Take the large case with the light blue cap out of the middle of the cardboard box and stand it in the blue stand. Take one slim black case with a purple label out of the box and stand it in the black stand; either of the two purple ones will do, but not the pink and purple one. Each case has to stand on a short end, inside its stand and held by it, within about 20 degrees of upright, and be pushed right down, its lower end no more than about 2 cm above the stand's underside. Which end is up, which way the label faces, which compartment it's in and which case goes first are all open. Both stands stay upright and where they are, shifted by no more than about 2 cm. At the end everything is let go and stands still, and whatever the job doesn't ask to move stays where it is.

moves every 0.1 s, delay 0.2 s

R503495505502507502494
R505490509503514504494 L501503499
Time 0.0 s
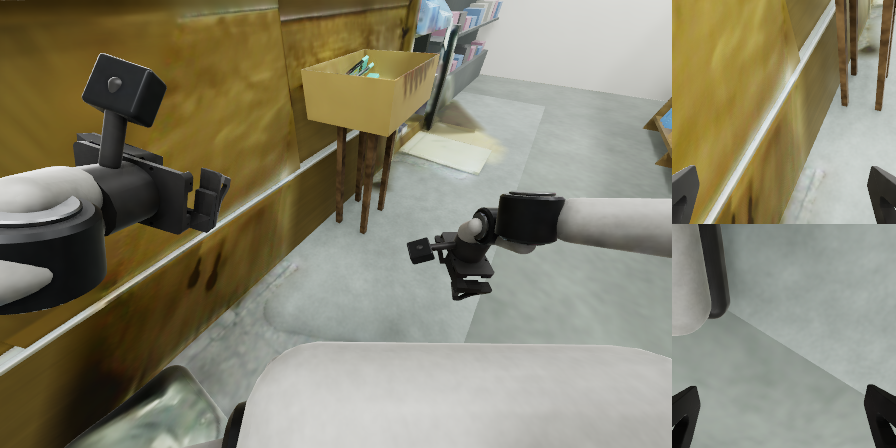C546 R566619316500600498503502600089e619531263 L456548316506540592595526482089e432539192

R509487511504517504491 L501503499
R508489508503516504494e501491496 L501502499
R507490508503516504491e500490497
R510487512504517503494
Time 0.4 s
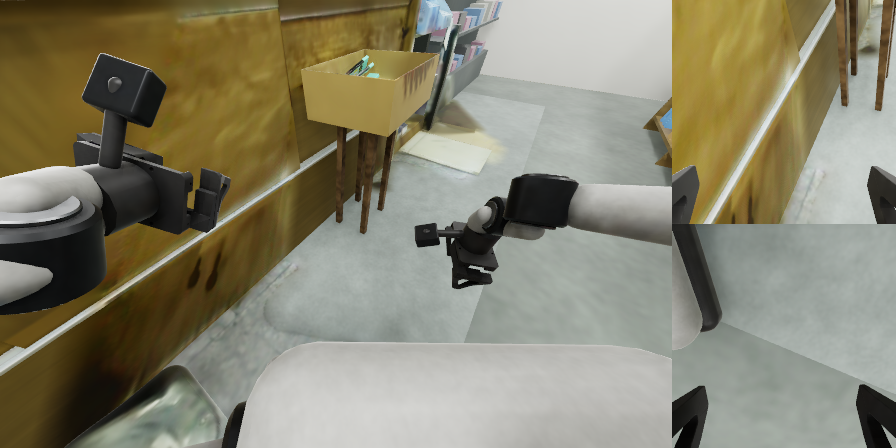C546 R567615320494600503524498597078e620530262 L456548316506540592595526482089e432539192

R510486514504517503491
R510490511503517504494
R510491509502517504490
R511490509503518504493e498489496
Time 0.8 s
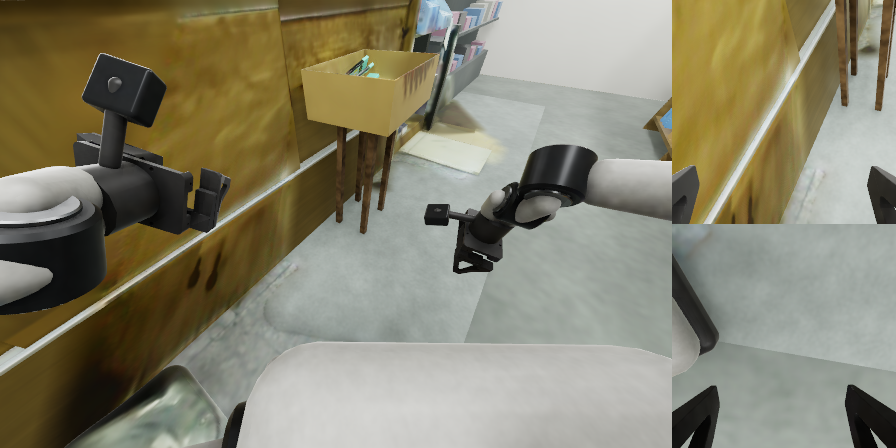C546 R570609325490599511546495588065e621527261 L456548316506540592595526482089e432539192

R510489511504517504491e498487496
R509485514505517504494
R508484516505517504491
R509485515505517504494
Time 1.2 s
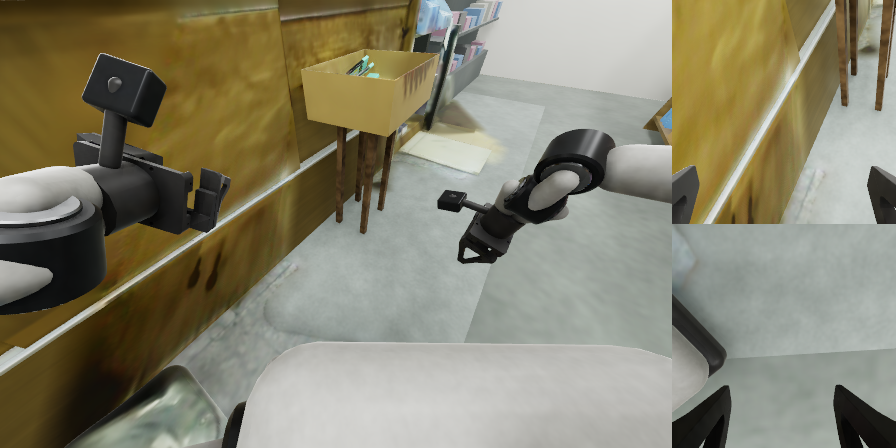C546 R574606328488598517568495574052e621525259 L456548316506540592595526482089e432539192

R509486514505517504491
R509485515505517504494
R509485515505517504491
R509486514505516504494
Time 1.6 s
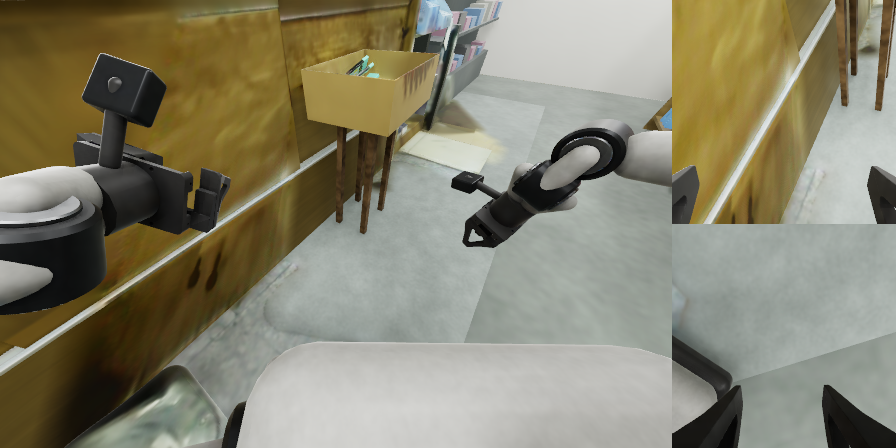C546 R578601332488596526584496555040e621522258 L456548316506540592595526482089e432539192

R505491509503509503500e496490497
R503496505501503501500e496492499
R498496504
R494496505
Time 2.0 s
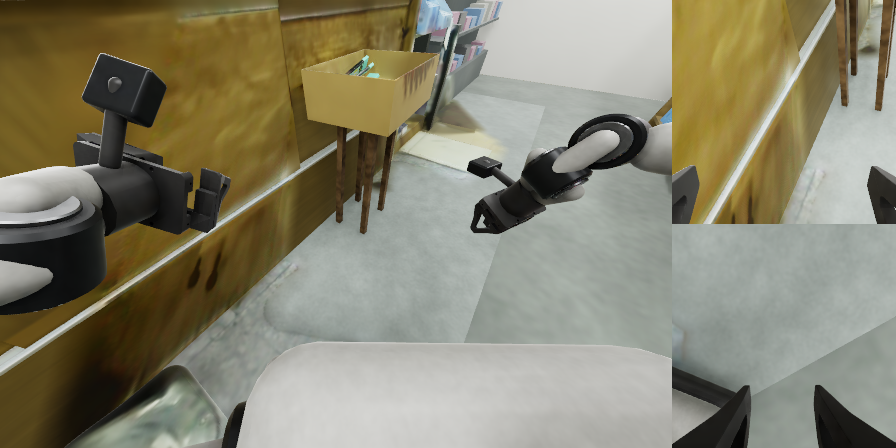C546 R582598334490595530591496541034e620520256 L456548316506540592595526482089e432539192

R497498503
R497498503
R498498502
R499499502
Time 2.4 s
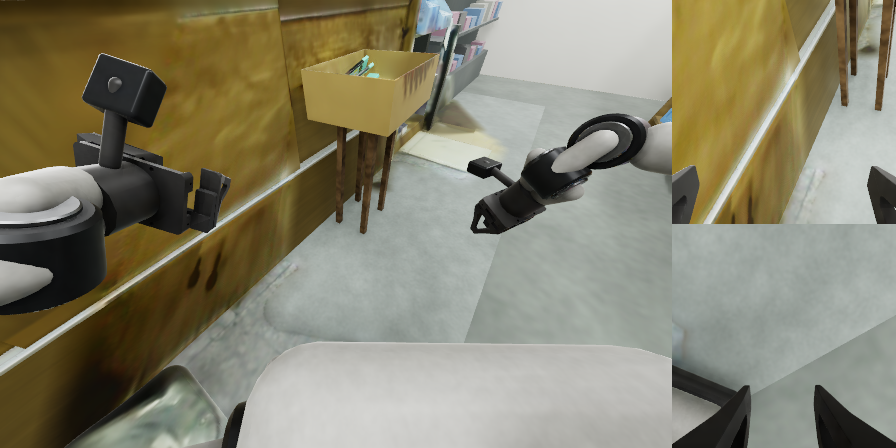C546 R581597335490595531591497541034e620519257 L456548316506540592595526482089e432539192

hold
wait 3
R500493500e500493500 L500493500e500492500
R500486500e500486500 L500486500e500485500
R500481500e501481500 L500483501e500482501
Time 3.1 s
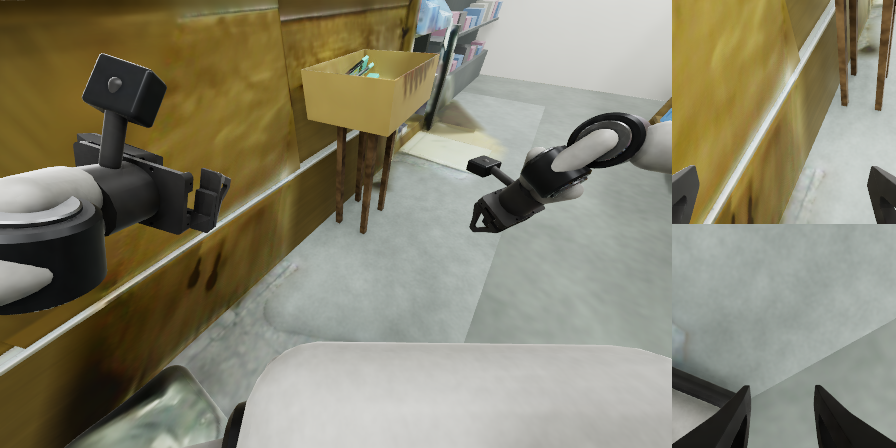C546 R581596336489594532591497541034e619518256 L456547315506540592595526482089e432538192

R499482499e503480502 L501486501e499481501
R499481497e504477503 L501481501e499478501
R499480497e505477503 L500478501e499478501
R500488495e505482503 L502488500e499485501
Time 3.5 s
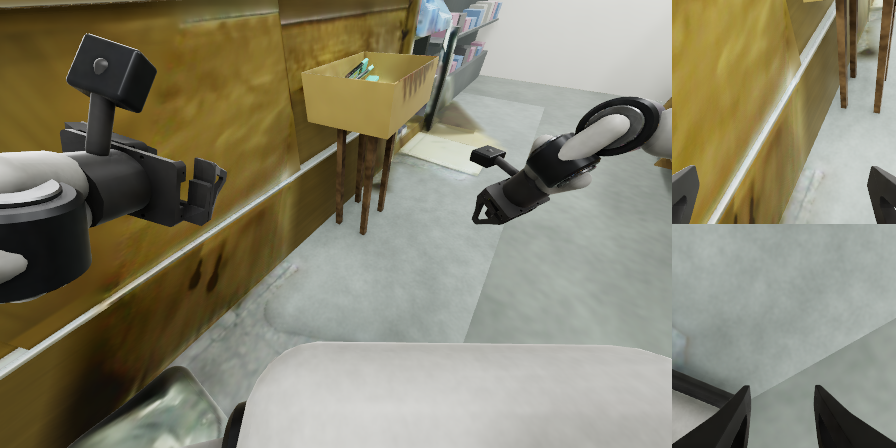C546 R578588341489594533591496542034e616512259 L453539318505539592595526484089e430531195

R501488495e504482502 L499480501e499484500
R500485496e504481502 L498480501e499482501
R501481498e505478503 L500482501e499480501
R501488497e505482504 L501489501e499484501
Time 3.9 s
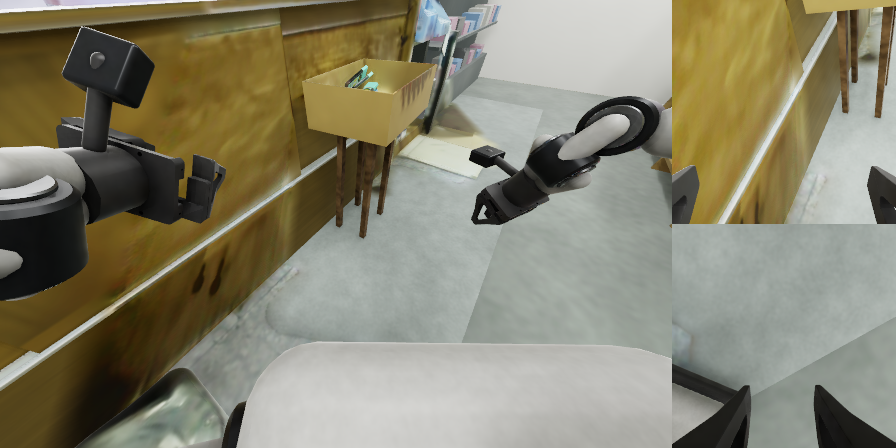C546 R574587336489594533591496542034e613511256 L449538314505539592595526484089e427530191

R501487496e504481503 L499481501e499483501
R501485497e504480502 L498481501e499482501
R501482497e504477502 L498477501e499478501
R501479499e504477502 L499479501e499478501
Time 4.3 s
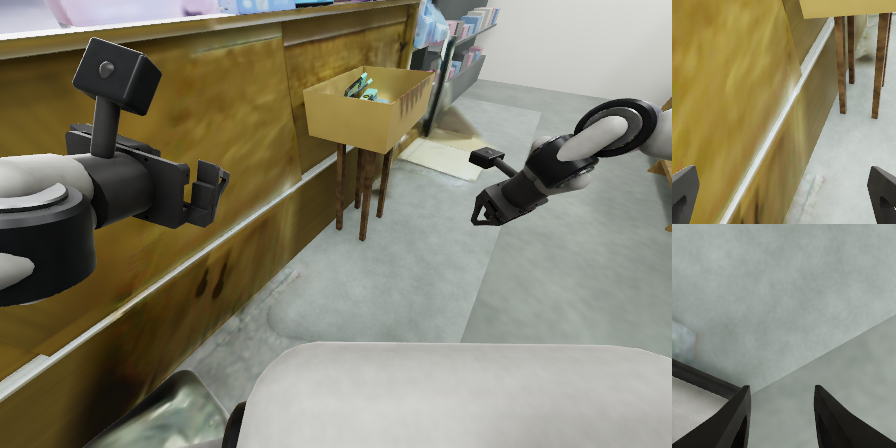C546 R577584342488594533591497542034e616508262 L453536320505539592595526483089e430527197

R501481497e505476503 L501481501e499477501
R501479497e504475502 L499474501e499477501
R501479498e505476502 L499478501e499479501
R500488496e505483503 L501488501e499484501
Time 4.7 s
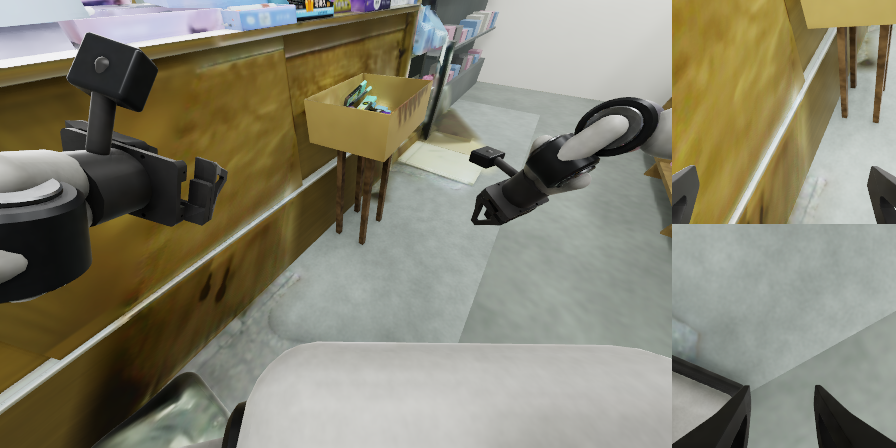C546 R578586341489594534591496542034e616511260 L453538318505539592595526483089e430530195

R501487496e504482503 L498481501e499483500
R501484497e504480502 L497481501e500482500
R501481498e505477503 L499482501e499480501
R501488496e505482504 L502488501e499485501
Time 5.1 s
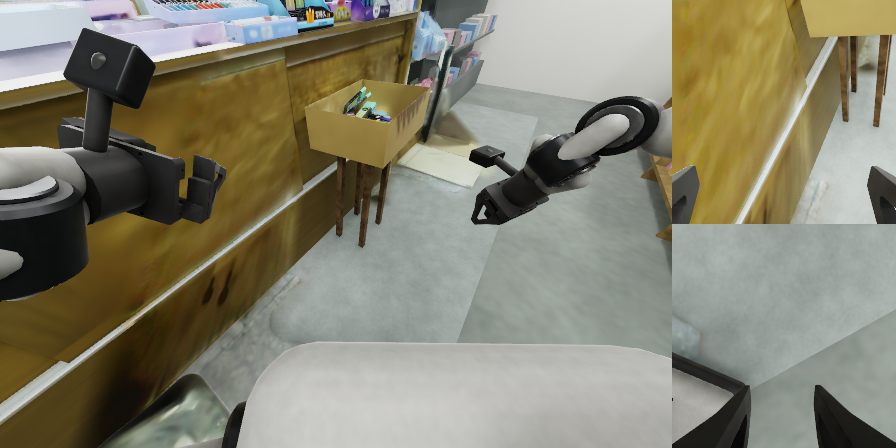C546 R577587339489594533591496542034e615512258 L452539317505539592595527483089e429531194

R502487497e505482503 L499480502e499483501
R501485497e504481503 L499480501e499482501
R501481496e504477502 L498478501e500478500
R501479499e504476502 L499479501e499479501
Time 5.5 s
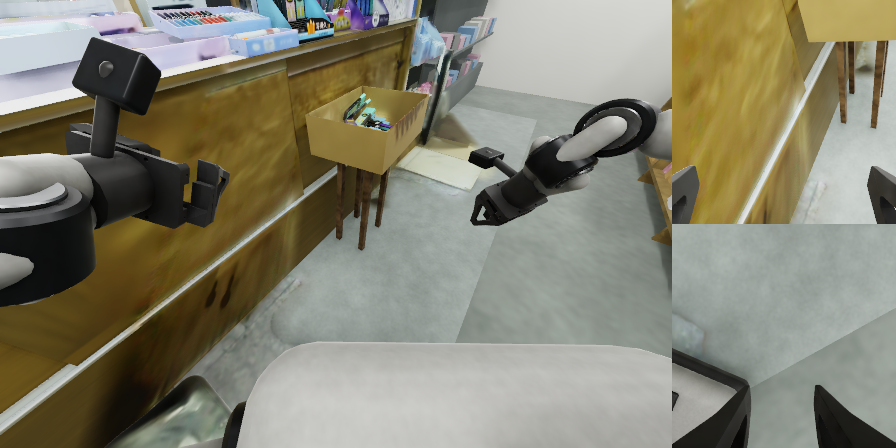C546 R578588339488594532591497541034e616512258 L454540318507540591595526482089e430531195

R501482496e505476503 L501481501e499478501
R502480497e504475502 L498473502e499477501
R502479498e505476502 L499478501e499478500
R502488496e505482503 L501488501e500484500
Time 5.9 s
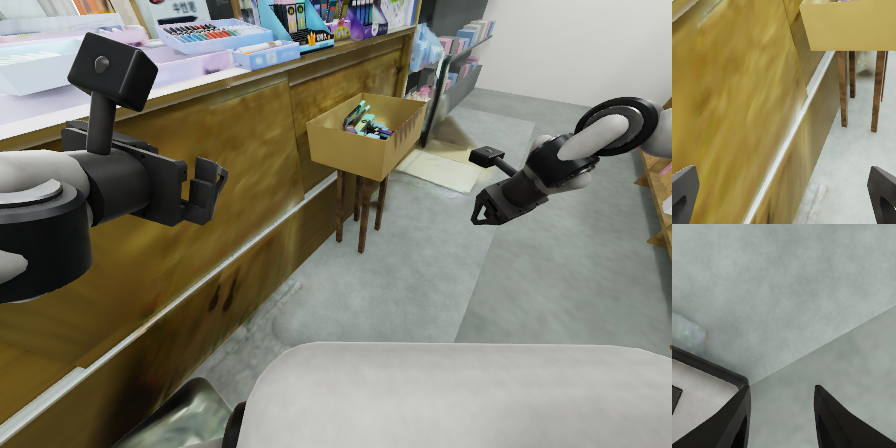C546 R578586340489594534591496540034e615511258 L454538320507539592595526481089e428531197

R501487497e504482503 L498481501e500483500
R501485497e504480502 L497480501e500482500
R501481497e504477502 L497478501e500479500
R501479499e504477502 L499480501e499479501
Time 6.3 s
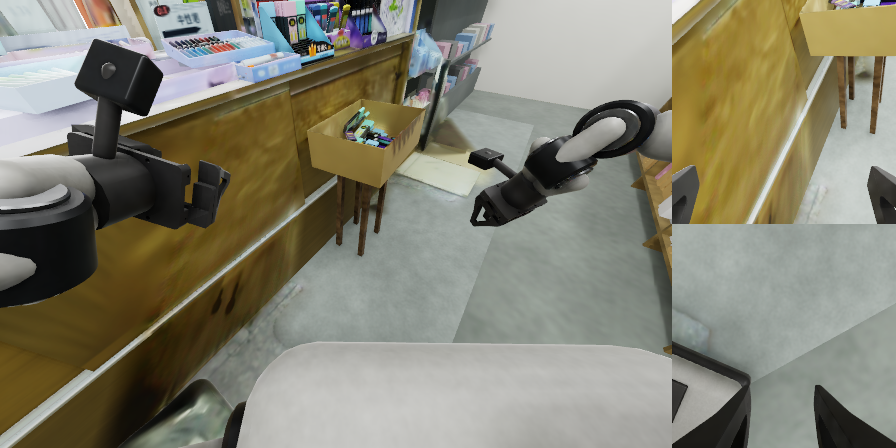C546 R576589338488594532591497542034e614512258 L452540317506540592595526482089e428531194

R501482496e505476503 L501481501e499478501
R502479497e504475502 L498473502e499477501
R501479498e504476502 L499478501e499478501
R501482496e505476503 L501481500e500478500
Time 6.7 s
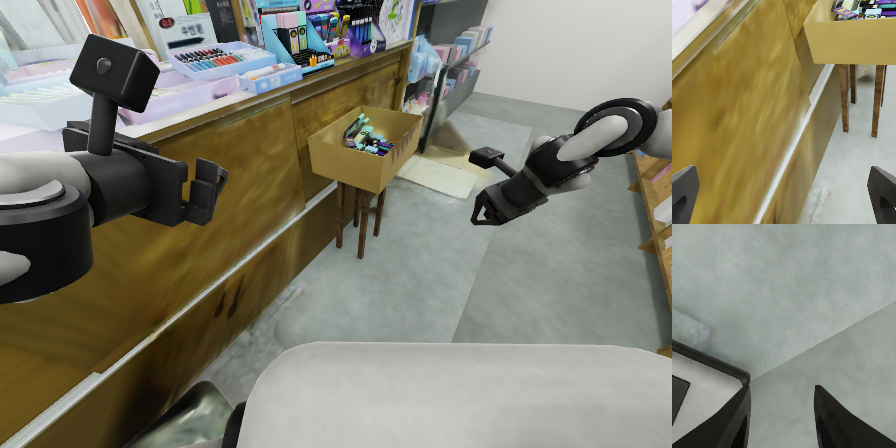C546 R574589339489594533591496542034e612513258 L450540317506539592595526483089e426532194

R501480497e504475502 L498475501e500477500
R502479498e505476502 L499480501e499478501
R501488497e505482503 L501488501e499484501
R501487497e504482503 L499480502e499483501
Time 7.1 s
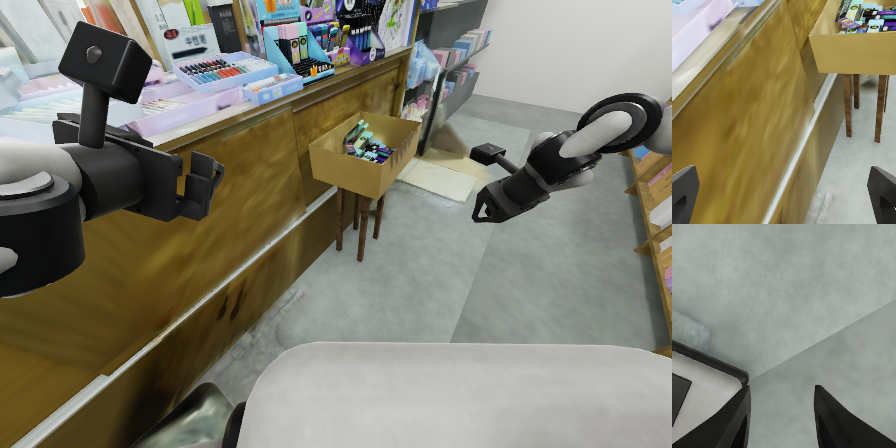C546 R576589340489594533591497541034e615513259 L453542318507541591595525482089e428532196

R501484497e504480502 L498480501e499482501
R502481497e504477501 L497477501e500479500
R501479499e504477502 L498479501e499479501
R501481496e505476503 L501481501e499478501
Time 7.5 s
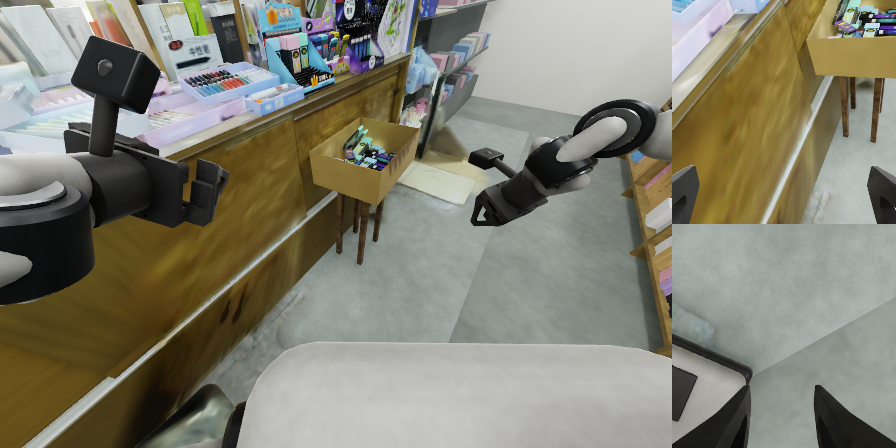C546 R577589338489594533591496541034e615513257 L453540317507539592595527482089e428532195

R501480497e504475502 L498474501e499476501
R501479498e504476502 L499478501e500478500
R502481496e505475503 L500481501e499477501
R502480497e504475502 L499475501e499477501
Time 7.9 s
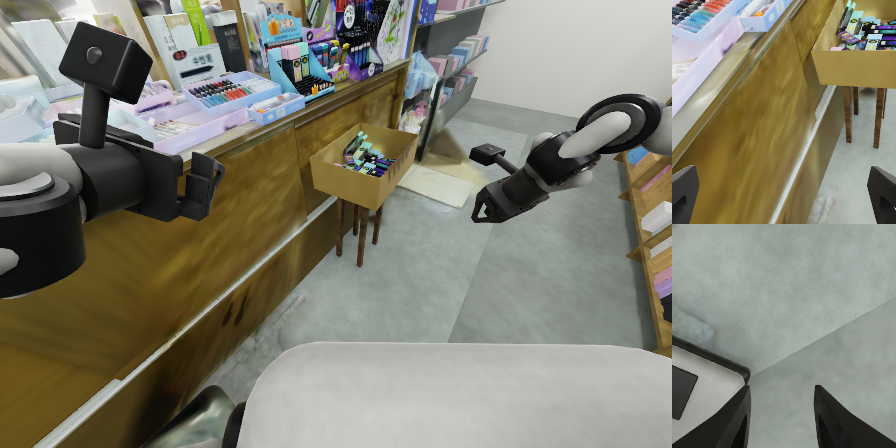C545 R574586339488594532591497541034e612509258 L451539318507541591595525481089e426529195

R502478498e503475501 L497474502e500477500
R501480499e504477502 L498480501e500479501
R502489496e504484502 L500489500e500486500
R502494497e504490501 L497488501e500491500
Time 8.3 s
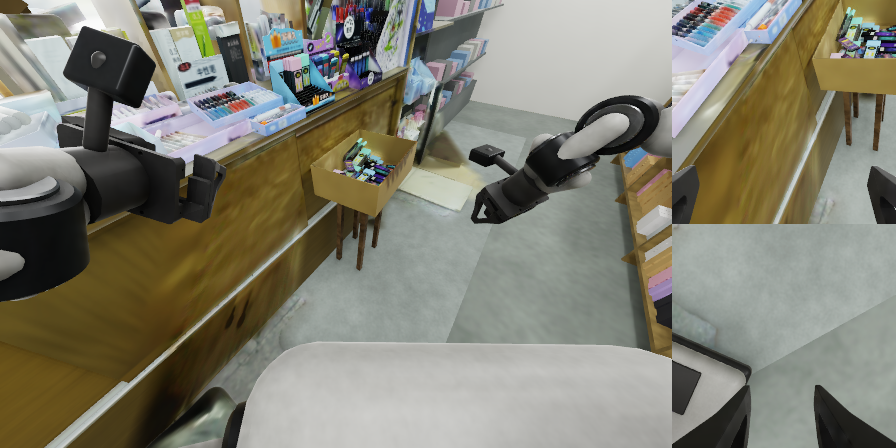C545 R574584343488594532591497542034e613508263 L451537320507541591595525482089e427527197

R501498498e503496501 L497495501e499497501
R502501497e503498501 L498497501e499499501
R502501497e503498501 L498497501e499499501
R501501497 L497498501
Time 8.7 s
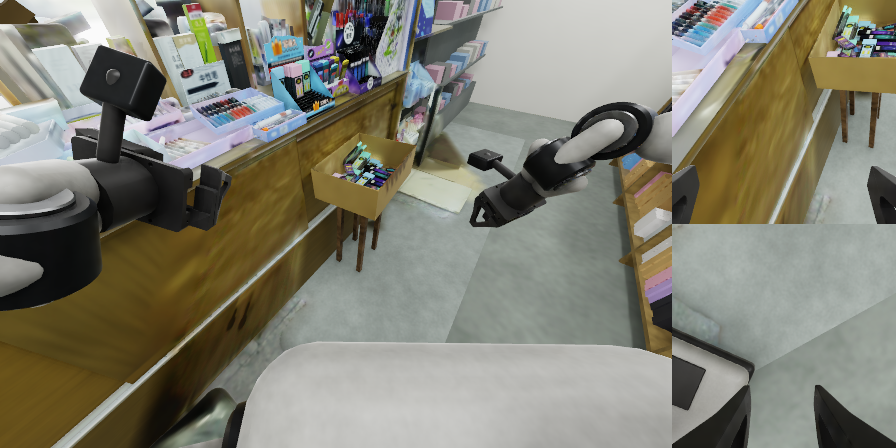C545 R577590340488594532591497541034e616513260 L454542318507540591595526481089e429532196

R502500498 L498499501
hold
hold
hold
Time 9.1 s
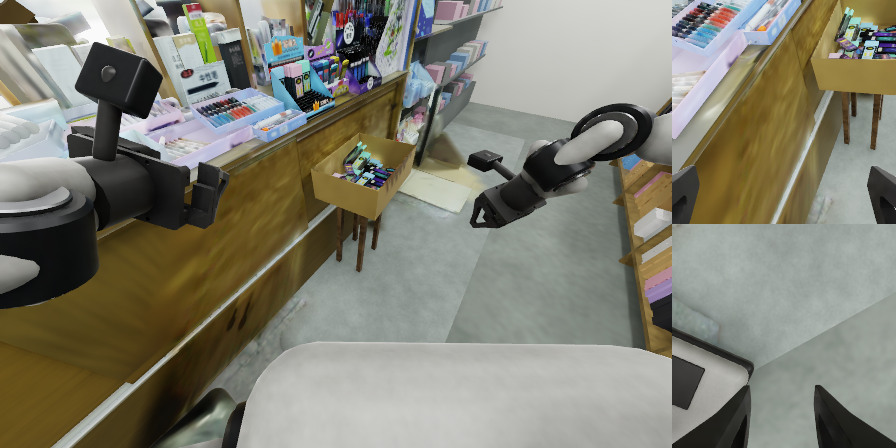C545 R577590340489594532591497541034e616513260 L453541319507540591595526482089e429532196

hold
B504497503
B508494506
B512492509
B515490510
B516489511
B516489512
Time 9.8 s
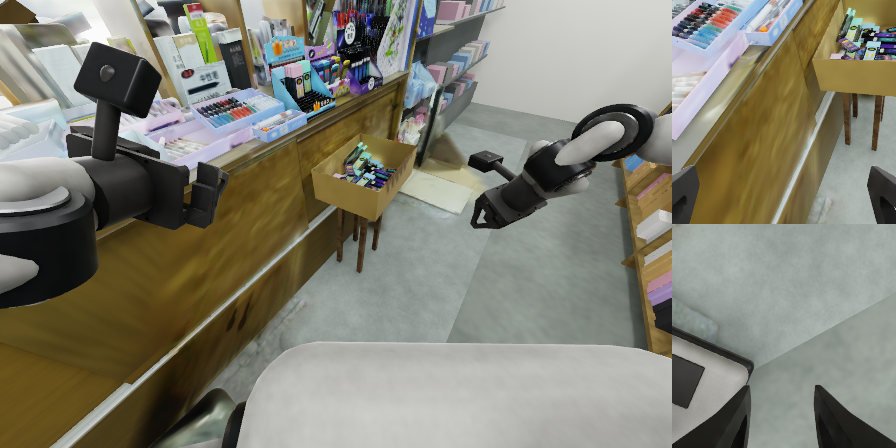C545 R577590341489594531591497542034e616513261 L453541319506540592595526483089e430532196

B516489511
B516489511
B516489511
B516489511
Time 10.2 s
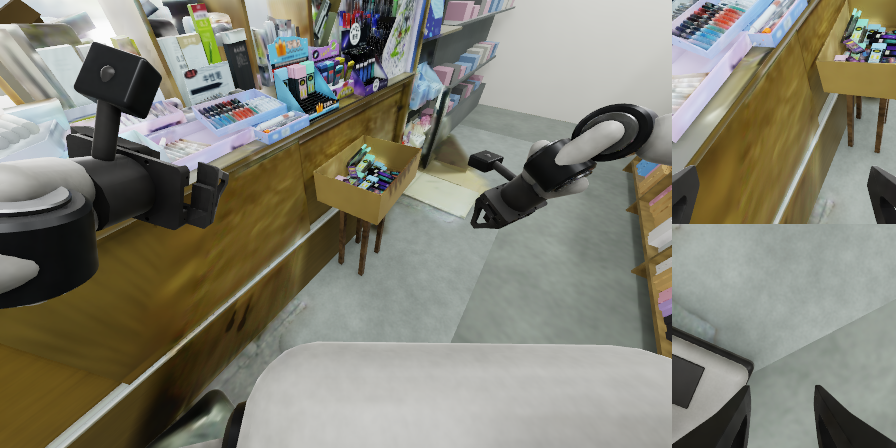C546 R580595339489594531591497542034e619518259 L456547317506540592595526483089e433537194

B516489512
B515489511
B515489511
B515489511
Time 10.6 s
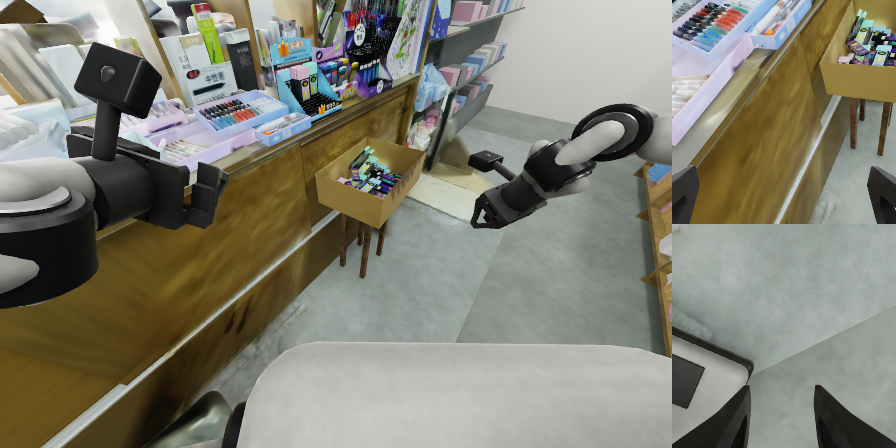C546 R576593337489594532591497542034e616516257 L452544316506540592595526483089e429535193

B516489512
B516489512
B516489512
B516489511
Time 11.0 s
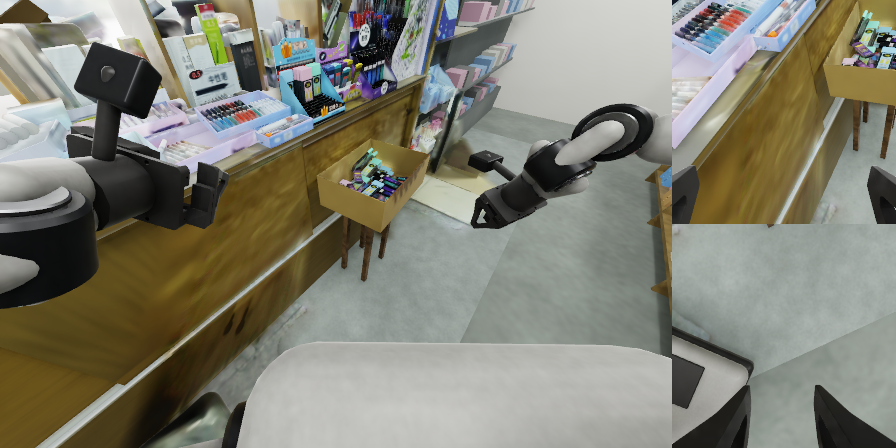C546 R576590340489594531591497542034e616513260 L452542318506540592595526483089e429533195

B516489511
B516489511
B516489511
B516489512
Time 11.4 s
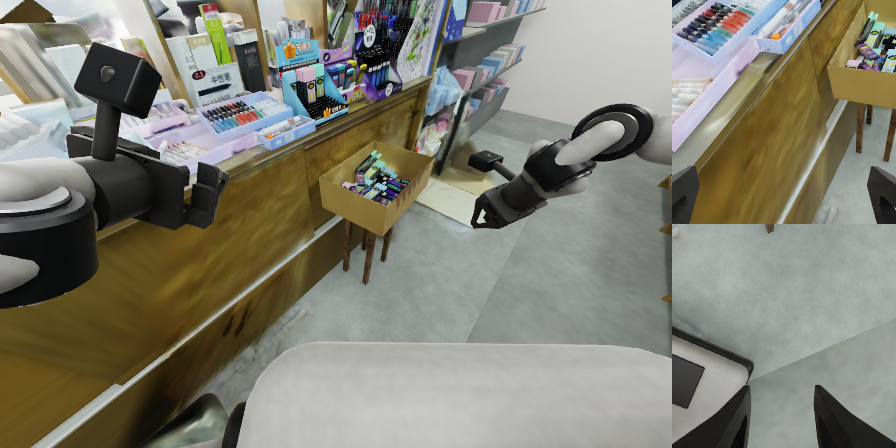C546 R575593339489594532591497542034e614516259 L451545318506540592595526482089e427535194

B515489511
B515489511
B515489511
B516489511
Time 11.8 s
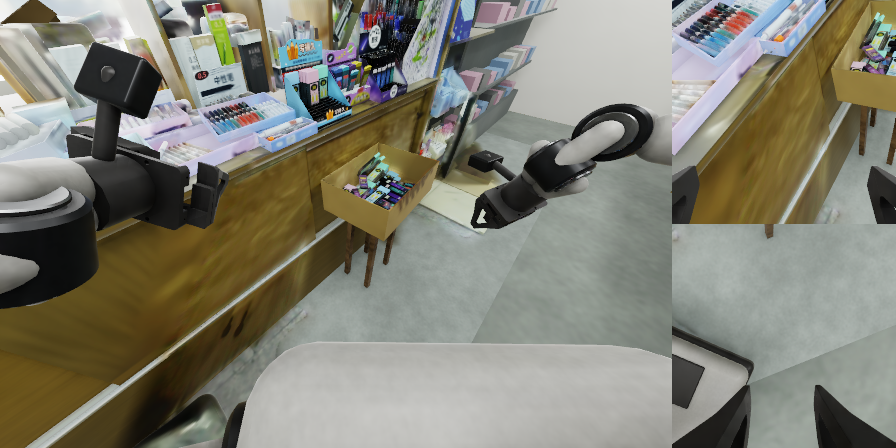C545 R575592341488594531590497543034e614515261 L451543318505540592595526484089e429534195

B516489512
B516489512
B516489511
B516489511
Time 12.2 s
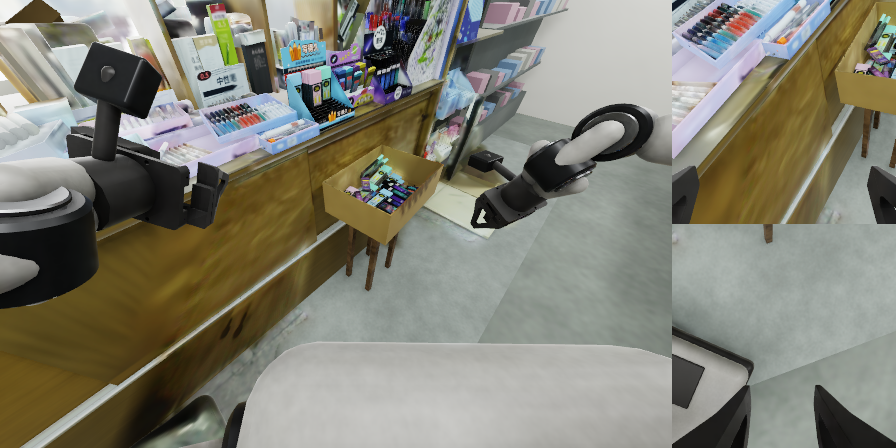C546 R577591340489594531591497542034e617514261 L453543319506540592595526483089e430534195

B516489511
B516489511
B515489511
B515489511
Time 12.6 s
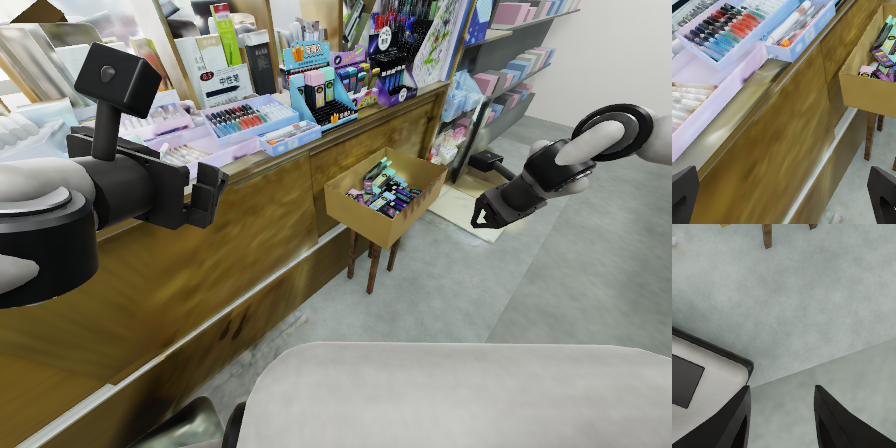C546 R580591335489594532591497541034e618514255 L456542315506540591595526482089e432533192

B515489512
B516489512
B516489512
B516489511
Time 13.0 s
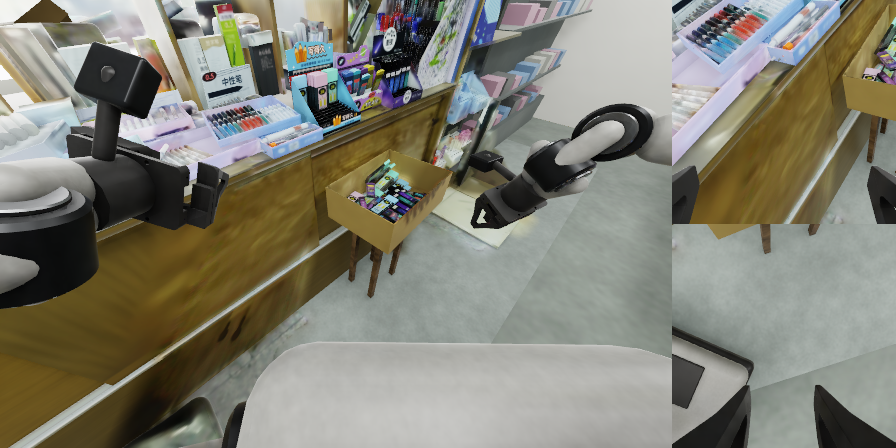C546 R576590340489594531591497542034e615513261 L452541318505540592595526483089e429532195

B516489511
B516489511
B516489511
B515489511
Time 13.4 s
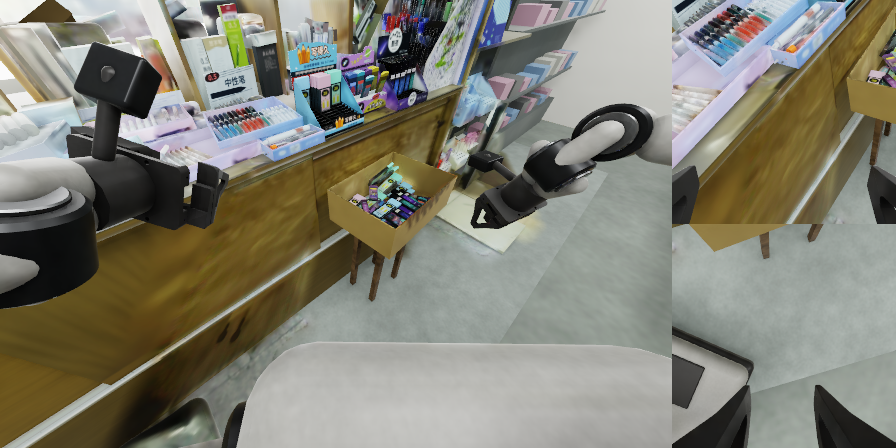C546 R576593338489594531591497542034e615516258 L452545316505540592595526483089e429536192

B515489511
B515489511
B515489512
B516489511
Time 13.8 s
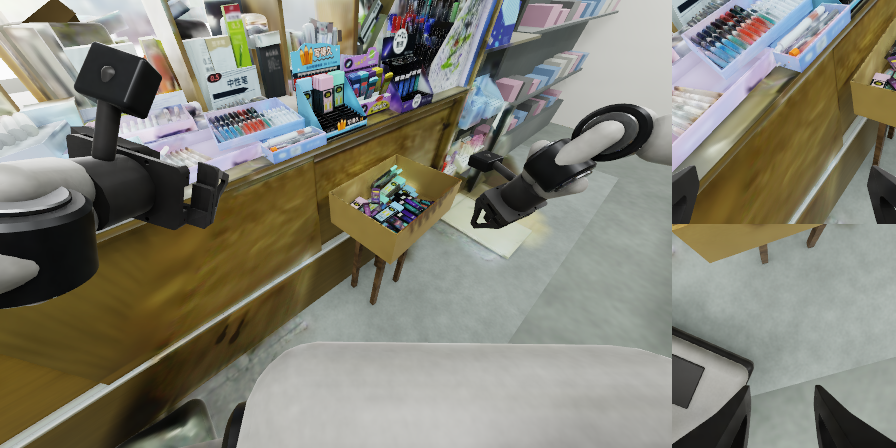C546 R576591340488594531590497543034e615514260 L452543317505540592595526483089e429534194

B516489512
B516489512
B516489511
B516489511
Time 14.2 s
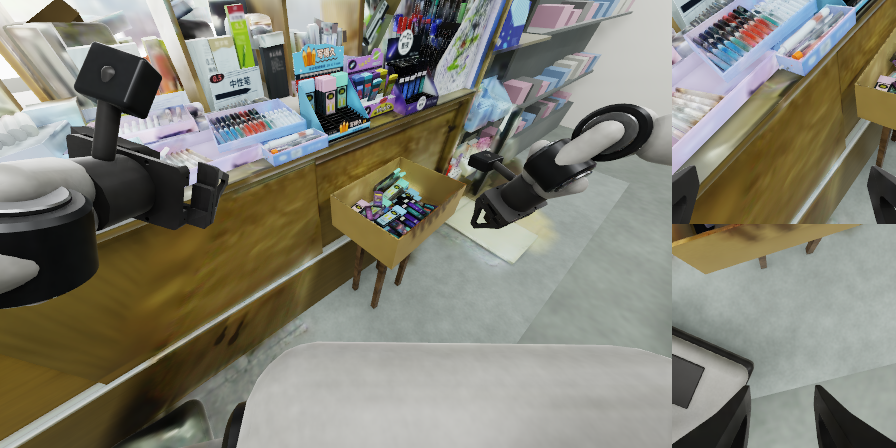C546 R582592339489594531591497542034e621515259 L458543317505540592595526483089e435534194

B515489511
B515489511
B515489511
B515489511
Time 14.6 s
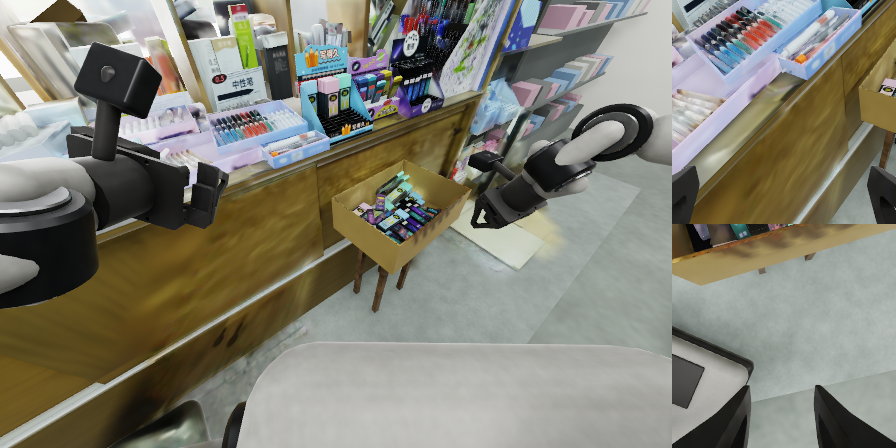C545 R579590340489594532591497541034e618513260 L455541319506540591595526482089e431532196

B516489511
B516489511
B516489512
B516489512
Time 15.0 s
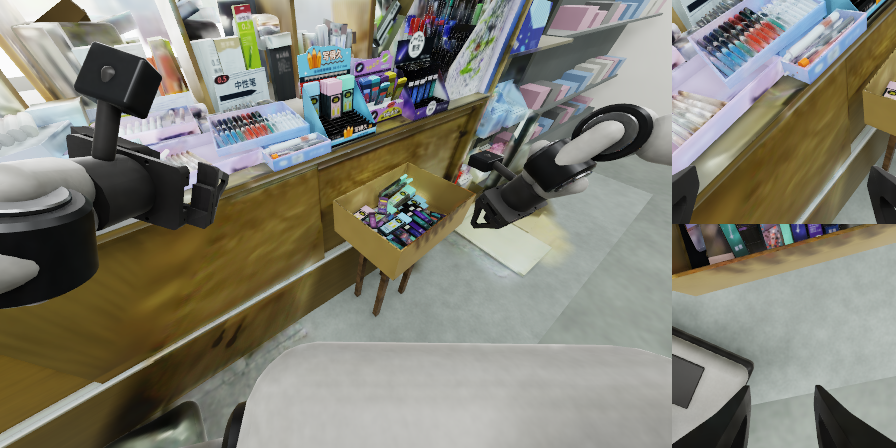C546 R576591340489594531591497542034e616514260 L452543318506540592595526483089e429534195

B515489512
B515489511
B515488511
B516488511
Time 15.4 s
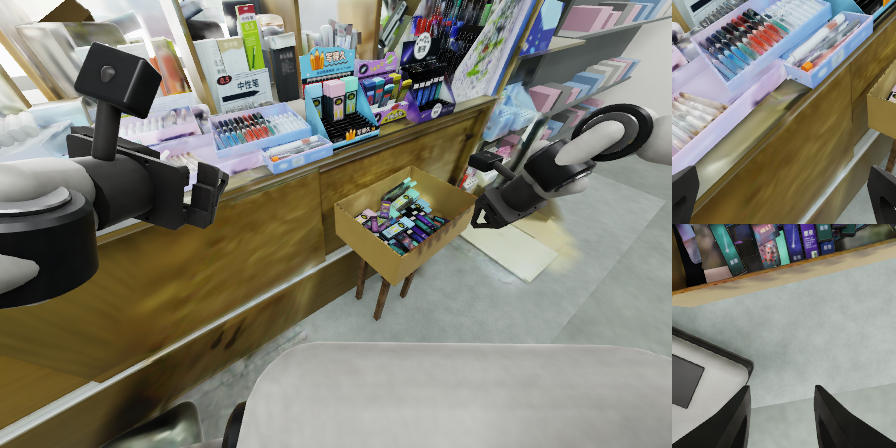C546 R574591343489594532591497541034e613514263 L450542322506540591595526482089e426533199

B516488511
B516489511
B516489511
B515489511
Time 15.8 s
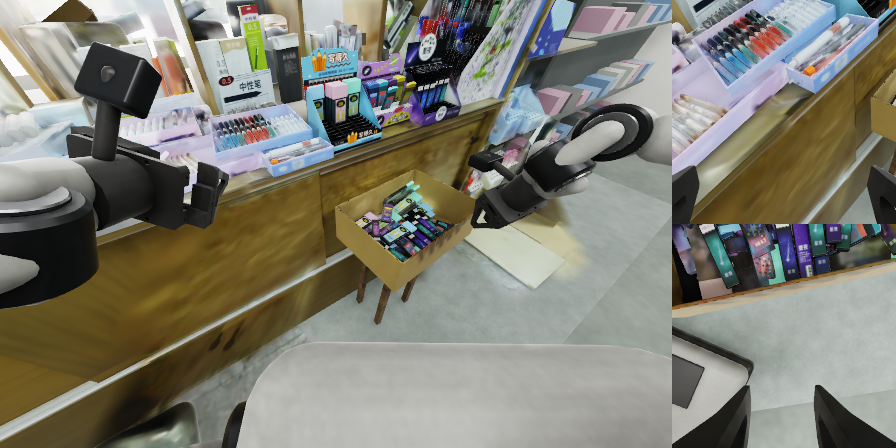C546 R577592338489594532591497541034e615515258 L453543318507540591595526482089e428534195

B515489511
B515489512
B515489512
B516489511
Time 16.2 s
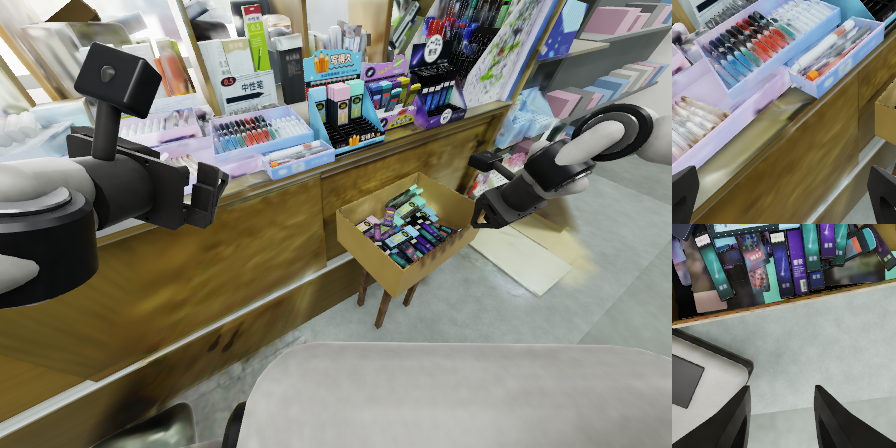C546 R575591340489594532591497542034e614514260 L451543318506540592595526483089e428533195

B516489511
B516489511
B515488511
B515488511
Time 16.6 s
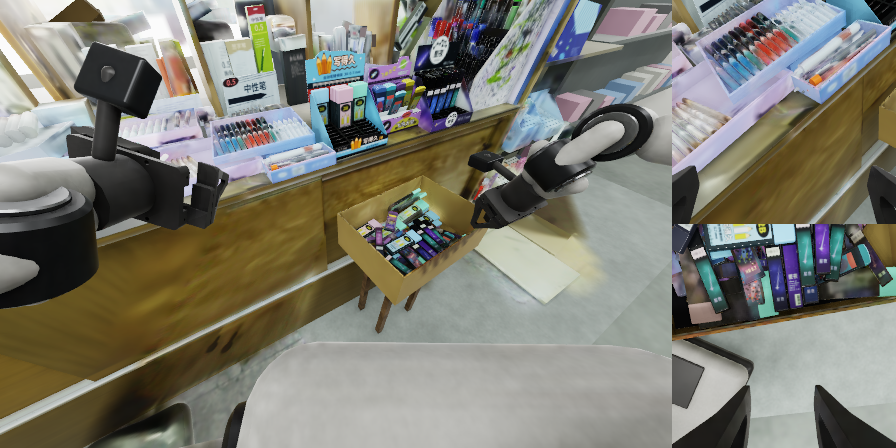C546 R574592338489594532591497541034e613515258 L450543317506540591595526482089e426534194

B515488512
B516489511
B516489511
B516489511
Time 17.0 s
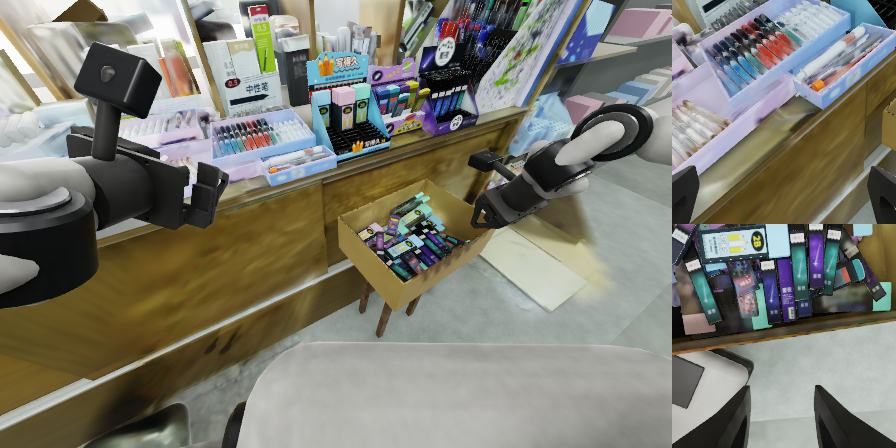C546 R578591341489594532591497542034e617514261 L454543320506540592595526482089e430534197

B515489511
B515489511
B515489511
B515489512
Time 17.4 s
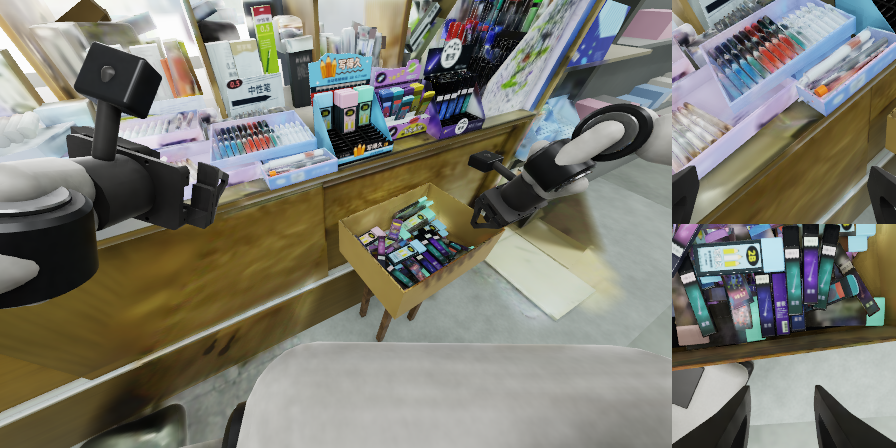C546 R579591339489594531591497542034e618515259 L455543317506540592595526483089e432534194

B515489512
B515488511
B515488511
B516488511
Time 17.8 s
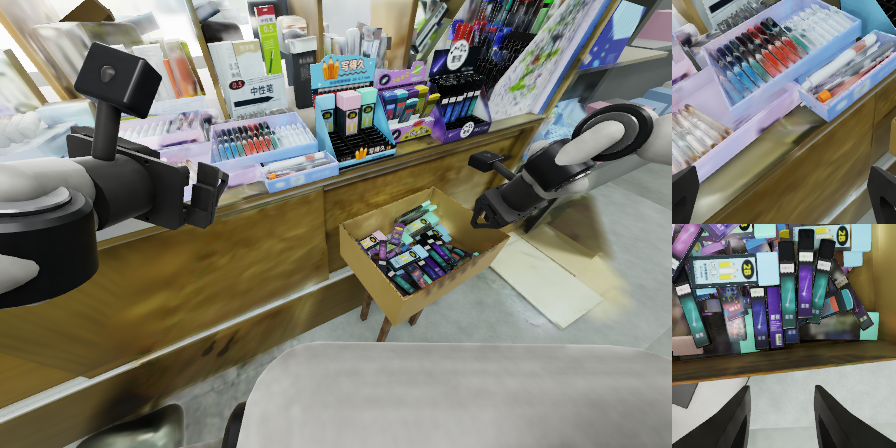C546 R576591338489594532591497540034e614514258 L452542319507540591595526481089e426533196

B516489511
B516489511
B516489511
B511491508
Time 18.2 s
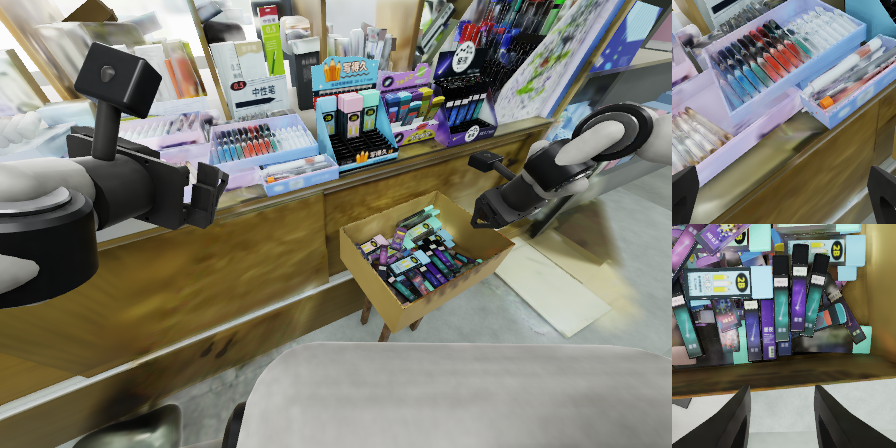C546 R577589342488594531590497543034e616512262 L453541320505540592595526483089e430532196

B507494504
hold
hold
hold
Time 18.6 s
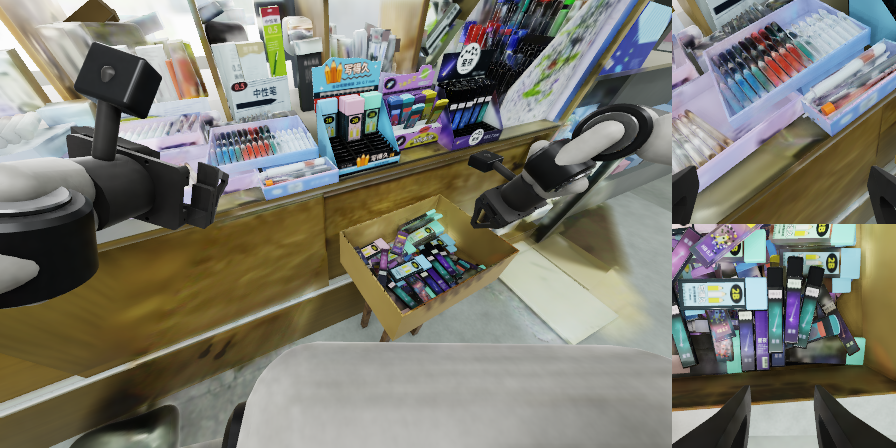C546 R577593338489594532591497541034e616517259 L453544317507540591595526482089e429535194

hold
R499513507497501499500
R498526513494502498500
R495534516492501498500
R492533515491500499500
R494531517492501498500e482512535
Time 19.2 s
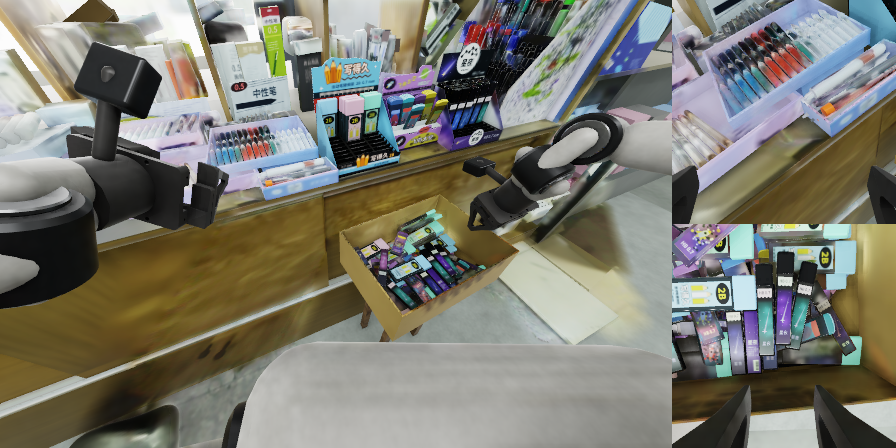C546 R578601341493597525592497539034e614521266 L453544317507540591595526482089e429535194

R495532516492501498500e478508534
R493528518493500498500
R491526522494500498500
R491530518492501499500
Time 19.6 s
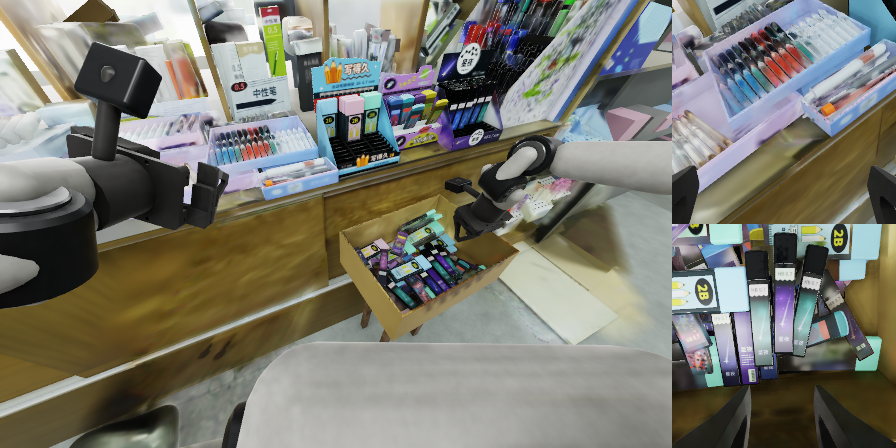C546 R579615348497599513593497537034e608529279 L453544317507540591595526482089e429535194

R492536511492501499500e473516528
R493534509493500499500e473512524
R493525511496499499500
R492513510
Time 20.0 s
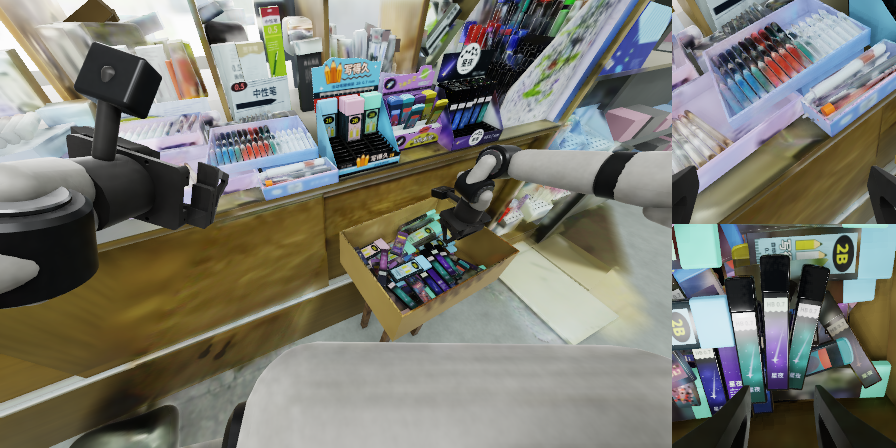C546 R578629352501600502593498536034e600536290 L453544317507540591595526482089e429535194

R494513503499500501500
R498515499
R498514500e491502505
R497511501e491499505
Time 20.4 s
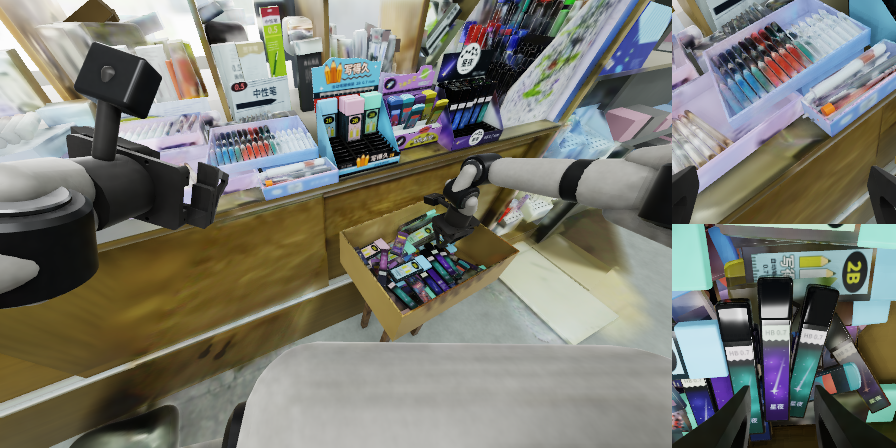C546 R578635355502600500593498536034e595540294 L453544317507540591595526482089e429535194

R496506503
R495504504
R496504503
R497504503500500501500
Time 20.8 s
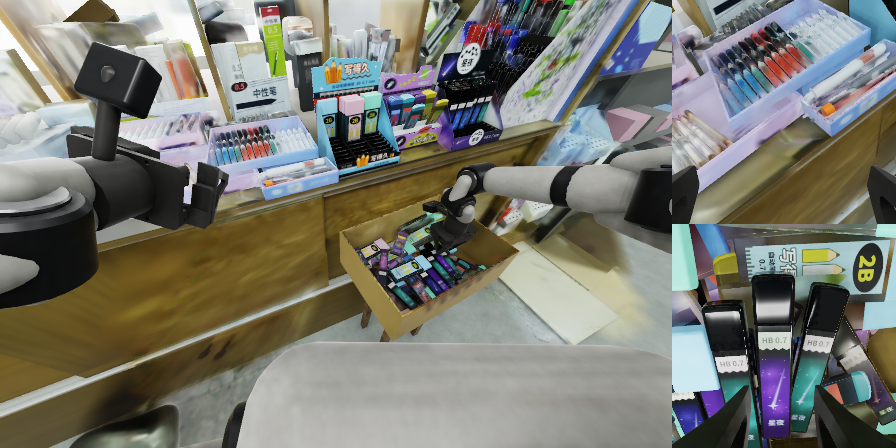C546 R577639354502600500593498536034e593541295 L453544317507540591595526482089e429535194

R498505502
R497505502
R497504501
R497502502
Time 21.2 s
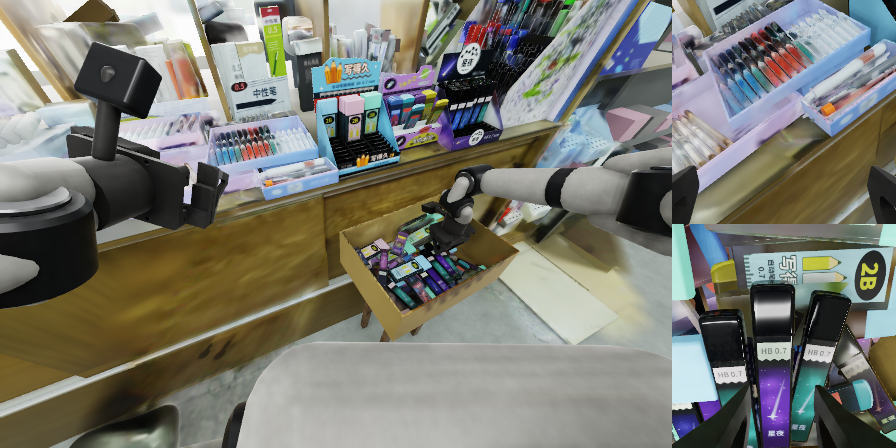C546 R577641355502600500593498536034e592542296 L453544317507540591595526482089e429535194

R497499503e495496502
R497499503e496495502
R497498503
R496497503
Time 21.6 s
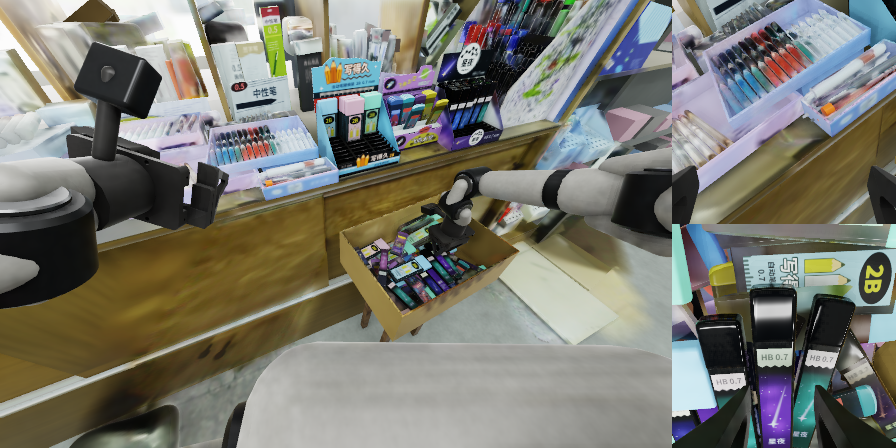C546 R577642354502600499593499536034e591543296 L453544317507540591595526482089e429535194

R498498501
R499499501
R499499501
hold
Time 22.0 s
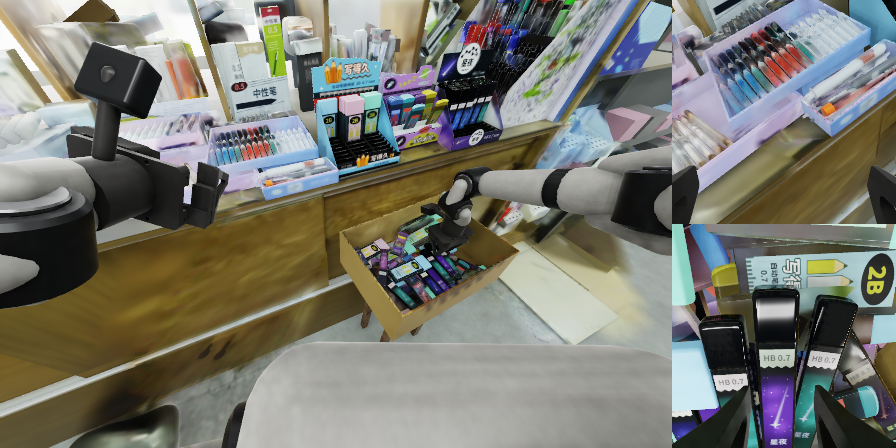C546 R577642355501600500593499536034e591542296 L453544317507540591595526482089e429535194

hold
hold
hold
hold
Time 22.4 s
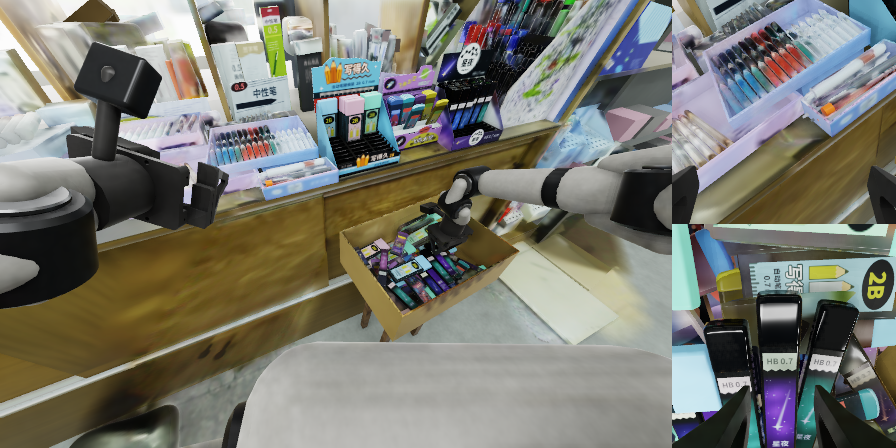C546 R576642355501600500593499536034e591542296 L453544317507540591595526482089e429535194

hold
R500504500500500500495
R500507500500500500495
R500506499
R500507498
R501507499
R501507499
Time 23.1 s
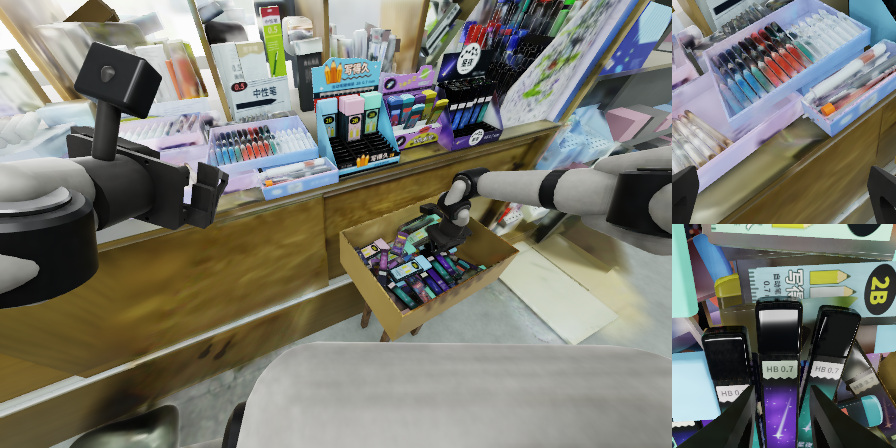C546 R576643356500600501594500535029e590543297 L453544317507540591595526482089e429535194

R500504499
R500504499
R501505500
R501506499e494500503
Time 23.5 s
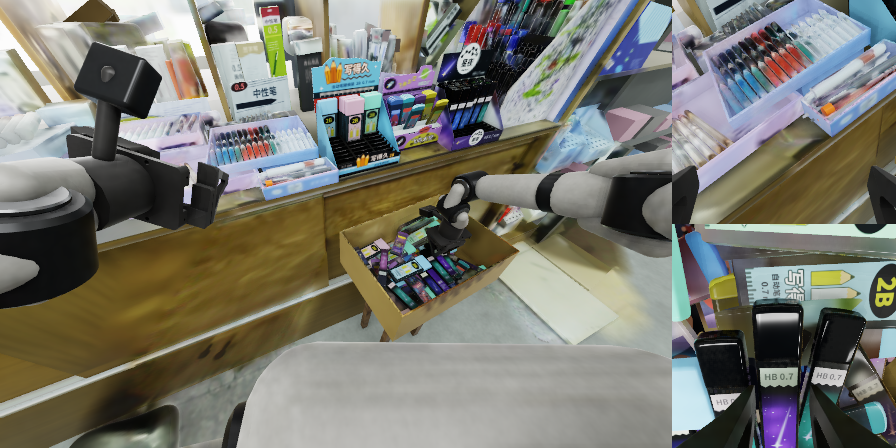C546 R576645356500600501594500535029e589544297 L453544317507540591595526482089e429535194

R500506498e495500502
R498503498499500500495
R498499501500500500495
R499499500500500500492
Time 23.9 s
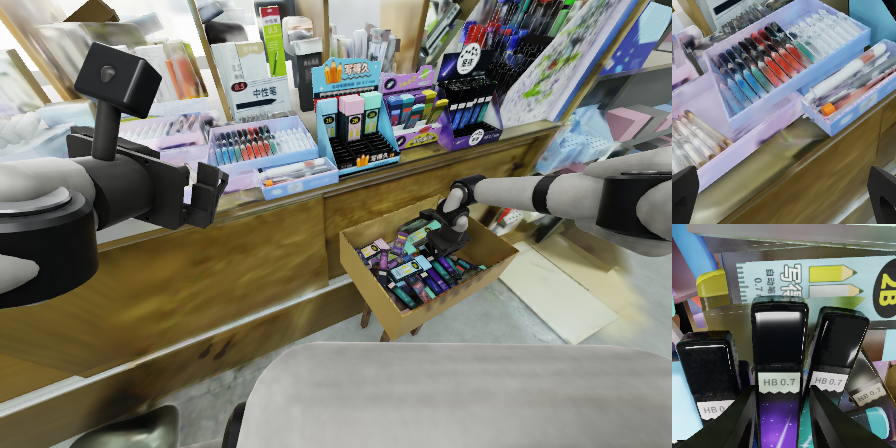C546 R577648355501600500593499536027e588544297 L453544317507540591595526482089e429535194

R500500499499500500492
R500500499499500500492
R499499500500500500495
R500499499500500500495
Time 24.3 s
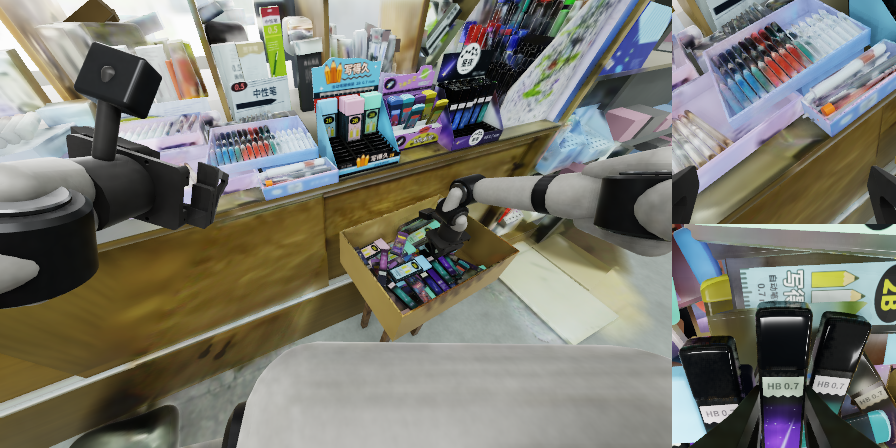C546 R577647356500600500594499535022e588544297 L453544317507540591595526482089e429535194

R502499499500500500506
hold
hold
hold
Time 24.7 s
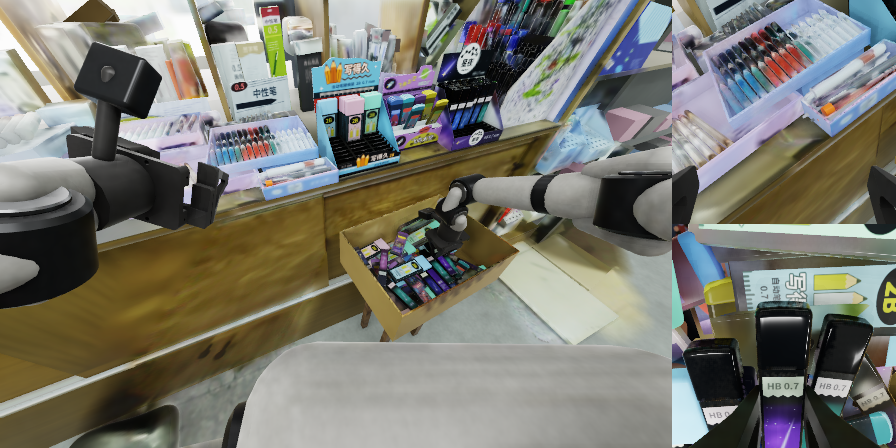C546 R576647355500600500593500536022e588544297 L453544317507540591595526482089e429535194

hold
R501496500
R500493500
R500485500
R501478501
R507468506508500502500
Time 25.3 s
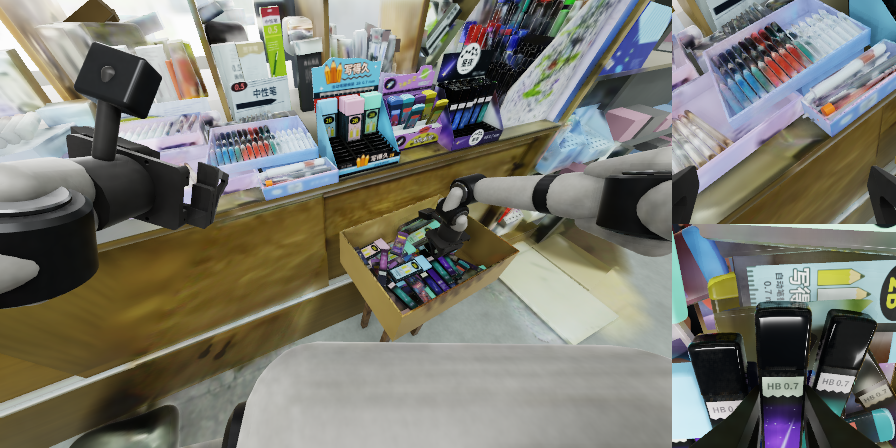C546 R576644355499600500593501536022e591541295 L453544317507540591595526482089e429535194

R512462509515500504500
R519458511518502505500
R521458511519502505500
R517458511519501506500
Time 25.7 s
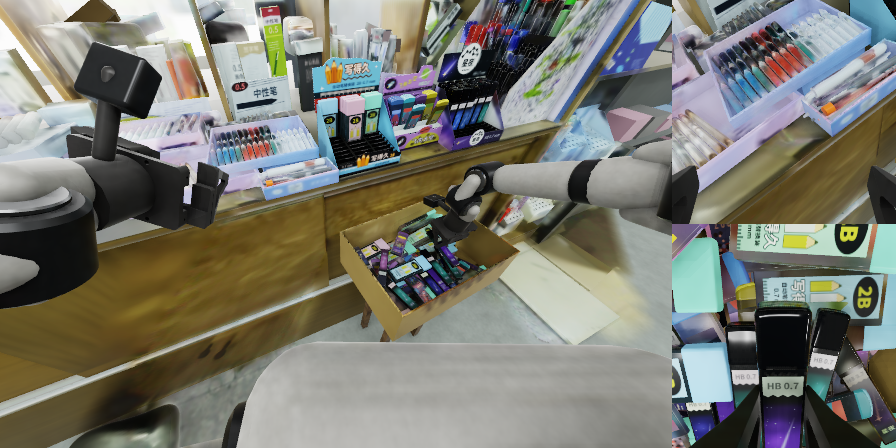C546 R577632358493598516593500536022e598534289 L453544317507540591595526482089e429535194

R516459509518501506500
R516459510518501506500
R515459509518501506500
R514459509518501506500
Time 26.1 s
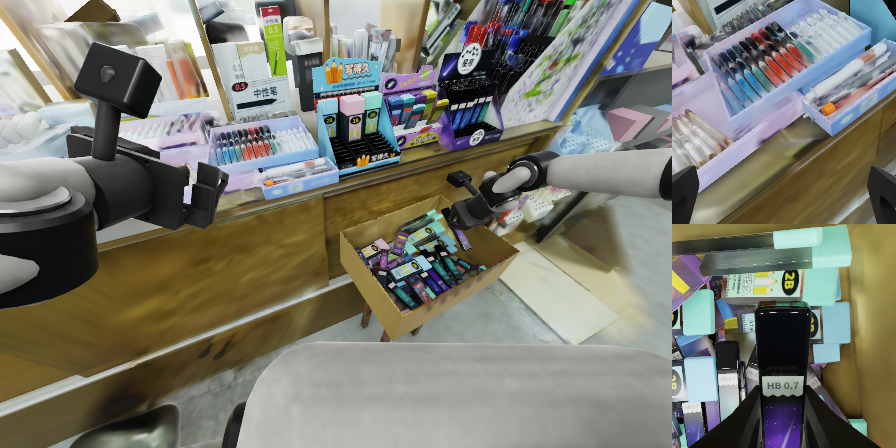C546 R582615362485590542594499535022e607524277 L453544317507540591595526482089e429535194

R514459509518500506500
R514459509518500506500
R514459508518501506500
R513459508518500507500
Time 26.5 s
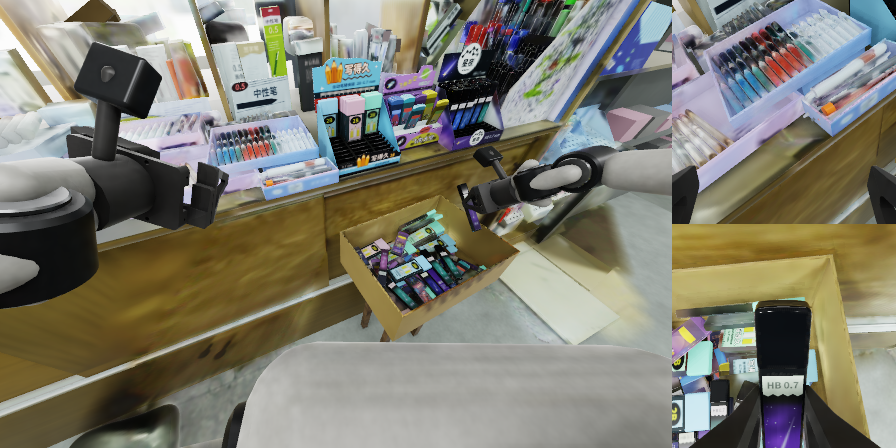C546 R587599366478574564594498534022e612518265 L453544317507540591595526482089e429535194

R513460508518500507500
R514459508518500506500
R512460507518500506500
R511461507518500506500
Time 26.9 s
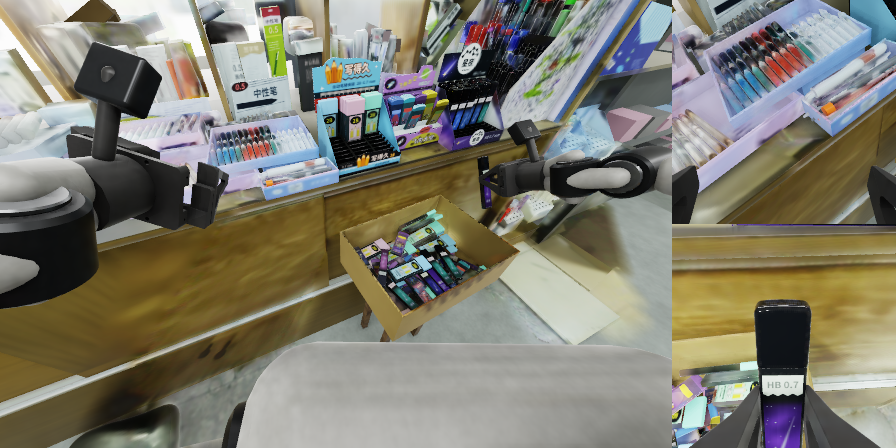C546 R592582370473552581594498533022e614515257 L453544317507540591595526482089e429535194

R511462507518500507500
R510461507518500507500
R511460508518500507500
R512460508518500507500
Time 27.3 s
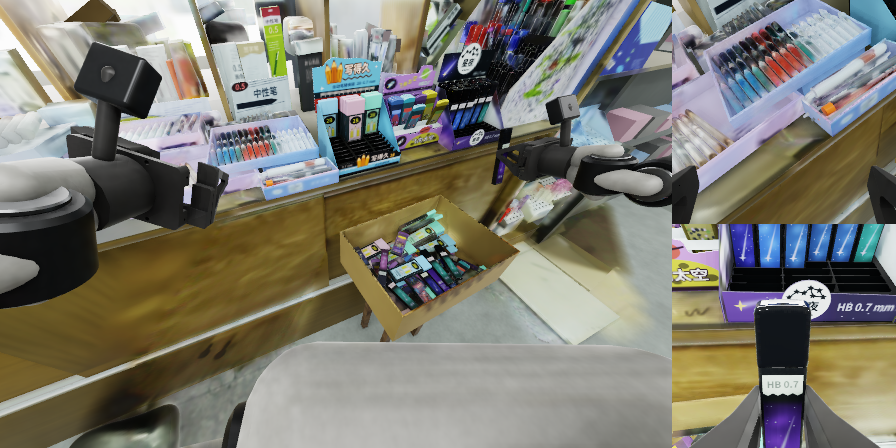C546 R596566373469527591594498533022e615514253 L453544317507540591595526482089e429535194

R514461508517500507500
R511467513517501506500
R507471518517501506500
R496485526513500506500
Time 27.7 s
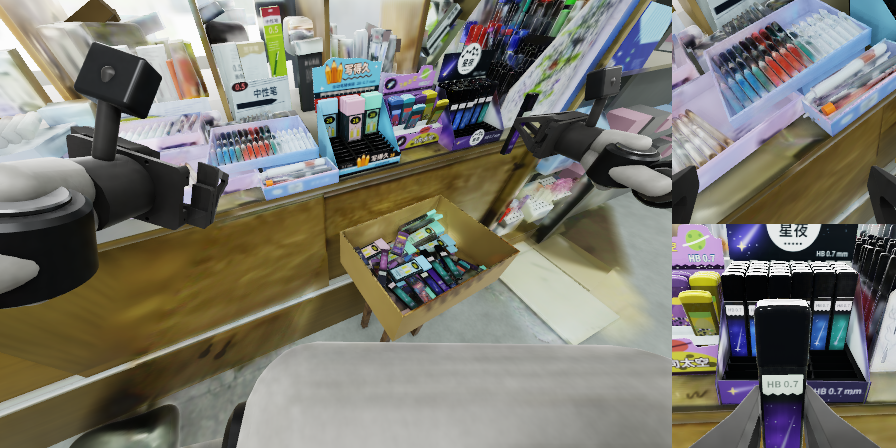C546 R601550377468499595595497532022e616516254 L453544317507540591595526482089e429535194

R489494529508499504500
R489499525505499503500
R491499520504500502500
R494500517504500502500
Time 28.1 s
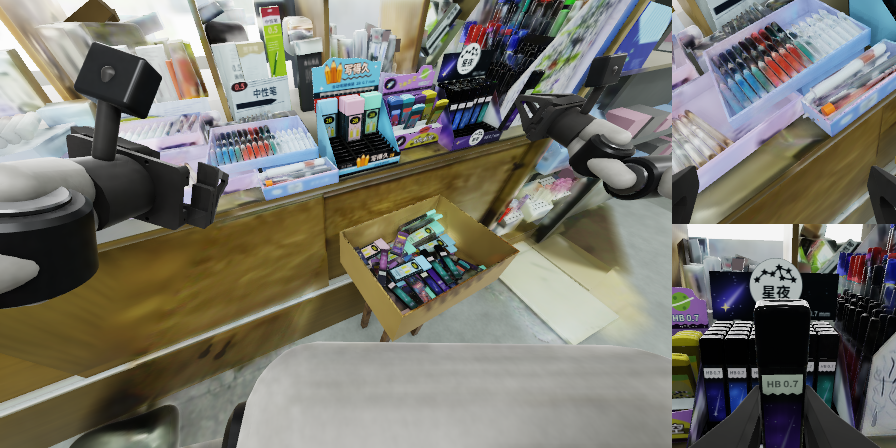C546 R599545387468485593595498532022e615521262 L453544317507540591595526482089e429535194

R494500515503500501500
R494500512503500501500
R495500510
R497500508
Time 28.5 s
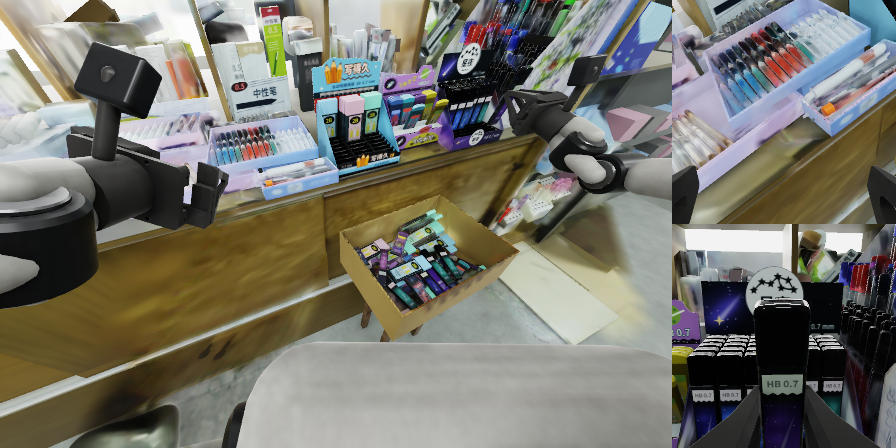C546 R597545393469480593595499532022e614525268 L453544317507540591595526482089e429535194

R498500507502500500500
R498499506
R497500505
R497500505502500500500
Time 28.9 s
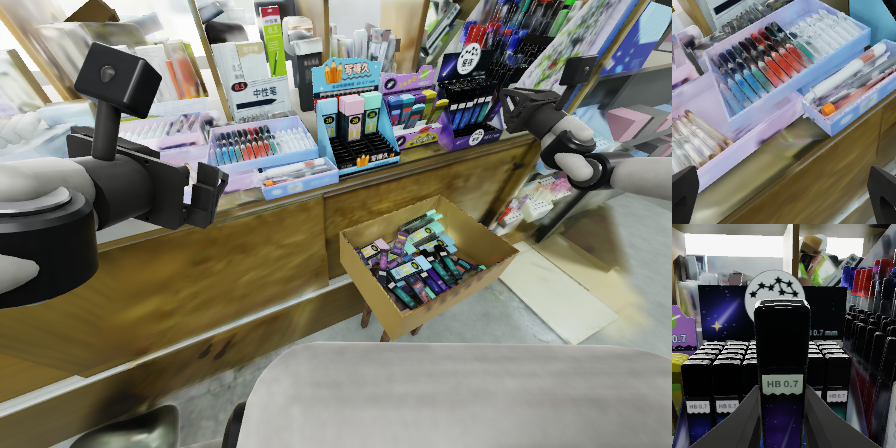C546 R596545396469479593595499532022e613527271 L453544317507540591595526482089e429535194

R498499506
R498500504
R498499502
hold
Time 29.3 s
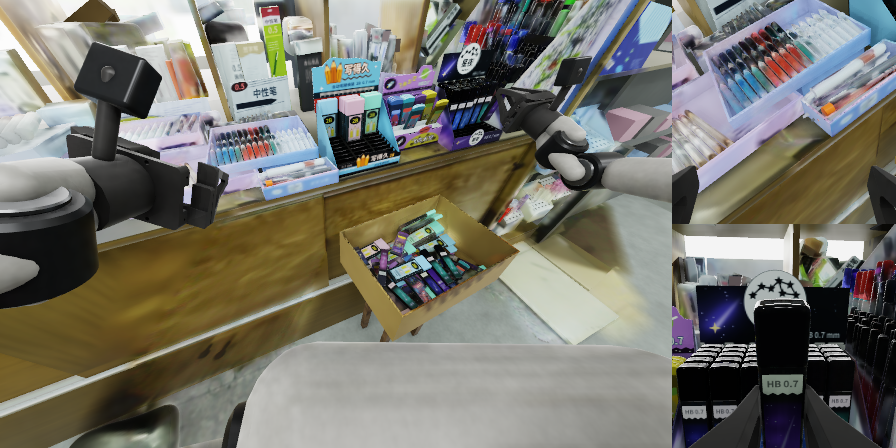C546 R595546397469477592595499532022e612528273 L453544317507540591595526482089e429535194

hold
hold
hold
hold
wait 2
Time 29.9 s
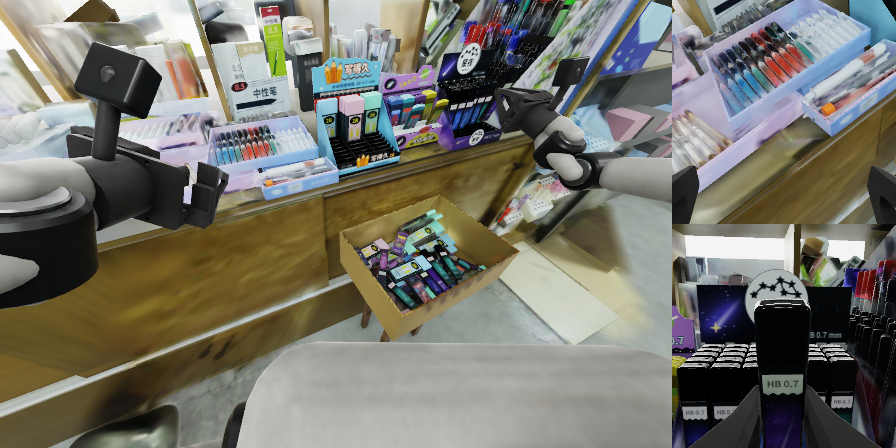C546 R595546398469477592595498532022e612529274 L453544317507540591595526482089e429535194

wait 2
R497504504500499501500
R494509508
R489515509500499502500
R487516509
R492514506
R497511502
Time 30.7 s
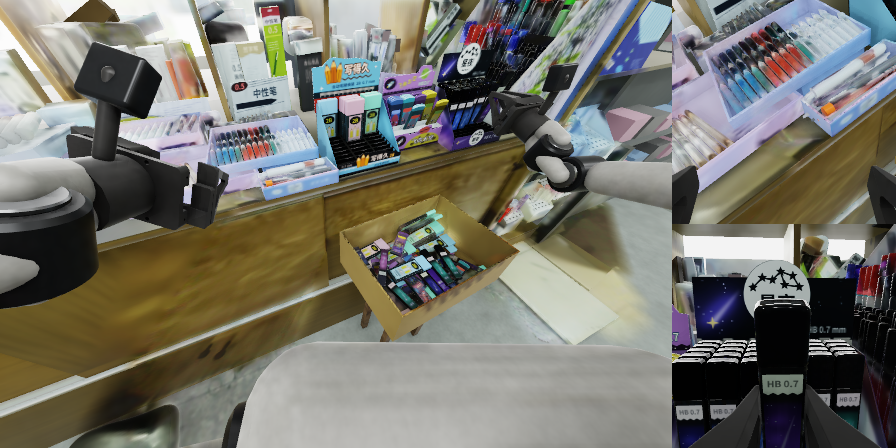C546 R592550401469476592595500532022e611533277 L453544317507540591595526482089e429535194

R500510500
R500509500
R500507499
R500504497
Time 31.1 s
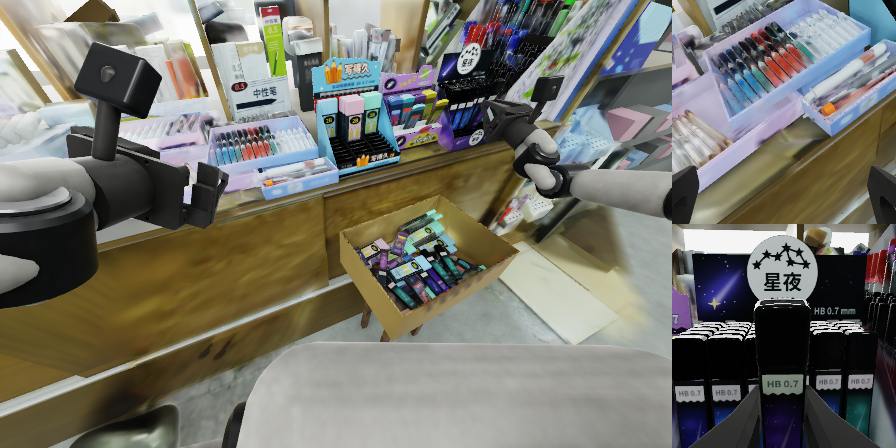C546 R592554402469476592595500532022e610535279 L453544317507540591595526482089e429535194

R501504495499499500500
R501505493498499500500
R500504498493499498500
R498504503489499496500
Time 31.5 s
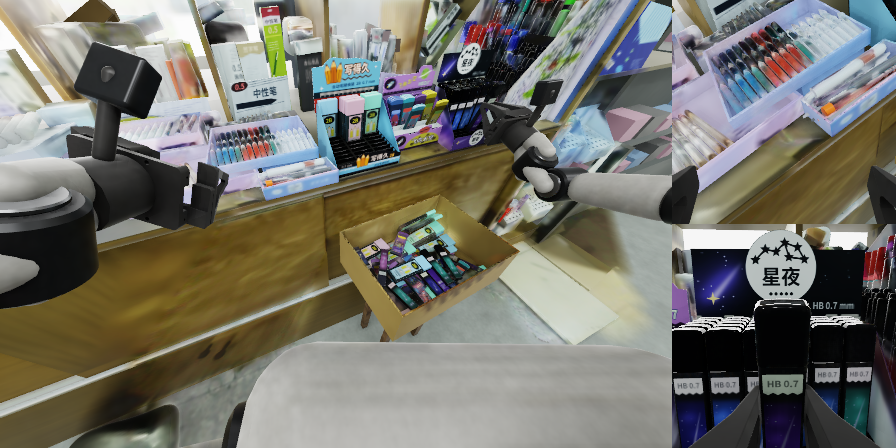C546 R593555401469475592595500532022e610535278 L453544317507540591595526482089e429535194

R497505507488499495500
R498505507489500496500
R498504505492500498500
R500504504495500499500
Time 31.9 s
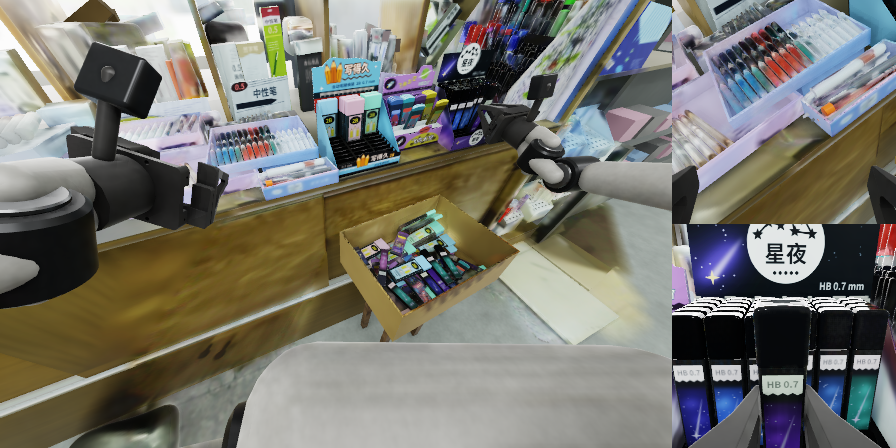C546 R591557403467491594594499533022e610532278 L453544317507540591595526482089e429535194

R499506503495500499500
R497507503495500499500
R497504503497500499500
R499505502497500499500
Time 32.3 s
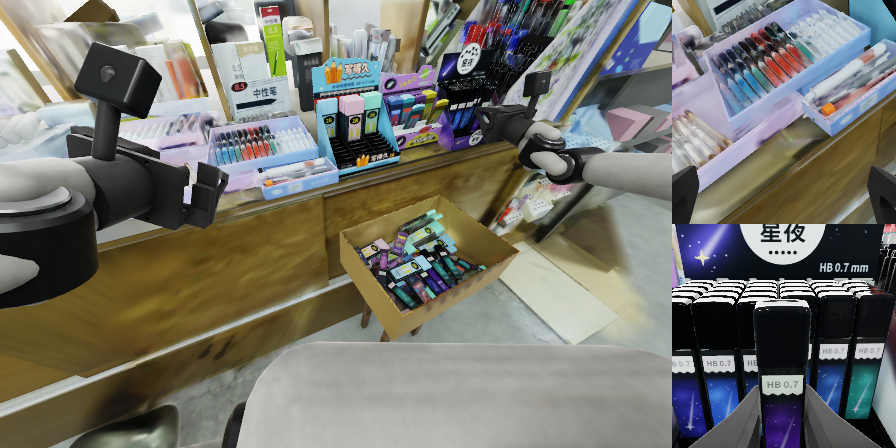C546 R591559404467497594594500533022e610530278 L453544317507540591595526482089e429535194

R498507502497500499500
R498506501
R498504500
R498504500
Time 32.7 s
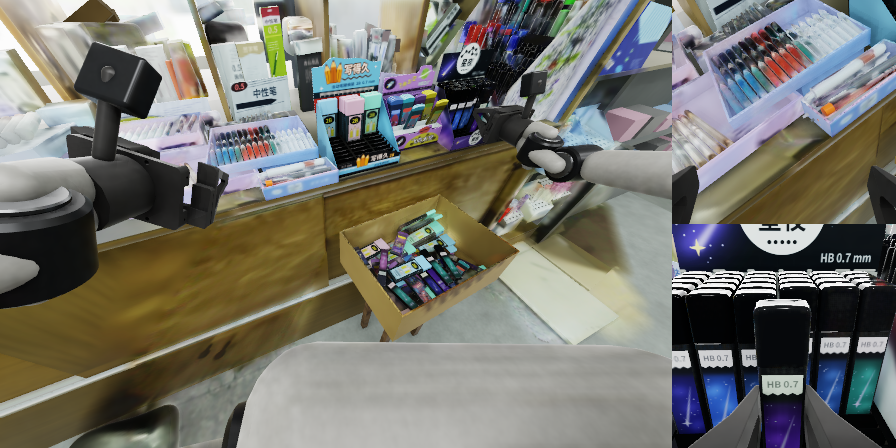C546 R591560405468499595595499532022e609530279 L453544317507540591595526482089e429535194

R498504500
R498503500
R498503500
R498503500
R498503499
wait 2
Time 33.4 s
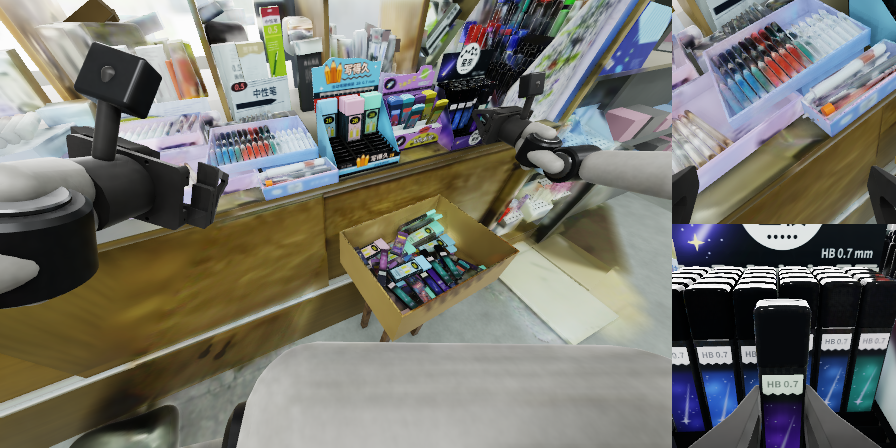C546 R591561405468500595595500532022e609530279 L453544317507540591595526482089e429535194

hold
R500500500499500500514
R500500500499500500506
hold
R501497500
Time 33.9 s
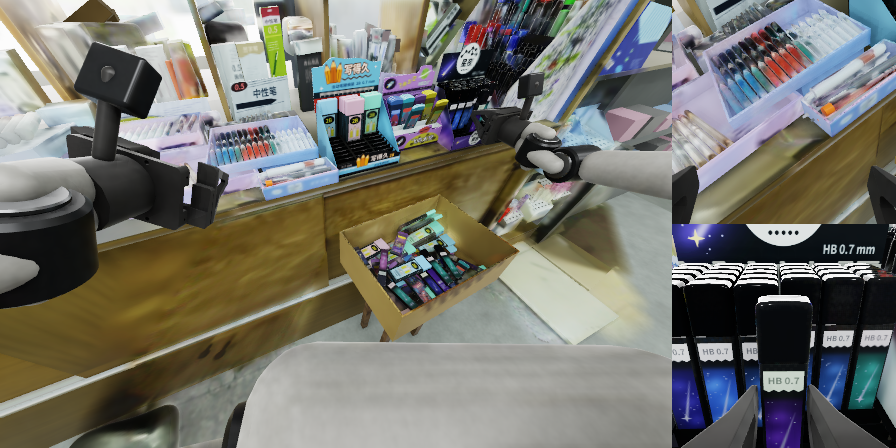C546 R591562405467501595595500533031e609530279 L453544317507540591595526482089e429535194

R501497500
R501497500
R501497500
R500498500500500500512
R500498500500500500512
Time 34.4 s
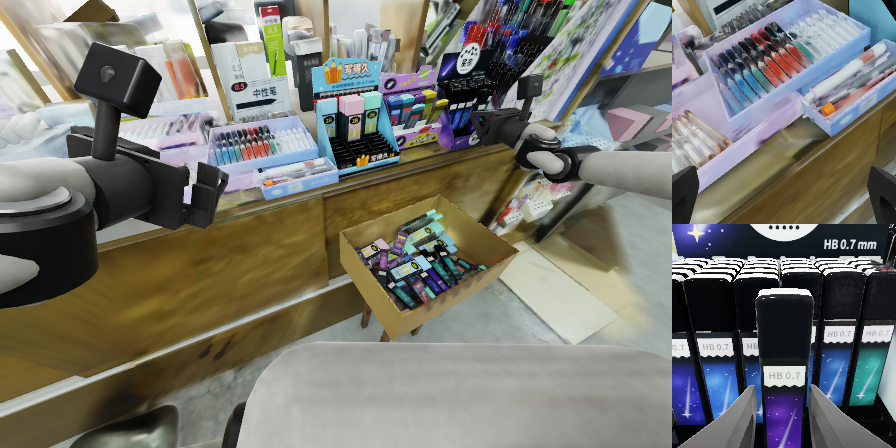C546 R591562405467501595595500533028e609530279 L453544317507540591595526482089e429535194

R500498500500500500507
hold
hold
hold
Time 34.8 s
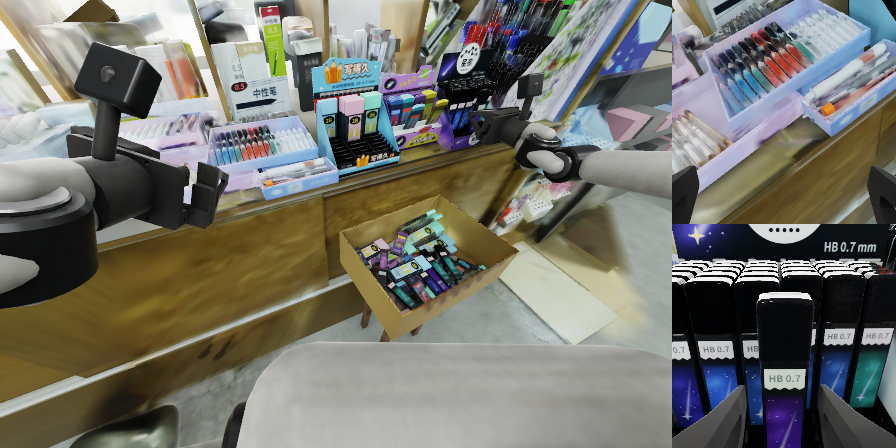C546 R591561405467501595595500533039e609530278 L453544317507540591595526482089e429535194

R503500493
R505499486
R512499475
R517497469
R519497467
R516499466500499499500
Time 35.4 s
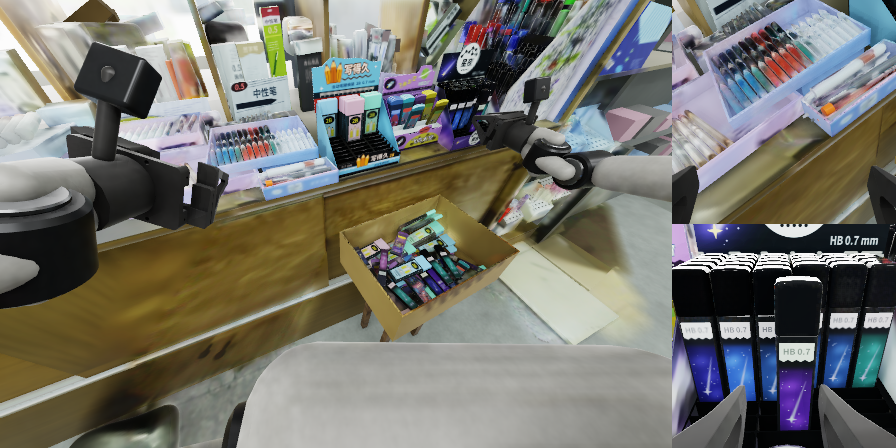C546 R592562396466502594594500534039e612527272 L453544317507540591595526482089e429535194

R512502465500497498500
R508501478500498498500
R499506486499492495500
R488511486498485491500
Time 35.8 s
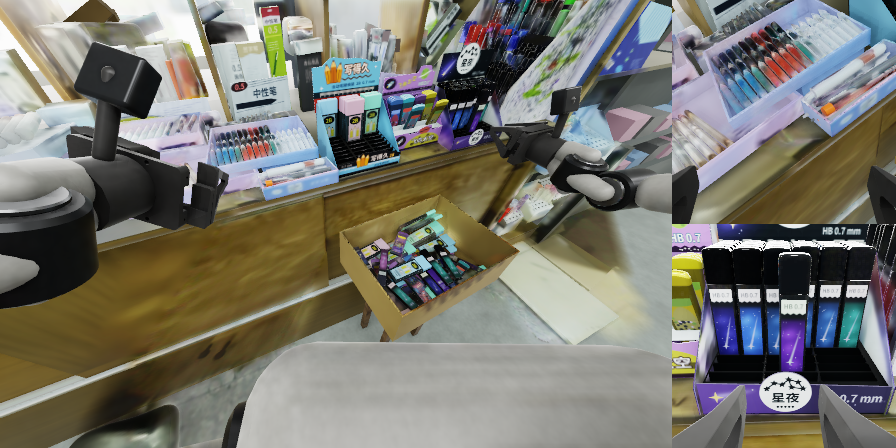C546 R598564384465504594594499535039e615523263 L453544317507540591595526482089e429535194

R486516484497483490500
R491518485496485489500
R490520485495485489506
R488520486495484490506
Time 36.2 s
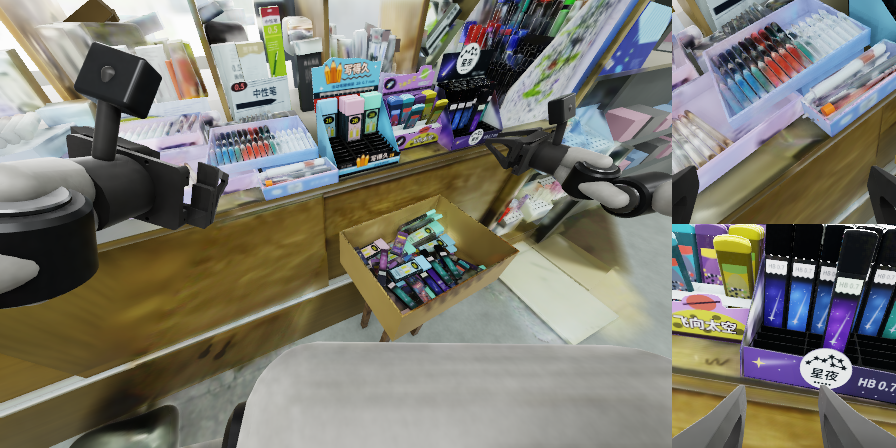C546 R590569378443514581580489559040e615522262 L453544317507540591595526482089e429535194

R487519487496484490505
R486519487496484490500
R483519486496483490500
R485519487496483490500
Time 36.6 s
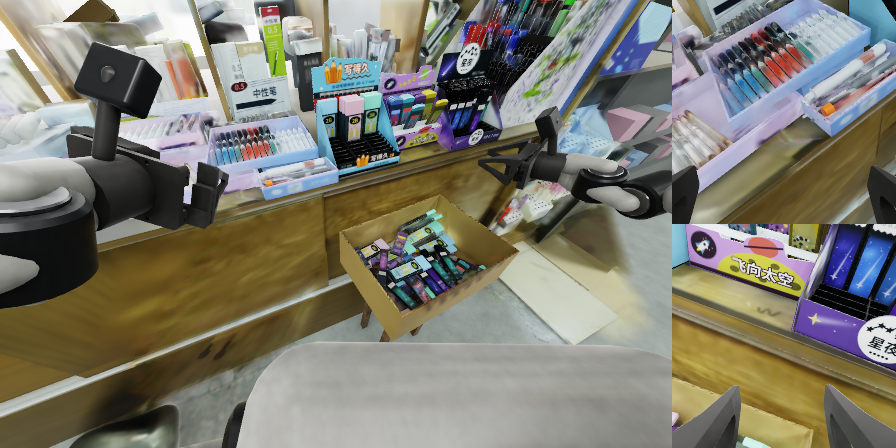C546 R585576372431526567565484574046e615522263 L453544317507540591595526482089e429535194

R486519487496483490500
R485519487496483490500
R484517488496483490505
R484517488496483490505
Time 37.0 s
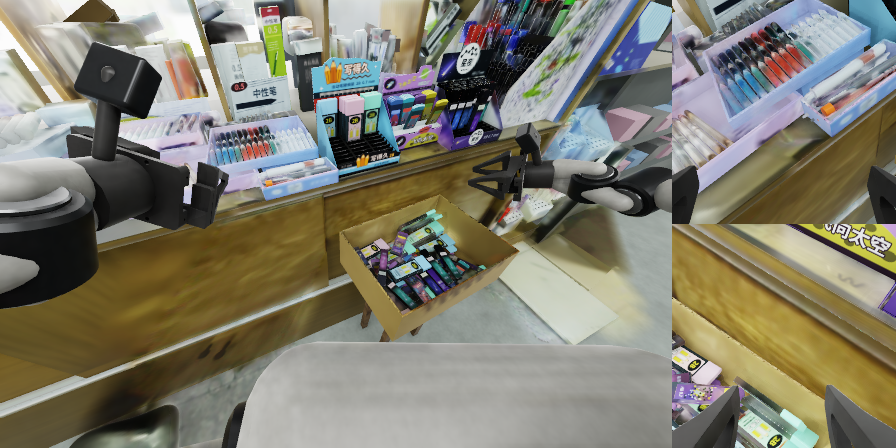C546 R579585366421541547543481588046e614523266 L453544317507540591595526482089e429535194

R485517487497483490505
R485517487497483490500
R485517487496483490500
R484516488496483490500e497507511
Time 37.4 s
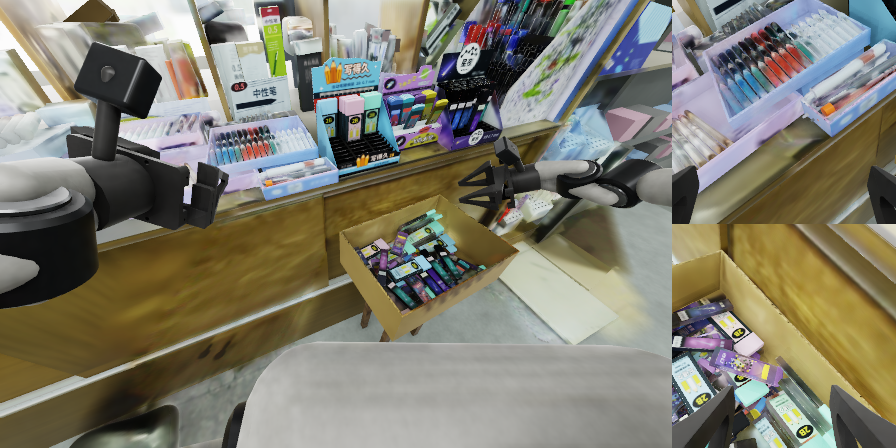C546 R573593360420554524518483597052e613525270 L453544317507540591595526482089e429535194

R485517488497483490500e496507511
R485519485496484491500
R483524482494483490505
R485520485495483490505
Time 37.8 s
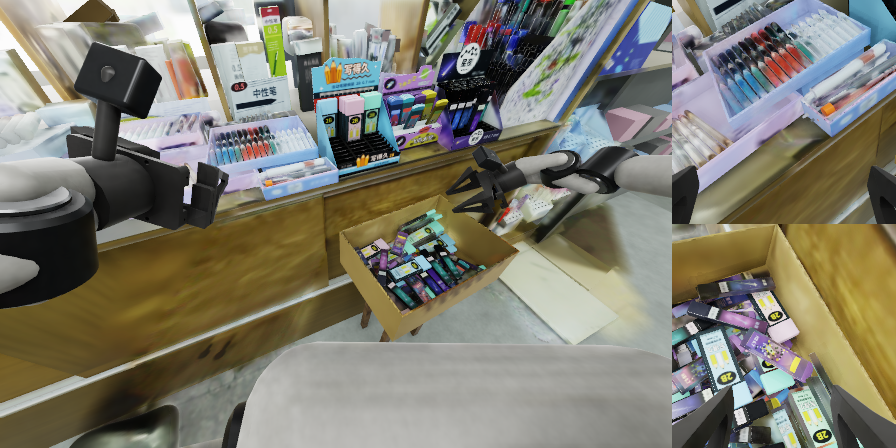C546 R567599355425566503492486599052e611527274 L453544317507540591595526482089e429535194

R486519488496483490505
R487522488496483490500
R490530491497487493500
R493535493498492496500
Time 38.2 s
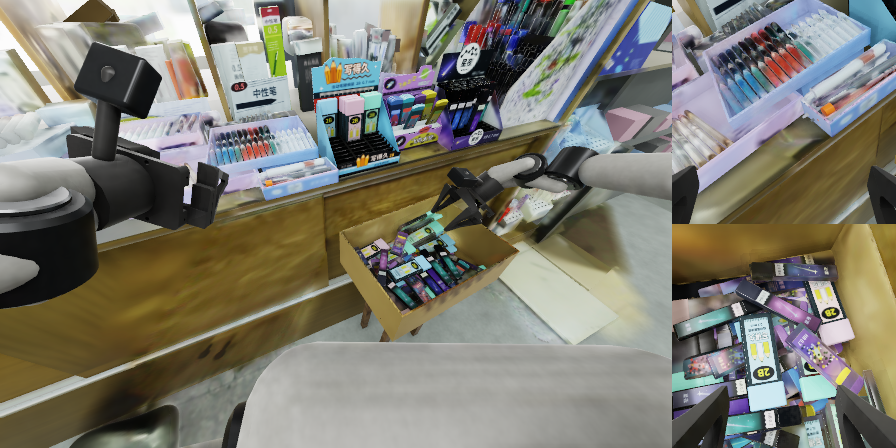C546 R562607350437576482468496595059e607530280 L453544317507540591595526482089e429535194

R497526494498496498500
R498526496
R499528500500498500500
R498531499
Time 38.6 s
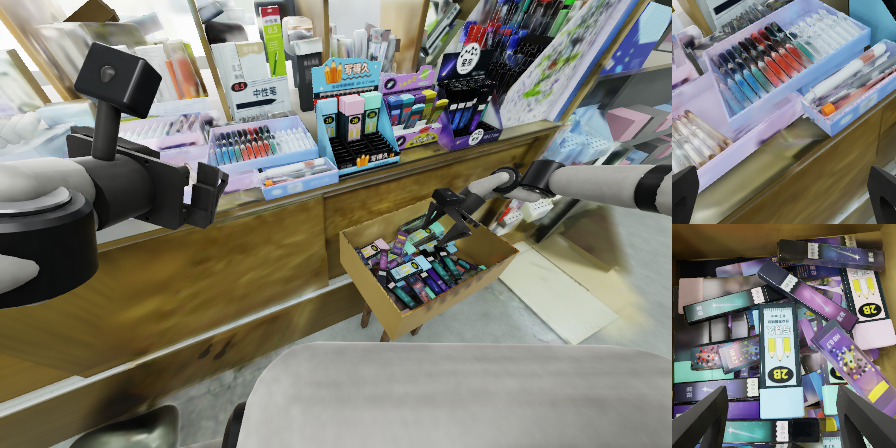C546 R561618348442578476461500592059e604536285 L453544317507540591595526482089e429535194

R497520497500498500500
R497515499
R499514502
R499515501500499500500
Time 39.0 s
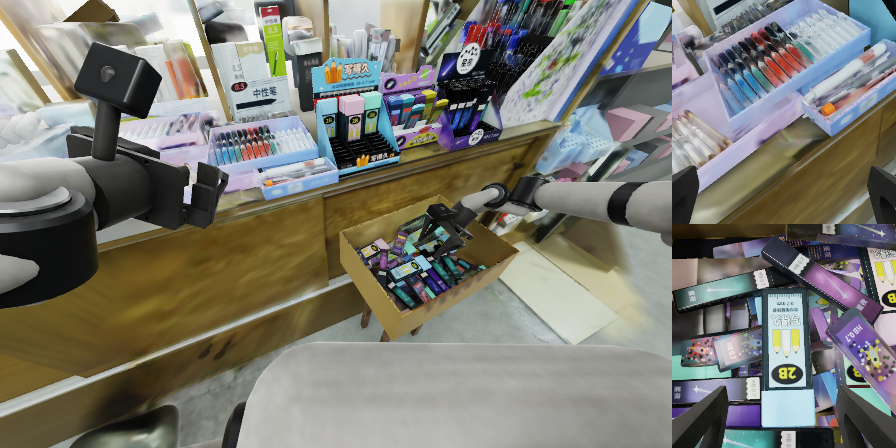C546 R561627347443578474460501591059e602541287 L453544317507540591595526482089e429535194

R498515498
R497511499
R498508499
R499507499
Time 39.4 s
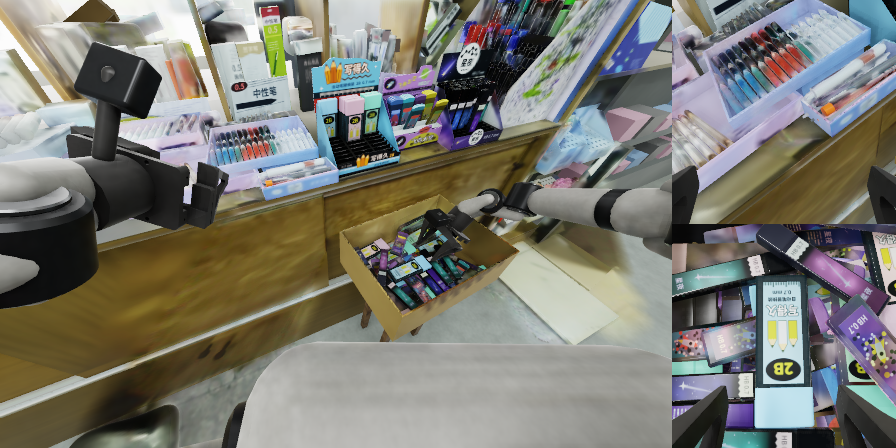C546 R560633348443578474459501591059e601544288 L453544317507540591595526482089e429535194

R499506500
R499506501500499500500
R499506501
R498506499e500507500
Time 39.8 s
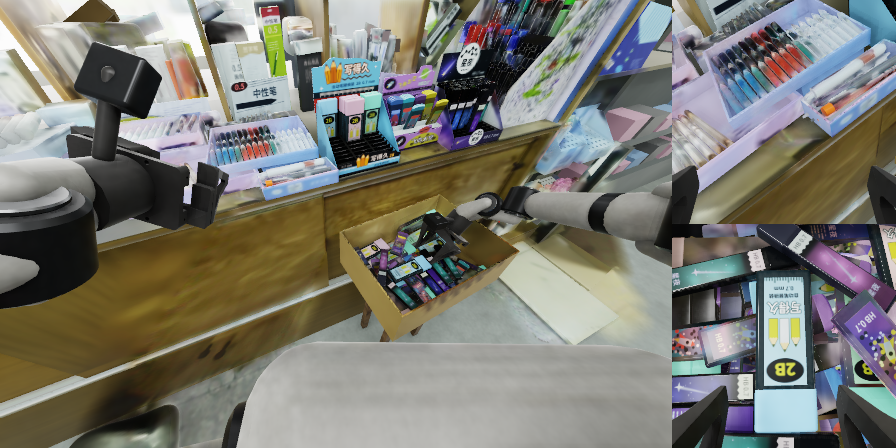C546 R561635348443578474459501591059e600546289 L453544317507540591595526482089e429535194

R499504497
R499503496
R501502497
R502502498
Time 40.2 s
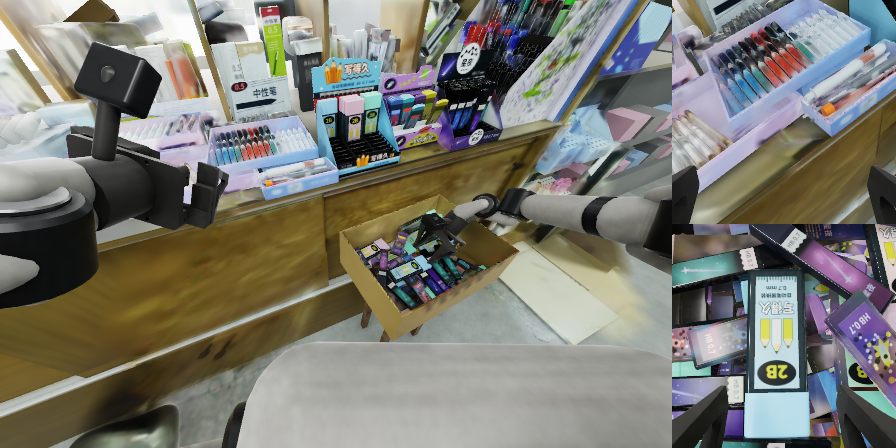C546 R559636348443578474459500591059e600548289 L453544317507540591595526482089e429535194

R502502498
R502502498
hold
hold
hold
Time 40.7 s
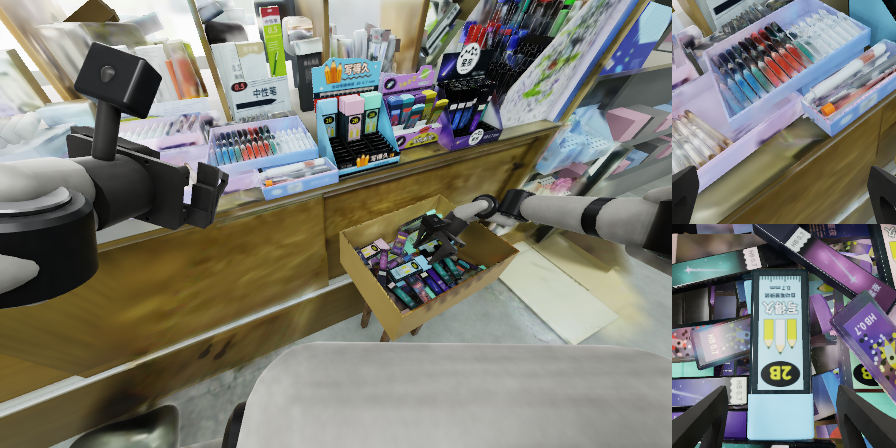C546 R560636348443578473458501591059e600548289 L453544317507540591595526482089e429535194

hold
R501508500
R502514500501500499500
R501516498
R497510500
R497508501
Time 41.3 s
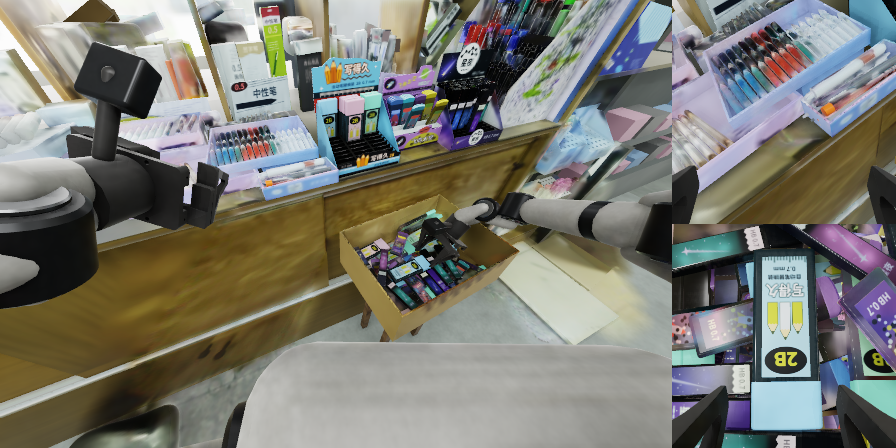C546 R562641347445579473458502591059e599550290 L453544317507540591595526482089e429535194

R498506502
R497506501
R497504501
R497503502
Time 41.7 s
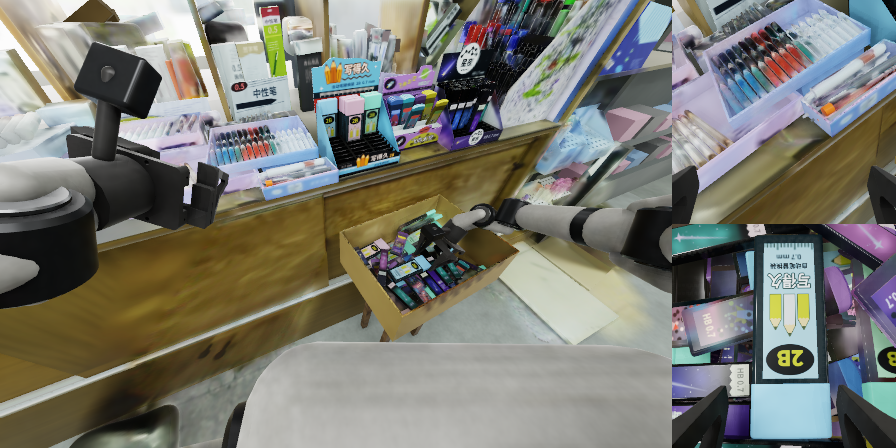C546 R562644347445579473458502591059e598553290 L453544317507540591595526482089e429535194

R498503502
R498504501
R497502501
R497501501502500501495
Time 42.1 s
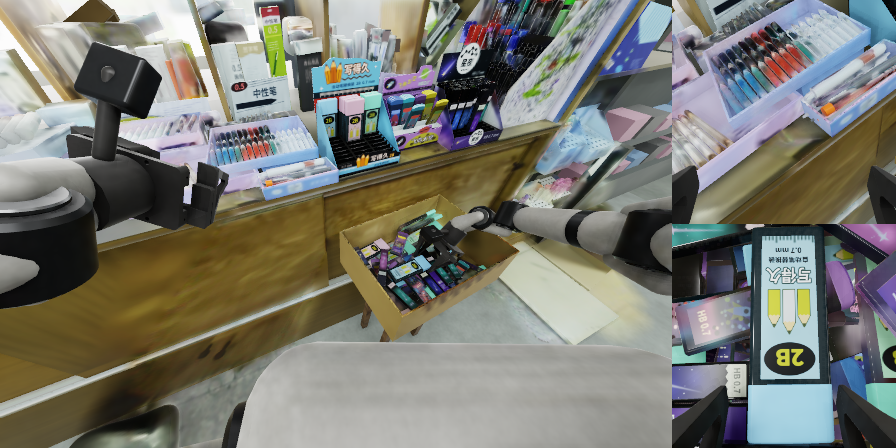C546 R562646347445579473458502591059e597554291 L453544317507540591595526482089e429535194

R497501502502500501495
R498500501501499501486
R498500500500499501486
R498499501500500501486
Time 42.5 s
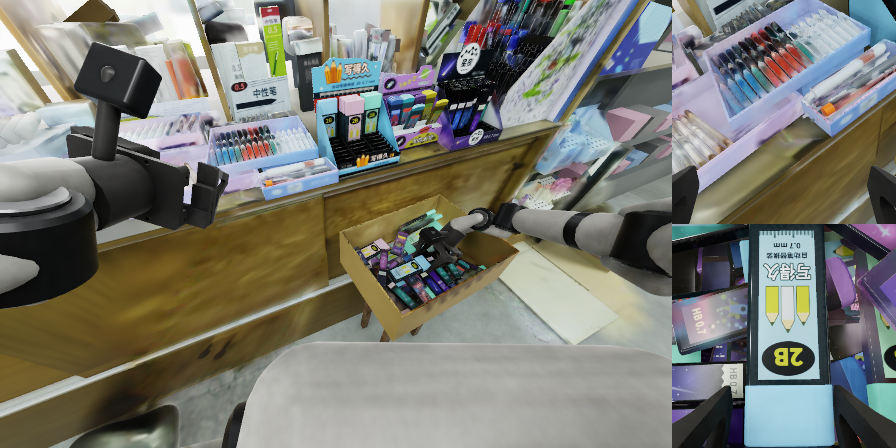C546 R562647347445579474458500591048e597555291 L453544317507540591595526482089e429535194

R498499500500500501486
R498499500500500500493
R498499500500500500493
R498499501501500501493
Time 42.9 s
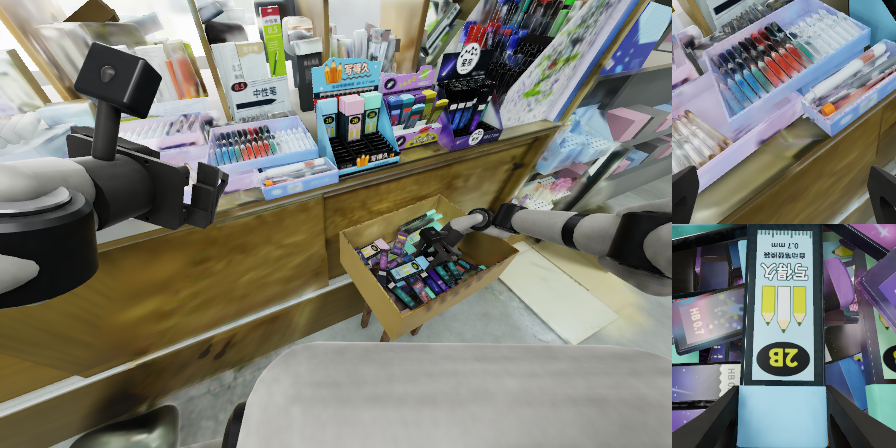C546 R561647348445579474458500591045e597555291 L453544317507540591595526482089e429535194

hold
hold
hold
hold
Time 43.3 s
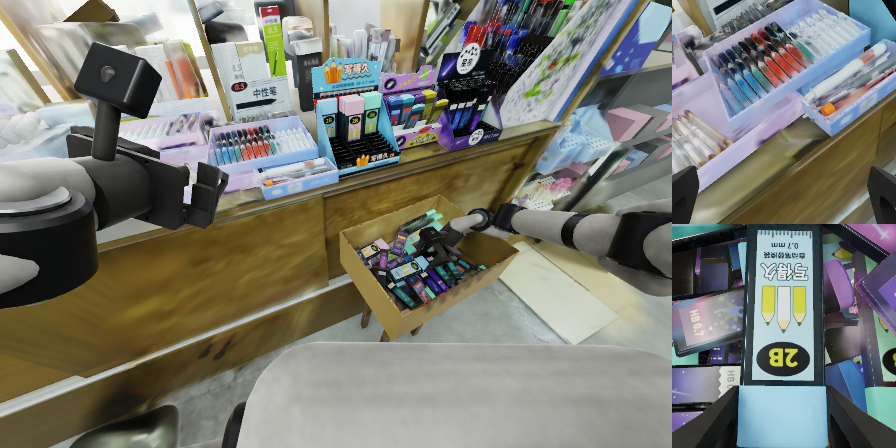C546 R561647348444579475458500591045e597555291 L453544317507540591595526482089e429535194

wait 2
R500495500
R500492500
R500485500
R502478502
R497469504506496497490
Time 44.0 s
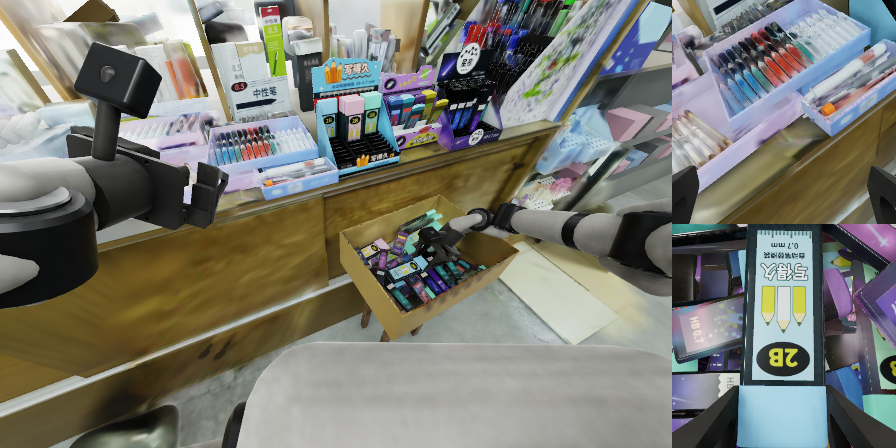C546 R560645347444578474457499590045e598553290 L453544317507540591595526482089e429535194

R491463504511491494490
R487459505514488493490
R488458506514488493490
R490460505514489493490
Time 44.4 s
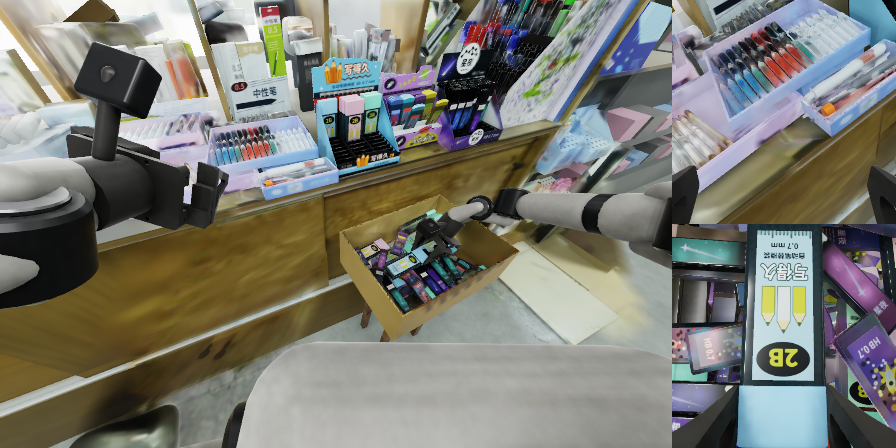C546 R554632347450584477447491584045e601543288 L453544317507540591595526482089e429535194

R490461504514489493490
R489461504514488493490
R488460505514488493490
R488460505514489493490
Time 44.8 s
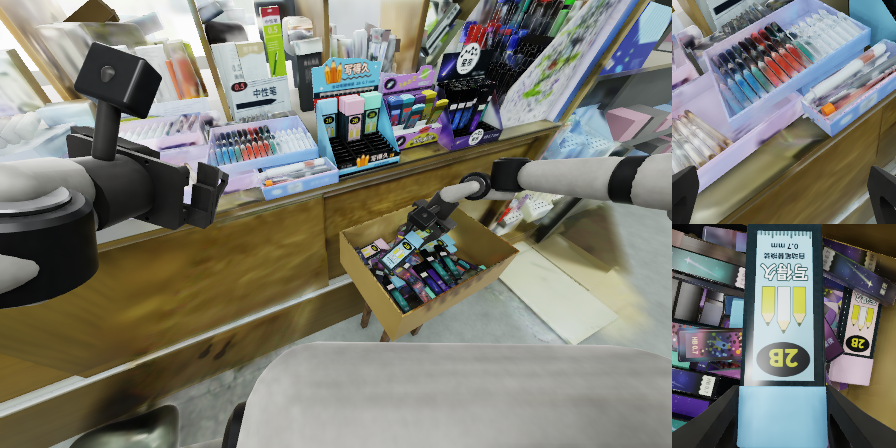C546 R548617348462591486431482570045e602530286 L453544317507540591595526482089e429535194

R488461504514489494490e502477490
R487461504514489494490e502479490
R488462504514489493490
R488460505514489493490
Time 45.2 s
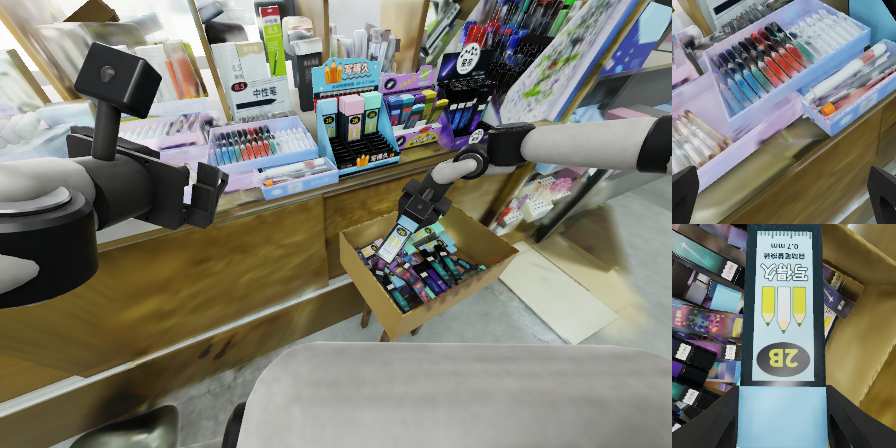C546 R541603348471596497418477553045e601520283 L453544317507540591595526482089e429535194

R487459504514489493490
R487460504514489493490
R486459504514488493490
R486459504514488493490
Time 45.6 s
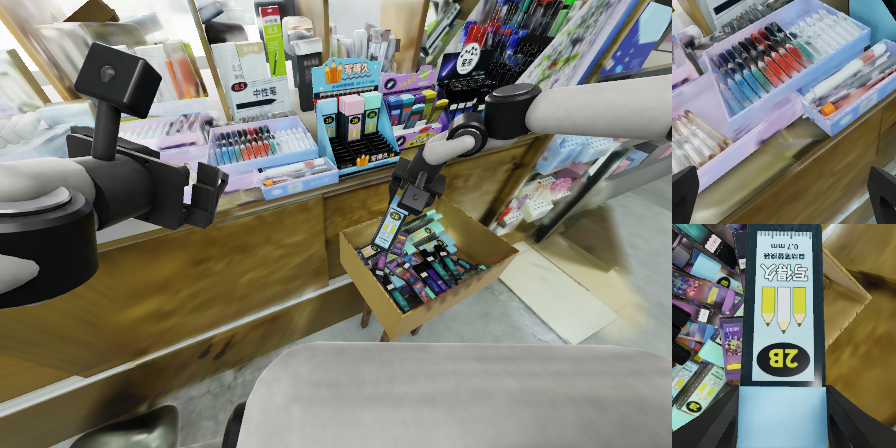C546 R534588349478597511409476533045e600512280 L453544317507540591595526482089e429535194

R485460502514487493490
R484460502514487494490
R483460502514487494490
R483460501514487493490
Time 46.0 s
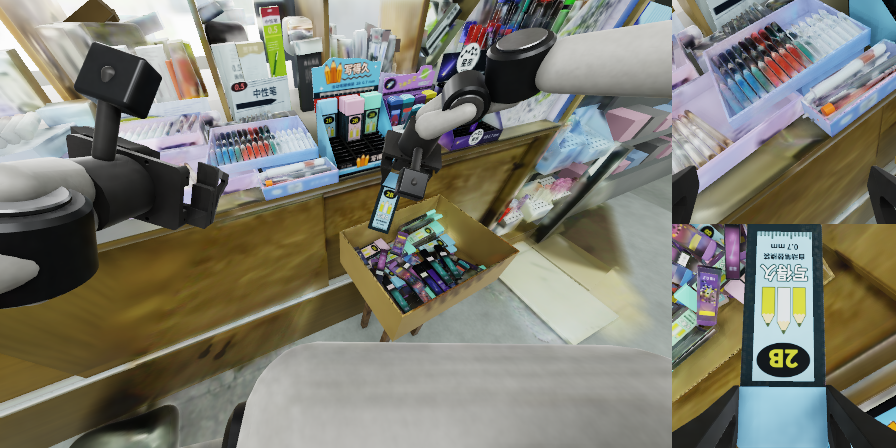C546 R528573350483595526403480513045e598505277 L453544317507540591595526482089e429535194

R482460501514487493490
R482460501514488494490
R482461501514488494490
R482461501514487493490
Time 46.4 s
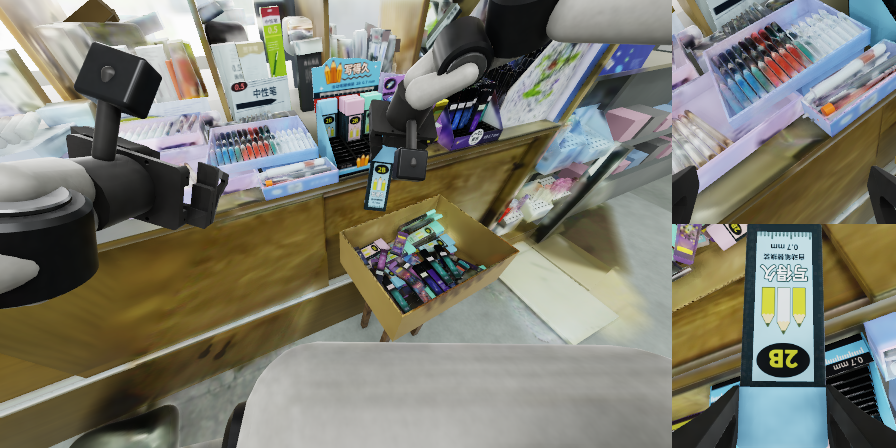C546 R522558351486590541401488492045e595500276 L453544317507540591595526482089e429535194

R481460501514487494490
R480465507514487495490e492495505
R480471512513488494490e491499510
R481484521510490495490
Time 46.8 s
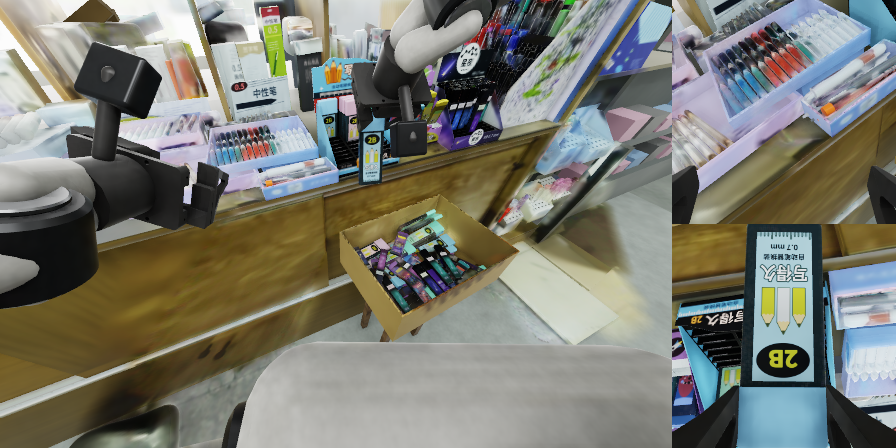C546 R514542353485582555404500473045e591496276 L453544317507540591595526482089e429535194

R483493526507493497490
R488498523504496499490
R489498517503497499490
R492498516503498499490
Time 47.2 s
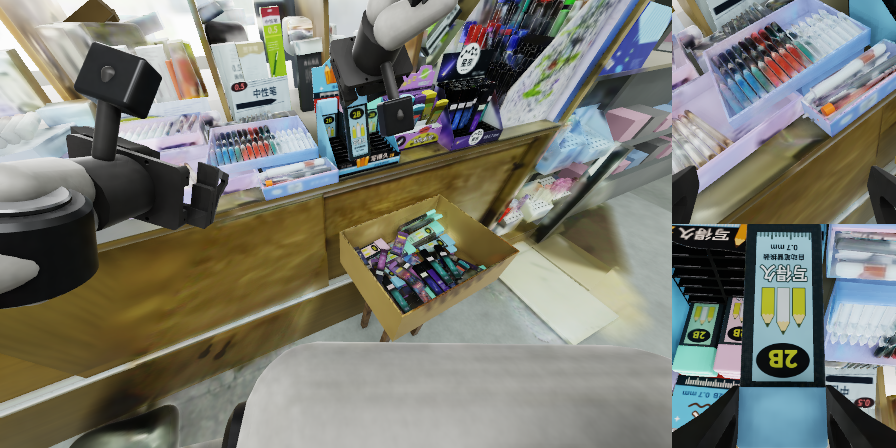C546 R508539361482577562408509462045e587498282 L453544317507540591595526482089e429535194

R494498515502498499490
R495499512502498499490
R495498510
R496498507
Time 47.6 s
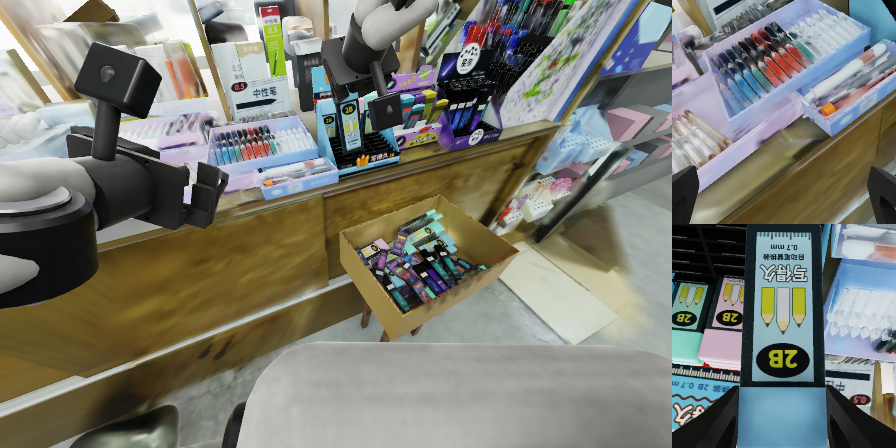C546 R505539367482575564409512460045e583499286 L453544317507540591595526482089e429535194

R497497507501499500490
R498497506
R498498506502499500490
R498498506
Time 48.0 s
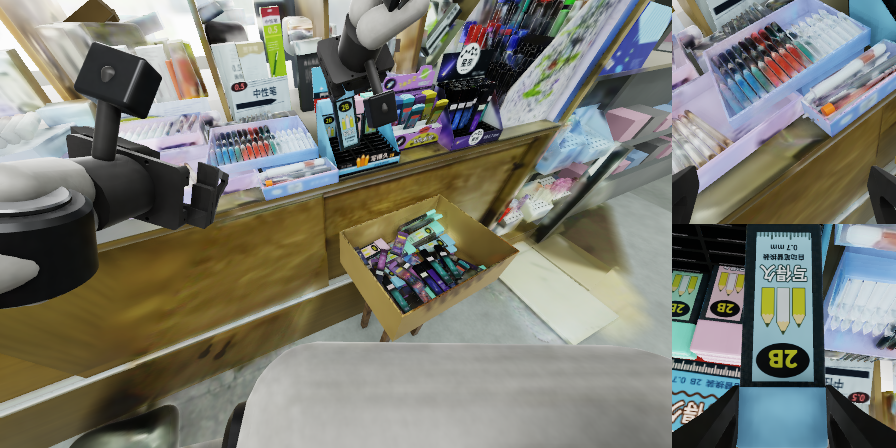C546 R504539369481574564410513459045e582500288 L453544317507540591595526482089e429535194

R499498506
R500498504
R500497503
R500497502
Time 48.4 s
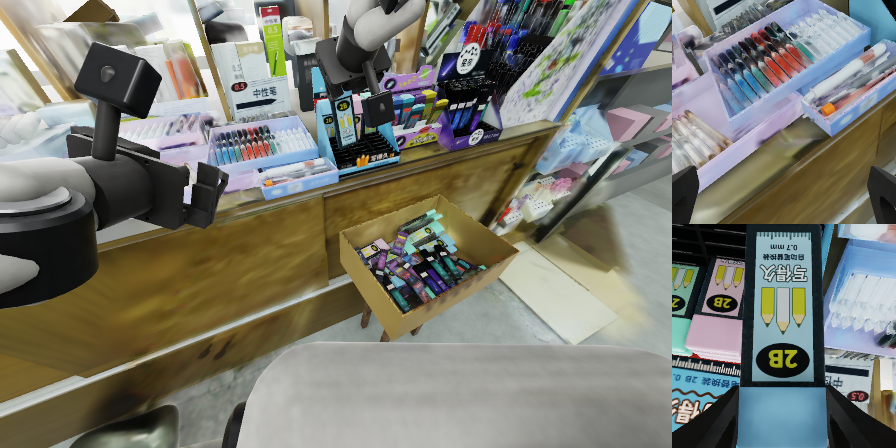C546 R503539371481574565410513458045e581501289 L453544317507540591595526482089e429535194

R500497501
R501497501
R501497501
R501497501
R501498501
hold
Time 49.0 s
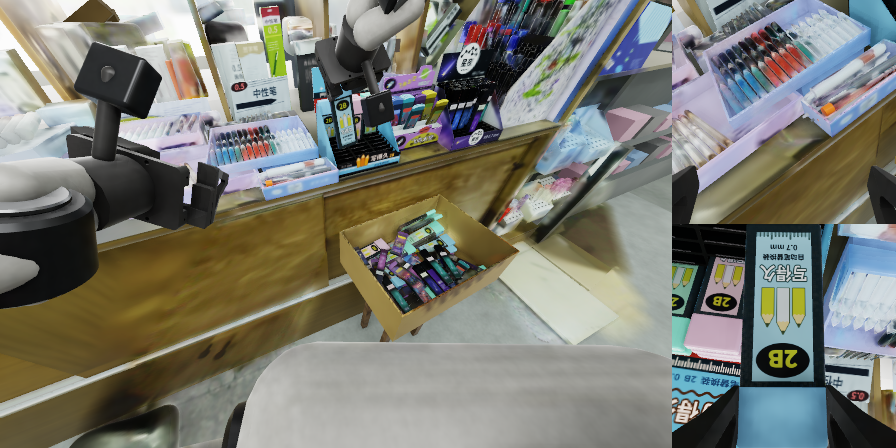C546 R503539371480574565410513458045e581501289 L453544317507540591595526482089e429535194

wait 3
R502504499
R505510498501501500490
R504515499
R503517501
R502515502
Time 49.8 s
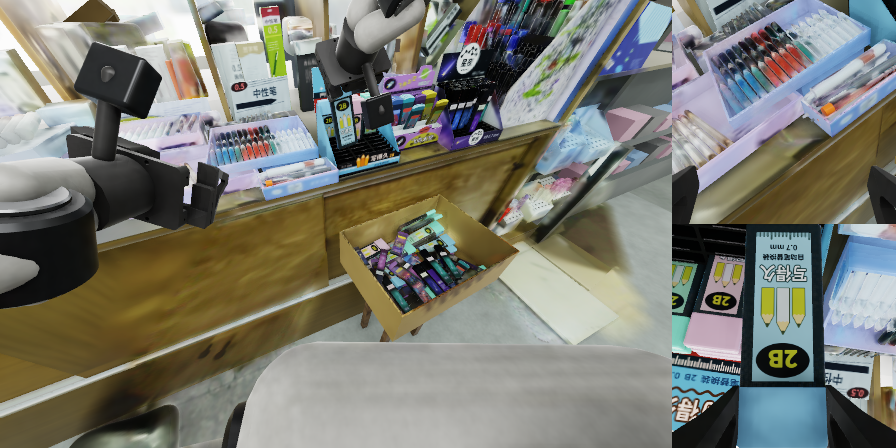C546 R503540370480572566410513458045e582502289 L453544317507540591595526482089e429535194

R501513500
R501510500
R502510500
R500507502
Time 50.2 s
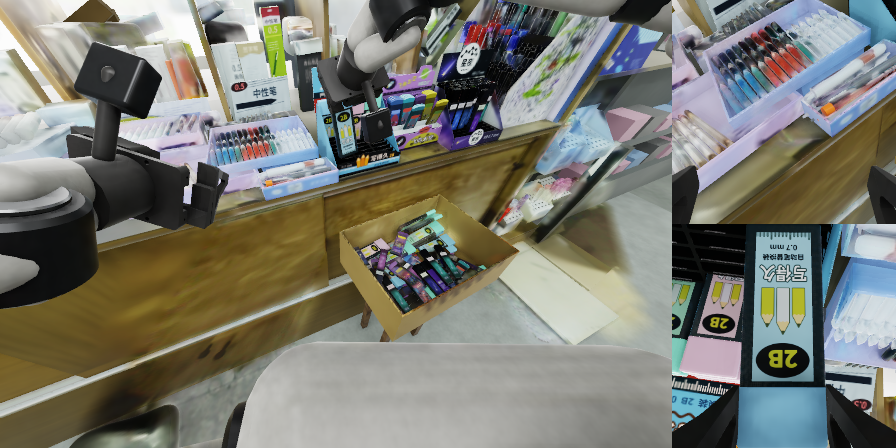C546 R503546371481572566410514459045e583504290 L453544317507540591595526482089e429535194

R497506502
R494505502
R493505502
R497505499501501502490
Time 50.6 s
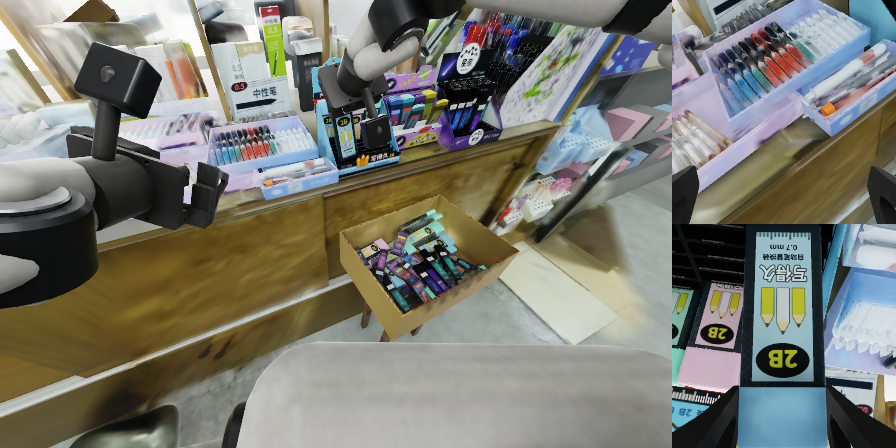C546 R502547371480572566410513458045e583505291 L453544317507540591595526482089e429535194

R501505496504501505490
R508507493505501507490
R512509494504501508490
R510508497502501505490
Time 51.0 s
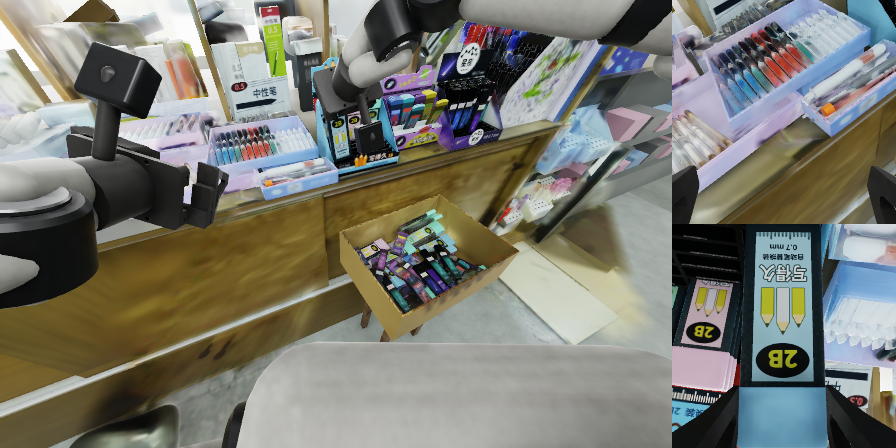C546 R501548370476567570409510460045e586507290 L453544317507540591595526482089e429535194

R509506498502501504490
R506504496502500505490
R507506496501500504490
R507506498501501503490
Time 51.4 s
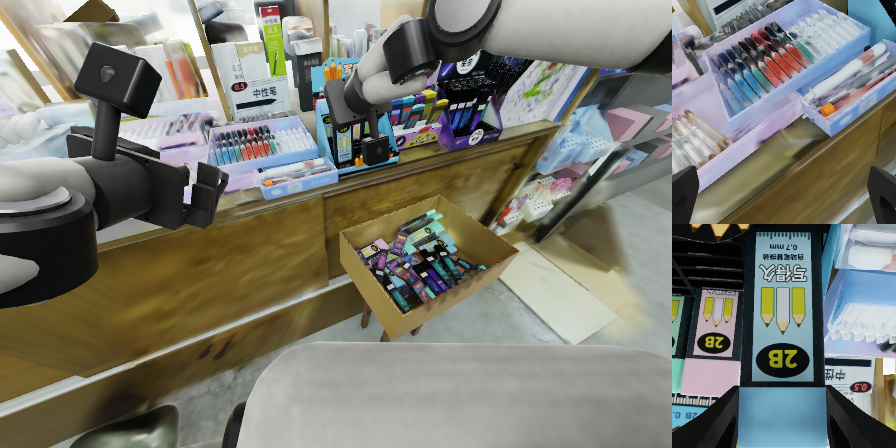C546 R504550369472562573408505460045e592509287 L453544317507540591595526482089e429535194

R504507498
R504507498500500502490
R504507498
R504506499500500502490
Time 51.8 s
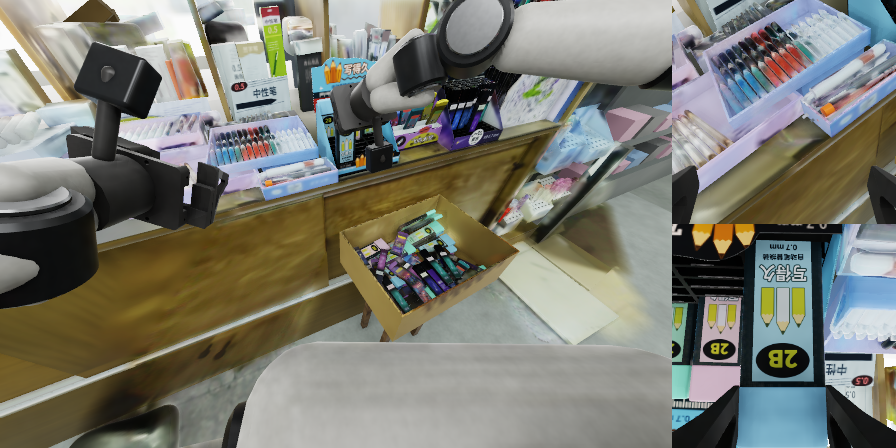C546 R506551368470560574408503461045e595510285 L453544317507540591595526482089e429535194

R502505499
R502504499
R501502499
hold
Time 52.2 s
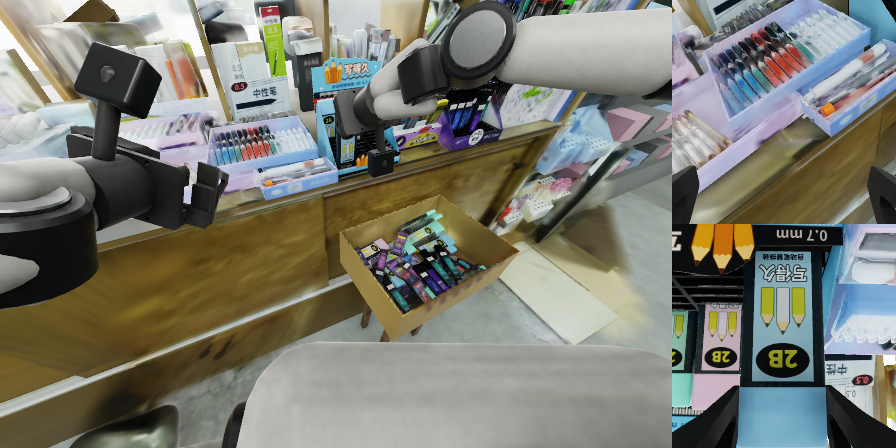C546 R506552368469559575408502461045e596511285 L453544317507540591595526482089e429535194

hold
hold
hold
hold
R500501500500500500520
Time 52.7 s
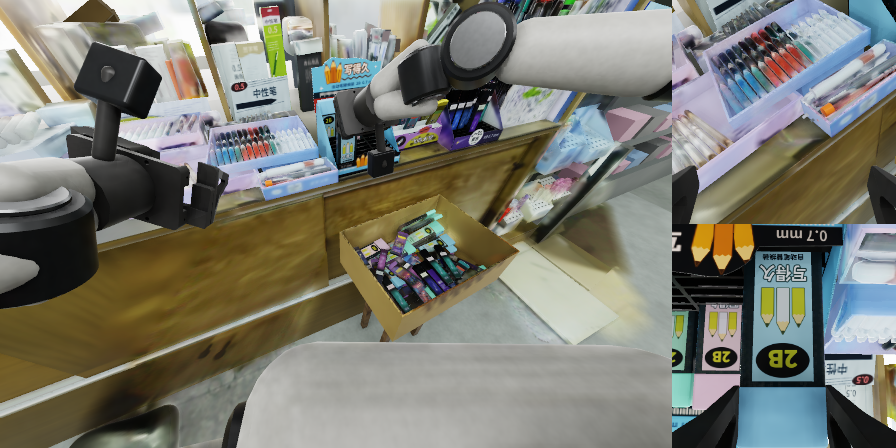C546 R506552368469559575408501461045e596511285 L453544317507540591595526482089e429535194

R500501500500500500520
R500499500500500500514
R499497500
R499497500
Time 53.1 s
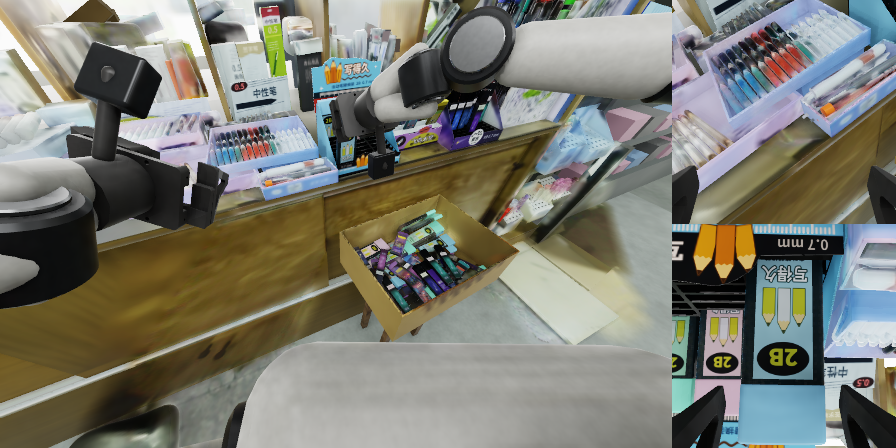C546 R507553368469559574408501461063e596512285 L453544317507540591595526482089e429535194

R499498500
hold
R502494494
R504490489
R511480479
R515474471
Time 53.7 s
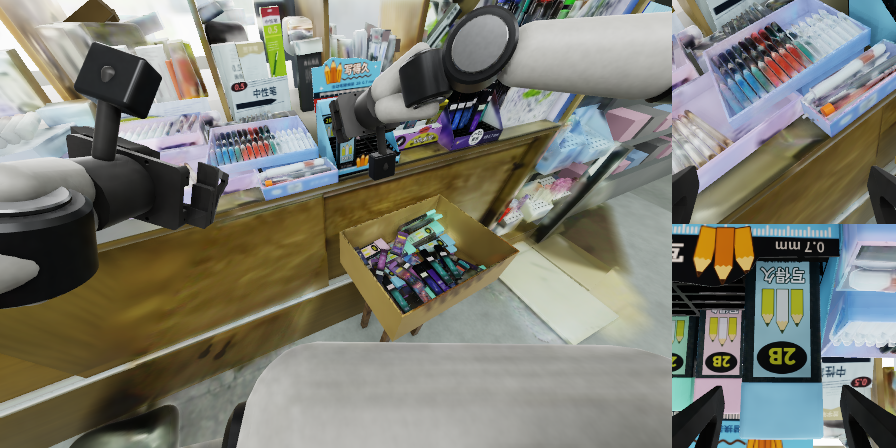C546 R507552365468559574408501460063e598510282 L453544317507540591595526482089e429535194

R518470468
R519469470
R514482483
R507494496
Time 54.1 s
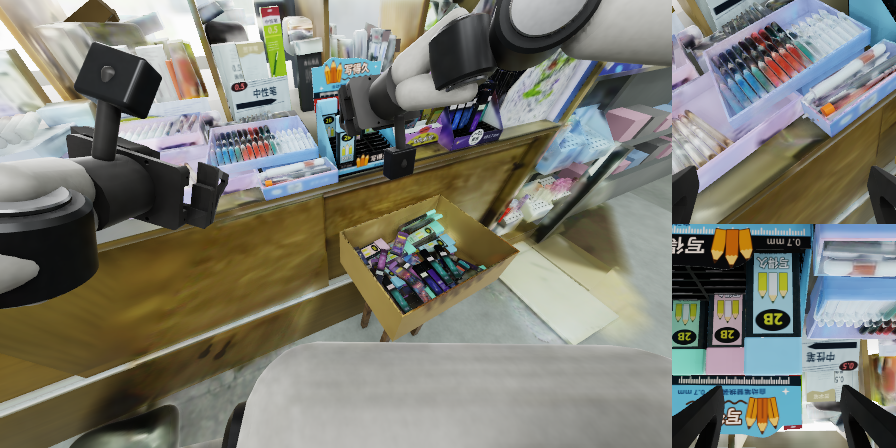C546 R512542352468559574408500460063e602504272 L453544317507540591595526482089e429535194

R502501500
hold
R502501500
hold
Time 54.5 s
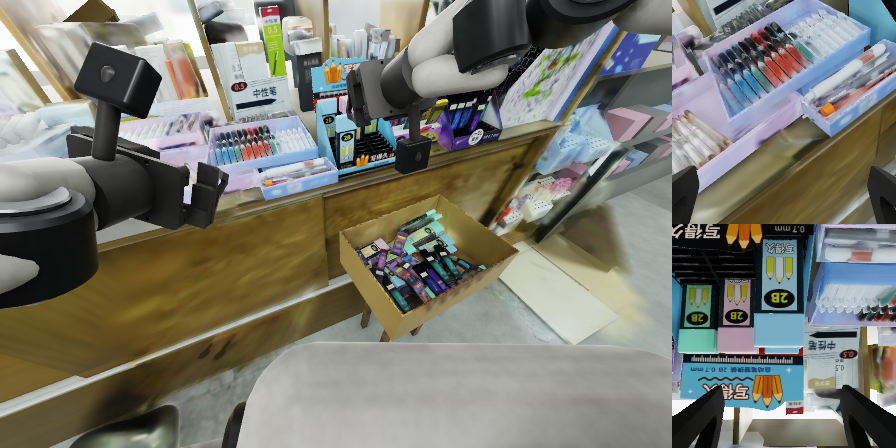C546 R513539351468558575408501460063e603502268 L453544317507540591595526482089e429535194

hold
hold
hold
hold
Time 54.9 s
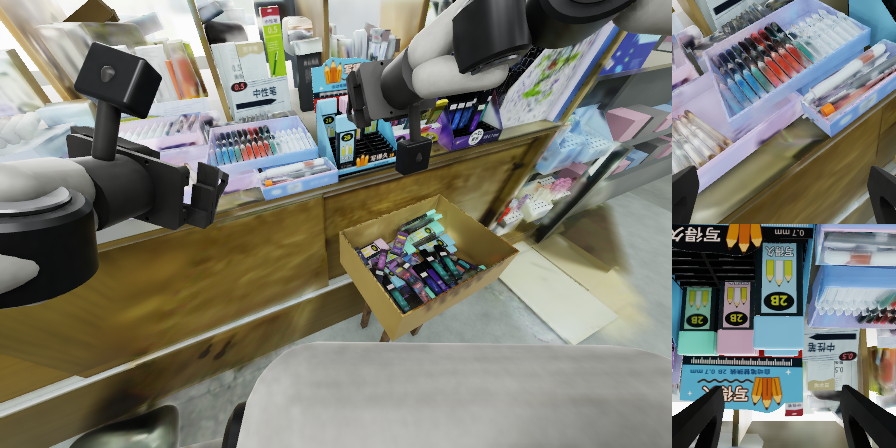C546 R513540351468559575408501460063e603502268 L453544317507540591595526482089e429535194

hold
hold
hold
hold
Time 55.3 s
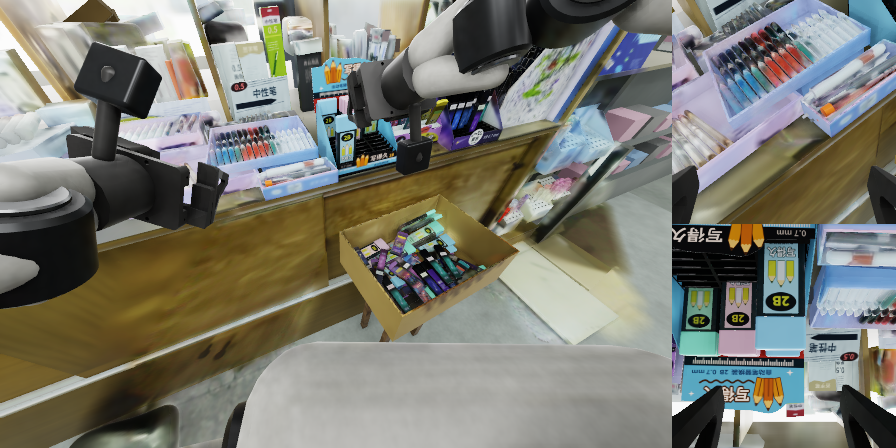C546 R513540351469559575408501460063e603502268 L453544317507540591595526482089e429535194

hold
hold
hold
hold
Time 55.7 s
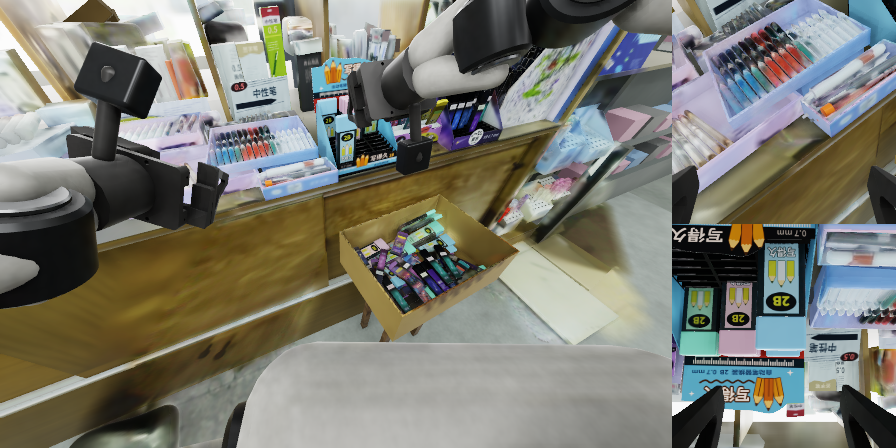C546 R513540351469559575408501460063e603502268 L453544317507540591595526482089e429535194

hold
hold
hold
hold
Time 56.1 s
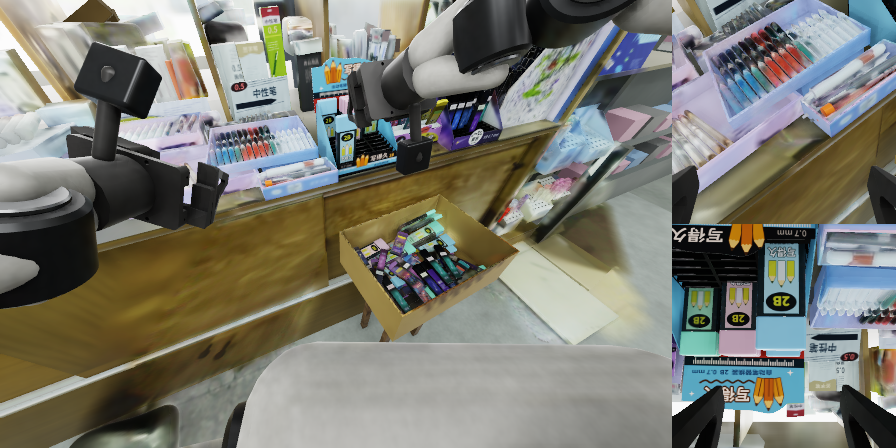C546 R513540351469559575408501460063e603502268 L453544317507540591595526482089e429535194

done
